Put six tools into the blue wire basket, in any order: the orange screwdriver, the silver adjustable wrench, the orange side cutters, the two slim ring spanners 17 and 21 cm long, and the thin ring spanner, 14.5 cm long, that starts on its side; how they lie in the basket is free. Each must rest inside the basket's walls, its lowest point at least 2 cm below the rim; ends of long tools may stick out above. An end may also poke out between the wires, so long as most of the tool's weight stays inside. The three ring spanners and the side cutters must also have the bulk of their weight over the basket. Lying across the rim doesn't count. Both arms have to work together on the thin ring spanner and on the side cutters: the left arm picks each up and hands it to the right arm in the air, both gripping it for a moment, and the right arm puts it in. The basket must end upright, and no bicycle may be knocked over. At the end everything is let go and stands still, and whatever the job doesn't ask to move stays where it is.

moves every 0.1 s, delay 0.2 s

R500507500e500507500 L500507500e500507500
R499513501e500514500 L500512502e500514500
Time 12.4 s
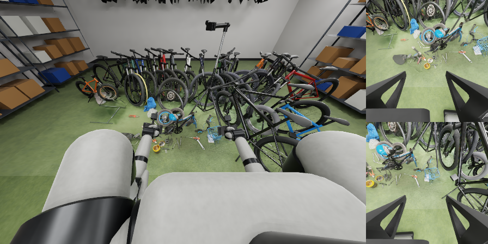C547 R582658380509566575599483503089e573606262 L441656381486566574597523499089e453605264

R499519501e500519500 L500517502e500519500
R499521501e500521500 L499520501e500521500
R499521501e500522500 L500520501e500522500
R499521501e500522500 L500521501e500522500
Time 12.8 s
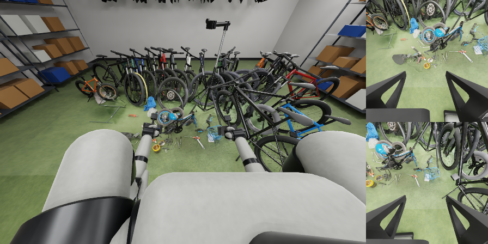C546 R581659384509566575599483502089e572606266 L440657385486566574597523498089e452605268

R500521501e500522500 L500520501e500522500
R499521501e500522500 L500521501e500522500
R499521500e500522500 L499520501e500522500
R499521501e500522500 L500520501e500522500
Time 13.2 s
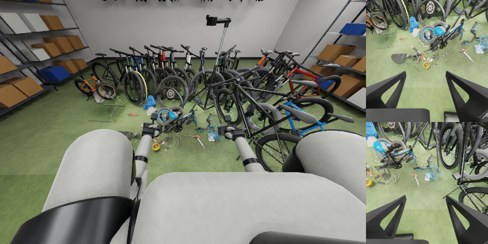C544 R581656387510566575599483502089e571603269 L440654389487566574597523498089e451602272

R499521501e500522500 L499521501e500522500
R500521501e500522500 L499521501e500522500
R500521501e500522500 L500521501e500522500
R499521501e500522500 L500521501e500522500
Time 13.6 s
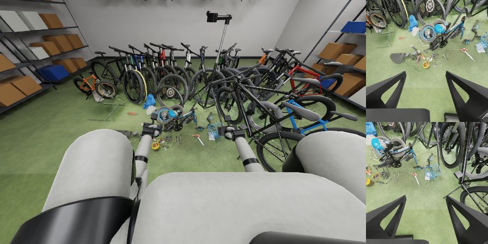C546 R583659384510566575599483502089e573606266 L442656386486566574597523498089e454604269

R499521501e500522500 L499521501e500522500
R499522501e500522500 L499521501e500522500
R499521501e500522500 L500521501e500522500
R499521501e500522500 L500521501e500522500
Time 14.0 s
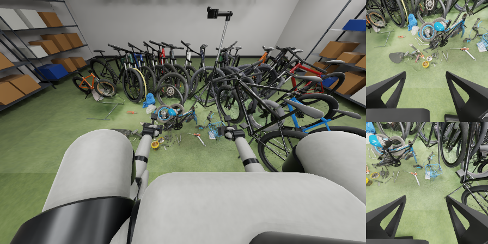C546 R582655386509566575599483503089e573602268 L441653387486566574597523499089e453601270

R499521501e500522500 L499521501e500522500
R500521501e500522500 L499521501e500522500
R500521501e500522500 L499521501e500522500
R499521501e500522501 L499521501e500522500
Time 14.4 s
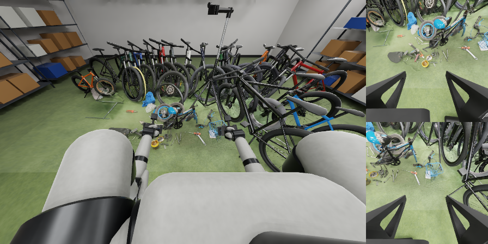C546 R582659383510566575599483501089e572606265 L442657386487566574597523497089e452605269

R499521501e500522501 L500521501e500522500
R499521501e500522500 L500522500e500522500
R499521501e500522501 L500522500e500523500
R499521501e500522500 L499522500e500523500
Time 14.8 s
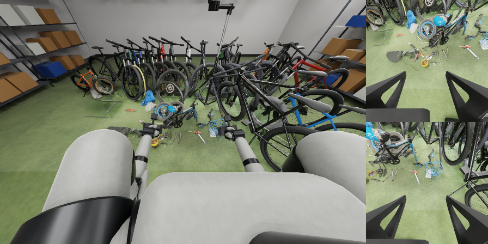C545 R580655384510566575599483501089e569602266 L439653387487566574597523497089e450601269

R500521501e500522500 L499521501e500522500
R500521501e500522501 L500521501e500522500
R499521501e500522500 L500521500e500522500
R500521501e500522500 L500522500e500522500
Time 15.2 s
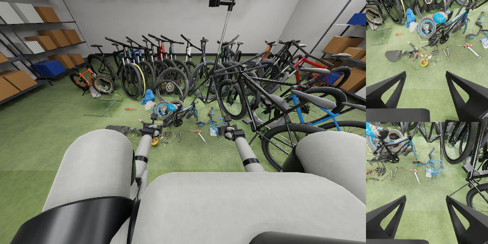C546 R586656382509566575599483502089e577603264 L446654383486566574597523498089e457602266

R500521501e500522500 L500521501e500522500
R499522501e500522500 L500521501e500522500
R499521501e500522501 L499522500e500523500
R500521501e500522500 L499522500e500523500
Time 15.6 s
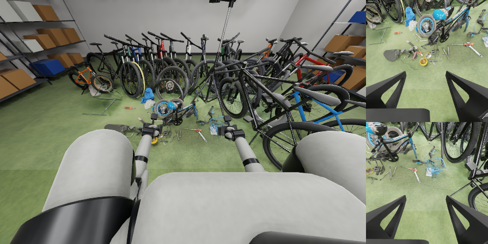C546 R582656386509566575599483503089e573603268 L441654387486566574597523499089e454602270

R500521501e500522500 L500521501e500522500
R500521501e500522500 L501521501e500522500
R500521501e500522501 L500521501e500522500
R499521501e500522500 L499521500e500522500
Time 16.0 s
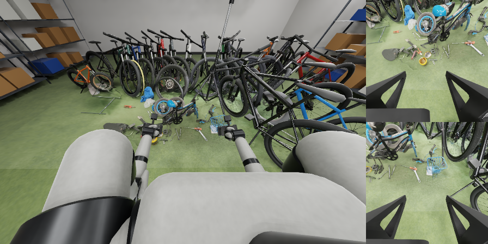C546 R583658383510566575599483502089e572605265 L442656385487566574597523497089e453604268

R499521501e500522500 L500522500e500522500
R500522500e500522500 L500521501e500522500
R500522500e500522500 L499521500e500522500
R500522501e500522500 L499522500e500523500
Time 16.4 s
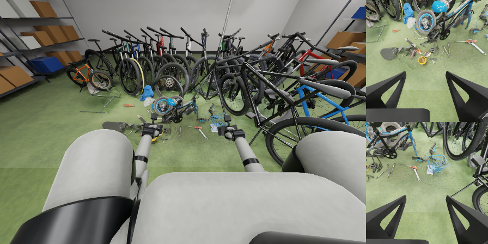C546 R583660383509566575599483503089e574607265 L442658384486566574597523499089e454606267

R500522501e500522500 L500522501e500523500
R500521501e500522500 L500521501e500522500
R500521500e500522500 L500522500e500522500
R500522500e500522500 L500522500e500522500
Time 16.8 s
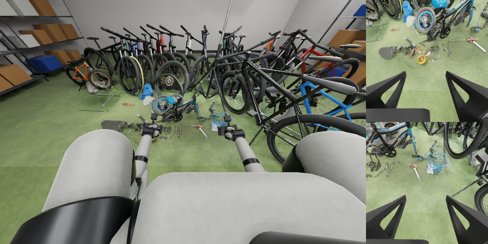C546 R585660385508566575599483504089e578607267 L444657384485566574597523500089e458606267

R500521501e500522500 L500522500e500522500
R500521501e500522500 L499522500e500522500
R500522500e500522500 L499522500e500522500
R500522500e500522500 L500522500e500522500
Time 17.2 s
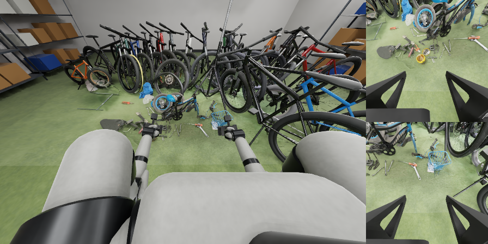C546 R585657384510566575599483502089e576604266 L444654385486566574597523498089e456603268

R500522500e500522500 L500522500e500523500
R500522500e500522500 L499522500e500523500
R500522501e500522500 L500522500e500523500
R500522501e500522500 L500521501e500522500
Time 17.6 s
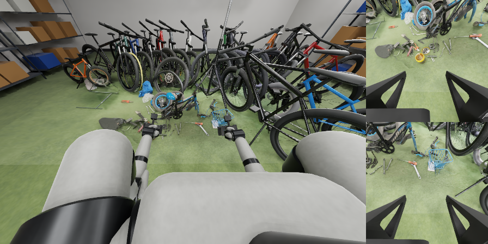C546 R584659386510566575599483502089e574605268 L443656388486566574597523498089e455604271

R500522500e500522500 L499521501e500522500
R500515500e500516500 L499515500e500516500
R500509501e500510500 L500510500e500510500
R500505501e500506501 L500506500e500506500
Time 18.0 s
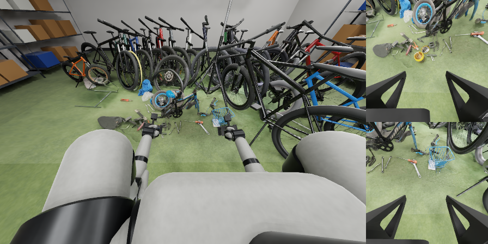C546 R580661383510566575599483502089e570607265 L439658385487566574597523498089e450606268

R499504501e501506500 L500504500e500506500
R499504501e501506500 L501503501e500507500
R500505500e501506500 L500503501e500506500
R499504500e500505500 L500502501e500505500
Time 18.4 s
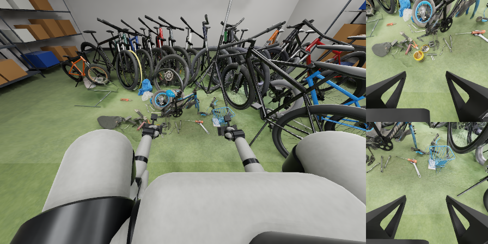C546 R580661384509566575598483503089e571607266 L439659384485566574597523499089e452606267

R500504500e501505500 L501503501e500505500
R500503501e501506500 L501503501e500506500
R500504500e501507500 L501504501e500507500
R500505500e501507500 L501504501e500507500
R500504500e501505500 L501502501e500505500
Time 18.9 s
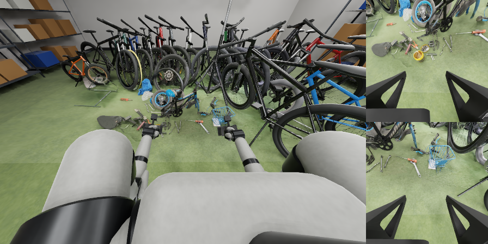C546 R581660381509565575598483503089e572606263 L440658381486566574597523499089e453605264

R500504501e501505500 L501502501e500505500
R500503501e501506500 L501502501e500506500
R499504500e501507500 L501503501e500507500
R500504500e501506500 L501503501e500506500
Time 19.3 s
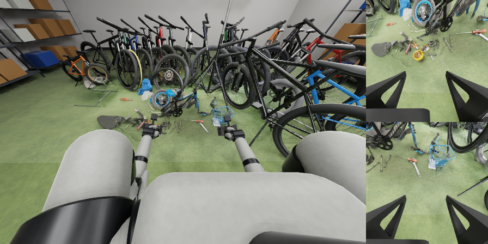C546 R581660381509566575599483503089e572607263 L440658381486566574597523499089e453605264

R500502500e501503500 Le500503500
Re501502500 Le500503500
Re500502500 Le500502500
Re500502500 Le500502500
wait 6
R493502495499492497460 L497502499499499499472
R486502491498485494460 L494502497499497498472
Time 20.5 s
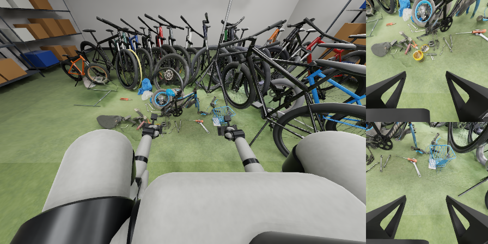C546 R589658384509565575599483502089e581605265 L448656385486566574597523498089e460604268

R485505487496481492460 L492502496499496498486
R487507485496481492476 L492502496499496498500
R488505486496481492492 L494505494498496497500
R486504487497481492500 L492505494498496497500
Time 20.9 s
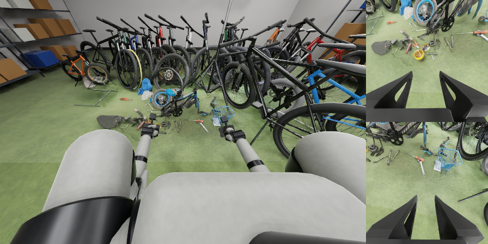C546 R582658381497568574594476525031e587603263 L446656384485567573598521501061e460604268

R486503488498481492500 L492504495498496498500
R486501489498481492500 L492504495498496498500e508504499
R487500490498481492500 L493503495499496498500e509505499
R486500490498481492500 L494504495499497497500
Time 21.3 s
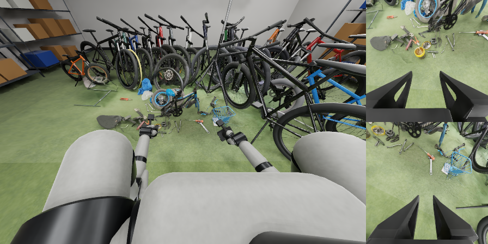C546 R575660375486572568581469550030e596599261 L443657382483569571598518506061e461605267

R486500490498481492500 L495505494498497497500
R485500489498481493500 L493505495498496497500
R486500490498480493500 L494504496498497497500
R486501490497480492500 L494504495498497497500
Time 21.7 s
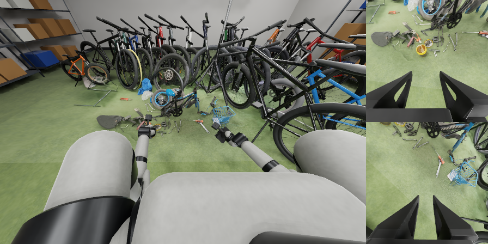C546 R568660370476576560562464570030e603593262 L440657381482570569598516510061e463605267

R487501489497481492500 L492504495498496498500
R487501489498481492500 L493503496498496498500
R487502489498481492500 L494503496498496497500
R485502489497481492500 L492504495499496497500
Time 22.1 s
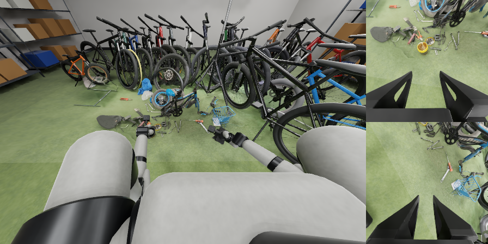C546 R562660365469581550537462585030e607588265 L438659379481573566598513513061e463605267

R486501489497481492500 L491503495499496498500
R488502490498481492500 L493504495498496498500
R489504489497481492500 L493504495498496498500e507502503
R489504488497481492500 L492503495498496498500e507502503
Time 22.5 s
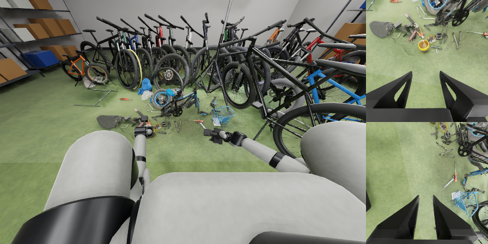C546 R554660360465586538509463592030e608583268 L435659377481575564598510518061e464606268

R488502489497481493500 L494503496498497497500
R488503489497482492500 L495503497499497497500
R487503489497482492500 L493502497499497497500
R484503488497481493500 L494503496499497497500
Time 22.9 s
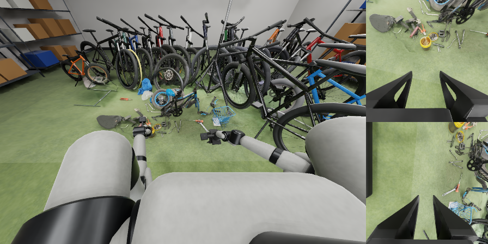C546 R549661355467591525481467593030e608580272 L432660375479576561597509522061e466606268

R484502489497480493500 L494503496499496497500
R485502489497481493500 L495504496498496497500
R485502490498481493500 L494503497498497497500
R484503489498481492500 L493504496498497497500
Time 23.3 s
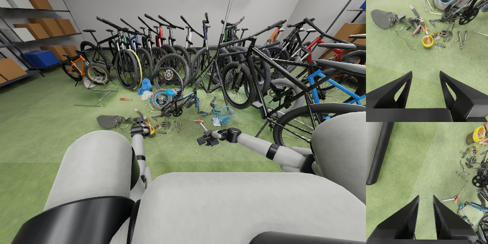C546 R543661350470595512454475585030e606578276 L429660374479578559596506526061e466605269

R485503489497481492500 L492505495498496497500
R484502489497481493500 L494505495498496497500
R485502490497481493500 L495504496498496497500
R485502489497480492500 L494504496498496497500
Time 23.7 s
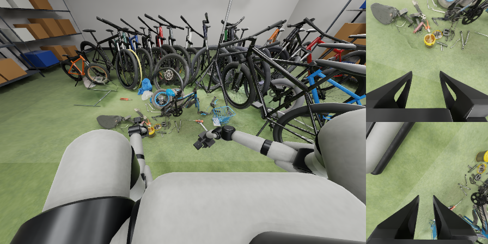C546 R536662345478597502431483571030e603577281 L426660372479580557595504531061e466605270

R485502490498482493500 L493504495498496498500
R487502492498485494500 L494504496499497498500
R491503493498488495500 L496504496499498498500
R496503496499493497500 L498504497
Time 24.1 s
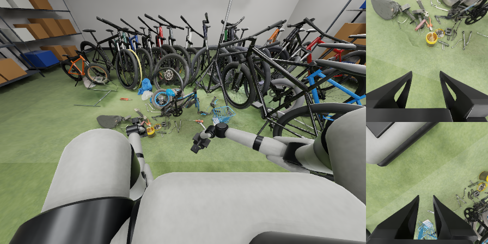C546 R530662341487599494415492553030e598576286 L424660371478581555594502534061e466604271

R498502497500494497500 L499504498499498499500
R498503496499493496500 L498504498e505500504
R495503494498492496500 L497504497499498499500
R494502495499492496500 L498504498499499498500
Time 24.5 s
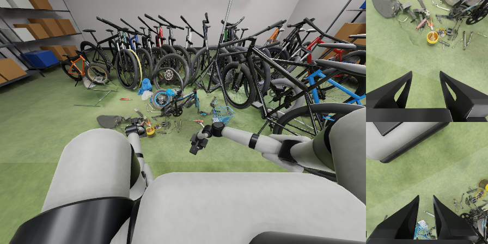C546 R529662339491599492411496545030e595576288 L423661370478581554593501536061e466604271

R496503495499491496500 L498503498499499498500
R498503497499494497500 L498503498
R500503499500497498500 L499504499
R502502500 L500504499
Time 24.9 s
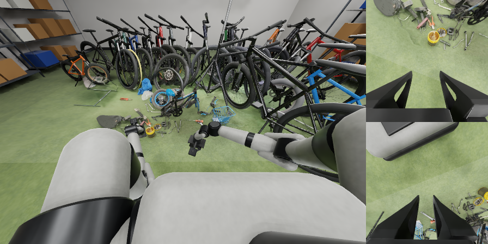C546 R526662337495599490407499536030e593576290 L422661370478582553593501537061e467604272

R502503499 L500503499
R502503499 L500503499
R502503499 L500503499
R502502499 L500503500
R501502500 L500503500
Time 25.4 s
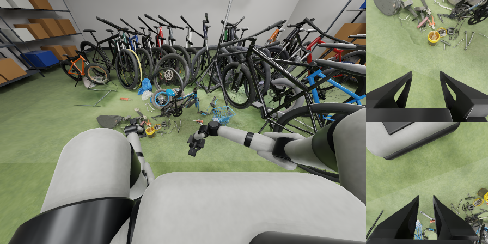C546 R526662337496599490407500535030e593576290 L422661369478582553593501537061e467604272

L500501500
hold
hold
B505500502
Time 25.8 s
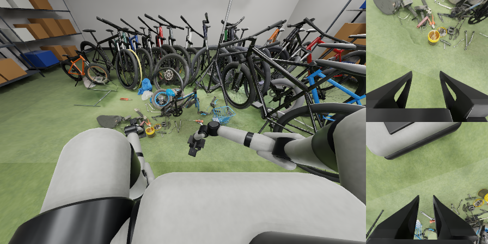C546 R526662337496599490406500535030e592576291 L422662369478582552593500537061e467604273

B510499504
B515498504
B518498504
B519497504
B519497504
B519497504
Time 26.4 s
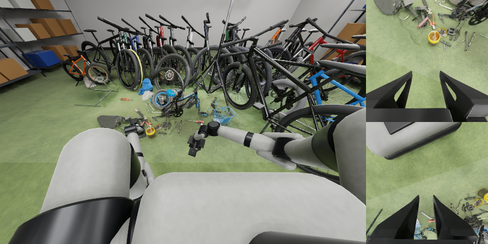C546 R523660337497599490406500534030e589573291 L418659368478583552592500538061e464601272

B519497504
B519497504
B519497504
B519497505
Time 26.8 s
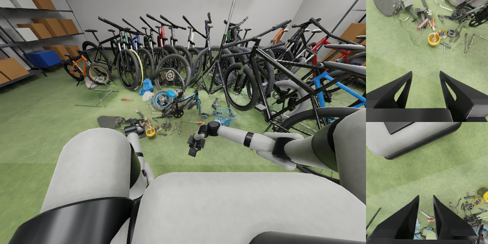C546 R520662337497599490406500534030e586576291 L415661368478583552592500539061e461604271

B519497505
L501502500 B519497504
B519497504
B519497504
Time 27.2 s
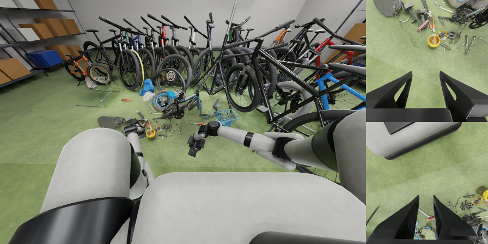C547 R524658335497599490406500535030e590571288 L420657367479583552593500537061e465599270

B519497504
B518497505
B518497505
B518497504
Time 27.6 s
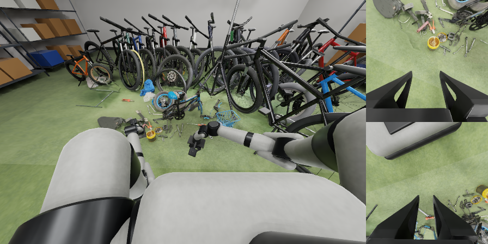C546 R520661337497599490406500535030e586575290 L416660369479583552593500537061e460603272

B519497504
B519497504
B519497504
B519497505
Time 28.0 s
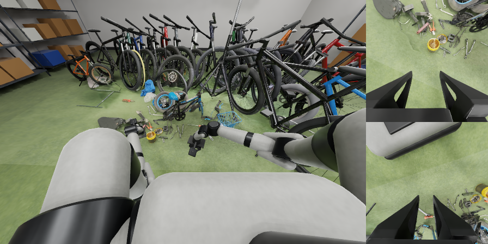C545 R522659341496599490407500536030e587573294 L418659374479583552593500537061e462601277

B519497505
B519497504
B519496504
B519496504
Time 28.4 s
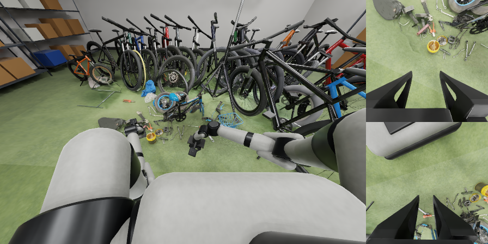C545 R516661339496599490407500536030e581574291 L412660373479583553593500536061e455603275

B519496504
B519497504
B519497505
B519497505
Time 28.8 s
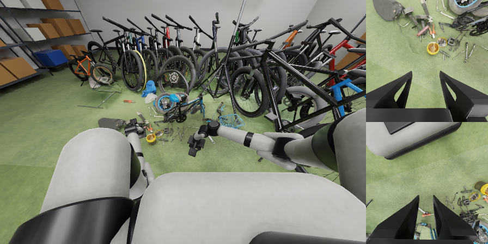C546 R518660336497599490406500535030e585574290 L414659368478583552593500538061e459602271

B519497504
B519497504
B519497504
B519497504
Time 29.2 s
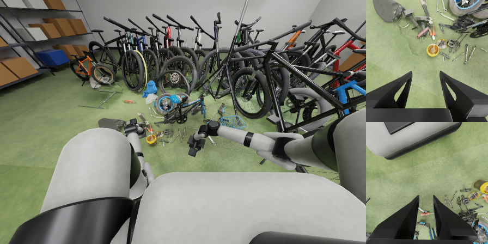C546 R520661337497599490406500535030e586574290 L416660370479583552593500537061e461602273

B519497505
B519497505
B519497504
B519497504
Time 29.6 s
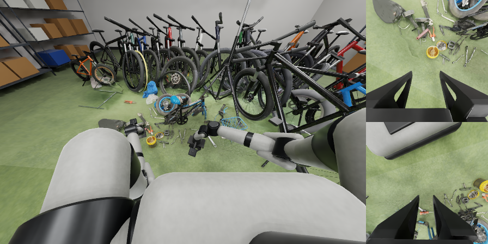C546 R521661338496599490407500536030e586574290 L417660370479583552593500537061e461602273

B519497504
B519497504
B519496505
B519496505
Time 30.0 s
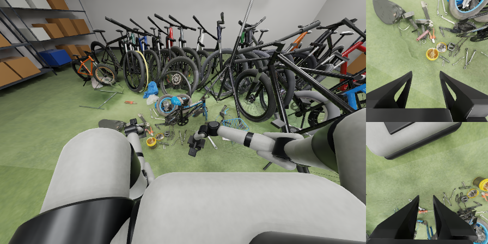C546 R516660338496599490407500536030e582574290 L413660371479583553593500536061e456602274

B519496504
B518497504
B518497504
B518497504
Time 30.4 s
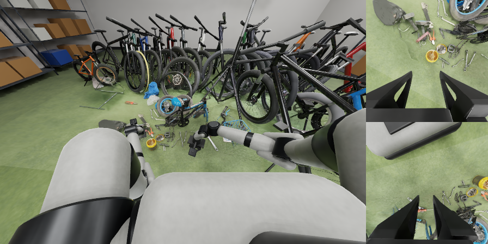C546 R520661339497599490406500535030e586574292 L416660370479583552593500538061e461602274

B519497505
B519497505
B519497504
B519497504
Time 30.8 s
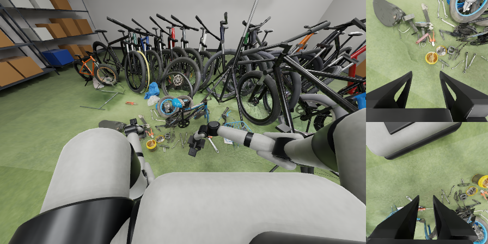C546 R523657340497599490406500535030e590570293 L419656372479583552593500538061e464598275

B519497504
B519497504
B519497504
B519497505
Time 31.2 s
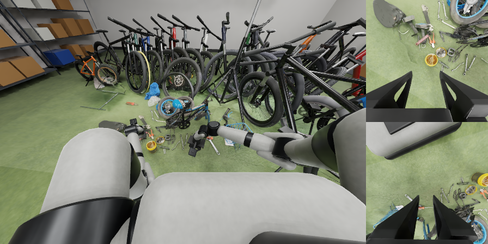C545 R517661340496599490407500535030e582575292 L413661372479583552593500537061e457603275

B519497505
B519497505
B519497504
B519497504
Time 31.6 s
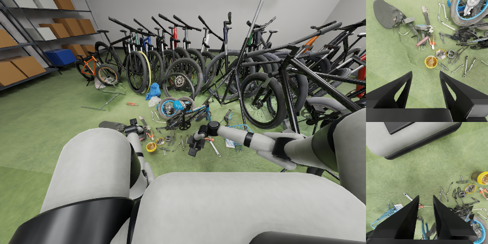C546 R522664338496599490407500535030e588577291 L418663371479583552593500537061e462605274

B519497504
B519497504
B519497504
B519497505
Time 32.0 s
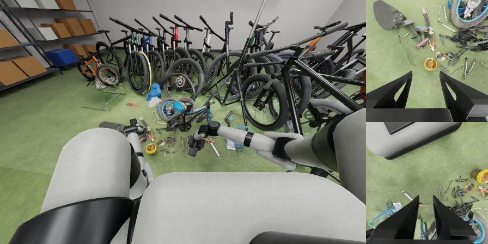C545 R518660340497599490406500534030e585573294 L414659371478583552592500538061e459601275

B519497505
B519497504
B519497504
B519497504
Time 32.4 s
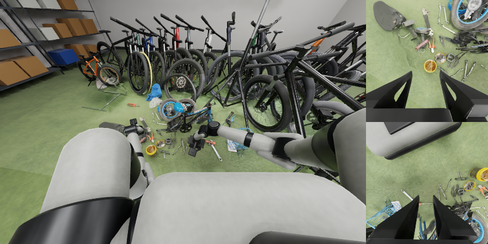C546 R518658341497599490406500534030e585572295 L414657372478583552592500538061e460600276

B518498504
B518498504
B518498505
B519498505
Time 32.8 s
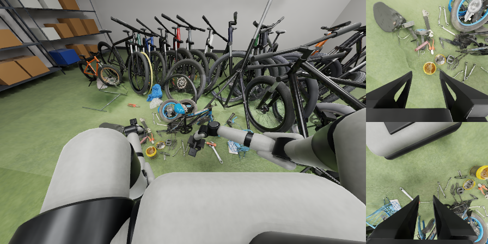C545 R521656339497599490406500535030e587570292 L417655371479583552593500538061e462598274

B519498504
B519498504
B519498504
B519499504
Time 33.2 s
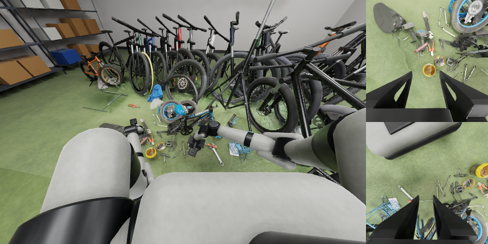C546 R519661338497599490406500535030e585575291 L415660371479583552593500537061e459603274

B519499505
B519499505
B519499504
B519499504
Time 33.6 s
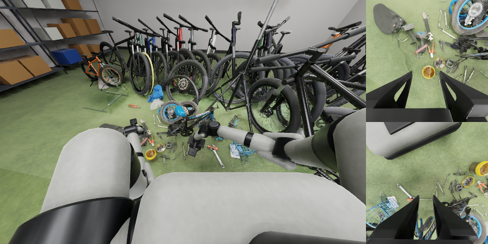C547 R522663336497599490406500533030e589576290 L418662366478583552592500539061e464604270

B519499504
B520499504
B520499505
B520499505
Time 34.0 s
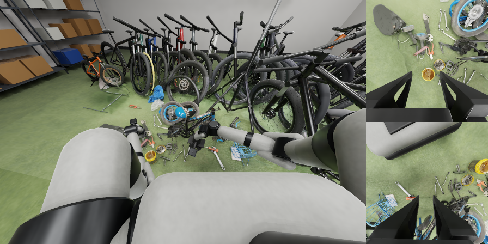C546 R523660339497599490406500534030e590574292 L419659370478583552592500538061e464602273

B519499505
B519499504
B519499504
B519499504
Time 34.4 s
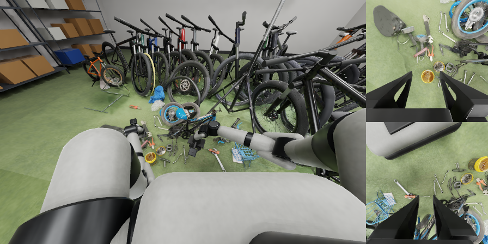C546 R519661339497599490406500535030e585574292 L415660371479583552593500538061e460602274

B519498504
B519498504
B519498504
B519499505
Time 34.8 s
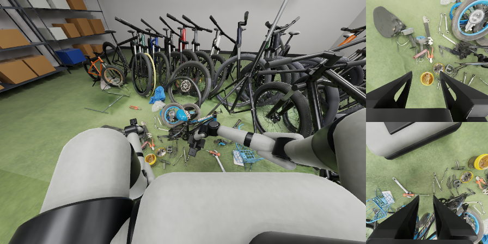C546 R521661339497599490406500535030e587574292 L417660371479583552593500538061e462602274

B519499505
B519499504
B519499504
B519499504
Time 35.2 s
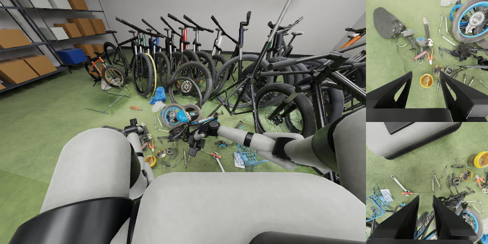C546 R519660339497599490406500535030e585573291 L415659371479583552593500537061e459601274

B519499505
B519499505
B519499504
B520499504
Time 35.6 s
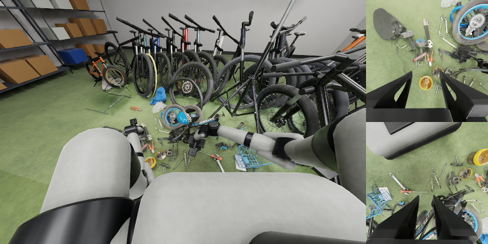C546 R522663340497599490406500534030e589576294 L418662371478583552592500539061e463605275

B520499504
B520499504
B519499504
B519499505
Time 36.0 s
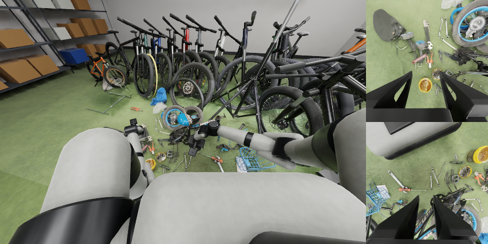C546 R518660338496599490407500536030e583574290 L414660371479583552593500537061e458602274

B519499505
B519498504
B519498504
B519498504
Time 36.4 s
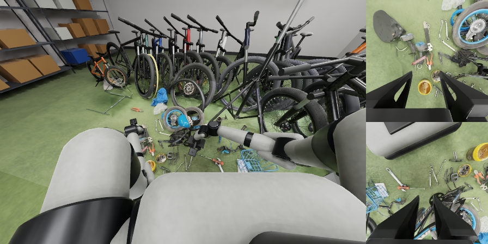C546 R521660340497599490406500534030e588574293 L417660371478583552592500538061e462602275

B519499504
B519499504
B519499505
B519499505
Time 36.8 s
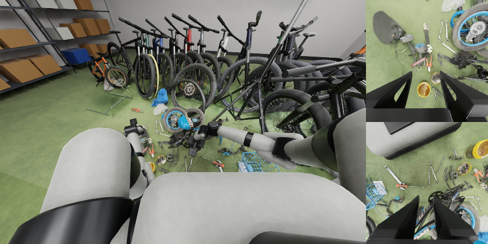C546 R521661337497599490406500535030e587574290 L417660369479583552593500537061e462603272

B519499504
B519499504
B519499504
B520499504
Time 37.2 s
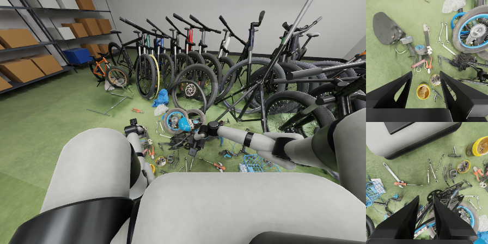C546 R520662338497599490406500535030e586575291 L415661370479583552593500537061e460603273

B520499505
B520499505
B519498504
B519498504
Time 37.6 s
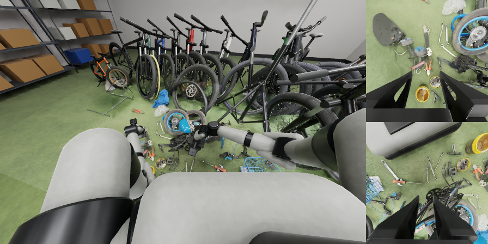C546 R520662337497599490406500535030e586575290 L416661369479583552593500538061e461604272

B519498504
B519499504
B519499505
B514500503
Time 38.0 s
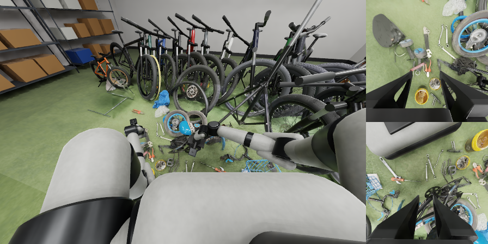C547 R523664333497599490406500534030e590577287 L419663363478583552592500539061e465605267

B509500502
hold
hold
hold
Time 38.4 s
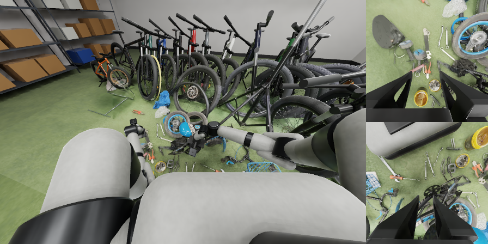C545 R521659338497599490406500535030e587573291 L417658370479583552593500538061e462601273

hold
R500508500e500508500 L500508500e500508501
R500515500e500515500 L500515500e500515501
R500520500e500520500 L500520500e500520501
R500522500e500522500 L500522500e500522501
R500523499e500523500 L500523500e500522501
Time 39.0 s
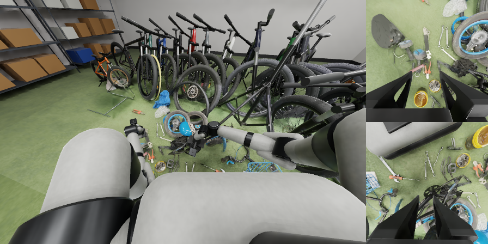C545 R521661338497599490406500535030e587574291 L417660370479583552593500538061e462602273

R500523499e500523500 L500523500e500522501
R500522500e500522500 L500522500e500522501
R500522501e500522500 L500522500e500522501
R500522500e501522500 L500522500e500522501
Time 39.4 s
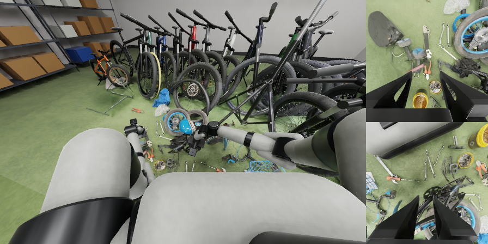C546 R519662336497599490407500536030e585576288 L415662369479583552593500537061e459604272

R500522500e500522500 L499522500e500522501
R500522500e500522500 L499522500e500522501
R500522500e500523500 L500522500e499522501
R500522500e500523500 L500522500e499522501
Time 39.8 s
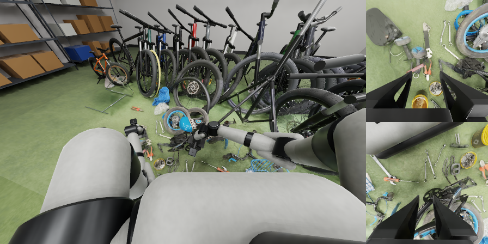C546 R526663337497599490406500535030e592576290 L422662369479583552593500537061e467604272

R500522500e500523500 L500522500e499522501
R500523500e500523500 L499522500e499522501
R500523499e500523500 L499522500e499523501
R500523499e500523500 L499522500e499523501
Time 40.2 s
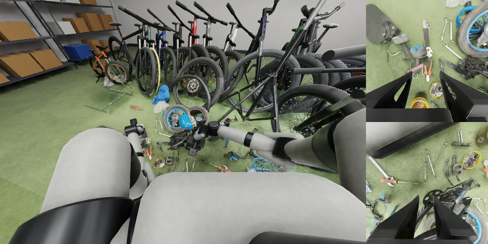C546 R516664338497599490407500536030e582577291 L413663371479583552593500537061e457605274

R500522500e500522500 L499522500e499522501
R500522500e500522500 L499522500e499522501
R500522499e500522500 L499522500e499522501
R500522500e500522500 L499522500e499522501
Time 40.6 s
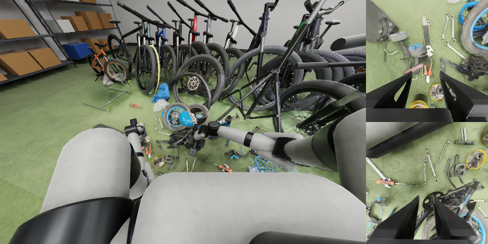C546 R522663336497599490406500535030e588576289 L418662369479583552593500537061e462604272

R499522500e500523500 L499522500e499522501
R499522500e500523500 L499522499e499522501
R500522500e500522500 L499522500e499522501
R500522500e500522500 L499522500e499522501
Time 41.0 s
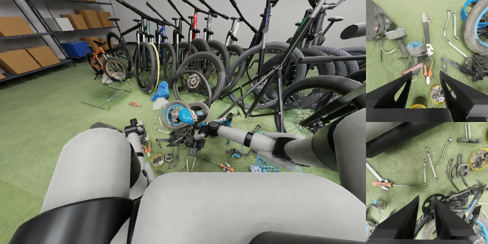C546 R521664335496599490407500537030e586578287 L418664369480583553593500536061e460606272

R500522500e500522500 L499522500e499522501
R500523500e500522500 L499522500e499522501
R500523500e500523500 L499522500e499522501
R500522500e500523500 L499522500e499522501
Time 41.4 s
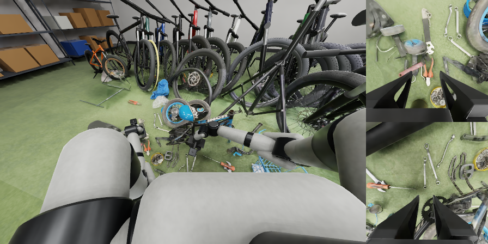C546 R524660339497599490407500536030e590573292 L420659372479583552593500537061e464602275

R500522500e501522500 L499522500e499522501
R500522500e500522500 L499522500e499522501
R499522500e500523500 L499522500e499522501
R499522499e500523500 L499522499e499522501
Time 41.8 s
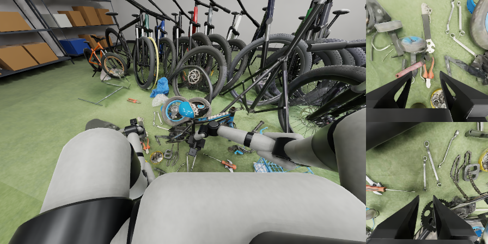C546 R522663337497599490407500535030e587576290 L418662370479583552593500537061e462604273

R500522499e500522500 L499522499e499522501
R500522500e500522500 L499522500e499522501
R500522500e500523500 L499522500e499523501
R499516500e500517500 L499516500e499517501
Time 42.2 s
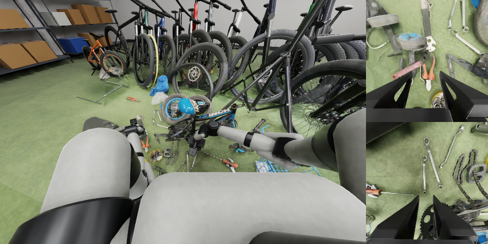C546 R521666336497599490406500535030e587579288 L417665368479583552593500537061e462607271

R500510500e500511500 L499510500e499510501
R500506499e500506500 L499506500e500506501
R499504500e500505501 L499505499e499505501
R499504501e501505501 L500504500e499506501
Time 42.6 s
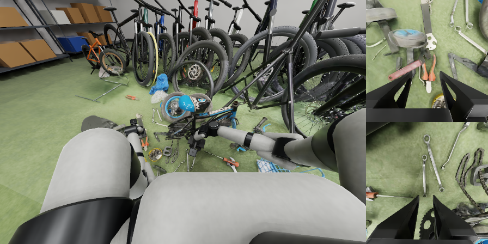C546 R521661336497599490406501534030e587574290 L417660368479583552593500538061e462602272

R499504501e501505501 L500504500e499507501
R499504500e501505501 L499505500e499507501
R499503500e501504501 L499504500e499505501
R499503500e501504501 L499504500e499506501
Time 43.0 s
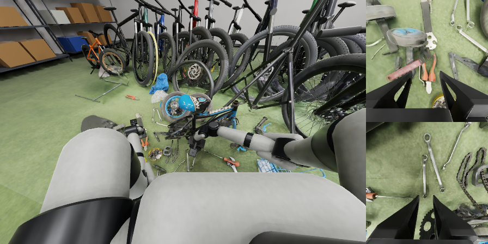C546 R521661336497599490406501535030e587574290 L417660368478583552593500538061e462602272

R499504500e501505501 L499504500e499506501
R499504501e501505501 L499504500e499506501
R499504500e500505500 L499503500e499505501
R499503500e501505500 L499503500e499505501
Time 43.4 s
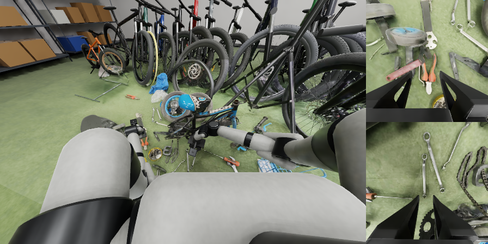C546 R522662337497599490406501535030e587575289 L418662369479583552593500537061e462603272

R499504499e501505500 L499504500e500506501
R499504500e501505501 L499504500e499507501
R500505500e501505501 L500505500e499507500
R499503501e500504501 L500504500e500505500
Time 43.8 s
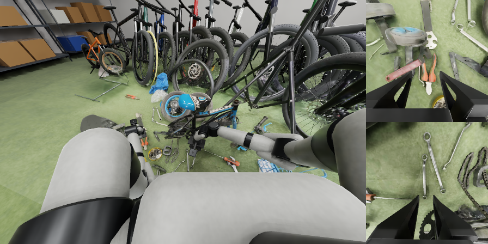C546 R522663337497599490406501535030e587576289 L418662369479583552593500537061e462603272

R499503500e501504501 L499504499e500505501
R499504499e501505501 L499504499e499506500
R499504500e501505501 L500504500e499506500
R499503501e501504501 L499504500e500505501
Re500502500 L499502500e500503500
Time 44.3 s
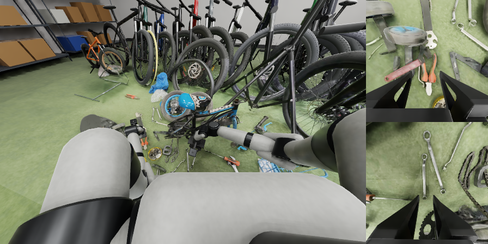C546 R522663337497599490406501535030e587576289 L418662369479583552593500537061e462603272

Re501501500 L499500500e499502500
Re501501500 Le499502500
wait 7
L500502499
hold
hold
hold
hold
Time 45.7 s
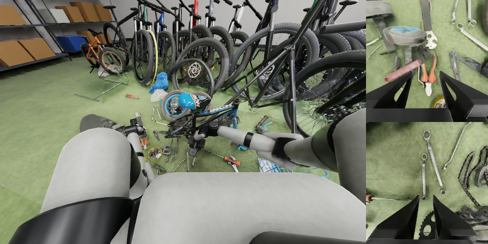C546 R519663342497599490406501535030e584576295 L415661374479582552593500537061e459603278

R502512499 L502516502
R503524498500501500500 L504531503499501500500
R502527498 L506536502
R500528495499501502500 L506530503
R498524499 L507524506
R499521500 L508519507
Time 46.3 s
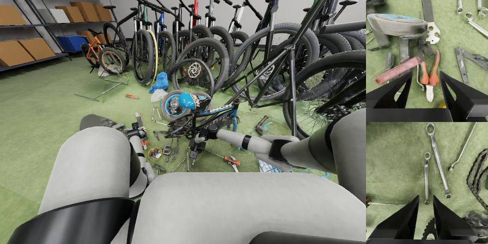C546 R521671341498599489407502536030e582579294 L415673373479584551593501538061e459602280

R497513498 L507513504
R496511499 L506510504
R497512501 L505509504
R498513500 L505510502
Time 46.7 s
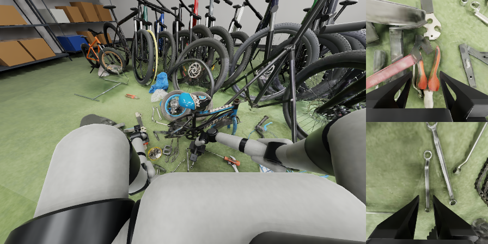C546 R521677341497599489407501536030e580581294 L416679375479583551593500537061e459601282

R497509499 L505507502
R496507500 L505506502
R497508501 L504506503
R497510500 L505507502
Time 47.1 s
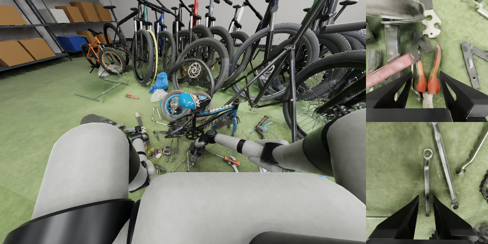C546 R521681341497599489407501536030e578583294 L416681375479583551593500537061e459599284

R497510500 L505507502
R497507500 L504505503
R497503500 L504503502
R498502500 L503501502
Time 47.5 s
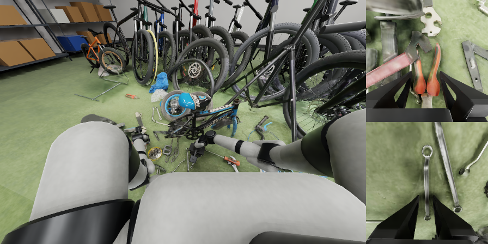C546 R521683341497599489407501536030e576584294 L417683375479583551593500537061e459599285

R498502500 L503502502
R498502500 L504503501
R498502500 L504501502
R498502500 L503502501
L501502499
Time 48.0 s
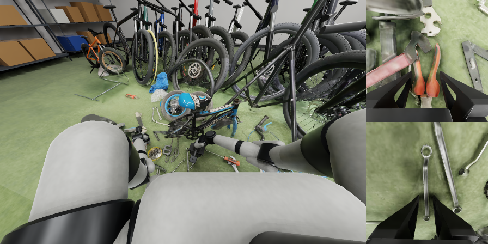C546 R521683341497599489407501536030e576584294 L417683375480583551593500537061e459598286

hold
hold
hold
R500503500500501500470 L500501501500501500460
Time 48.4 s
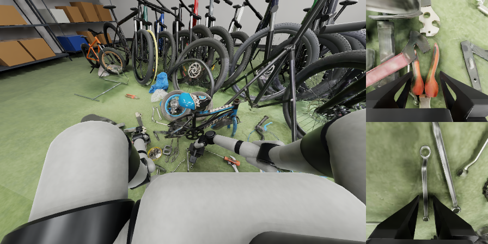C546 R521683341496599490407500536030e576584294 L417683375479583551593500537061e459598286

R500504500500501500470 L500501501500501500460
R500503500500501500485 L501502500500501499460
R501503500500500500493 L500502499500500500460
R501495500500500500493 L503499495493500497460
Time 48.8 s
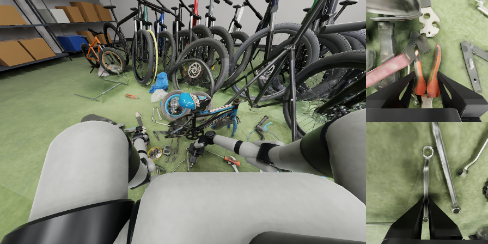C546 R520684341496599490407500537008e576584294 L417683376479583552593500537051e459598286

R502487499500500499493 L507495492487501494490
R501479499 L509493489488500495490
R504477501 L509492489493500498490
R506475501 L510476491
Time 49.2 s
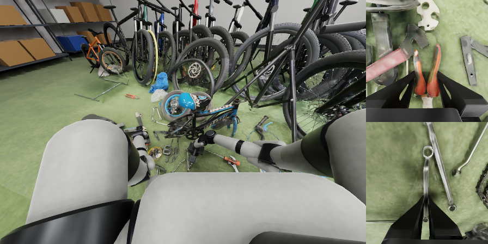C546 R519679341494599490407498536008e578583294 L420682372485590540593499537050e459598286

R506473500 L514466489
R505471500 L516455491
R505470500 L514449492501501500490
R506483499 L508468497
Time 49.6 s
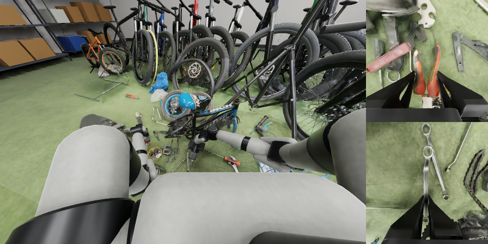C546 R519668341494599490407498536008e583579294 L424668367485592537593501537050e461602280

R506496499 L504492500
R505502497 L503503500
R504503496 L503503500
R504503497 L502502501
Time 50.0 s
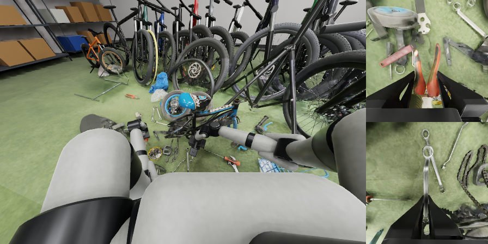C546 R519662342494599491407498536009e586576294 L425660367485591538593500536050e463604277

R504503497 L503501502
R502502498 L502500502
R502501499 L501500502
hold
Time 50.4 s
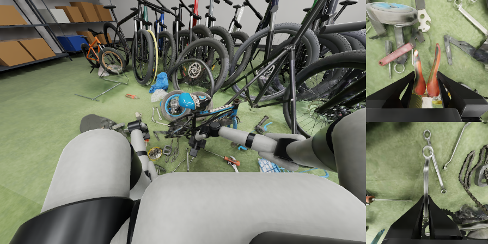C546 R520663341496599490407500537009e586576294 L426660366485591538593501536050e463605277

hold
hold
hold
hold
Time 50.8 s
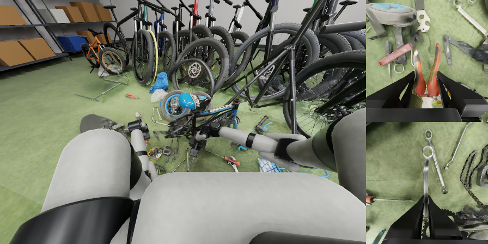C546 R521663341496599490407500537009e588575293 L426660367485591538593500536050e463605277

hold
R513495497501505501493 L499499500501500500490
R526489494502510502493 L497497500501501499490
R537489493502512502493 L496497499501502499490
R526495496501507501493 L495497498
R523494496501507501493 L493497497
R524488495502510503493 L494498497501502499490
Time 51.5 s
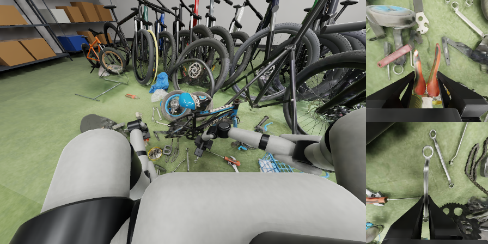C546 R532659339495600492412499548009e597570288 L426658368486591540594499535050e462604277

R533486494503511503493 L493497496
R527494498502508500493 L492498496
R524493498502508501493 L494499496500501500490
R524488496502509503493 L494498496501502499490
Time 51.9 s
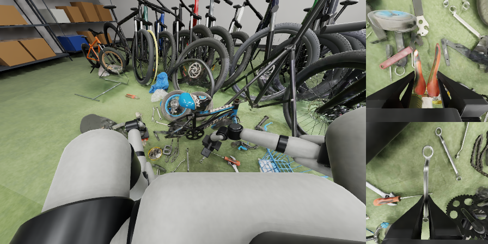C546 R542654336492600495419497559009e606563282 L425657367488590541594498533050e460605276

R534486495503511502493 L491496496
R526492499502508501493 L493498496
R523491499503508502493 L492498496500501500490
R524487499503510503493 L492496497501502499490
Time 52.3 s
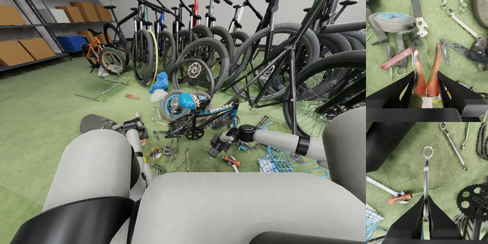C546 R552650333489599497427494568009e612555276 L424656367489590542595496531050e458605275

R535485497503512501493 L490495496
R526491501503507500493 L492498496
R523489501504507501493 L492498496500501500490
R525485499504509503493 L492497496501502499490
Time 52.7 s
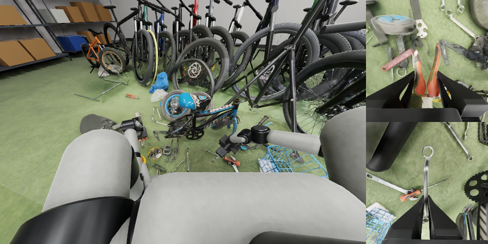C546 R562646330487599500436492577009e616546271 L423655367491590544595495530050e456604274

R536484497503512502493 L490495495
R526490500502508500493 L491498495
R522489500503507501493 L492498496500501500490
R523486498504509503493 L492497496501502499490
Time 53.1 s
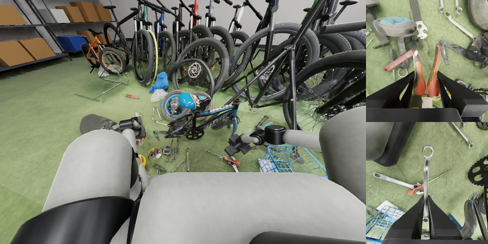C546 R573641329486599504447489584009e618536265 L422653367493589545596494528050e454604273

R536484496504511501493 L491496496
R525490497502507500493 L492498495
R522490498502506501493 L493498496500501500490e488499494
R524488497503509503493 L493497496501502499490e486499493
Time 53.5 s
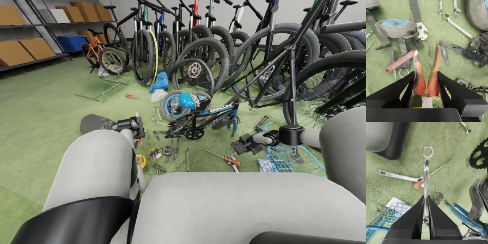C546 R583635327485598509459485590009e618528261 L421652367494589546596493526050e452604272

R535486495503511502493 L488498494
R526491499502507500493 L492499495
R526493499502507500493 L494499496500501501490
R529493498502510501493 L493499496500502501490
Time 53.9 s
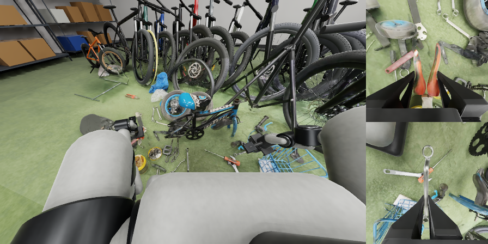C546 R592631325484598513470483594009e617521257 L421651366497588547597491524050e449603271

R539492497502512500493 L493498496500503500490
R528494500502508499493 L495498497
R524497500501507500493 L497499497
R530500500500510500493 L499501496500502501490
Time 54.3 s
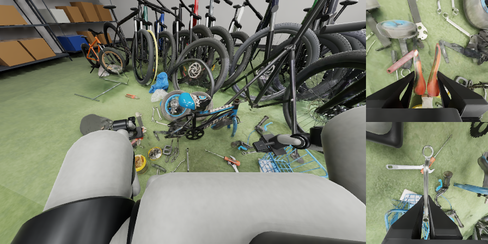C546 R604629323485598515483482597009e616517254 L419651366498588547597491521050e447603270

R539500500500512499493 L499501496
R525499501501507499493 L498501497
R524501501501507499493 L501502497500502500490e491499494
R530504502500509499493 L502503497500503501490e490499494
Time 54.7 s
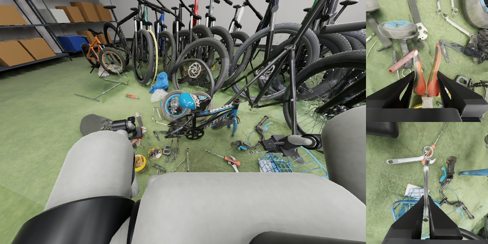C546 R615629322488598515496484599009e616516254 L419651365498588547597491521050e446603269

R539506501499512498493 L499505495499503503490
R524502503500507499493 L497504495499501503490
R520503503500506500493 L498503496
R528505502499509499493 L499504496499501502490
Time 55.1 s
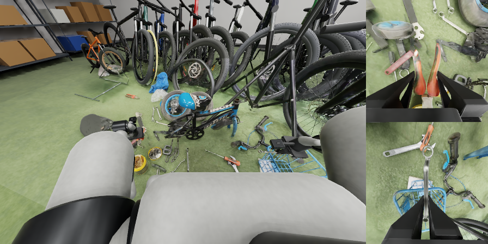C546 R627630321492599515509485599009e616517254 L422651365500588547598491517050e445602268

R538506501498512498493 L502505497499502502490
R523504502499507499493 L501503498
R522505502499507499493 L499503497499501502490
R528506501499509499493 L499503497499501503490
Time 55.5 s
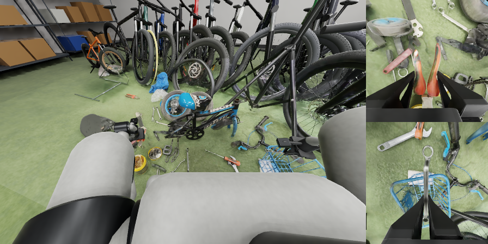C546 R638631320495599514521488597009e617519256 L423653364500589546598491516050e445603267

R536505501499511498493 L500504496499501503490
R525504501499507499493 L499503497
R518504503499506500493 L498503497e493499497
R516505503499506500493 L499503498499501502490e493499497
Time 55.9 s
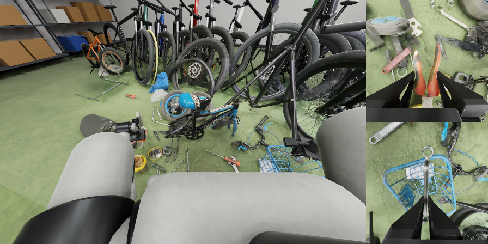C546 R649633320499599511533490594009e618522258 L424654364499589545599493515050e445603267

R517504502500505499493 L498504496
R515503501500504499493 L496503496
R511502502500504500493 L497503496
R509502503 L498504496
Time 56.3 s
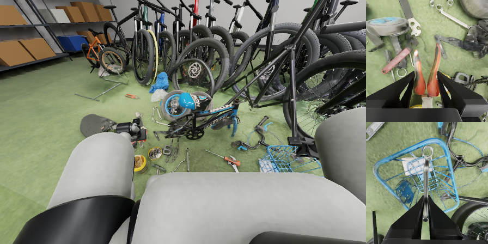C546 R655634319500600510539491592009e618525259 L425654364499589546599494514050e444603266

R508502504500502499493 L498505495
R508502503500502499493 L498505496498501501490
R507502503500502500493 L498504496
R509501502500503500493 L498504496
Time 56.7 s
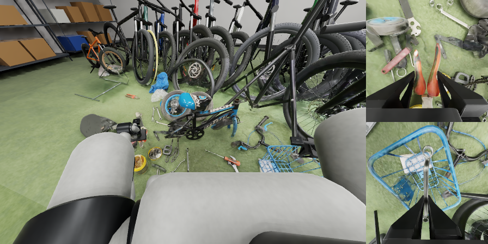C546 R658635319500600509543492590009e619526260 L426654364499589545599494514050e444603266

R506501503 L496502497
R502501504 L496503496e493499497
R500501504 L496503496e493499497
R501501503 L495502497
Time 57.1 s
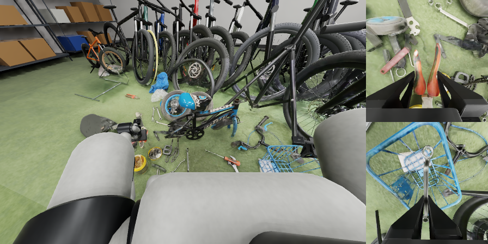C546 R660635319500600508545492589009e619527260 L426655364499589545599495514050e444603266

R501501503 L496502498
R501501503 L498502498
R501500502 L499502499
R501500501
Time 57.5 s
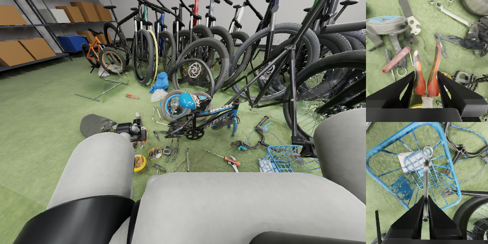C546 R660635320500600509545492589009e619527261 L425655363498590544599496513050e443602266

hold
hold
hold
hold
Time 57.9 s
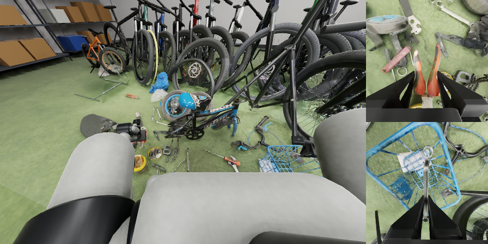C546 R660635320501600509545492589009e619528261 L425655363498590544599496513050e443602266

R501516501500499499493
R502531501
R499537500
R496539500
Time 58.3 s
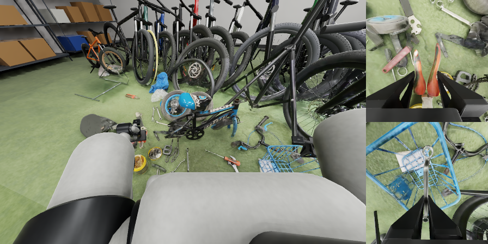C546 R662639320502600509545491589009e619531262 L425655363498590544599496513050e443602266

R498537502
R497534502
R495536501
R496538501
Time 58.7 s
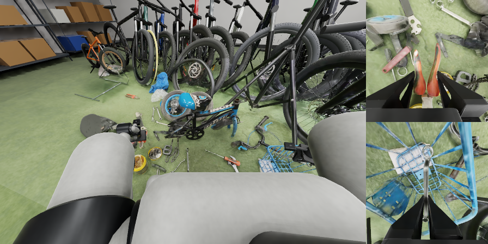C546 R662653320502600508545492589009e619543265 L425655363498590544599496513050e443602266

R496535501
R495532501
R495526502
R496521501
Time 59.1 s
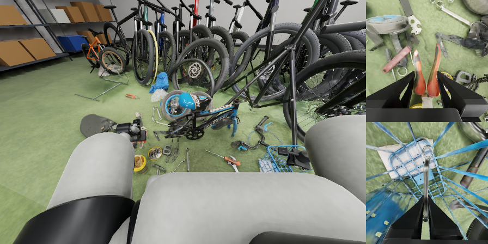C546 R661665320501600508545492589009e617554268 L425655363498590544599496513050e443602266

R497517501
R498512501
R497510501
R497509502
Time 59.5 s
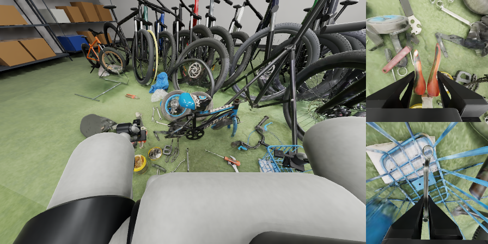C546 R661671320502600509545492589009e615561270 L425655363498590544599496513050e443602266

R498510501
R498511500
R497511499
R496510499
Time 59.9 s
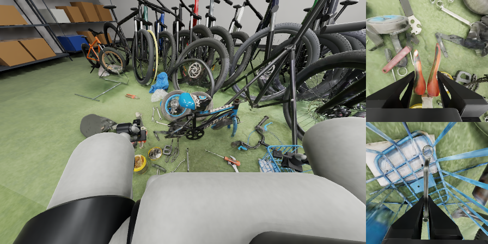C546 R662674321502600510545491589009e613564271 L425655363498590544599496513050e443602266

R496507499
R497504499
R499502500
R499502500
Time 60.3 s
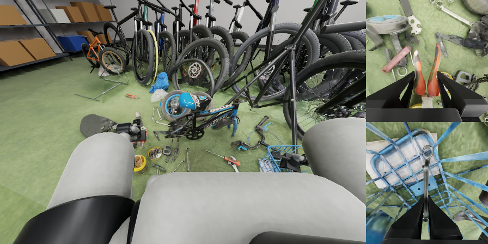C546 R661676320502600509545491589009e612566271 L425655363498590544599496513050e443602266

R499502500
R498502500
hold
hold
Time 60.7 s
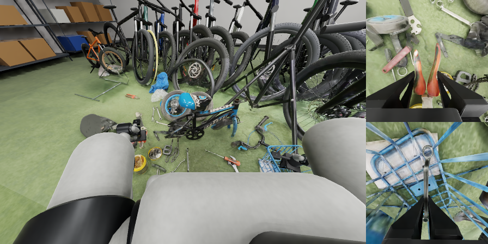C546 R661676320502600509545491589009e612566271 L425655363498590544599496513050e443602266

hold
R500501500500499500523
R500501500500499500523
R500501500500499500518
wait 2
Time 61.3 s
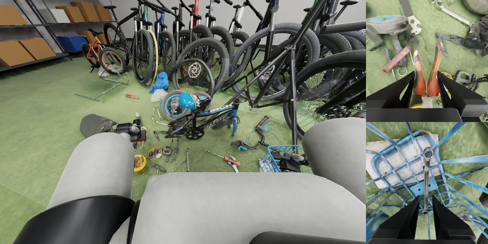C546 R660676320501600509544491589029e613566271 L425655363498590544599496513050e443602266

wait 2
R503479502
R507456505
R517438510
R524432512501501497500
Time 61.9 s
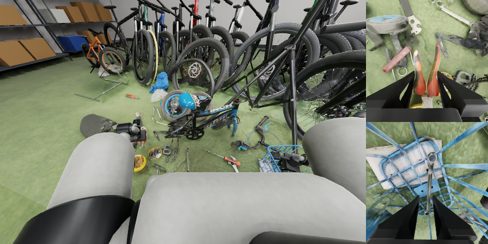C546 R657672319498600507542494590029e614560270 L425655363498590544599496513050e443602266

R518437508
R512443505
R492456505499495499500
R476464506499490498500
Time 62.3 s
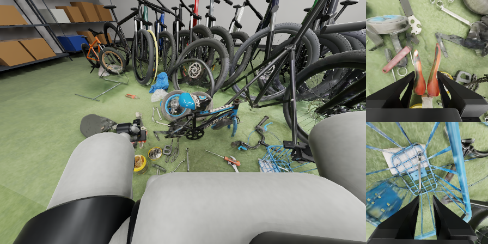C546 R664646324499600508542493590029e618541266 L425655363498590544599496513050e443602266

R465480506500487499500
R466490505500487499500
R468496502500488498500
R484497501501494498500
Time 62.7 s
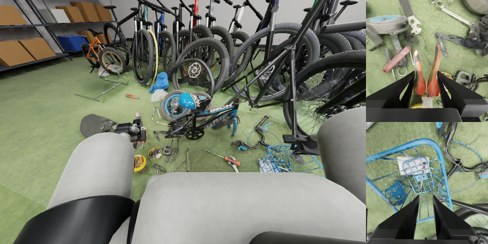C546 R651637326498600506526494596029e619530263 L425655363498590544599496513050e443602266

R482495504502494498500
R476495503501491498500
R464496505501487499500
R480498504501493499500
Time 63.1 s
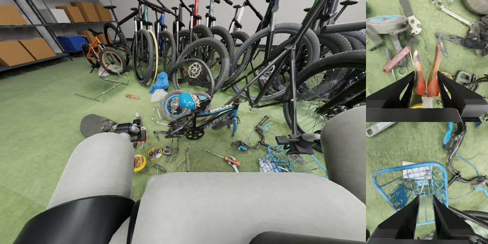C546 R641636326500600506514495599029e618527261 L425655363498590544599496513050e443602266

R480498503501493499500
R476496502501491498500
R463496504501488499500
R478497504501493499500
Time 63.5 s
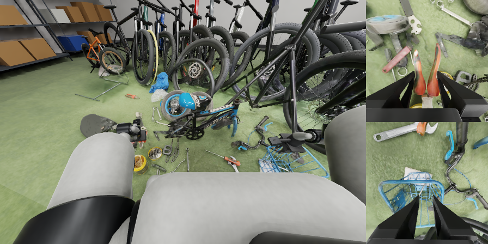C546 R630635327500600505499495600029e618524260 L425655363498590544599496513050e443602266

R480498503501493499500
R474498502500491499500
R461498503500488500500
R478498502500493499500
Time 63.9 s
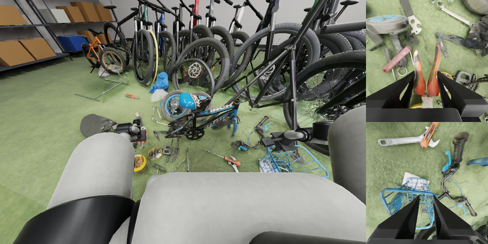C546 R619633328500600506486494599029e617523259 L425655363498590544599496513050e443602266

R477499502500493499500
R471499502499490499500
R459499503499487500500
R459501504500487500500
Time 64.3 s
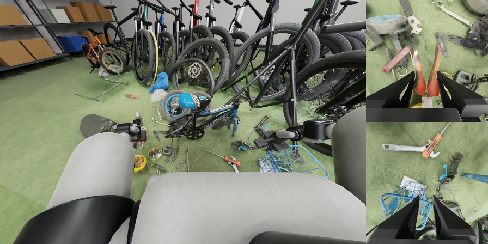C546 R609632329501600506473495596029e617523260 L425655363498590544599496513050e443602266

R462504503500487500500
R463504503500488500500
R462507503499488500500
R461509504499487500500e503522509
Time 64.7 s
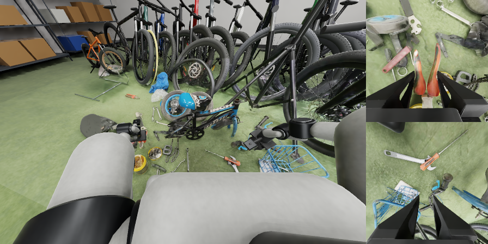C546 R594633331500600506456495590029e617526262 L425655363498590544599496513050e443602266

R461511504500487500500e502525510
R462516499499488500500
R463519497497488500500
R461517501499488501500
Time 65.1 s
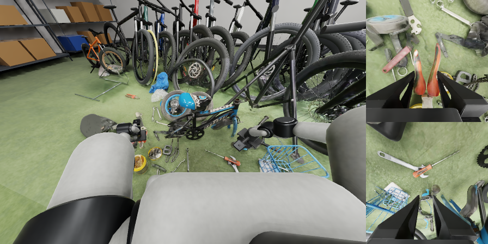C546 R581636333501600506440496580029e618534266 L425655363498590544599496513050e443602266

R474510502500492501500
R476512500499492501500
R472515501498489500500
R462517501498487500500
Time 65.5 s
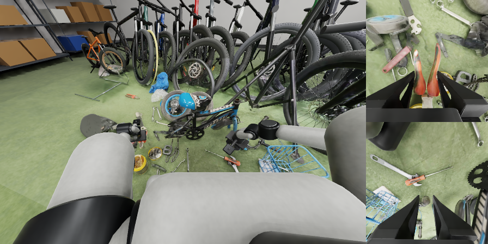C546 R569640334500600505430496571029e616543271 L425655363498590544599496513050e443602266

R473511500499492501500
R475511500499493501500
R473515501499490499500
R462517501499487500500
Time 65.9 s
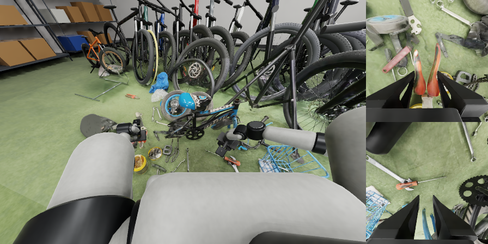C546 R559644335500600504421497561029e613551276 L425655363498590544599496513050e443602266

R471511498499491502500
R476511500499492501500
R473515502499490499500
R462516502499487500500
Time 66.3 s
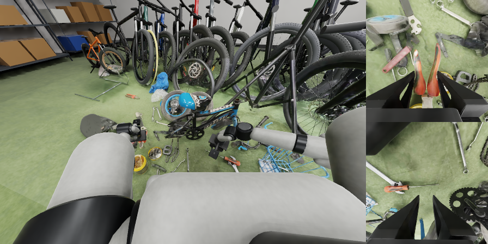C546 R548649336500600503413498550029e608559280 L425655363498590544599496513050e443602266

R471510499499491501500
R475510499499492501500
R473514501499490499500
R464516502499488500500
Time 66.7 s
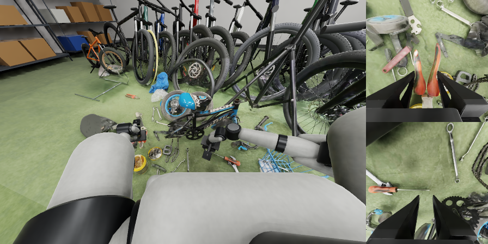C546 R537655337500600502407499536029e601567286 L425655363498590544599496513050e443602266

R471509499499491501500
R474510500499492500500
R472514502499489499500
R466515502499488500500
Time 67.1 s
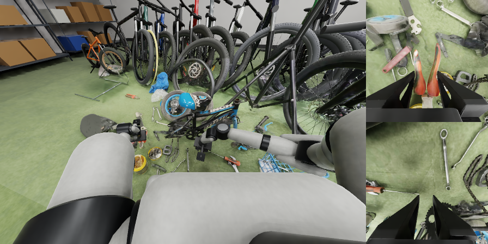C546 R527658338500600501403500525029e594572290 L425655363498590544599496513050e443602266

R471508499499491502500
R478507500500493501500
R482509500500494500500
R482509500499494500500
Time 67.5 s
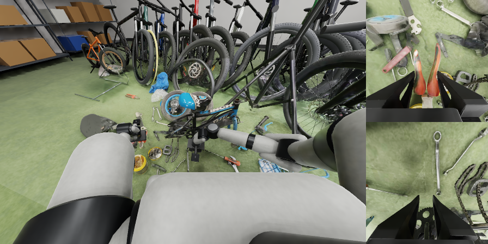C546 R518662339501600500401501512029e585576294 L425655363498590544599496513050e443602266

R480505499499494502500
R485504500500495501500
R488504500500497501500
R489504499500497501500
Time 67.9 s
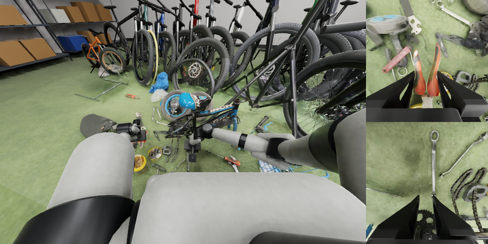C546 R513665340502600500400502505029e580578296 L425655363498590544599496513050e443602266

R489504499500497501500
R489504499500497501500
R489504499500497502500
R492503498500497502500
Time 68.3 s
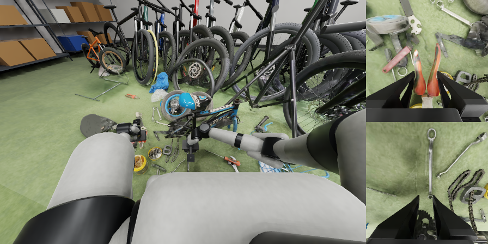C546 R510666340502600500400502502029e577578297 L425655363498590544599496513050e443602266

R495503498
R497502498
R497502498
R496501498
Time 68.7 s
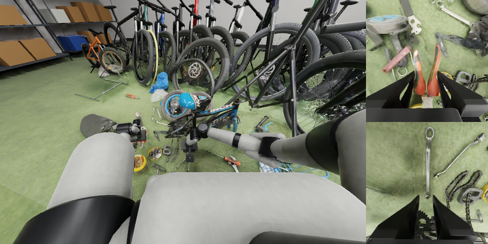C546 R509666340502600500400502500029e576579298 L425655363498590544599496513050e443602266

R496501498
R498501498
hold
hold
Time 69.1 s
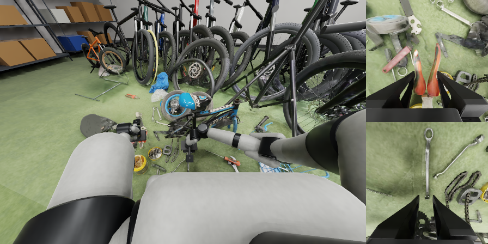C546 R508667340501600500400501500029e575579298 L425655363498590544599496513050e443602266

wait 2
R499515495496501500500
R499526492493501500500
R498528491492501500500
R496514497496501501500
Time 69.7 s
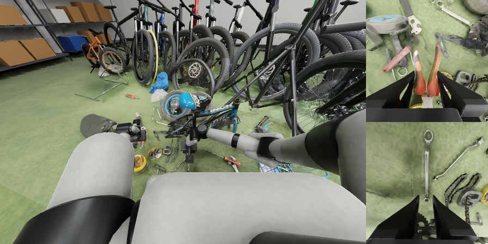C546 R508672337501600495400501499029e573580298 L425655363498590544599496513050e443602266

R494510501498500501500
R497512502
R498513501
R498512498499501500500
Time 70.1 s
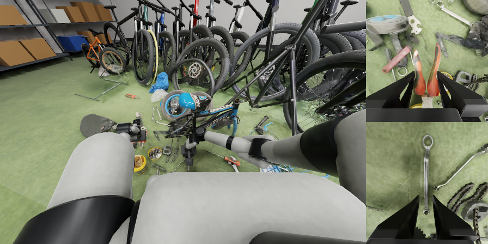C546 R508678337501600490400501499029e568582298 L425655363498590544599496513050e443602266

R498509500
R498507502
R499507502
R499508501
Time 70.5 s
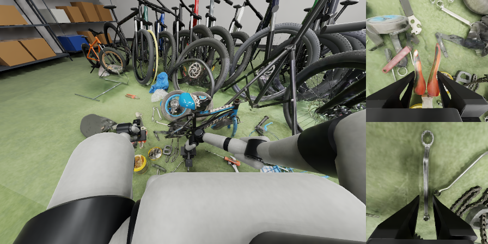C546 R507682336501599490400501500029e565583298 L425655363498590544599496513050e443602266

R499508501
R498505501
R498502501
R499501502
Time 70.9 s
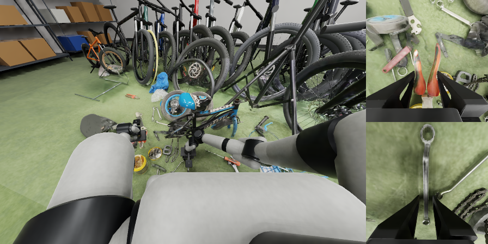C546 R507684336501599489400501500029e563584298 L425655363498590544599496513050e443602266

hold
hold
R499500501500500501471
R500501500500500500471
R500501501500500500485
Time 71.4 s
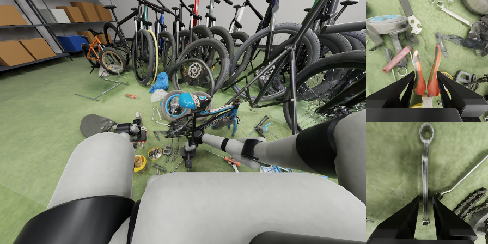C546 R507684336501599489400501500016e563584298 L425655363498590544599496513050e443602266

R501501501500500500492
R501501500500500500492
R500501500500500500492
R507494507
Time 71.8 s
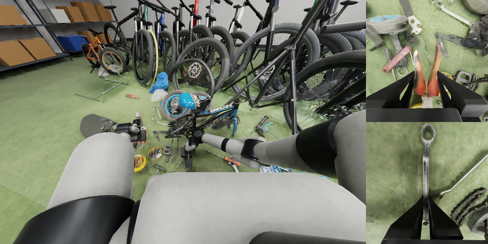C546 R507684336501599489400501500009e564583299 L425655363498590544599496513050e443602266

R515488514
R516473516
R513461515
R508455509
R508456505
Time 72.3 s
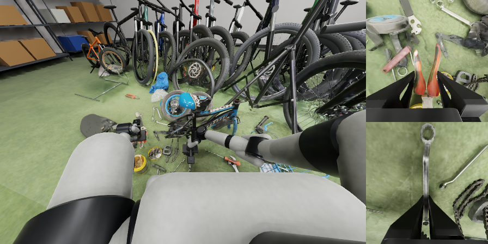C546 R511674341499599489400499500009e568580300 L425655363498590544599496513050e443602266

R508476503
R509494503
R505503499
R504503499
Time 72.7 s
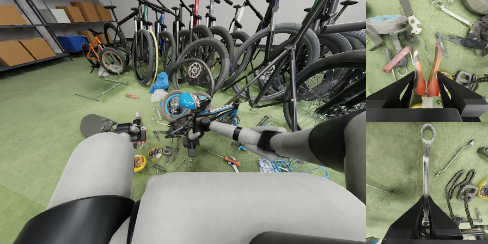C546 R511662342498599490400498499009e575575301 L425655363498590544599496513050e443602266

R503503499
R503503499
R502502499
R501502499
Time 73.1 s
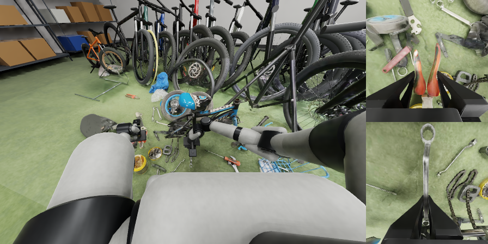C546 R512662342499599490400499499009e575575301 L425655363498590544599496513050e443602266

R502502500
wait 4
R513494498500505499492
R526488495500510498492
R536485494500513498492
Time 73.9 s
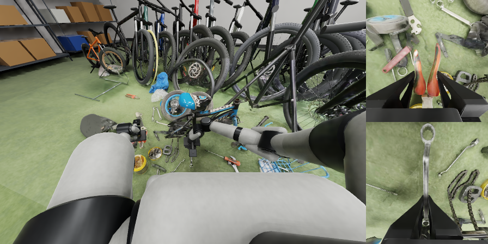C546 R513662342500599489400500502009e578574300 L425655363498590544599496513050e443602266

R525491499501508498492
R524491498501507498492
R525487495501510499492
R533483495501512498492
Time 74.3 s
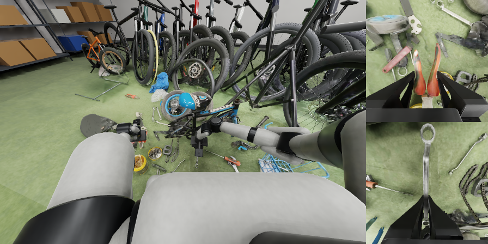C546 R524658340501599490401502516009e589569296 L425655363498590544599496513050e443602266

R526491499500508497492
R523490497500508498492
R524486495501510499492
R533483495501512498492
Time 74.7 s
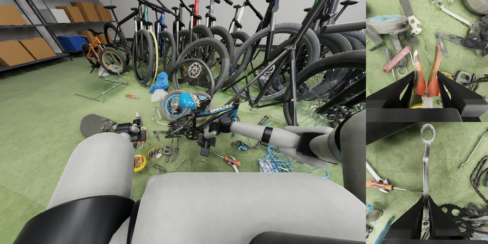C546 R534652338502599490405505530009e598564291 L425655363498590544599496513050e443602266

R525491499501508499492
R521490498501508499492
R523486496501510500492
R530483495501512499492
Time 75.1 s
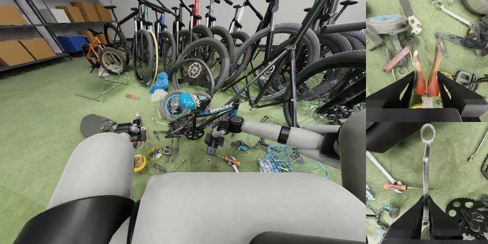C546 R545648336504599490410508542009e605557286 L425655363498590544599496513050e443602266

R523490499501508499492
R519490498501508500492
R521486497501510501492
R531482497502512499492
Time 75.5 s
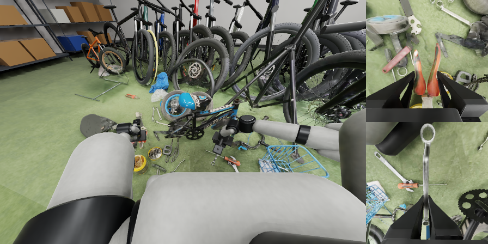C546 R555643334504599489416509554009e610549281 L425655363498590544599496513050e443602266

R523489500502508499492
R519489499502508499492
R522486497501510500492
R531483496502512499492
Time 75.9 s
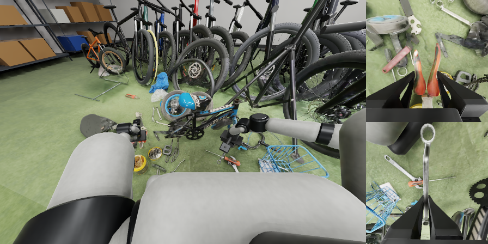C546 R565638332505599490425510565009e614542275 L425655363498590544599496513050e443602266

R522489500502508499492
R519489500502508499492
R522487498502510500492
R533483498502512499492
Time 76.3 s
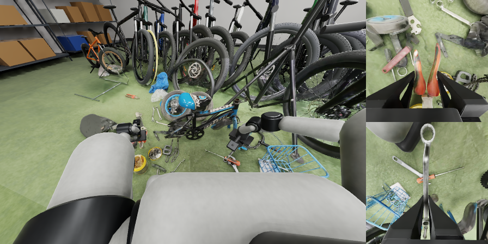C546 R575633330505599489434512574009e616534270 L425655363498590544599496513050e443602266

R523489500502508499492
R520491499502508499492
R524490498502510499492
R534487497502513498492
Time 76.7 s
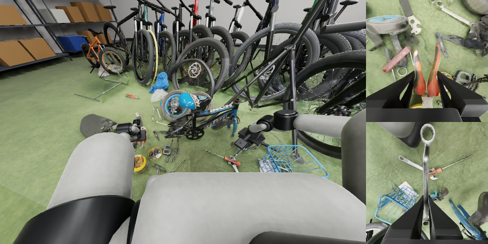C546 R585628328506599489445513582009e617527265 L425655363498590544599496513050e443602266

R537490496502513497492
R537493496502513497492
R538495495501513497492
R523497497501508498492
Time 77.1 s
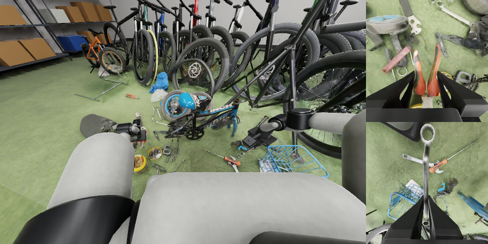C546 R598624326508599488460514591009e617522261 L425655363498590544599496513050e443602266

R523498498502508498492
R528499497502510498492
R538499493501512497492
R526499496501508498492
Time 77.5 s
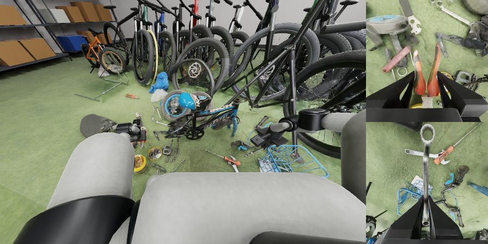C546 R608623324509599487472515595009e617519258 L425655363498590544599496513050e443602266

R523499497501508498492
R528500496501510498492
R538500493501513497492
R527499497502508497492
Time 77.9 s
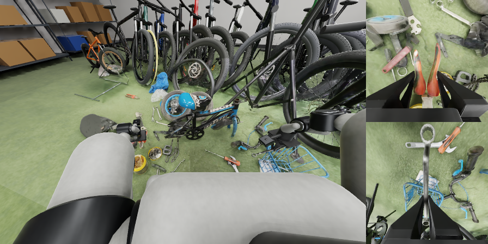C546 R619623320510598485485517598009e616517256 L425655363498590544599496513050e443602266

R523498500502507497492
R528498499502509497492
R537499496502513497492
R526499498502508498492
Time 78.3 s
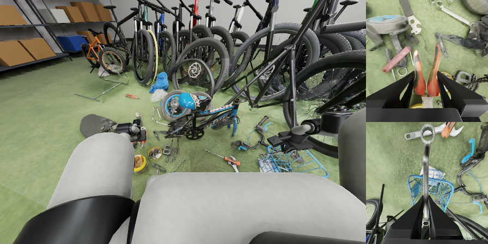C546 R631623318512598483499517599009e616517255 L425655363498590544599496513050e443602266

R524499498502507497492
R529499498502510497492
R538498496501513496492
R524498499501508498492
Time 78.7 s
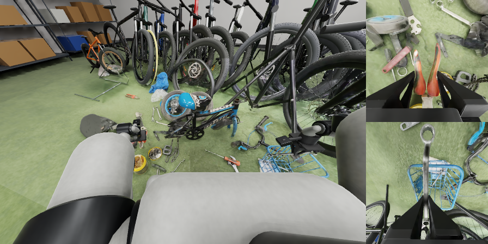C546 R642623315513597481513517598009e616517256 L425655363498590544599496513050e443602266

R520500499501507499492
R527501497501509498492
R537501494501512496492
R521501497501507498492
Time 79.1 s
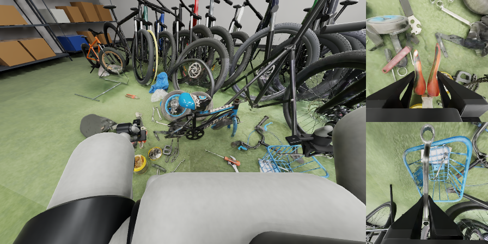C546 R657622312515597480529515594009e617518257 L425655363498590544599496513050e443602266

R513514500501505499492
R512527502501505500492
R515532500500506499492
R507535503501503499492
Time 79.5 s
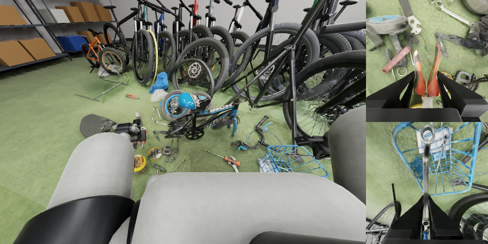C546 R664626310515596478537515592009e617522259 L425655363498590544599496513050e443602266

R499537508
R496539508
R497526505
R499526505
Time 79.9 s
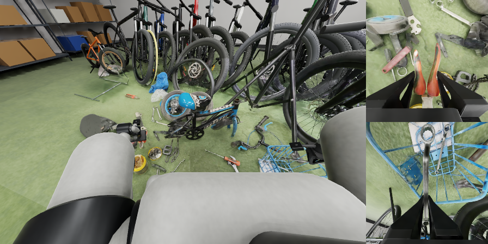C546 R665640310515596478540515590009e618532264 L425655363498590544599496513050e443602266

R500531508
R500538506
R494530504
R494525506
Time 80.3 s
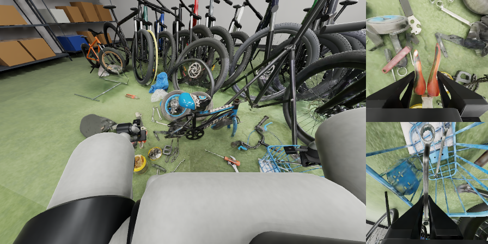C546 R666651310516596477541514590009e618540267 L425655363498590544599496513050e443602266

R499522508
R500523507
R496523505
R494519505
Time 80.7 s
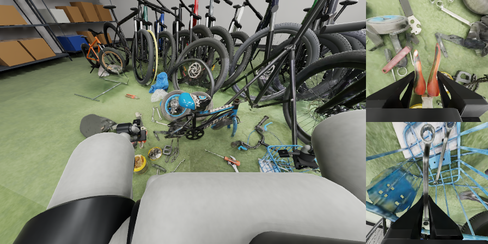C546 R666659311517596477542514590009e617549269 L425655363498590544599496513050e443602266

R497514506
R499511506
R500509506
R498509506e499512499
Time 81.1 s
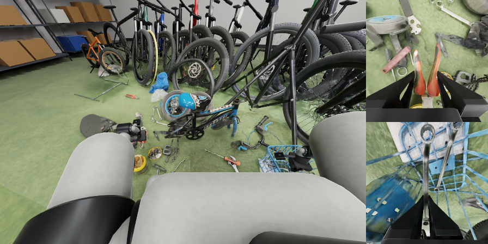C546 R665665310516596477541515590009e616554270 L425655363498590544599496513050e443602266

R498510505e499512498
R497511502
R497510502
R497506503
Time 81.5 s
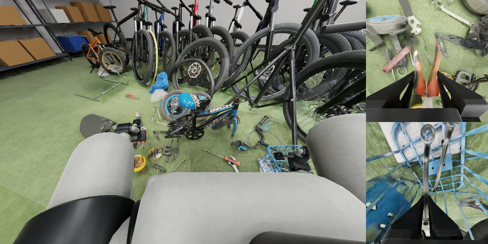C546 R665667312516596478541513590009e615557271 L425655363498590544599496513050e443602266

R499502503
R500501504
R500501504
R499501503
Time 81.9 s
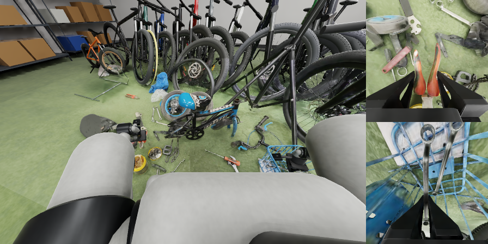C546 R664669311516596478541514590009e615559271 L425655363498590544599496513050e443602266

R498501502
R499501502
hold
hold
R499502501
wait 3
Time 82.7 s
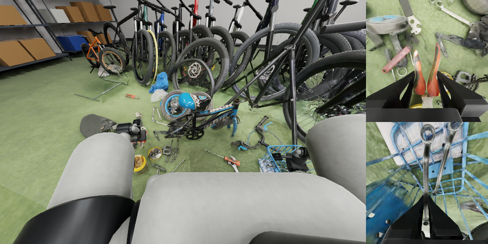C546 R664669312516596478540514590009e615559271 L425655363498590544599496513050e443602266

hold
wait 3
R500501500500500500533
R500501500500500500533
R500501500500500500526
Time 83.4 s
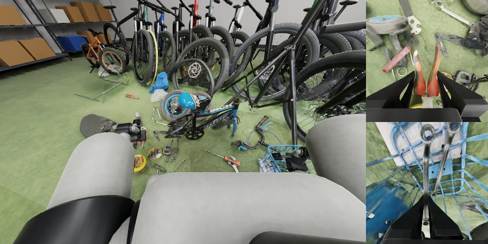C546 R664669312516596479540513591015e615559271 L425655363498590544599496513050e443602266

R500501500500500500507
hold
hold
hold
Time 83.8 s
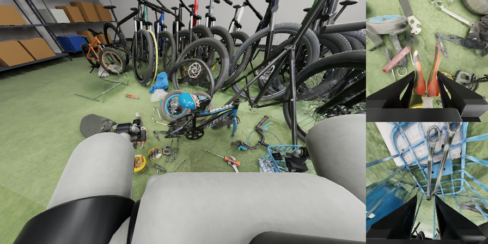C546 R664669312516596479540513591040e615558271 L425655363498590544599496513050e442602265

R501486499 L504494497502503497490
R501471498 L508486494504506494490
R506460498 L509481492505508492490
R512471498 L502491493502504496490
R508474497 L504491493502504496490
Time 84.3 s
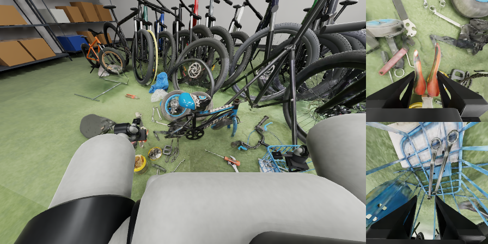C546 R663661313514597480539513591040e617552269 L428650362507587549599488506050e440602262

R502471495 L509487492504506493490
R501464495 L508482492505507492490
R509472497 L503491493502504496490e487495490
R502468497500502502500 L508487492503506494490e485493487
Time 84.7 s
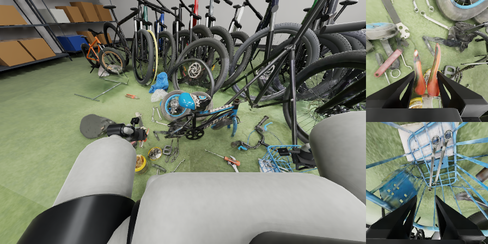C546 R663650313514597480539513591040e618541266 L430645359518584552598480499050e436600257

R488462495499502506500 L511478490506509491490
R476467502501502510500 L511474490507510490490
R475476506503503512500 L511479489506510491490
R474490504502502511500 L511485491504508493490
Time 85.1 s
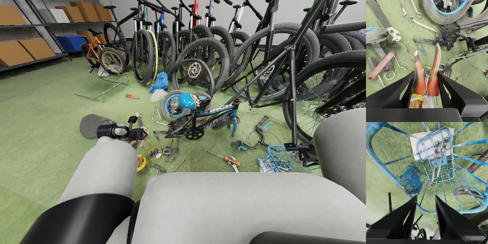C546 R660636313507598481540515590040e619532263 L434637357533577554594469487050e431598252

R471494502501502512500 L510484491504507493490
R466492503502502514500 L512481491505508491490
R473491503502502511500 L509482493505507493490
R475490503502502511500 L510483492505508493490
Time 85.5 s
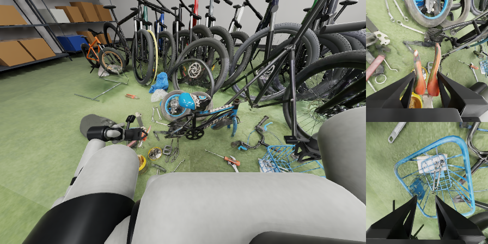C546 R647632316488598485540518590040e618526261 L438630353548569555588459475050e427595247

R468491502502502513500 L513480490506509491490
R471492502501502512500 L510483491505507493490
R472491503501502512500 L511484491504507492490
R470490504502502513500 L513480490505509491490e493493491
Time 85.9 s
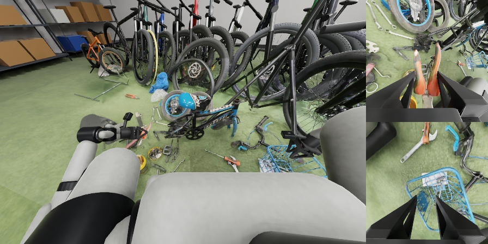C546 R635628319472595489539521590040e618524260 L442622350559560554580453463050e425593243

R472492503502502511500 L510482492505508493490e493493492
R472492503502502511500 L511483492504508493490
R468490503502502513500 L514480491505508491490
R471491503502501512500 L512482492505507492490
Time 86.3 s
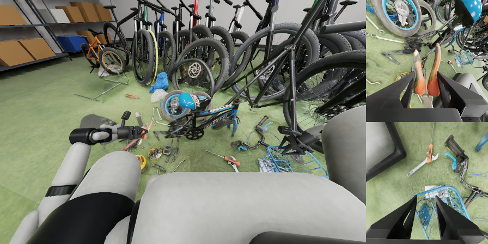C546 R624624322457590494538524589040e618523259 L446615347571549550570447452050e423591240

R472492503502502512500 L515484492505507492490
R469491503502502514500 L519482493506508491490
R472492502501501512500 L517483494505507492490
R471492503501502512500 L519485495505506491490
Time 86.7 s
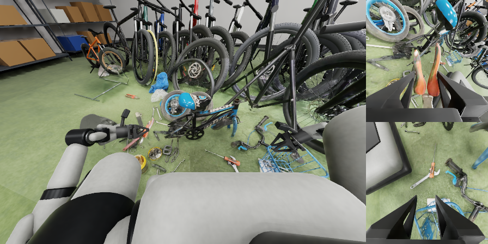C546 R611620324440580500535527590040e618522259 L452608344581537546559443442050e423591239

R466491504502502514500 L524483496507507489490
R470492503502501512500 L524485496506506489490
R471492503502501512500 L529488497505505489490
R467491504502502514500 L534486500507505488490
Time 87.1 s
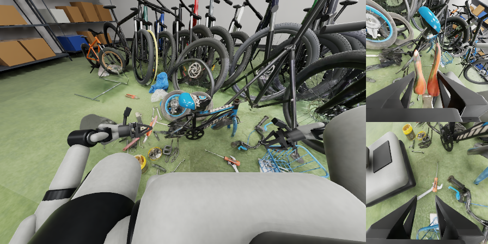C546 R600616327428570504533529590040e618522259 L459602343588524541547441434050e425592239

R469493503501501512500 L532486500507505489490e507508502
R470493504501501512500 L529487502506504490490e506507503
R468492505502502513500 L533488503506504490490
R468493504502501513500 L534488501506504489490
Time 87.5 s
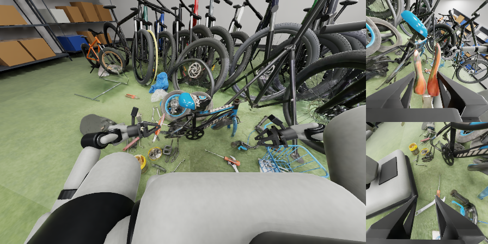C546 R589611329418557508531531590040e618523259 L470598343593509537535441427050e428595240

R468494503502502513500 L532487503507503489490
R467493504502502514500 L533487504507503489490
R469494504502502512500 L532488503506504490490
R470494505502502512500 L530487504507503490490
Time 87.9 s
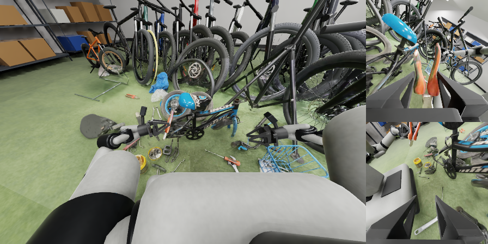C546 R576607332409540512526533591040e618526260 L485595344595493530521442421050e431599242

R468492506502503513500 L533486504508503489490
R470494505502503513500 L531487503506503489490
R469494505502502513500 L529487503506503489490
R469494506502502513500 L532486504507504489490
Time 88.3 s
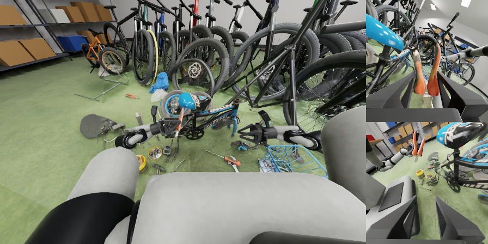C546 R565603334404523516523533592040e618530262 L498591344595479524510447416050e436602246

R469493505502502513500 L531487502506504489490e514508514
R469493505501503513500 L530486504507504489490
R468493505501503513500 L532486504507504488490
R470493505502502512500 L531486503506504489490
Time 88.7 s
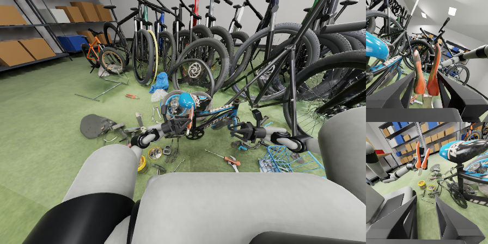C546 R553599337402506519520533592040e618536264 L511587346592465517499453412050e442605251

R470493505502502513500 L530485502507504489490
R469492506501502514500 L532484503508504488490
R469492505501502513500 L531485502506504488490
R471497505501502507500e497524504 L516488502504502493490
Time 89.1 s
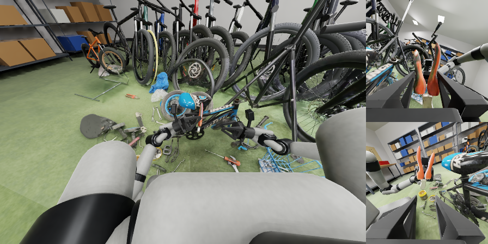C546 R542595339403488521516533593040e617544267 L524584346587451509487461409050e450607256

R475501505e497519503 L504492502502500497490
R481503502 L501494500
R484503501 L500495500
R486503501 L500495500
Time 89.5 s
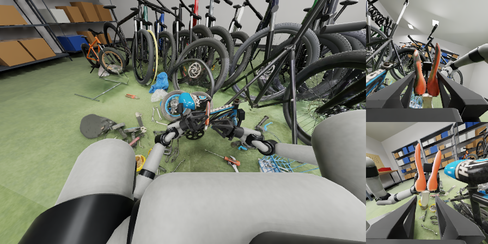C546 R532593341404481523516532593040e616551269 L528582347585447506484464408050e454608259

R486502501 L500495500
R489503500 L500496500
R490502500 L500498500
R490502500
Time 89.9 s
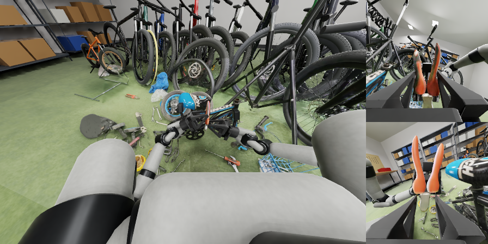C546 R528594342405481523516532593040e615554270 L528581347584447506484464408050e455608259

R490502500
R490503499
R492503499
R494503499
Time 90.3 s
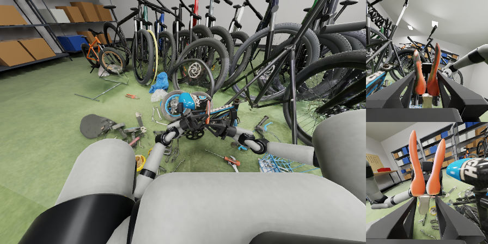C546 R525593343405481523516532593040e614555271 L528581347584446506484465408050e455608259

R497503499
R498503498
R498503498
R498503498
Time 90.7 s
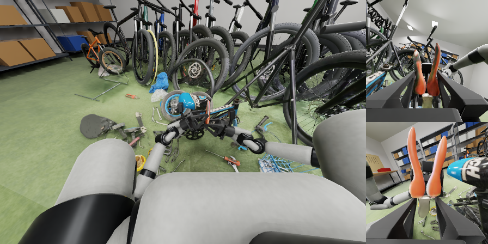C546 R524594343405481523516532593040e614556271 L528581347584446506484465408050e455608259

R499503499
hold
hold
R499501499499500500460
R499500497499500500460
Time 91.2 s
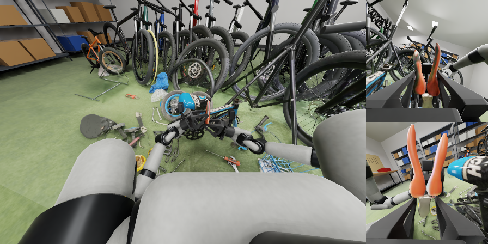C546 R524594342404481523516533593040e614556271 L528581347584446506484465408050e455608259

R500500498500500500475
R500500499500500500477
R500500499500499501477
R500500499500499501477
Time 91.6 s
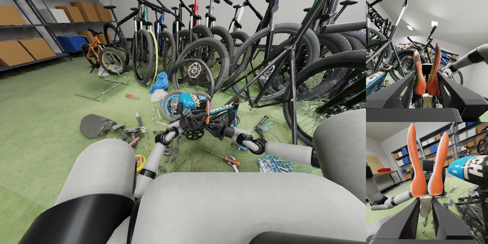C546 R523594342404481523516533593024e614555271 L528581347584446506484465408050e455608259

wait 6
L500502500
hold
hold
hold
hold
L500502500500500500519
L500502500500500500519
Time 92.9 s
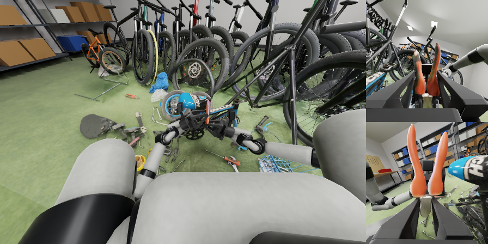C546 R523594342405481523515534593024e614555271 L528581347584446506484465408050e455608259

L500502500500500500517
R500501501
R500502501
R501502502
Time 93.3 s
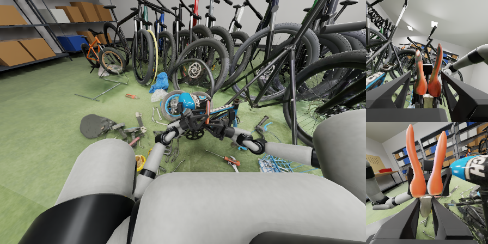C546 R523594342404481522515534593024e614555271 L528581347584446506484465408067e455608259

hold
R506501500 L485501502
R512501498501501499490 L471502505
R510501498 L475504505
R514501498501500498490 L477508502499501504500
R518501497501499497490 L471508502498501504500
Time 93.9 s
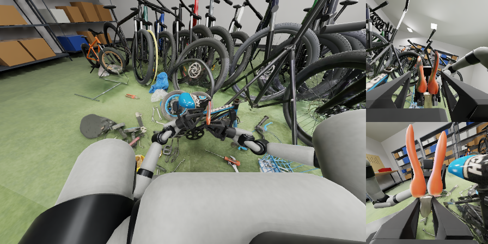C546 R526595341404483523516533593024e615553270 L521580349583445507485466407067e452608259

R523502497501500495490 L462510506499499505500
R529503498501499491490 L475517501497500508500
R535505497502498487490 L485524497495499512500
R533506497502498487490 L489525497495498513500
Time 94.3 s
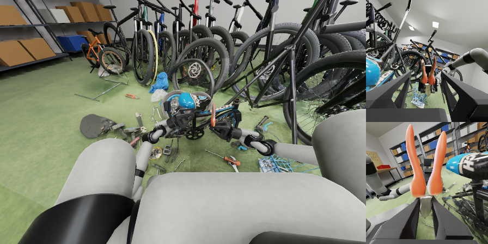C546 R534596339403489521517532593024e617548268 L510582350586449508487463408067e447606258

R533508496501498486490 L493525496495497513500
R534507496501497486490 L496528496494497515500
R533505497502497487490 L497526495495498513500
R534506498502498487490 L496526496495498513500
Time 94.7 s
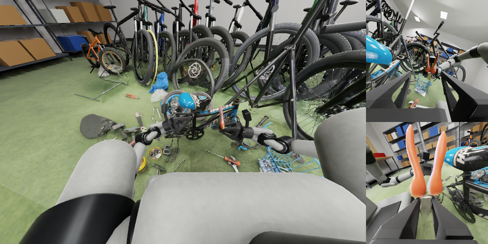C546 R546599337402507518519527594024e618539265 L508591349593465514496455411067e441604255

R535507496501497486490 L497527496494497515500
R533506497501498486490 L496525496495497514500
R534505498502498486490 L496525496495497513500
R536506497502497486490 L496528496494497514500
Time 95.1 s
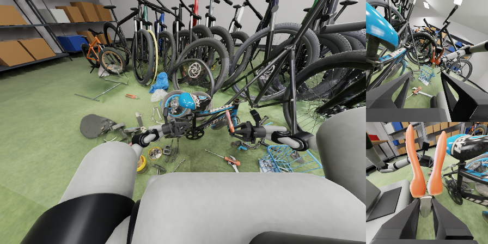C546 R559602335405526515521522595024e618532262 L508599347597482518507450414067e438602252

R533505498501498487490 L496526495495498513500
R534506498501498487490 L495525496495498514500
R535506497501497486490 L495527496495497515500
R533505498501498487490 L496524495496497513500
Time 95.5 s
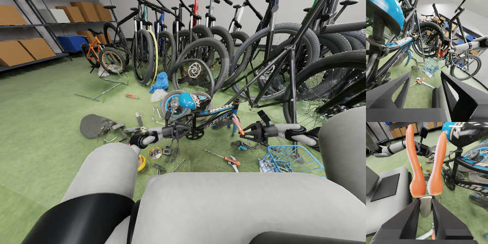C546 R571606333410542512521517596024e618526260 L507608346597499522518446418067e435601250

R535505498501498486490 L496525494495498513500
R536506497502498486490 L496528494494498514500
R534505497502498487490 L497525495495498513500
R534505497501498487490 L498524494495498513500
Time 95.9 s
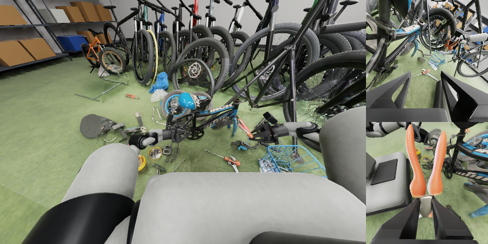C546 R585609331420559509520512597024e618523259 L506617345595518526532445423067e433599249

R535504499502498486490 L497526494495498514500
R534504499502499487490 L497524494495498513500e491493505
R535505498502499487490 L497522495495498513500e491493507
R537506499502498485490 L496523495495499514500
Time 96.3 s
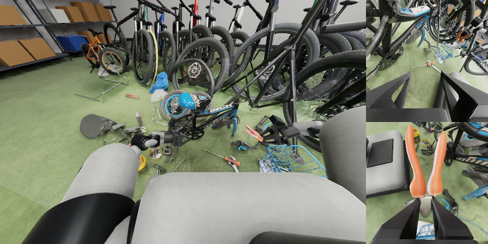C546 R598612329431572506518509598024e618521258 L506627343589535528544446428067e431598250

R534504500502498487490 L496521495496499512500
R534505499502499487490 L494522495497498513500
R537506498502499486490 L494524494496498515500
R535506498502499487490 L495520494496499513500
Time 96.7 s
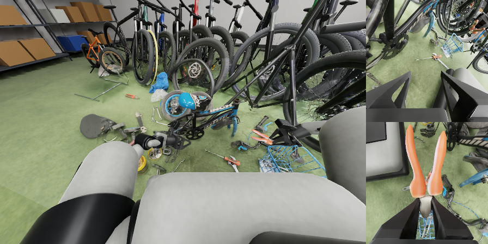C546 R610615327446584505515503599024e617519257 L505635341582551527554449433067e430597252

R535505499502499487490 L494518496498498513500
R536506498502498486490 L494520497498498514500
R534505499502499487490 L497518494498499512500e499498508
R536505498502499486490 L495517496499499512500e498497508
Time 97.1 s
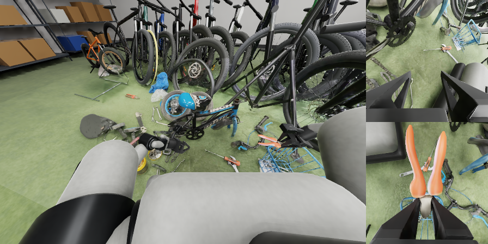C546 R624618325462592505511500599024e617519257 L503644337570567525564457437067e431597254

R538506498502499485490 L490521495498498514500
R535504498502499487490 L489522493497498514500
R536504497502499487490 L491520494498499514500
R538505498502498485490 L492519494500499514500
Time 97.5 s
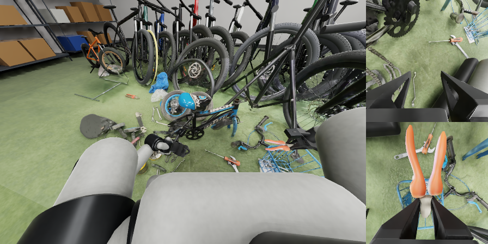C546 R638622323481598505507496600024e618519257 L501651334555580524573469439067e432597256

R536505498502499486490 L492518495500499513500
R535504498502499487490 L491519493499499513500e505502505
R535504498502499487490 L492518493499499513500e506503505
R534504498502499487490 L491516495499499512500
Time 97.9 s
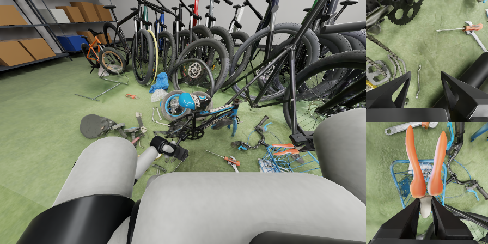C546 R650624322497600506503494600024e618520258 L499657332541588524577481439067e434598257

R519503501502499493490 L494510498499500507500
R516502502502499494490 L495509498500500506500
R518501502502499493490 L494509498500500508500
R518502501502500493490 L496510496499500507500
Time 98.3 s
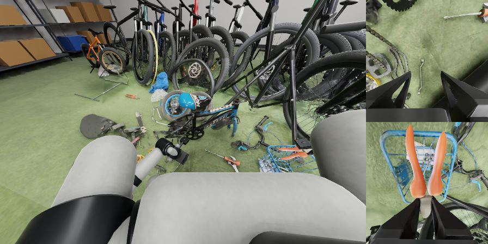C546 R659626320510599507501493600024e618521258 L497661330531592524579489440067e437599258

R514502502502500495490 L496507498500499505500e510508496
R511501503502499496490 L495506500500499505500e509508495
R510500503502500496490 L499507496499499503500
R511500503502500496490 L499505497499500502500
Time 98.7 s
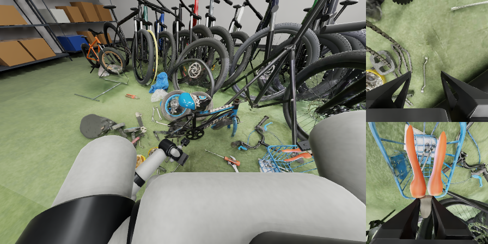C546 R665627319517598507499493600024e618522258 L495664329522595524580497440067e439601258

R511500503502500496490 L497506497499500503500
R510500503502500496490 L496507497499500504500
R508500503501500497490 L496506498500500504500
R505500503 L497504499e505505496
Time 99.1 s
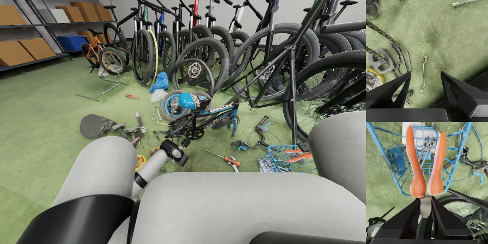C546 R668627319522597508498492600024e618522259 L495665328520595523580498440067e441602257

R503499503 L498503499e505505496
R503499503 L501502497
R503499503
R503499502
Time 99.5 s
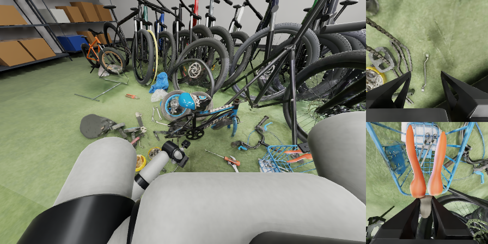C546 R668628319522597508498492600024e618523259 L495666328517596524580501440067e442603256

L498501501
hold
hold
hold
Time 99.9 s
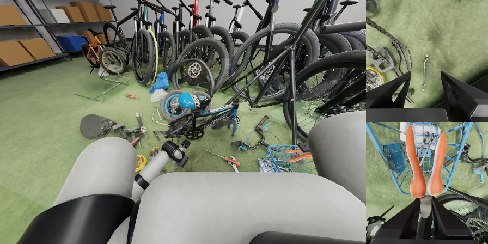C546 R669627319523597509498492600024e618523259 L495666328517596523580500440067e442603256

hold
hold
R500515503 L499509500499499499461
R499530506499500500490 L498518501499498499461
R495533505 L497520500500498500475
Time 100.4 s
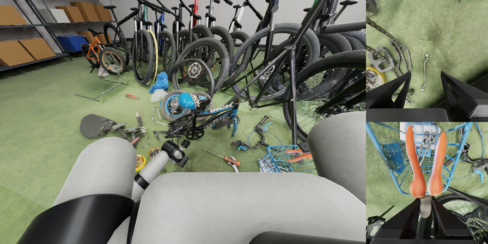C546 R670628320524597509498491600024e619525260 L495666328518596523580499440053e442603256

R493537500 L497519499
R499538498 L497519501
R502533499 L498518500
R499535499 L499515500499499500500e506505497
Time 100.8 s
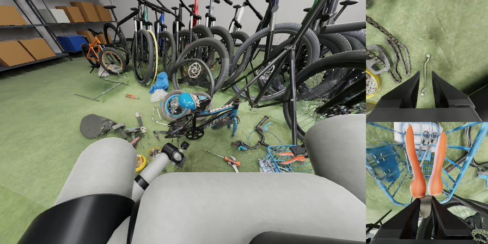C546 R670641321524597508498492600024e620535262 L493674328518596523581499442027e443604256

R497537500 L502513500e508506497
R496535499 L502512499
R495531499 L499512498
R495526499 L499510500
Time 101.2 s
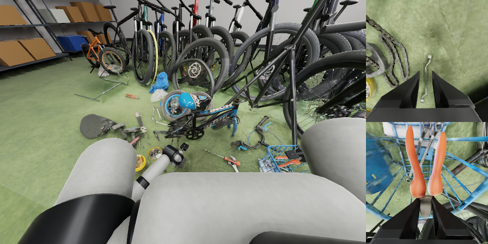C546 R672653321525596508499492600024e619546265 L493678328518596522582498442027e445604256

R496521501 L500509499
R496517501 L500507499
R496512500 L501505500
R496510501 L501506500
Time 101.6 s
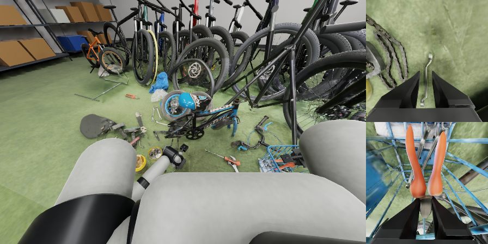C546 R672661320525597508499492600024e618554266 L493680329518596523582499443027e445605256

R497509501 L500507500
R497510501 L500507500
R496511501 L500506499
R496511501 L501506499
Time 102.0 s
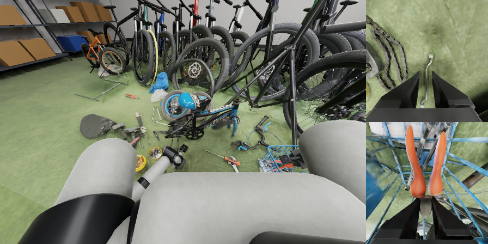C546 R672664320525597508499492600024e617557267 L493682328517596522582498443027e445605256

R496510500 L501506500
R496506500 L501505499
R496503501 L501503499
R497501501 L501503500
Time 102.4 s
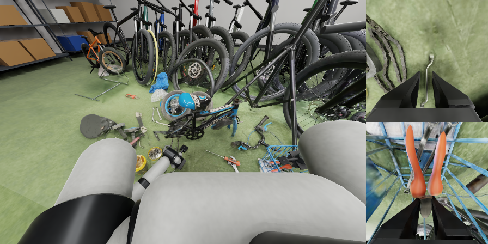C546 R672667320524597508499492600024e616560267 L493683328517596522582498443027e446605256

R497502501 L502503500
R496502502 L501503499
R498501501 L502502498
hold
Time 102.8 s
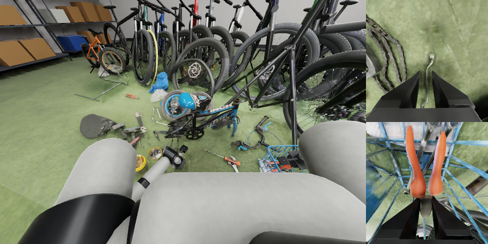C546 R671667320524597508499492600024e616560267 L493683328517596522582498443027e446605256

hold
hold
hold
hold
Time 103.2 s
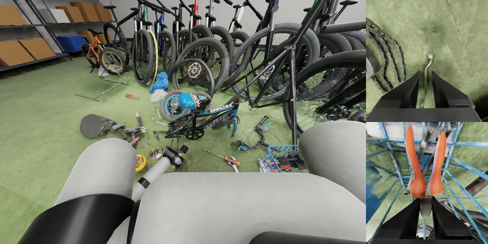C546 R671667320523597508498492600024e616560267 L493683328518596522582498443027e446605256

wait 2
R500501500499500500518 L499501500500500500473
R500501500499500500518 L499501500500500500473
R500501500500500500516 L499501500500500500487
R500503497
R499504496
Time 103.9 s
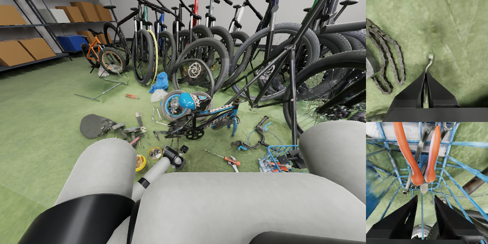C546 R671666322523597509498491600039e616560268 L493683328518596522582498443005e446605256

R500503497
R500502499
R498482499 L500490500
R496463500499500500500 L500479501
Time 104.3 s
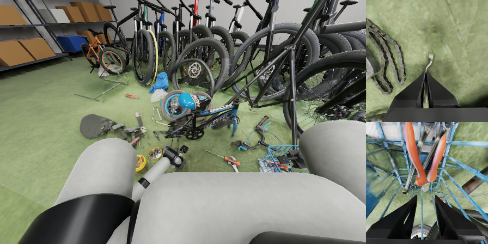C546 R672666321524597509498491600039e617557267 L493683328518596522582498443005e445605256

R503446503 L499469501
R511439506500501497500 L496466501
R506442503 L494463502
R500448500 L495462500
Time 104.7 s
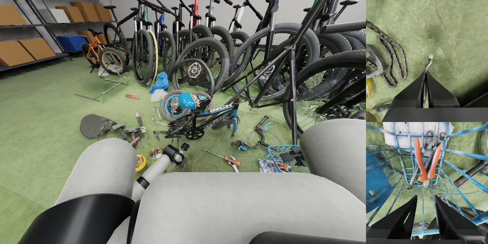C546 R669650322522597508498492600039e619544264 L495672329519596523581498442005e444604255

R501470499 L495477500
R505488500 L496494501
L495503499
R499503498 L495503499
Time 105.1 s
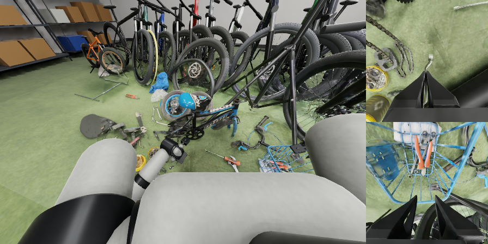C546 R669636323523597508497492600039e620532262 L495661329519595524581498442005e444604255

R499502498 L495503499
R499502499 L496503499
R500502498 L496502499
L497502500
L498501500
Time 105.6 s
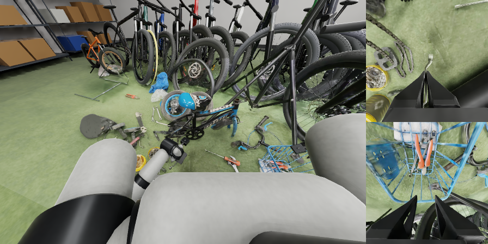C546 R669637322523597508498493600039e620532262 L494662329518595523582498442005e444604255

hold
hold
R486497502498502504491 L506495504502501495496
R471492505496503509491 L512489509504501490496
R465489510497501511494 L516486510505501487496
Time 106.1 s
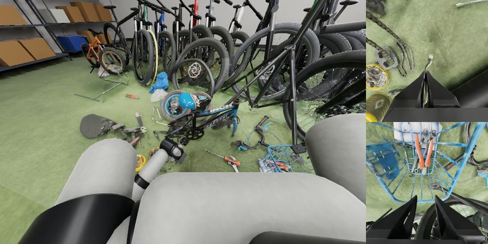C546 R667637321521598505500495600036e619531262 L493662329519595523582498442005e443604255

R470485510498501510500 L517485510505501486496
R468486508497502511500 L517486508504502486496
R467488508496501511500 L516487508504502487496
R467488508497501511500 L517486509505502487496e491496500
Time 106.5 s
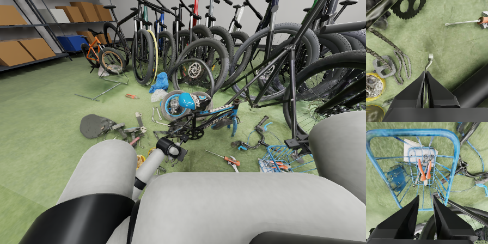C546 R653633324505600499505501600030e619528261 L499656333536589529580487441005e441603253

R465488509497501511500 L517485509505501486496e491496500
R465489509497501511500 L513486509504501488496
R467489508497501511500 L513486511505501488496
R465489508497502511500 L518485509505502486496
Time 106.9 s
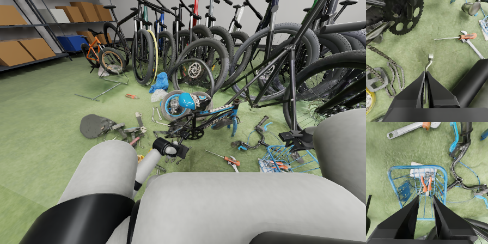C546 R640628326490599493507507599030e619526261 L505651337551579534576477440005e438602253

R464490509497501511500 L516486509504502486496
R465490509497501511500 L515486508504502487496
R465490509496502511500 L515485508504501487496
R466489510497502511500 L516486507504501486496e498500500
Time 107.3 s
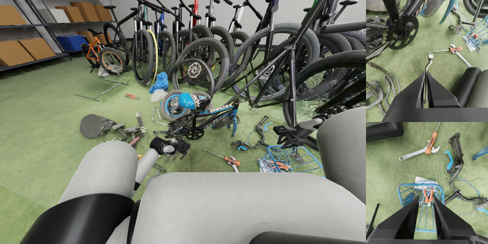C546 R627624328474596488508514599030e619526262 L511644341565566538570468436005e438602252

R465489511497502511500 L515485508504501486496e498500501
R465488510497502511500 L514484507504502487496
R465488510497501511500 L514483506504502487496
R465488510497501511500 L511481507505501486496
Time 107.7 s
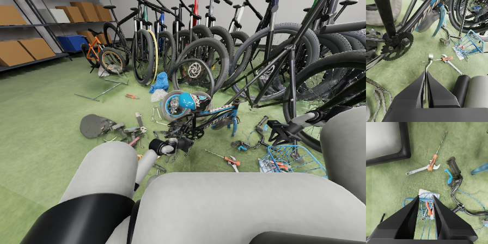C546 R613619331459590484510522597030e618527263 L516639344576552540563460434005e438602251

R464489509497502511500 L512479507505501485496
R465489510498502511500 L512480506504501486496
R466488510498501511500 L511478505504501486496
R465488509497501511500 L510475505505501485496
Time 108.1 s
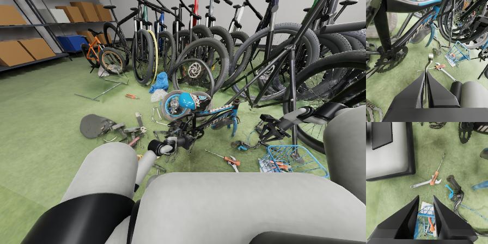C546 R599615334445581481509529595030e618528265 L519632346583536542555454430005e439603250

R464489509497501511500 L508476504505500485496e503503498
R464488509497502511500 L507476503504500485496e502503498
R465488509497502511500 L506475501504501486495
R466488509497501511500 L504477500504501487496
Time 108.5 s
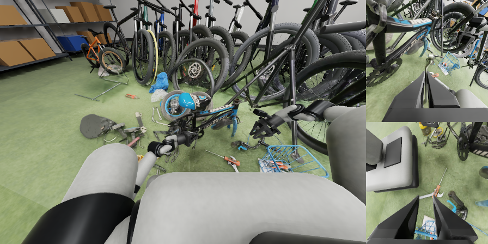C546 R585611336432570478507536593030e618531267 L522622348588516544545448427005e440604249

R465488508497501511500 L503475502505501486496
R463488509497502512500 L504471501505501485495
R465488509497502511500 L503473502505500486496
R466489509497502511500 L503472501505500485496
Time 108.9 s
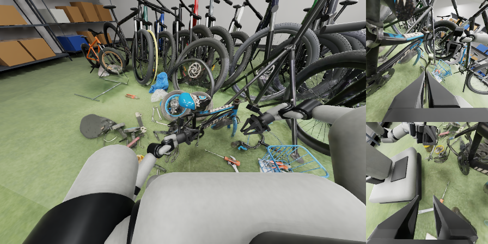C546 R572606339421557477504542591030e617534270 L522614348590499543535445424005e442605247

R465487510498502511500 L503470501505501484496
R465488509498502511500 L502473502505500486495
R465489510498503511500 L502473502505500486496
R465489510497503511500 L502472501505500485496
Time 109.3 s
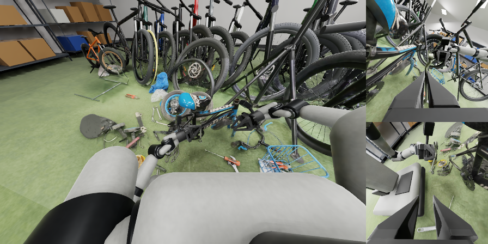C546 R558601341412542476498547588030e616538273 L523604349589480542525444421005e445606246

R465490509497502510500 L502473501505500486496
R465490509497502510500 L502473500505501485496e510505502
R464489509497503511500e495522508 L502471499505501485496e511505503
R465490509497503511500e495523507 L504473499505501486496
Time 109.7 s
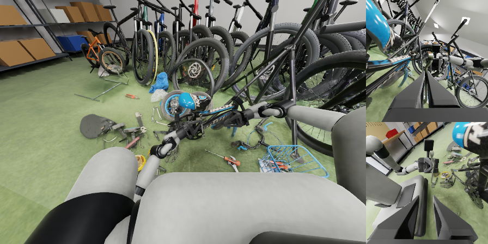C546 R545595344406527477494551586030e615543276 L523594349583462541515445418005e449608246

R469499503499502506500 L503480500504501490496
R475506499 L503491499502501495496
R483506498 L502496499
R486506497 L502495499
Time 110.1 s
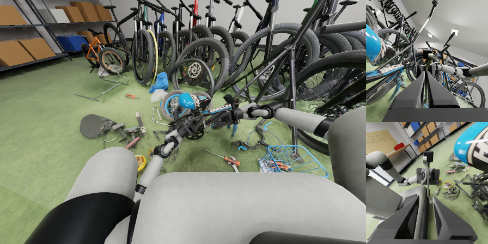C546 R533593345404517479490553584030e613549278 L523589349579452539509446416005e452609246

R488506498 L502495499
R487505499 L502495499
R490505500 L502497499
R492505500 L501499499
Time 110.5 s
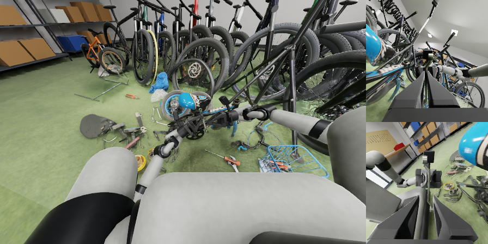C546 R528595344404516479490553584030e612551279 L523588349578451539508446416005e452609246

R493505499
R492505499
R492505500
R493505500
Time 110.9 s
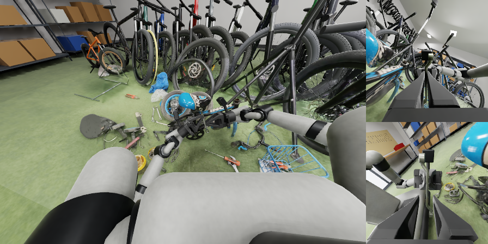C546 R525595343404516479490553584030e612552279 L524587349578451538507447416005e453609246

R496504500 Le495499502
R498503501 Le495499502
R499503502 L500503500
R499503502 L500504500
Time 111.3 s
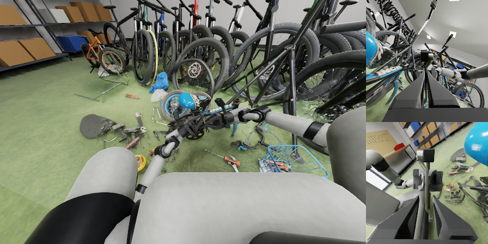C546 R524596343404516478490553584030e612553280 L524586349577449538507447415005e453609246

R499503502 L500503501
R499503502 L499503501
R499502501 L499502501
hold
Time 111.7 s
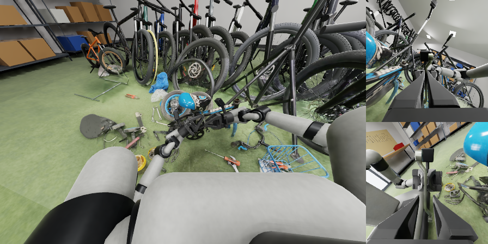C546 R524596343404517479491553584030e612553280 L524587349578450538507447415005e452609247

hold
hold
R500501501500500500470
R500501500500500500470
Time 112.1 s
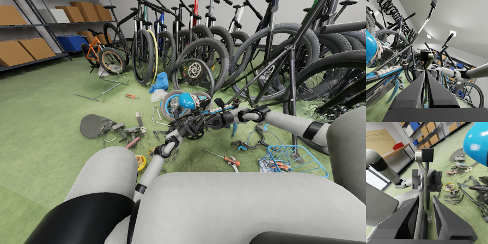C546 R524596343404517479491553584030e612553280 L524587349578450538507447416005e452609247

R501501500500500500485
hold
hold
hold
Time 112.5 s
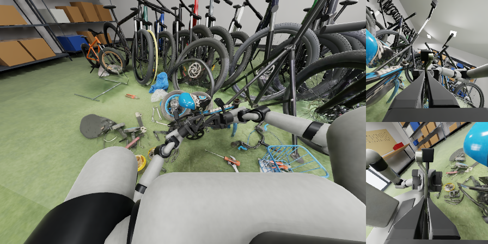C546 R523596343404517479491553584005e611553280 L524587349578450538507447416005e452609247

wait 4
L500501500500500500522
L500501500500500500522
L500501500500500500517
hold
hold
hold
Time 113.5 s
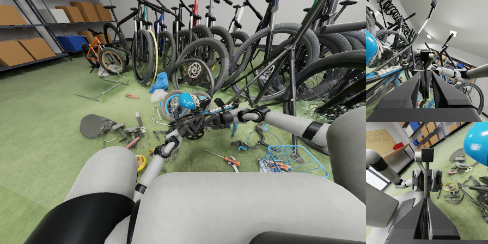C546 R523596343404517479491553584005e612553280 L524587349578450538507447416026e451609247

hold
R505499502 L499502499
R510498504 L497502499
R519498503500500499496 L496503498
R528498505501501497496 L495504499
R535502501502501493496 L496503498
R537506496503500490496 L496502498
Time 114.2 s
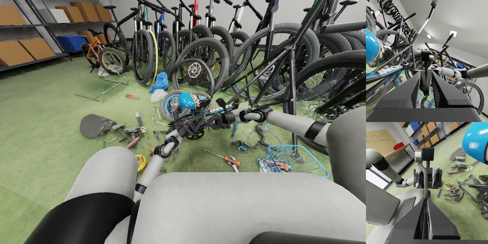C546 R529596343404518479492554584005e613550278 L523588349578451538507446416026e451609246

R538508493503499488496 L496502498
R523504496502499493496 L497501498
R521502495502498494496 L497501498
R528505493503498491496 L496500498
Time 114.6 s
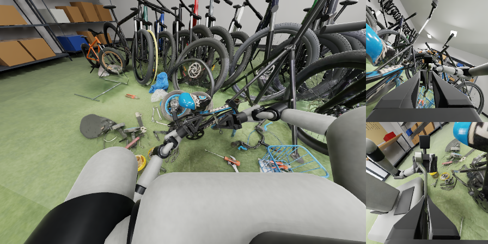C546 R543600342407532481500552585005e616543274 L522588349578451538507446416026e450608246

R537508492503499488496 L496501498
R524504495502499493496 L498501497
R522504494502499493496 L497501498
R528506493502498491496 L496501498
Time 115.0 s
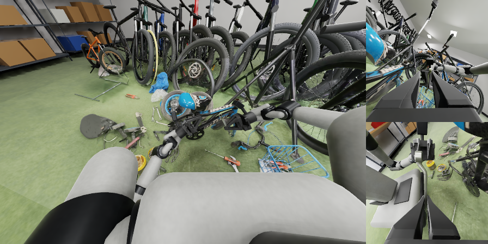C546 R554602340412544481506549587005e617538271 L521588349578451538507446416026e450608246

R537508492502499488496 L496501498
R523504495502499493496 L498501497e494499500
R524505494502499493496 L497501498e493498500
R530507492502499491496 L498502498
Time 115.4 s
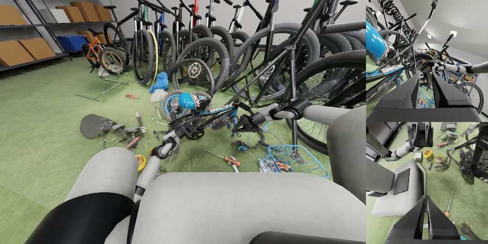C546 R564604338419555481510545589005e618533268 L520589348578451539508446416026e449608245

R538509491502499488496 L498501498
R525505494501499493496 L498501498
R524505494501499493496 L498501498
R529507493502499491496 L497500498
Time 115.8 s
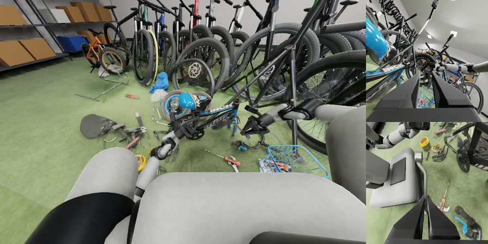C546 R575607335427566481514541590005e618529265 L519589348578451539508446416026e448608245

R538509491502500488496 L496500498
R525506495501500492496 L497500498
R525507495501500492496 L497501498
R531508494502500490496 L496501498
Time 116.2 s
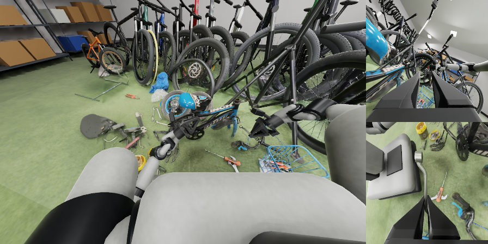C546 R586609333436574482517538591005e618525263 L518589348578451539508446416026e447607245

R538509493503500488496 L495501498
R526507495502500493496 L497501497
R524508495502500493496 L497501497
R531509494503500490496 L496501498
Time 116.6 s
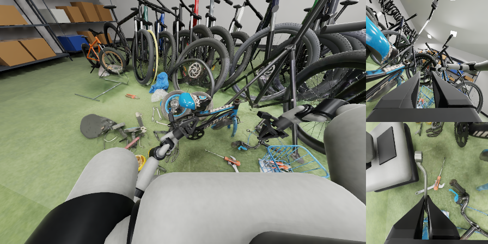C546 R597612331446582483521532592005e618523261 L517590347578451539508446416026e447607244

R539510492503500488496 L495501498
R526506495501500493496 L497501498e494498500
R524507494501500493496 L497501497e493498500
R530509493502499490496 L496502497
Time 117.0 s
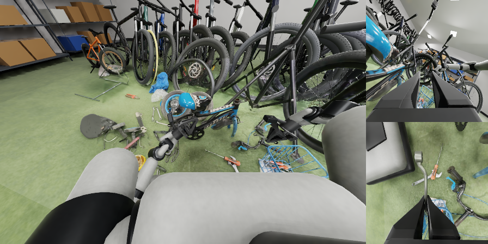C546 R609615329457589485524527593005e618521260 L516590347578451539508446416026e446607244

R539509492503500488496 L497502497
R526506494502500492496 L498501498
R524507494502500493496 L496500498
R530508494503499491496 L495501498
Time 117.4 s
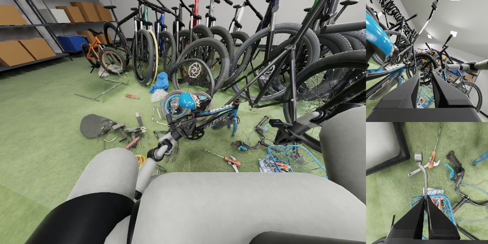C546 R620618326469594487526521594005e618520259 L515590347578451539507446416026e444606244

R539510491502500488496 L495502498
R526506493501501492496 L497501498
R523506494502500493496 L496501498
R531508494503499490496 L495501497
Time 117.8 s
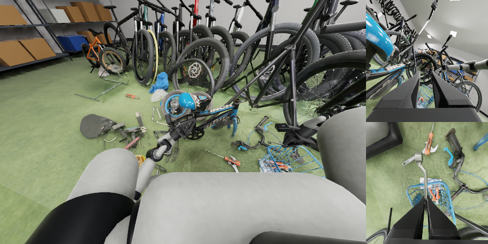C546 R631620324480598490527515595005e618519258 L514591346578451539507446416026e444606243

R539510490502500488496 L495502497
R525507493501500493496 L497501498
R524506494501500493496 L496501498
R531507494503499490496 L495501497
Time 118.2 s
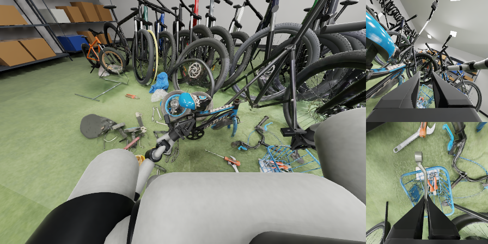C546 R642623322493599492528509596005e618520258 L512591346578451539507446416026e443605243

R538509492503500488496 L495502497
R524506493501500492496 L497501497e494498500
R521512494501500493496 L496501498e493498500
R526519494502500492496 L496502497
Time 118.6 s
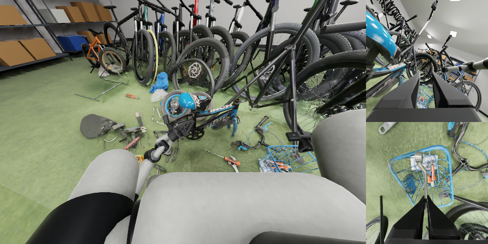C546 R653626320505600495527503596005e618521259 L511591346578450539508446416026e442605242

R531524492502500491496 L496502497
R515532496501500495496 L495502498
R505537501 L495501498
R500539503 L495502497
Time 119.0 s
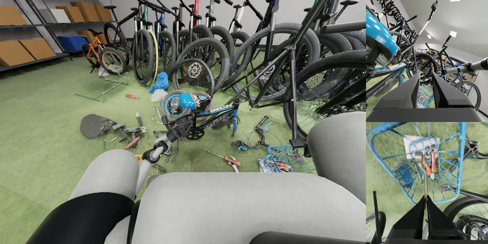C546 R663634316516599496527499596005e619527260 L509592345578451538507446416026e440604242

R500526501 L497502498
R500525501 L497501498
R502530504 L495501497
R501537503 L494502497
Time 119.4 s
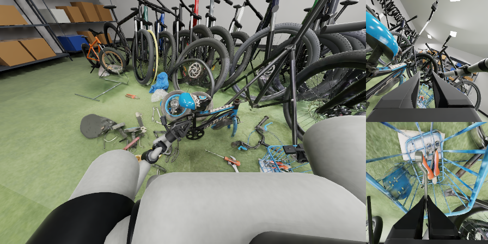C546 R663646316516599496527499596005e620537263 L508592345578451539507446416026e440604241

R494530499 L497501497
R494526501 L497501498
R500522504 L496501498
R503522503e499525499 L496501498
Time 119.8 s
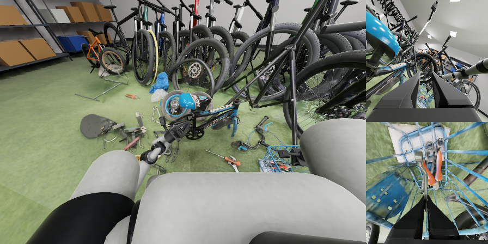C546 R663658316516599496527500596005e619547264 L507592344578451539507446416026e439604241

R497523501e499524498 L497502498
R495520496 L497501498
R496516496 L497501498e494498500
R500511500 L497502497e494497500
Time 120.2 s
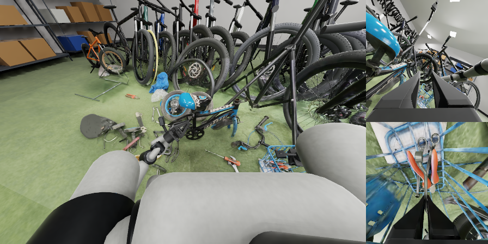C546 R664665317517599498527497596005e619554264 L506593344578451539508446416026e439603240

R500508502 L498502497
R499509501 L499502498
R498509501 L499501498
R498510500 L498501498
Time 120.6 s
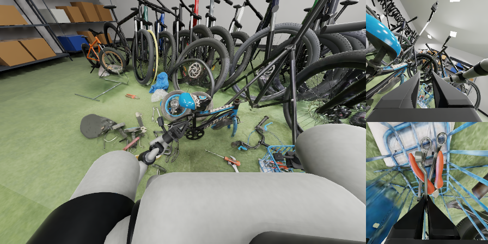C546 R664668317517599498527497596005e618558265 L505593344578451539508446416026e437602240

R498508499 L498501498
R499505499 L498502498
R500502500 L499502499
L499502499
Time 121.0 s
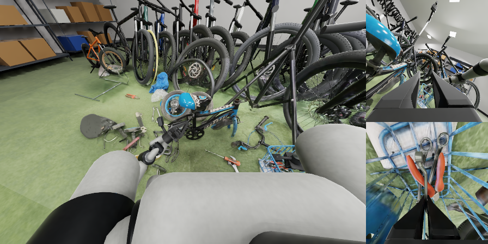C546 R664671317517599498527497596005e617560265 L504593344578451538507446416026e437602240

hold
hold
hold
hold
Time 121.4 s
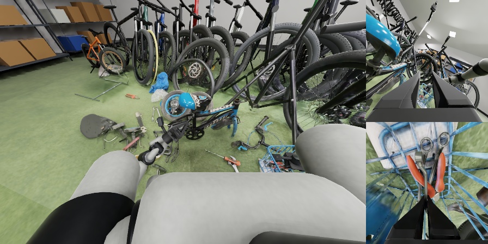C546 R664671317517599498527498596005e617560265 L504593344578450538507447416026e437602240

R500501500500500500536
R500501500500500500536
R500501500500500500528
R500501500500500500508
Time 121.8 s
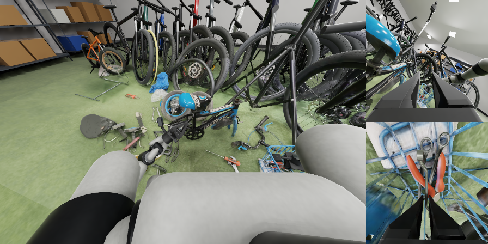C546 R664671317516599498527498596032e617560265 L504593343578450538507447416026e437602240

hold
hold
hold
R499478500
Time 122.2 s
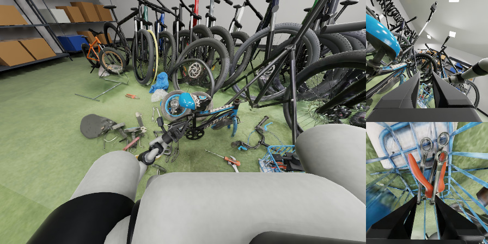C546 R664671317516599498527498596039e618557265 L504593343578450538507447416026e437602240

R498454500
R506437502
R512432505502500496500
R498437507502500498500
R487445503
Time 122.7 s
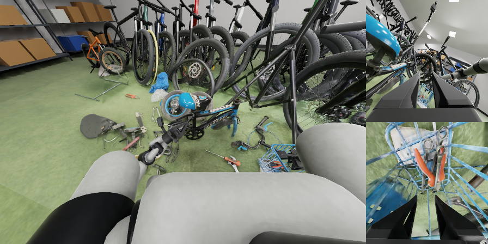C546 R662652316515599496527499596039e620542262 L504593343578450538507447416026e437602240

R477469496500503500500
R470488493500504500500
R464498495500504501500
R476500498
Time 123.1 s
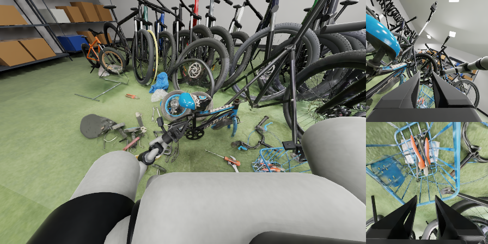C546 R654637317516599497529498596039e619526260 L504593343578450538507447416026e437602240

R480497499502503500500
R476494497502504499500
R463497496501503501500
R477498498
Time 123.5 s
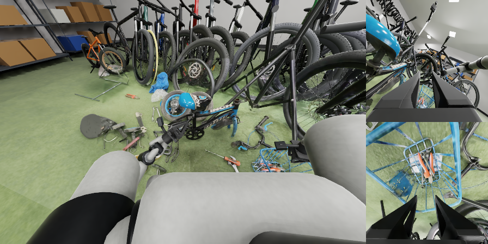C546 R642637315514599496533499595039e618523258 L504593343578450538507447416026e437602240

R478499499501503500500
R474499498501504500500
R461501499501503502500
R476502499
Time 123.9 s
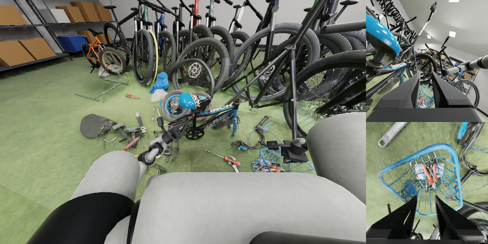C546 R631636315512599496536499593039e618521258 L504593343578450538507447416026e437602240

R477506503501502501500
R471509505501503501500
R460512506501502503500
R471510504
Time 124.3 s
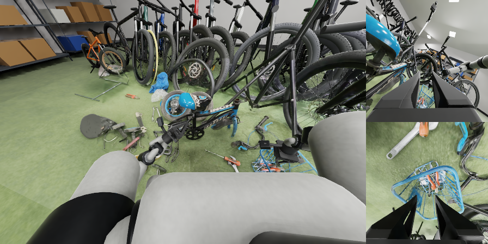C546 R621637316512599496539499592039e618523258 L504593343578450538507447416026e437602240

R478513505501502501500
R475517508501503501500
R466521512501502503500
R477515509
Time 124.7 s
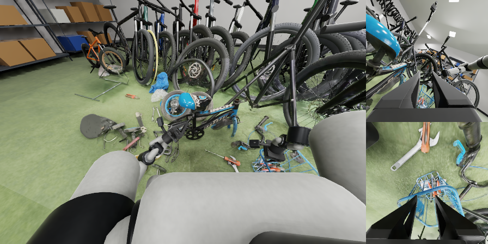C546 R610642318509600497541499591039e619530261 L504593343578450538507447416026e437602240

R480514511502501501500
R479517512501502501500
R470521514501502502500
R478515508
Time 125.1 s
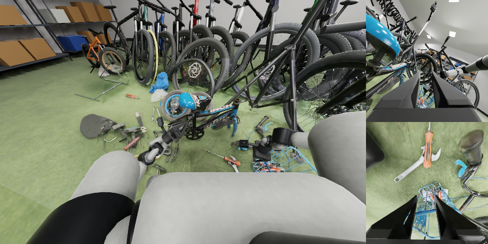C546 R600648323506600498543500590039e619540264 L504593343578450538507447416026e437602240

R480515508501501502500
R479517511501502501500
R474520512501502502500
R477515508
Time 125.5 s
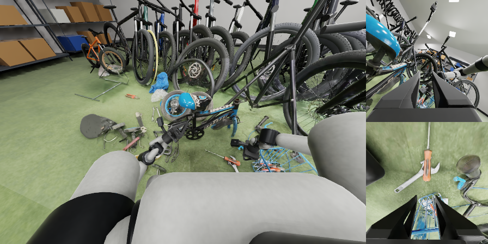C546 R591654327503600499545500590039e617550268 L504593343578450538507447416026e437602240

R485512506
R488511506500502500500
R486511505
R487510503
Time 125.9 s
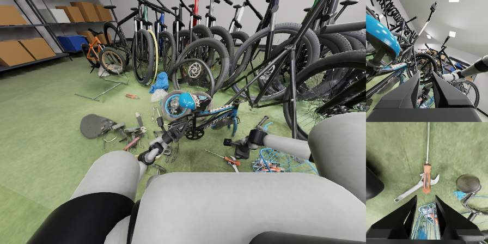C546 R583658331501600500545500589039e614558271 L504593343578450538507447416026e437602240

R491508502500501501500
R493507501
R494507501
R494506502
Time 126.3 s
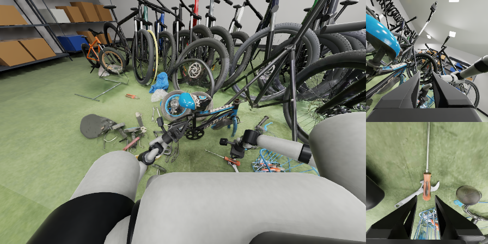C546 R579661332499600500546501589039e612563273 L504593343578450538507447416026e437602240

R495505502
R496505501
R498504500
R499503498
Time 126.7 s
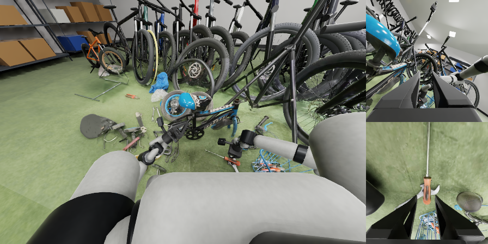C546 R577663334499600501546500589039e611565273 L504593343578450538507447416026e437602240

R501503497
R501503497
R501502497
R501502497
R500502498
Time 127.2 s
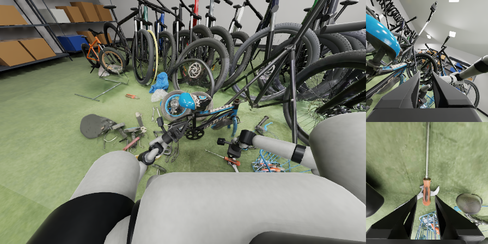C546 R577663334499600501547500588039e610565274 L504593343578450538507447416026e437602240

R500502499
R500501499
hold
hold
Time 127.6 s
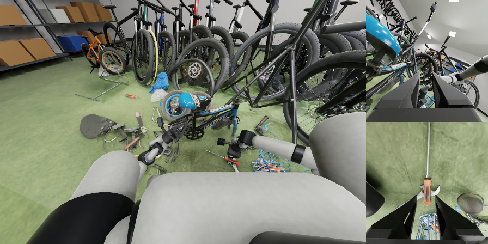C546 R577663334499600500547500588039e610567274 L504593343578450538507447416026e437602240

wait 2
R503515500500501501500
R505526499
R504530498
R500516502
R499511506
R501512507
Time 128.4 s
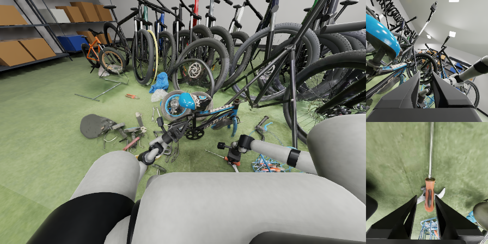C546 R578673331499600497548503588039e608571273 L504593343578450538507447416026e437602240

R501513505
R500512503
R499509504
R500508505
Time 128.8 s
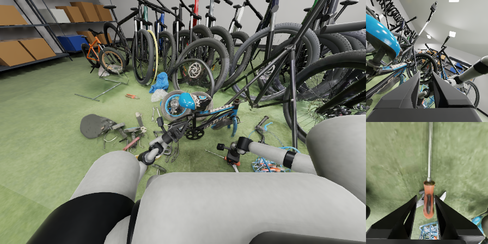C546 R578677331499600498547503588039e607573273 L504593343578450538507447416026e437602240

R500508505
R500508505
R499507505
R499504505
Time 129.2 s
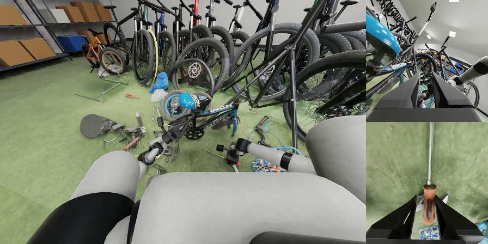C546 R579680332499600498548503588039e606575274 L504593343578450538507447416026e437602240

R500502505
R501501505
R501501504
R500500504
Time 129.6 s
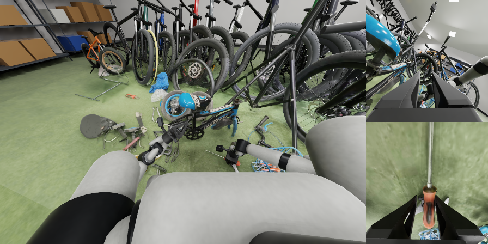C546 R578681332499600498548503588039e605576274 L504593343578450538507447416026e437602240

R500500505
R500500504
R500501502
hold
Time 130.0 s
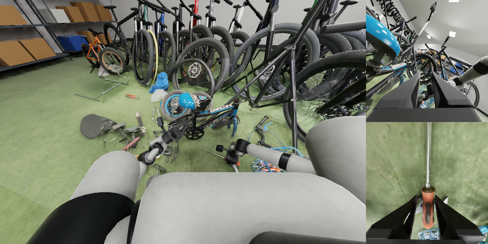C546 R578681333498600499547502588039e605576274 L504593343578450538507447416026e437602240

hold
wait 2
R500501500500501500461
R500501500500501500461
R500501499500501500476
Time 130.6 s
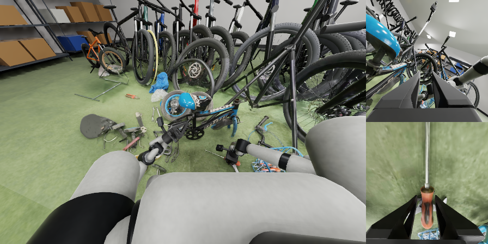C546 R579681333499600500548501588025e605576274 L504593343578450538507447416026e437602240

R500501499500500500478
R500501500500500500478
R500501499500500500478
R500490499
R500480499
R502469500
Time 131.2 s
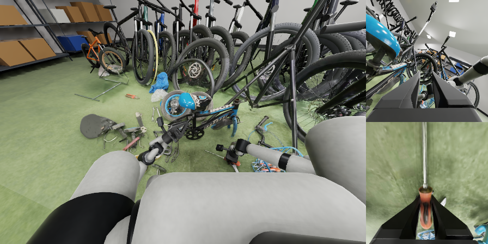C546 R578680333498600500548501588024e606574273 L504593343578450538507447416026e437602240

R505463502
R504460500
R503460499
R503476498
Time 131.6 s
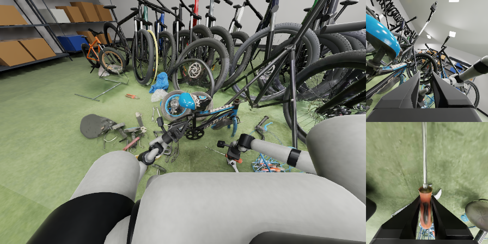C546 R578666334498600501548500588024e610568273 L504593343578450538507447416026e437602240

R503492498
R501501495
R500502495
R500502495
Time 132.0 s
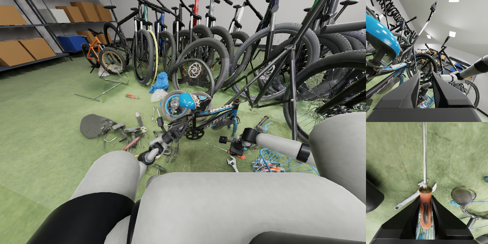C546 R579659335499600503548498588024e612563273 L504593343578450538507447416026e437602240

R500502495
R501501497
hold
hold
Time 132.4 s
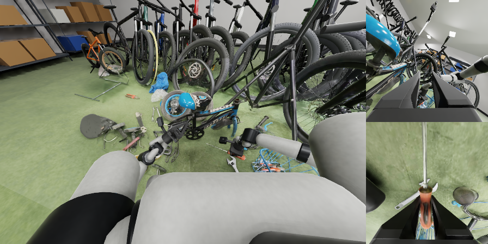C546 R579660334499600501548500588024e612562272 L504593343578450538507447416026e437602240

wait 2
R508482499502502504490
R516463498505504508490
R528453503509505508490
R532452504510505506490
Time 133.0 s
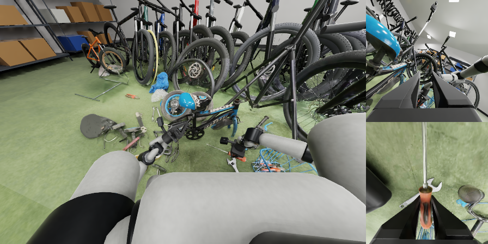C546 R579653331490600501550504586024e615555269 L504593343578450538507447416026e437602240

R533458498509504508490
R536461497509504509490
R543470500510503506490
R542479500509502505490
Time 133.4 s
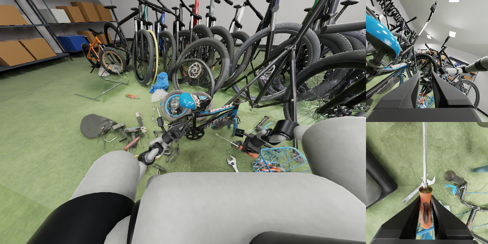C546 R589635331476596513555502584024e619533262 L504593343578450538507447416026e437602240

R538488497507502505490
R536492496507500506490
R536496496508499507490
R536499494507500506490
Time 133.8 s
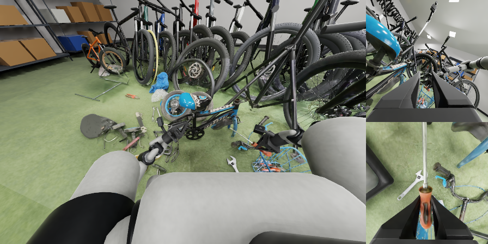C546 R604628331467591525556498583024e618519258 L504593343578450538507447416026e437602240

R535500493506499506490
R533499495506499507490
R532500495506499506490
R518501497504499504490
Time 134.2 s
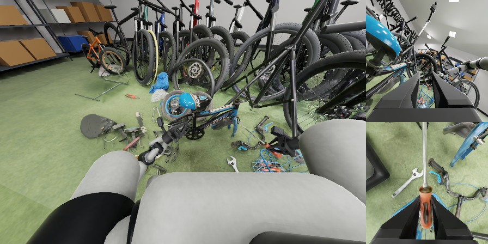C546 R619627328459585532555495583024e618519258 L504593343578450538507447416026e437602240

R511502498503499504490
R510501500504499505490
R515501500504500503490
R512501499503500503490
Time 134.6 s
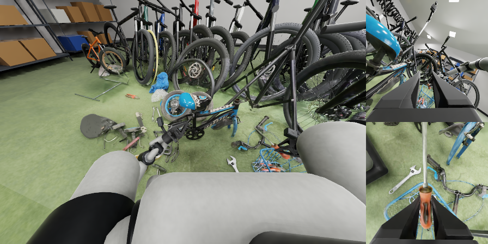C546 R627627326454581536555494583024e618522258 L504593343578450538507447416026e437602240

R507501500503499503490
R507501501503499502490
R505500502503499502490
R505499503503499502490
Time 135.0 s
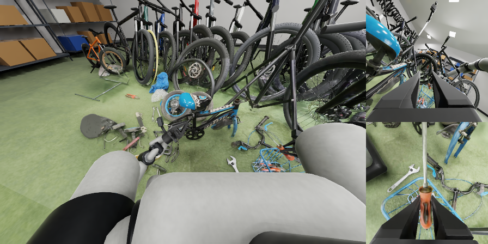C546 R631628324452579538555494583024e619525259 L504593343578450538507447416026e437602240

R506498503503499502490
R506499503503500502490
R502500503
R499500504
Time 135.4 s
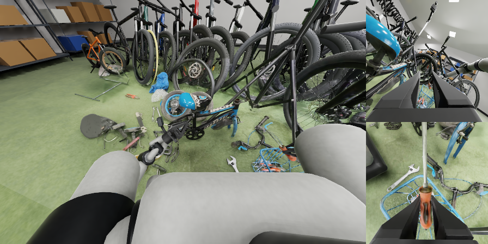C546 R634627324450577539555494583024e619527259 L504593343578450538507447416026e437602240

R499499505
R499499505
R499498504
R500499503
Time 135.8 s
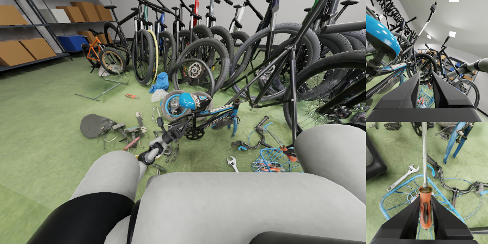C546 R634627324449577539555494583024e619528259 L504593343578450538507447416026e437602240

hold
hold
hold
hold
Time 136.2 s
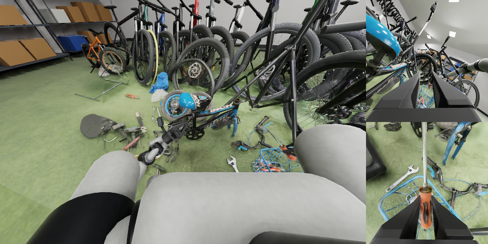C546 R634627325449576540555493583024e620530259 L504593343578450538507447416026e437602240

R500516502501499501490
R501531503503498503490
R497535500502498504490
R496538492499499503490
R501537492
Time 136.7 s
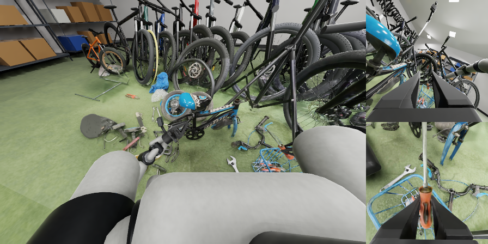C546 R635635327447573542555492583024e620538260 L504593343578450538507447416026e437602240

R505537493
R502535492
R499532491
R499526493
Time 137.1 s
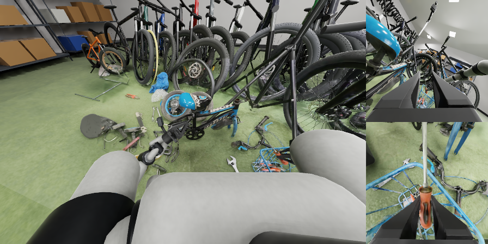C546 R637647325447573542554491583024e620551260 L504593343578450538507447416026e437602240

R500520495
R499514497
R499512497
R499511497
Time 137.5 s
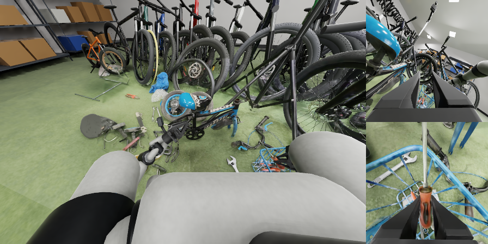C546 R638655323446573542555492583024e618561260 L504593343578450538507447416026e437602240

R500510497
R499511496
R499510497
R499510498
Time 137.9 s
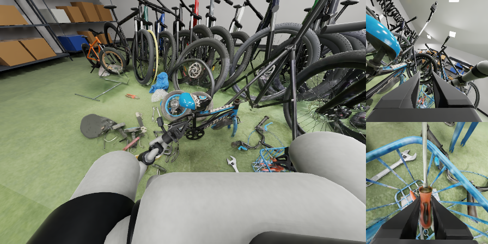C546 R638658322446573542555492583024e617565260 L504593343578450538507447416026e437602240

R499508498
R498505498
R499503498
R500502499
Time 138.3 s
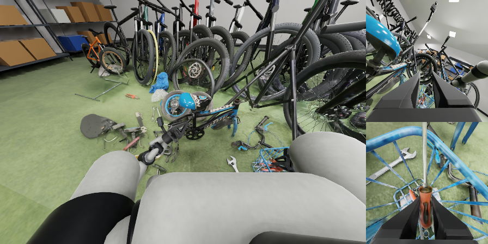C546 R638660322446573542555492583024e616568261 L504593343578450538507447416026e437602240

R500502499
R499502498
R499502499
R499502499
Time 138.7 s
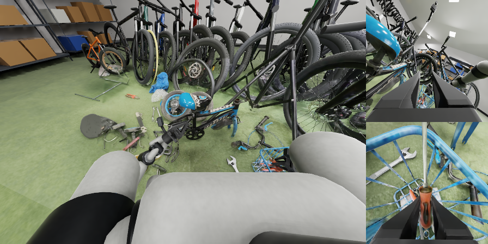C546 R638660322446573542554492584024e615568261 L504593343578450538507447416026e437602240

R499502499
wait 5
R500502500500500500518
R499502500500500500518
R501501499500500500516
hold
hold
hold
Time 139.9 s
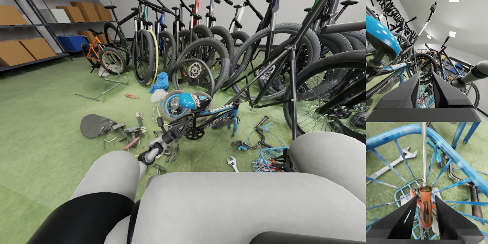C546 R638661322446573542554492584040e616566260 L504593343578450538507447416026e437602240

hold
R498478501
R496456502
R503442504500498497500
R508438509501496495500
R498459506502490494500
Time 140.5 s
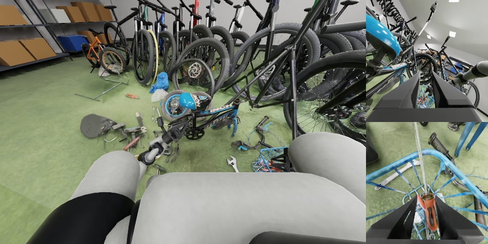C546 R634649321443572539552494585040e619555260 L504593343578450538507447416026e437602240

R489480502503485494500
R482495498503483495500
R483495501504483495500
R485493504505483494500
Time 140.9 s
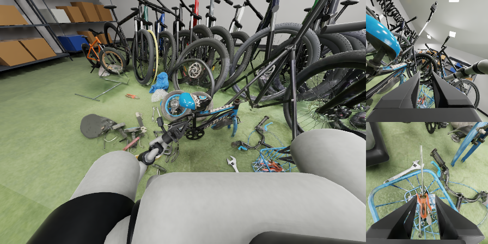C546 R630638320442576530534489593040e621541260 L504593343578450538507447416026e437602240

R486492505505483494500
R485493504504482494500
R486494504504483494500
R485493504505483494500
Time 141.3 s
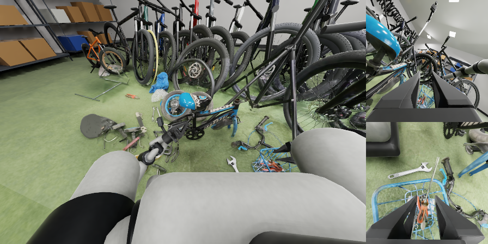C546 R624637320442579518508483598040e621540261 L504593343578450538507447416026e437602240

R485494503505482494500
R485493503505482494500
R485493504505483494500
R485493503504483495500
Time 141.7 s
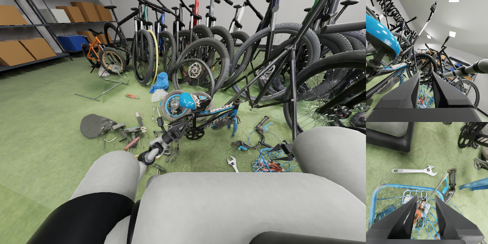C546 R617635320445583508481479596040e621538261 L504593343578450538507447416026e437602240

R485493504504483495500
R485493504504482494500
R484494503505482494500
R485494503505482495500
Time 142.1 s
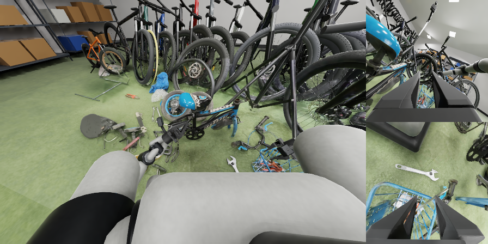C546 R611634319451587498456478587040e621536262 L504593343578450538507447416026e437602240

R486495503504483495500
R485497503504483494500
R485498502504482494500
R485500503504482495500
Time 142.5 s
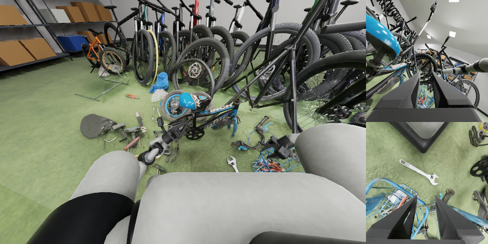C546 R605632319460591491434478572040e621535262 L504593343578450538507447416026e437602240

R485501504504482495500
R483505502504482495500
R485508500504482494500
R487511500504482494500
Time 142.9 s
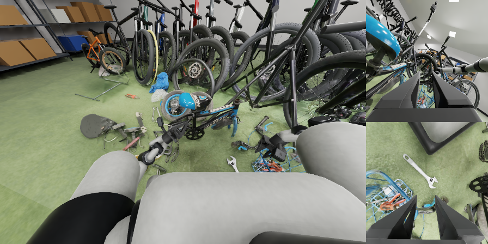C546 R600633319470594487416481552040e621536263 L504593343578450538507447416026e437602240

R487514501503482495500
R488523499503482495500
R487528498503482495500
R487533497503483496500
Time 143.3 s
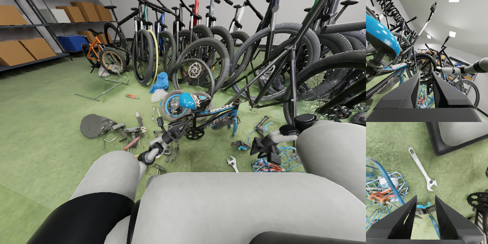C546 R596638319483597485405487527040e620543264 L504593343578450538507447416026e437602240

R489536498503483496500
R492525499502489498500
R490523499502491499500
R493524501503489497500
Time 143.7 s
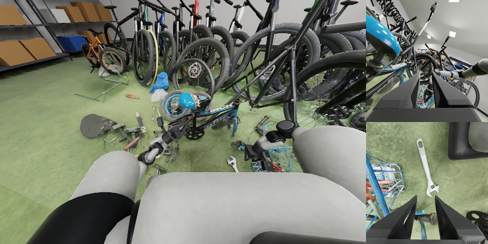C546 R593651317492599485400493505040e619556264 L504593343578450538507447416026e437602240

R491524501502489498500
R489515499500494501500
R493511501501496501500
R497512501502495499500
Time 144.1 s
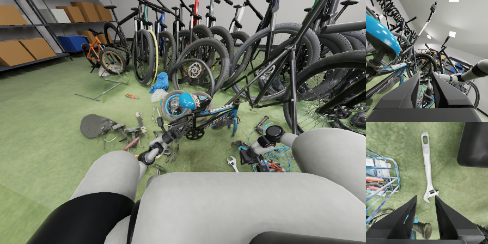C546 R591659317498599487400497491040e616565263 L504593343578450538507447416026e437602240

R496513500502495499500
R494512498500496500500
R495508500500496500500
R495507502501497500500
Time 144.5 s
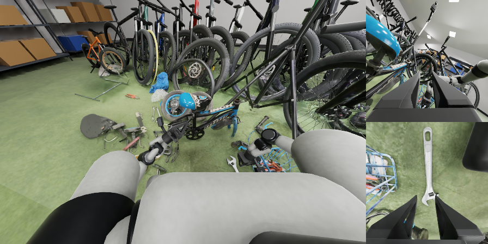C546 R591664317502599489401500485040e615569263 L504593343578450538507447416026e437602240

R496508500501497500500e499500504
R495509499500497501500e499499504
R498506502501498500500
R502501507
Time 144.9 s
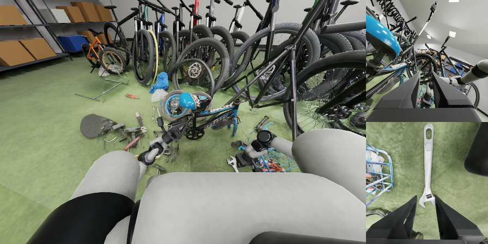C546 R589667315502599488402500479040e614571263 L504593343578450538507447416026e437602240

R499500505
R498501504
R498501503
R498500503
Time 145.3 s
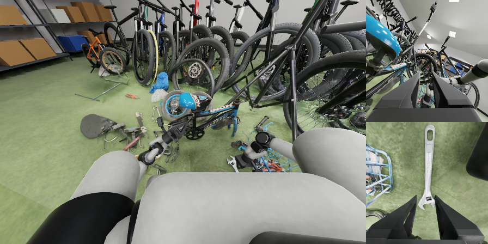C546 R590667316504599489402502479040e614571264 L504593343578450538507447416026e437602240

R499500502
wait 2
R499514499
R499525497500501501500
R497529494
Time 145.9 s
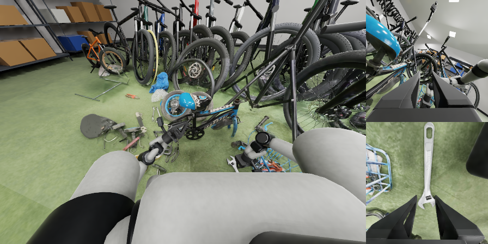C546 R590668317504599491402502478040e613572264 L504593343578450538507447416026e437602240

R496519493
R496515496
R499515498
R499515498e495505504
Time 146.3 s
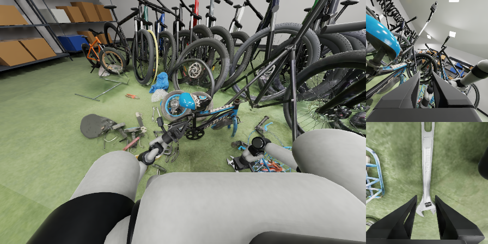C546 R589676316503600490402501480040e610577264 L504593343578450538507447416026e437602240

R497512498e497503504
R499509500
R501508501
R499509499
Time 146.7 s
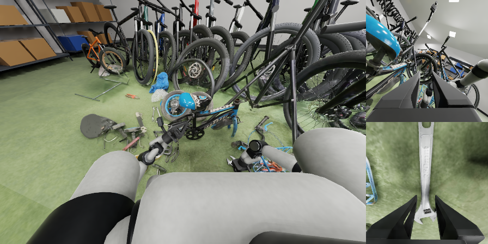C546 R589680315503600490402501480040e609579265 L504593343578450538507447416026e437602240

R498510498
R498509499
R499506499
R500503499
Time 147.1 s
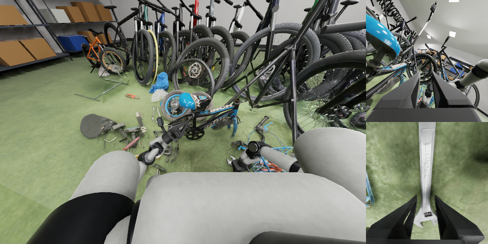C546 R589683315503599490402501480040e607580265 L504593343578450538507447416026e437602240

R500502500
R500502499
R499502499
R499502498
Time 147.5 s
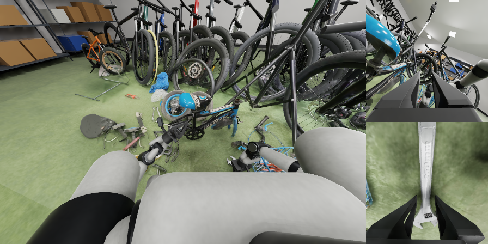C546 R589684316502600490402501480040e607580265 L504593343578450538507447416026e437602240

R499502499
R500502499
R500502499
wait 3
R501501500500501500461
R501501500500501500461
R500501501500500500476
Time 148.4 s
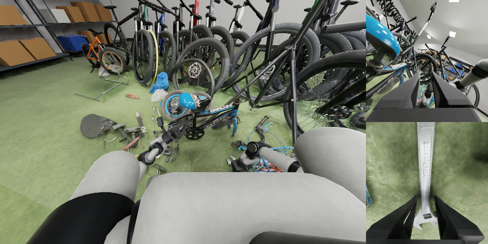C546 R589684315502599490402500480025e607580265 L504593343578450538507447416026e437602240

R500501500500500500481
R500501500500501500481
R500501500500500500481
R499490500
R500479501
R501468501
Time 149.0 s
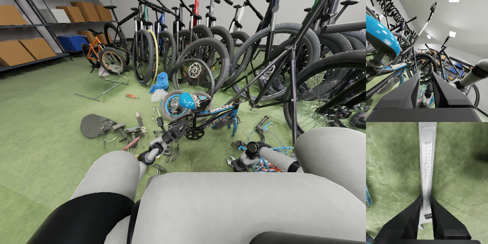C546 R588684315502599490402500481021e608579265 L504593343578450538507447416026e437602240

R509462504
R509458503
R506457501
R506473503
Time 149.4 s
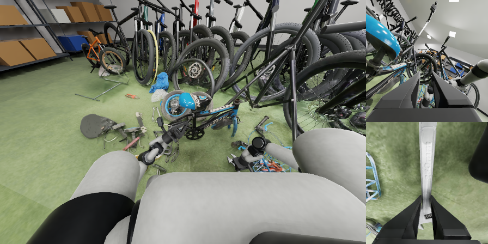C546 R587670314500599489402498481021e612572264 L504593343578450538507447416026e437602240

R507489505
R505498501e502494502
R504499500e501495502
R504498503
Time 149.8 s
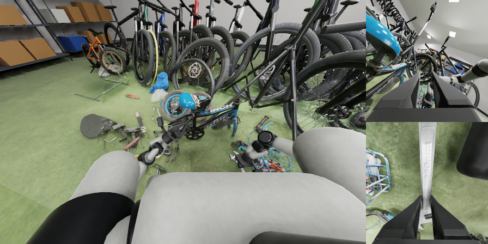C546 R588664315501599489402499481021e615566264 L504593343578450538507447416026e437602240

R503499503
R501499502
hold
hold
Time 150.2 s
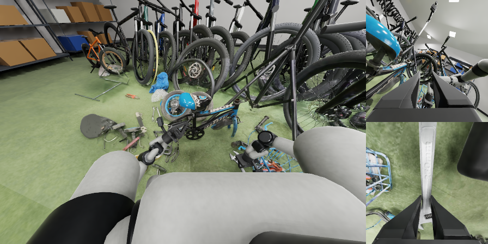C546 R588663315502599490402500480021e616565264 L504593343578450538507447416026e437602240

hold
R500502498
R500501499
hold
hold
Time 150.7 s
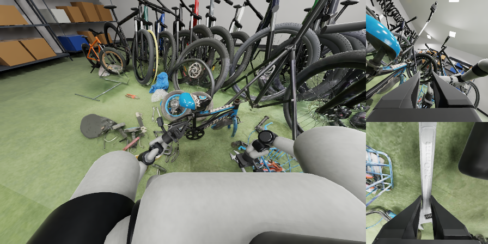C546 R589663315502599490402500480021e617561264 L504593343578450538507447416026e437602240

hold
R499478496499506503490
R499455493499511505490
R503442493499512504490
R508443495500512502490
R508448493499514503490
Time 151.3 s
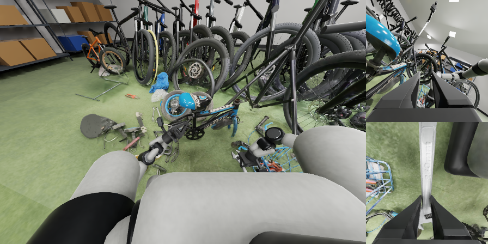C546 R587649313493599488401492493021e619549263 L504593343578450538507447416026e437602240

R506453491498516505490
R510464498498517506490
R512474502498517506490
R513484504497518506490
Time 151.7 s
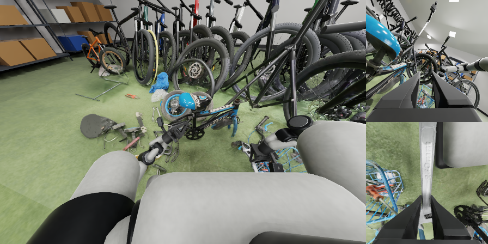C546 R590630310485598488402487514021e620527261 L504593343578450538507447416026e437602240

R514489503497519505490
R514493505497519506490
R514495506497518506490
R515497506497518506490
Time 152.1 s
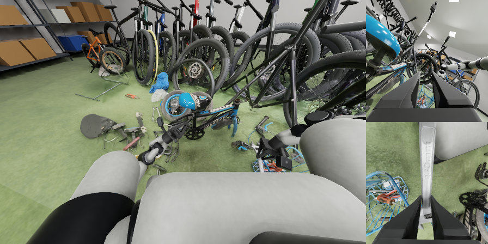C546 R595624312474596489411480540021e618520260 L504593343578450538507447416026e437602240

R514499504497518506490
R515501503496518506490
R516502504496518506490
R515502504496518506490
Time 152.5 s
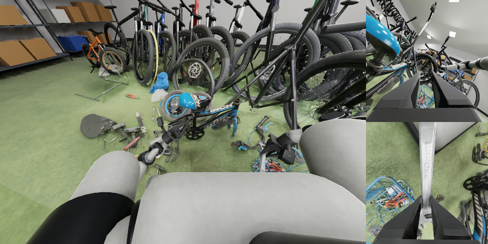C546 R601623315464593495426475563021e618520260 L504593343578450538507447416026e437602240

R514503504496518506490
R513503505496517507490
R514504505496517507490
R513504505496517507490
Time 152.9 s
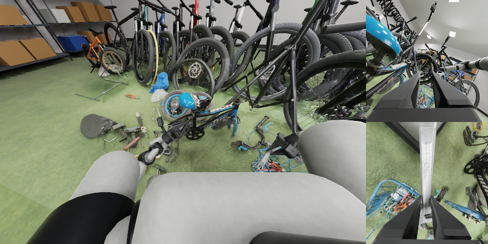C546 R609623318457590501447474581021e619522260 L504593343578450538507447416026e437602240

R513503505496518506490
R513503505496518506490
R515503507497518506490
R516504506497518506490
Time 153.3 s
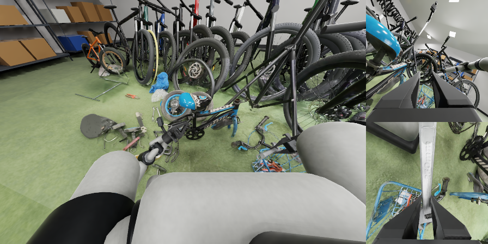C546 R614623321451587508472475593021e619524260 L504593343578450538507447416026e437602240

R515504506496518506490
R515503507496518506490
R515503506497518506490
R515503507497518506490
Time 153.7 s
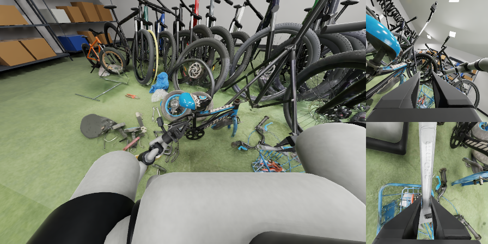C546 R622623324447583519503479598021e619526260 L504593343578450538507447416026e437602240

R515503507497518506490
R515503507497518506490
R516503507497518506490
R515503506497516506490
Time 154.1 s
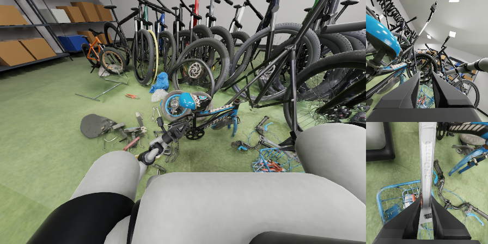C546 R628624327447580528526484595021e620527260 L504593343578450538507447416026e437602240

R512502506497513505490
R508502505498511504490
R504501503499506503490
R504500504500505502490
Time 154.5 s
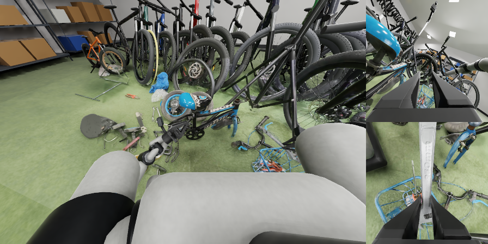C546 R634624329449579535546490588021e620528260 L504593343578450538507447416026e437602240

R505500505500506502490
R506500505499508503490
R506500505499508503490
R506500504499507503490
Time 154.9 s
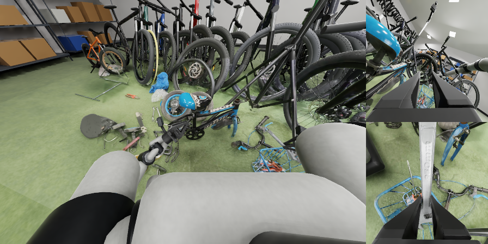C546 R636625330450578539554492584021e620528260 L504593343578450538507447416026e437602240

R503500503500504502490
R501500502
hold
R499500502
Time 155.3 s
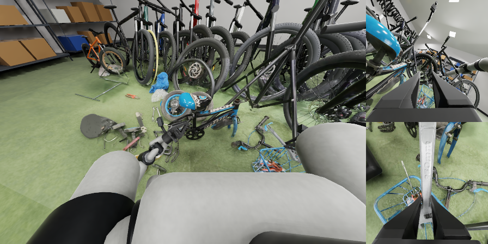C546 R638625330452577541559495581021e620529260 L504593343578450538507447416026e437602240

R500500502
R499500502
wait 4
R500514493499500501490
R499527486498500502490
R498530484498499503490
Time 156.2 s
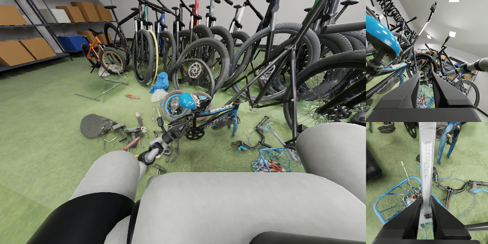C546 R638625331451577542560494580021e620531260 L504593343578450538507447416026e437602240

R498534487
R501535492
R502533493
R500530492
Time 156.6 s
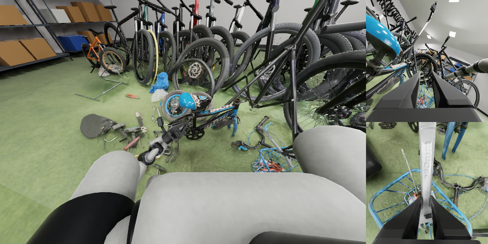C546 R638638326449576540560497580021e620540260 L504593343578450538507447416026e437602240

R500525493
R500520495
R500517496
R499512497
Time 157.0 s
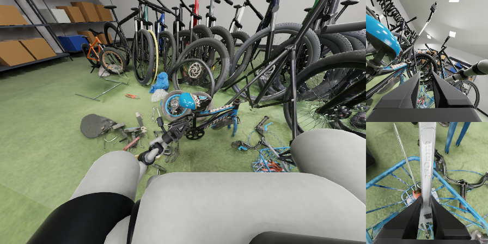C546 R639648323449576540560498580021e620549260 L504593343578450538507447416026e437602240

R499510498
R500509498
R500508498
R499509496
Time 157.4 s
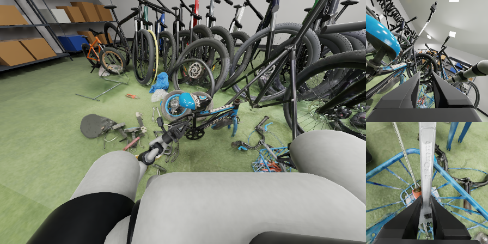C546 R640652323449576540560498580021e620554260 L504593343578450538507447416026e437602240

R500509497
R500509497
R499506498
R498504498
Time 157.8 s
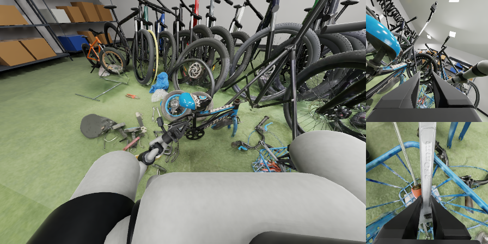C546 R640654322449576540560498580021e619556260 L504593343578450538507447416026e437602240

R499502499
R499502499
hold
hold
hold
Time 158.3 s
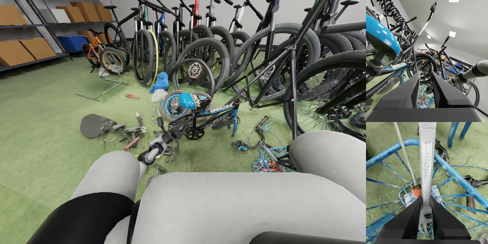C546 R640655321449576540559498580021e619557260 L504593343578450538507447416026e437602240

hold
R500501500500500500518
R500501500500500500518
R500501499500500500516
R500503498
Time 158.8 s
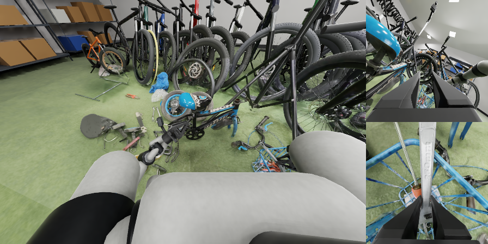C546 R640654322449576540559497581034e619557260 L504593343578450538507447416026e437602240

R500503498
R500502498
R500502498
R497480504
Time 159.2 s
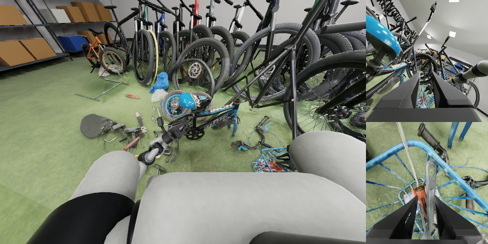C546 R640654322449576540559497581037e619555260 L504593343578450538507447416026e437602240

R495458509
R505444508498498494500
R515443502496497489500
R517454491493495486500
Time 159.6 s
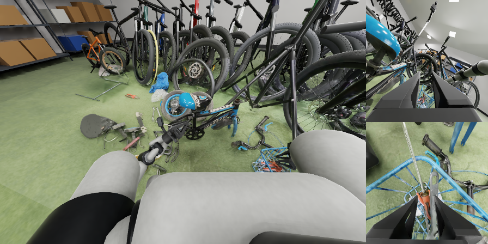C546 R637643323448577537557499582037e620544260 L504593343578450538507447416026e437602240

R517465483491494485500
R517469480490494485500
R517468480490494485500
R518465482490494485500
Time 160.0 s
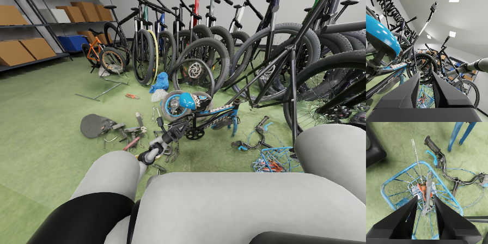C546 R643627318461589524550499587037e618523259 L504593343578450538507447416026e437602240

R517466480490493485500
R510481486494496491500
R504494494498499497500
R500502497
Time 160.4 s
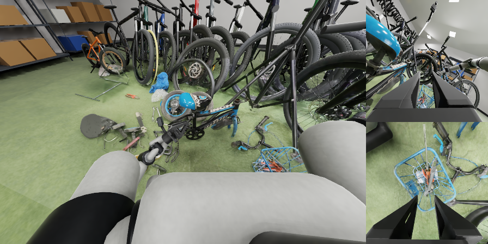C546 R649614312477597512542499591037e615511257 L504593343578450538507447416026e437602240

R499504497
R499504497
R499504497
R499503497
R499502498
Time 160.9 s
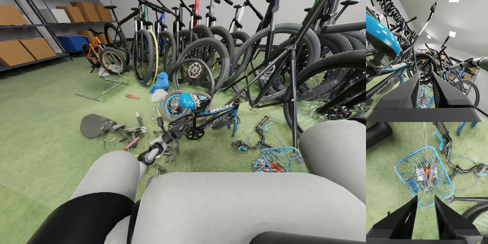C546 R649614312477597511542499591037e614509257 L504593343578450538507447416026e437602240

R499502499
hold
hold
hold
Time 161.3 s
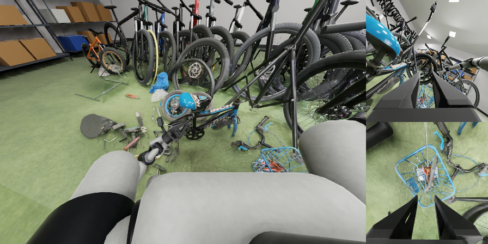C546 R649614312477597511542500591037e614509257 L504593343578450538507447416026e437602240

hold
hold
hold
hold
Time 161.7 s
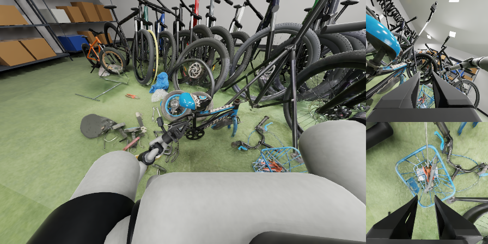C546 R649614312477597511542500591037e614509257 L504593343578450538507447416026e437602240

hold
hold
hold
hold
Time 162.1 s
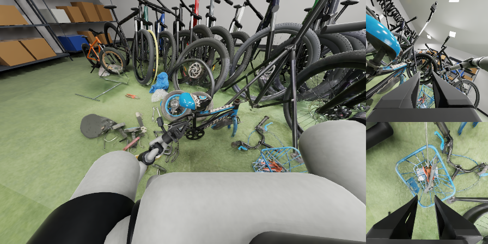C546 R649614312477597511542500591037e614509257 L504593343578450538507447416026e437602240

hold
hold
hold
hold
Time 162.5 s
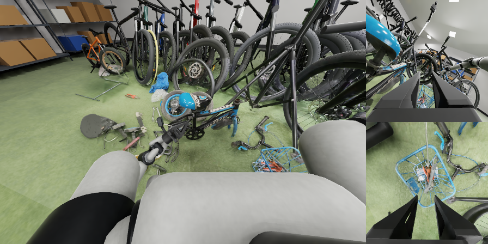C546 R649614312477597511542500591037e614509257 L504593343578450538507447416026e437602240

done
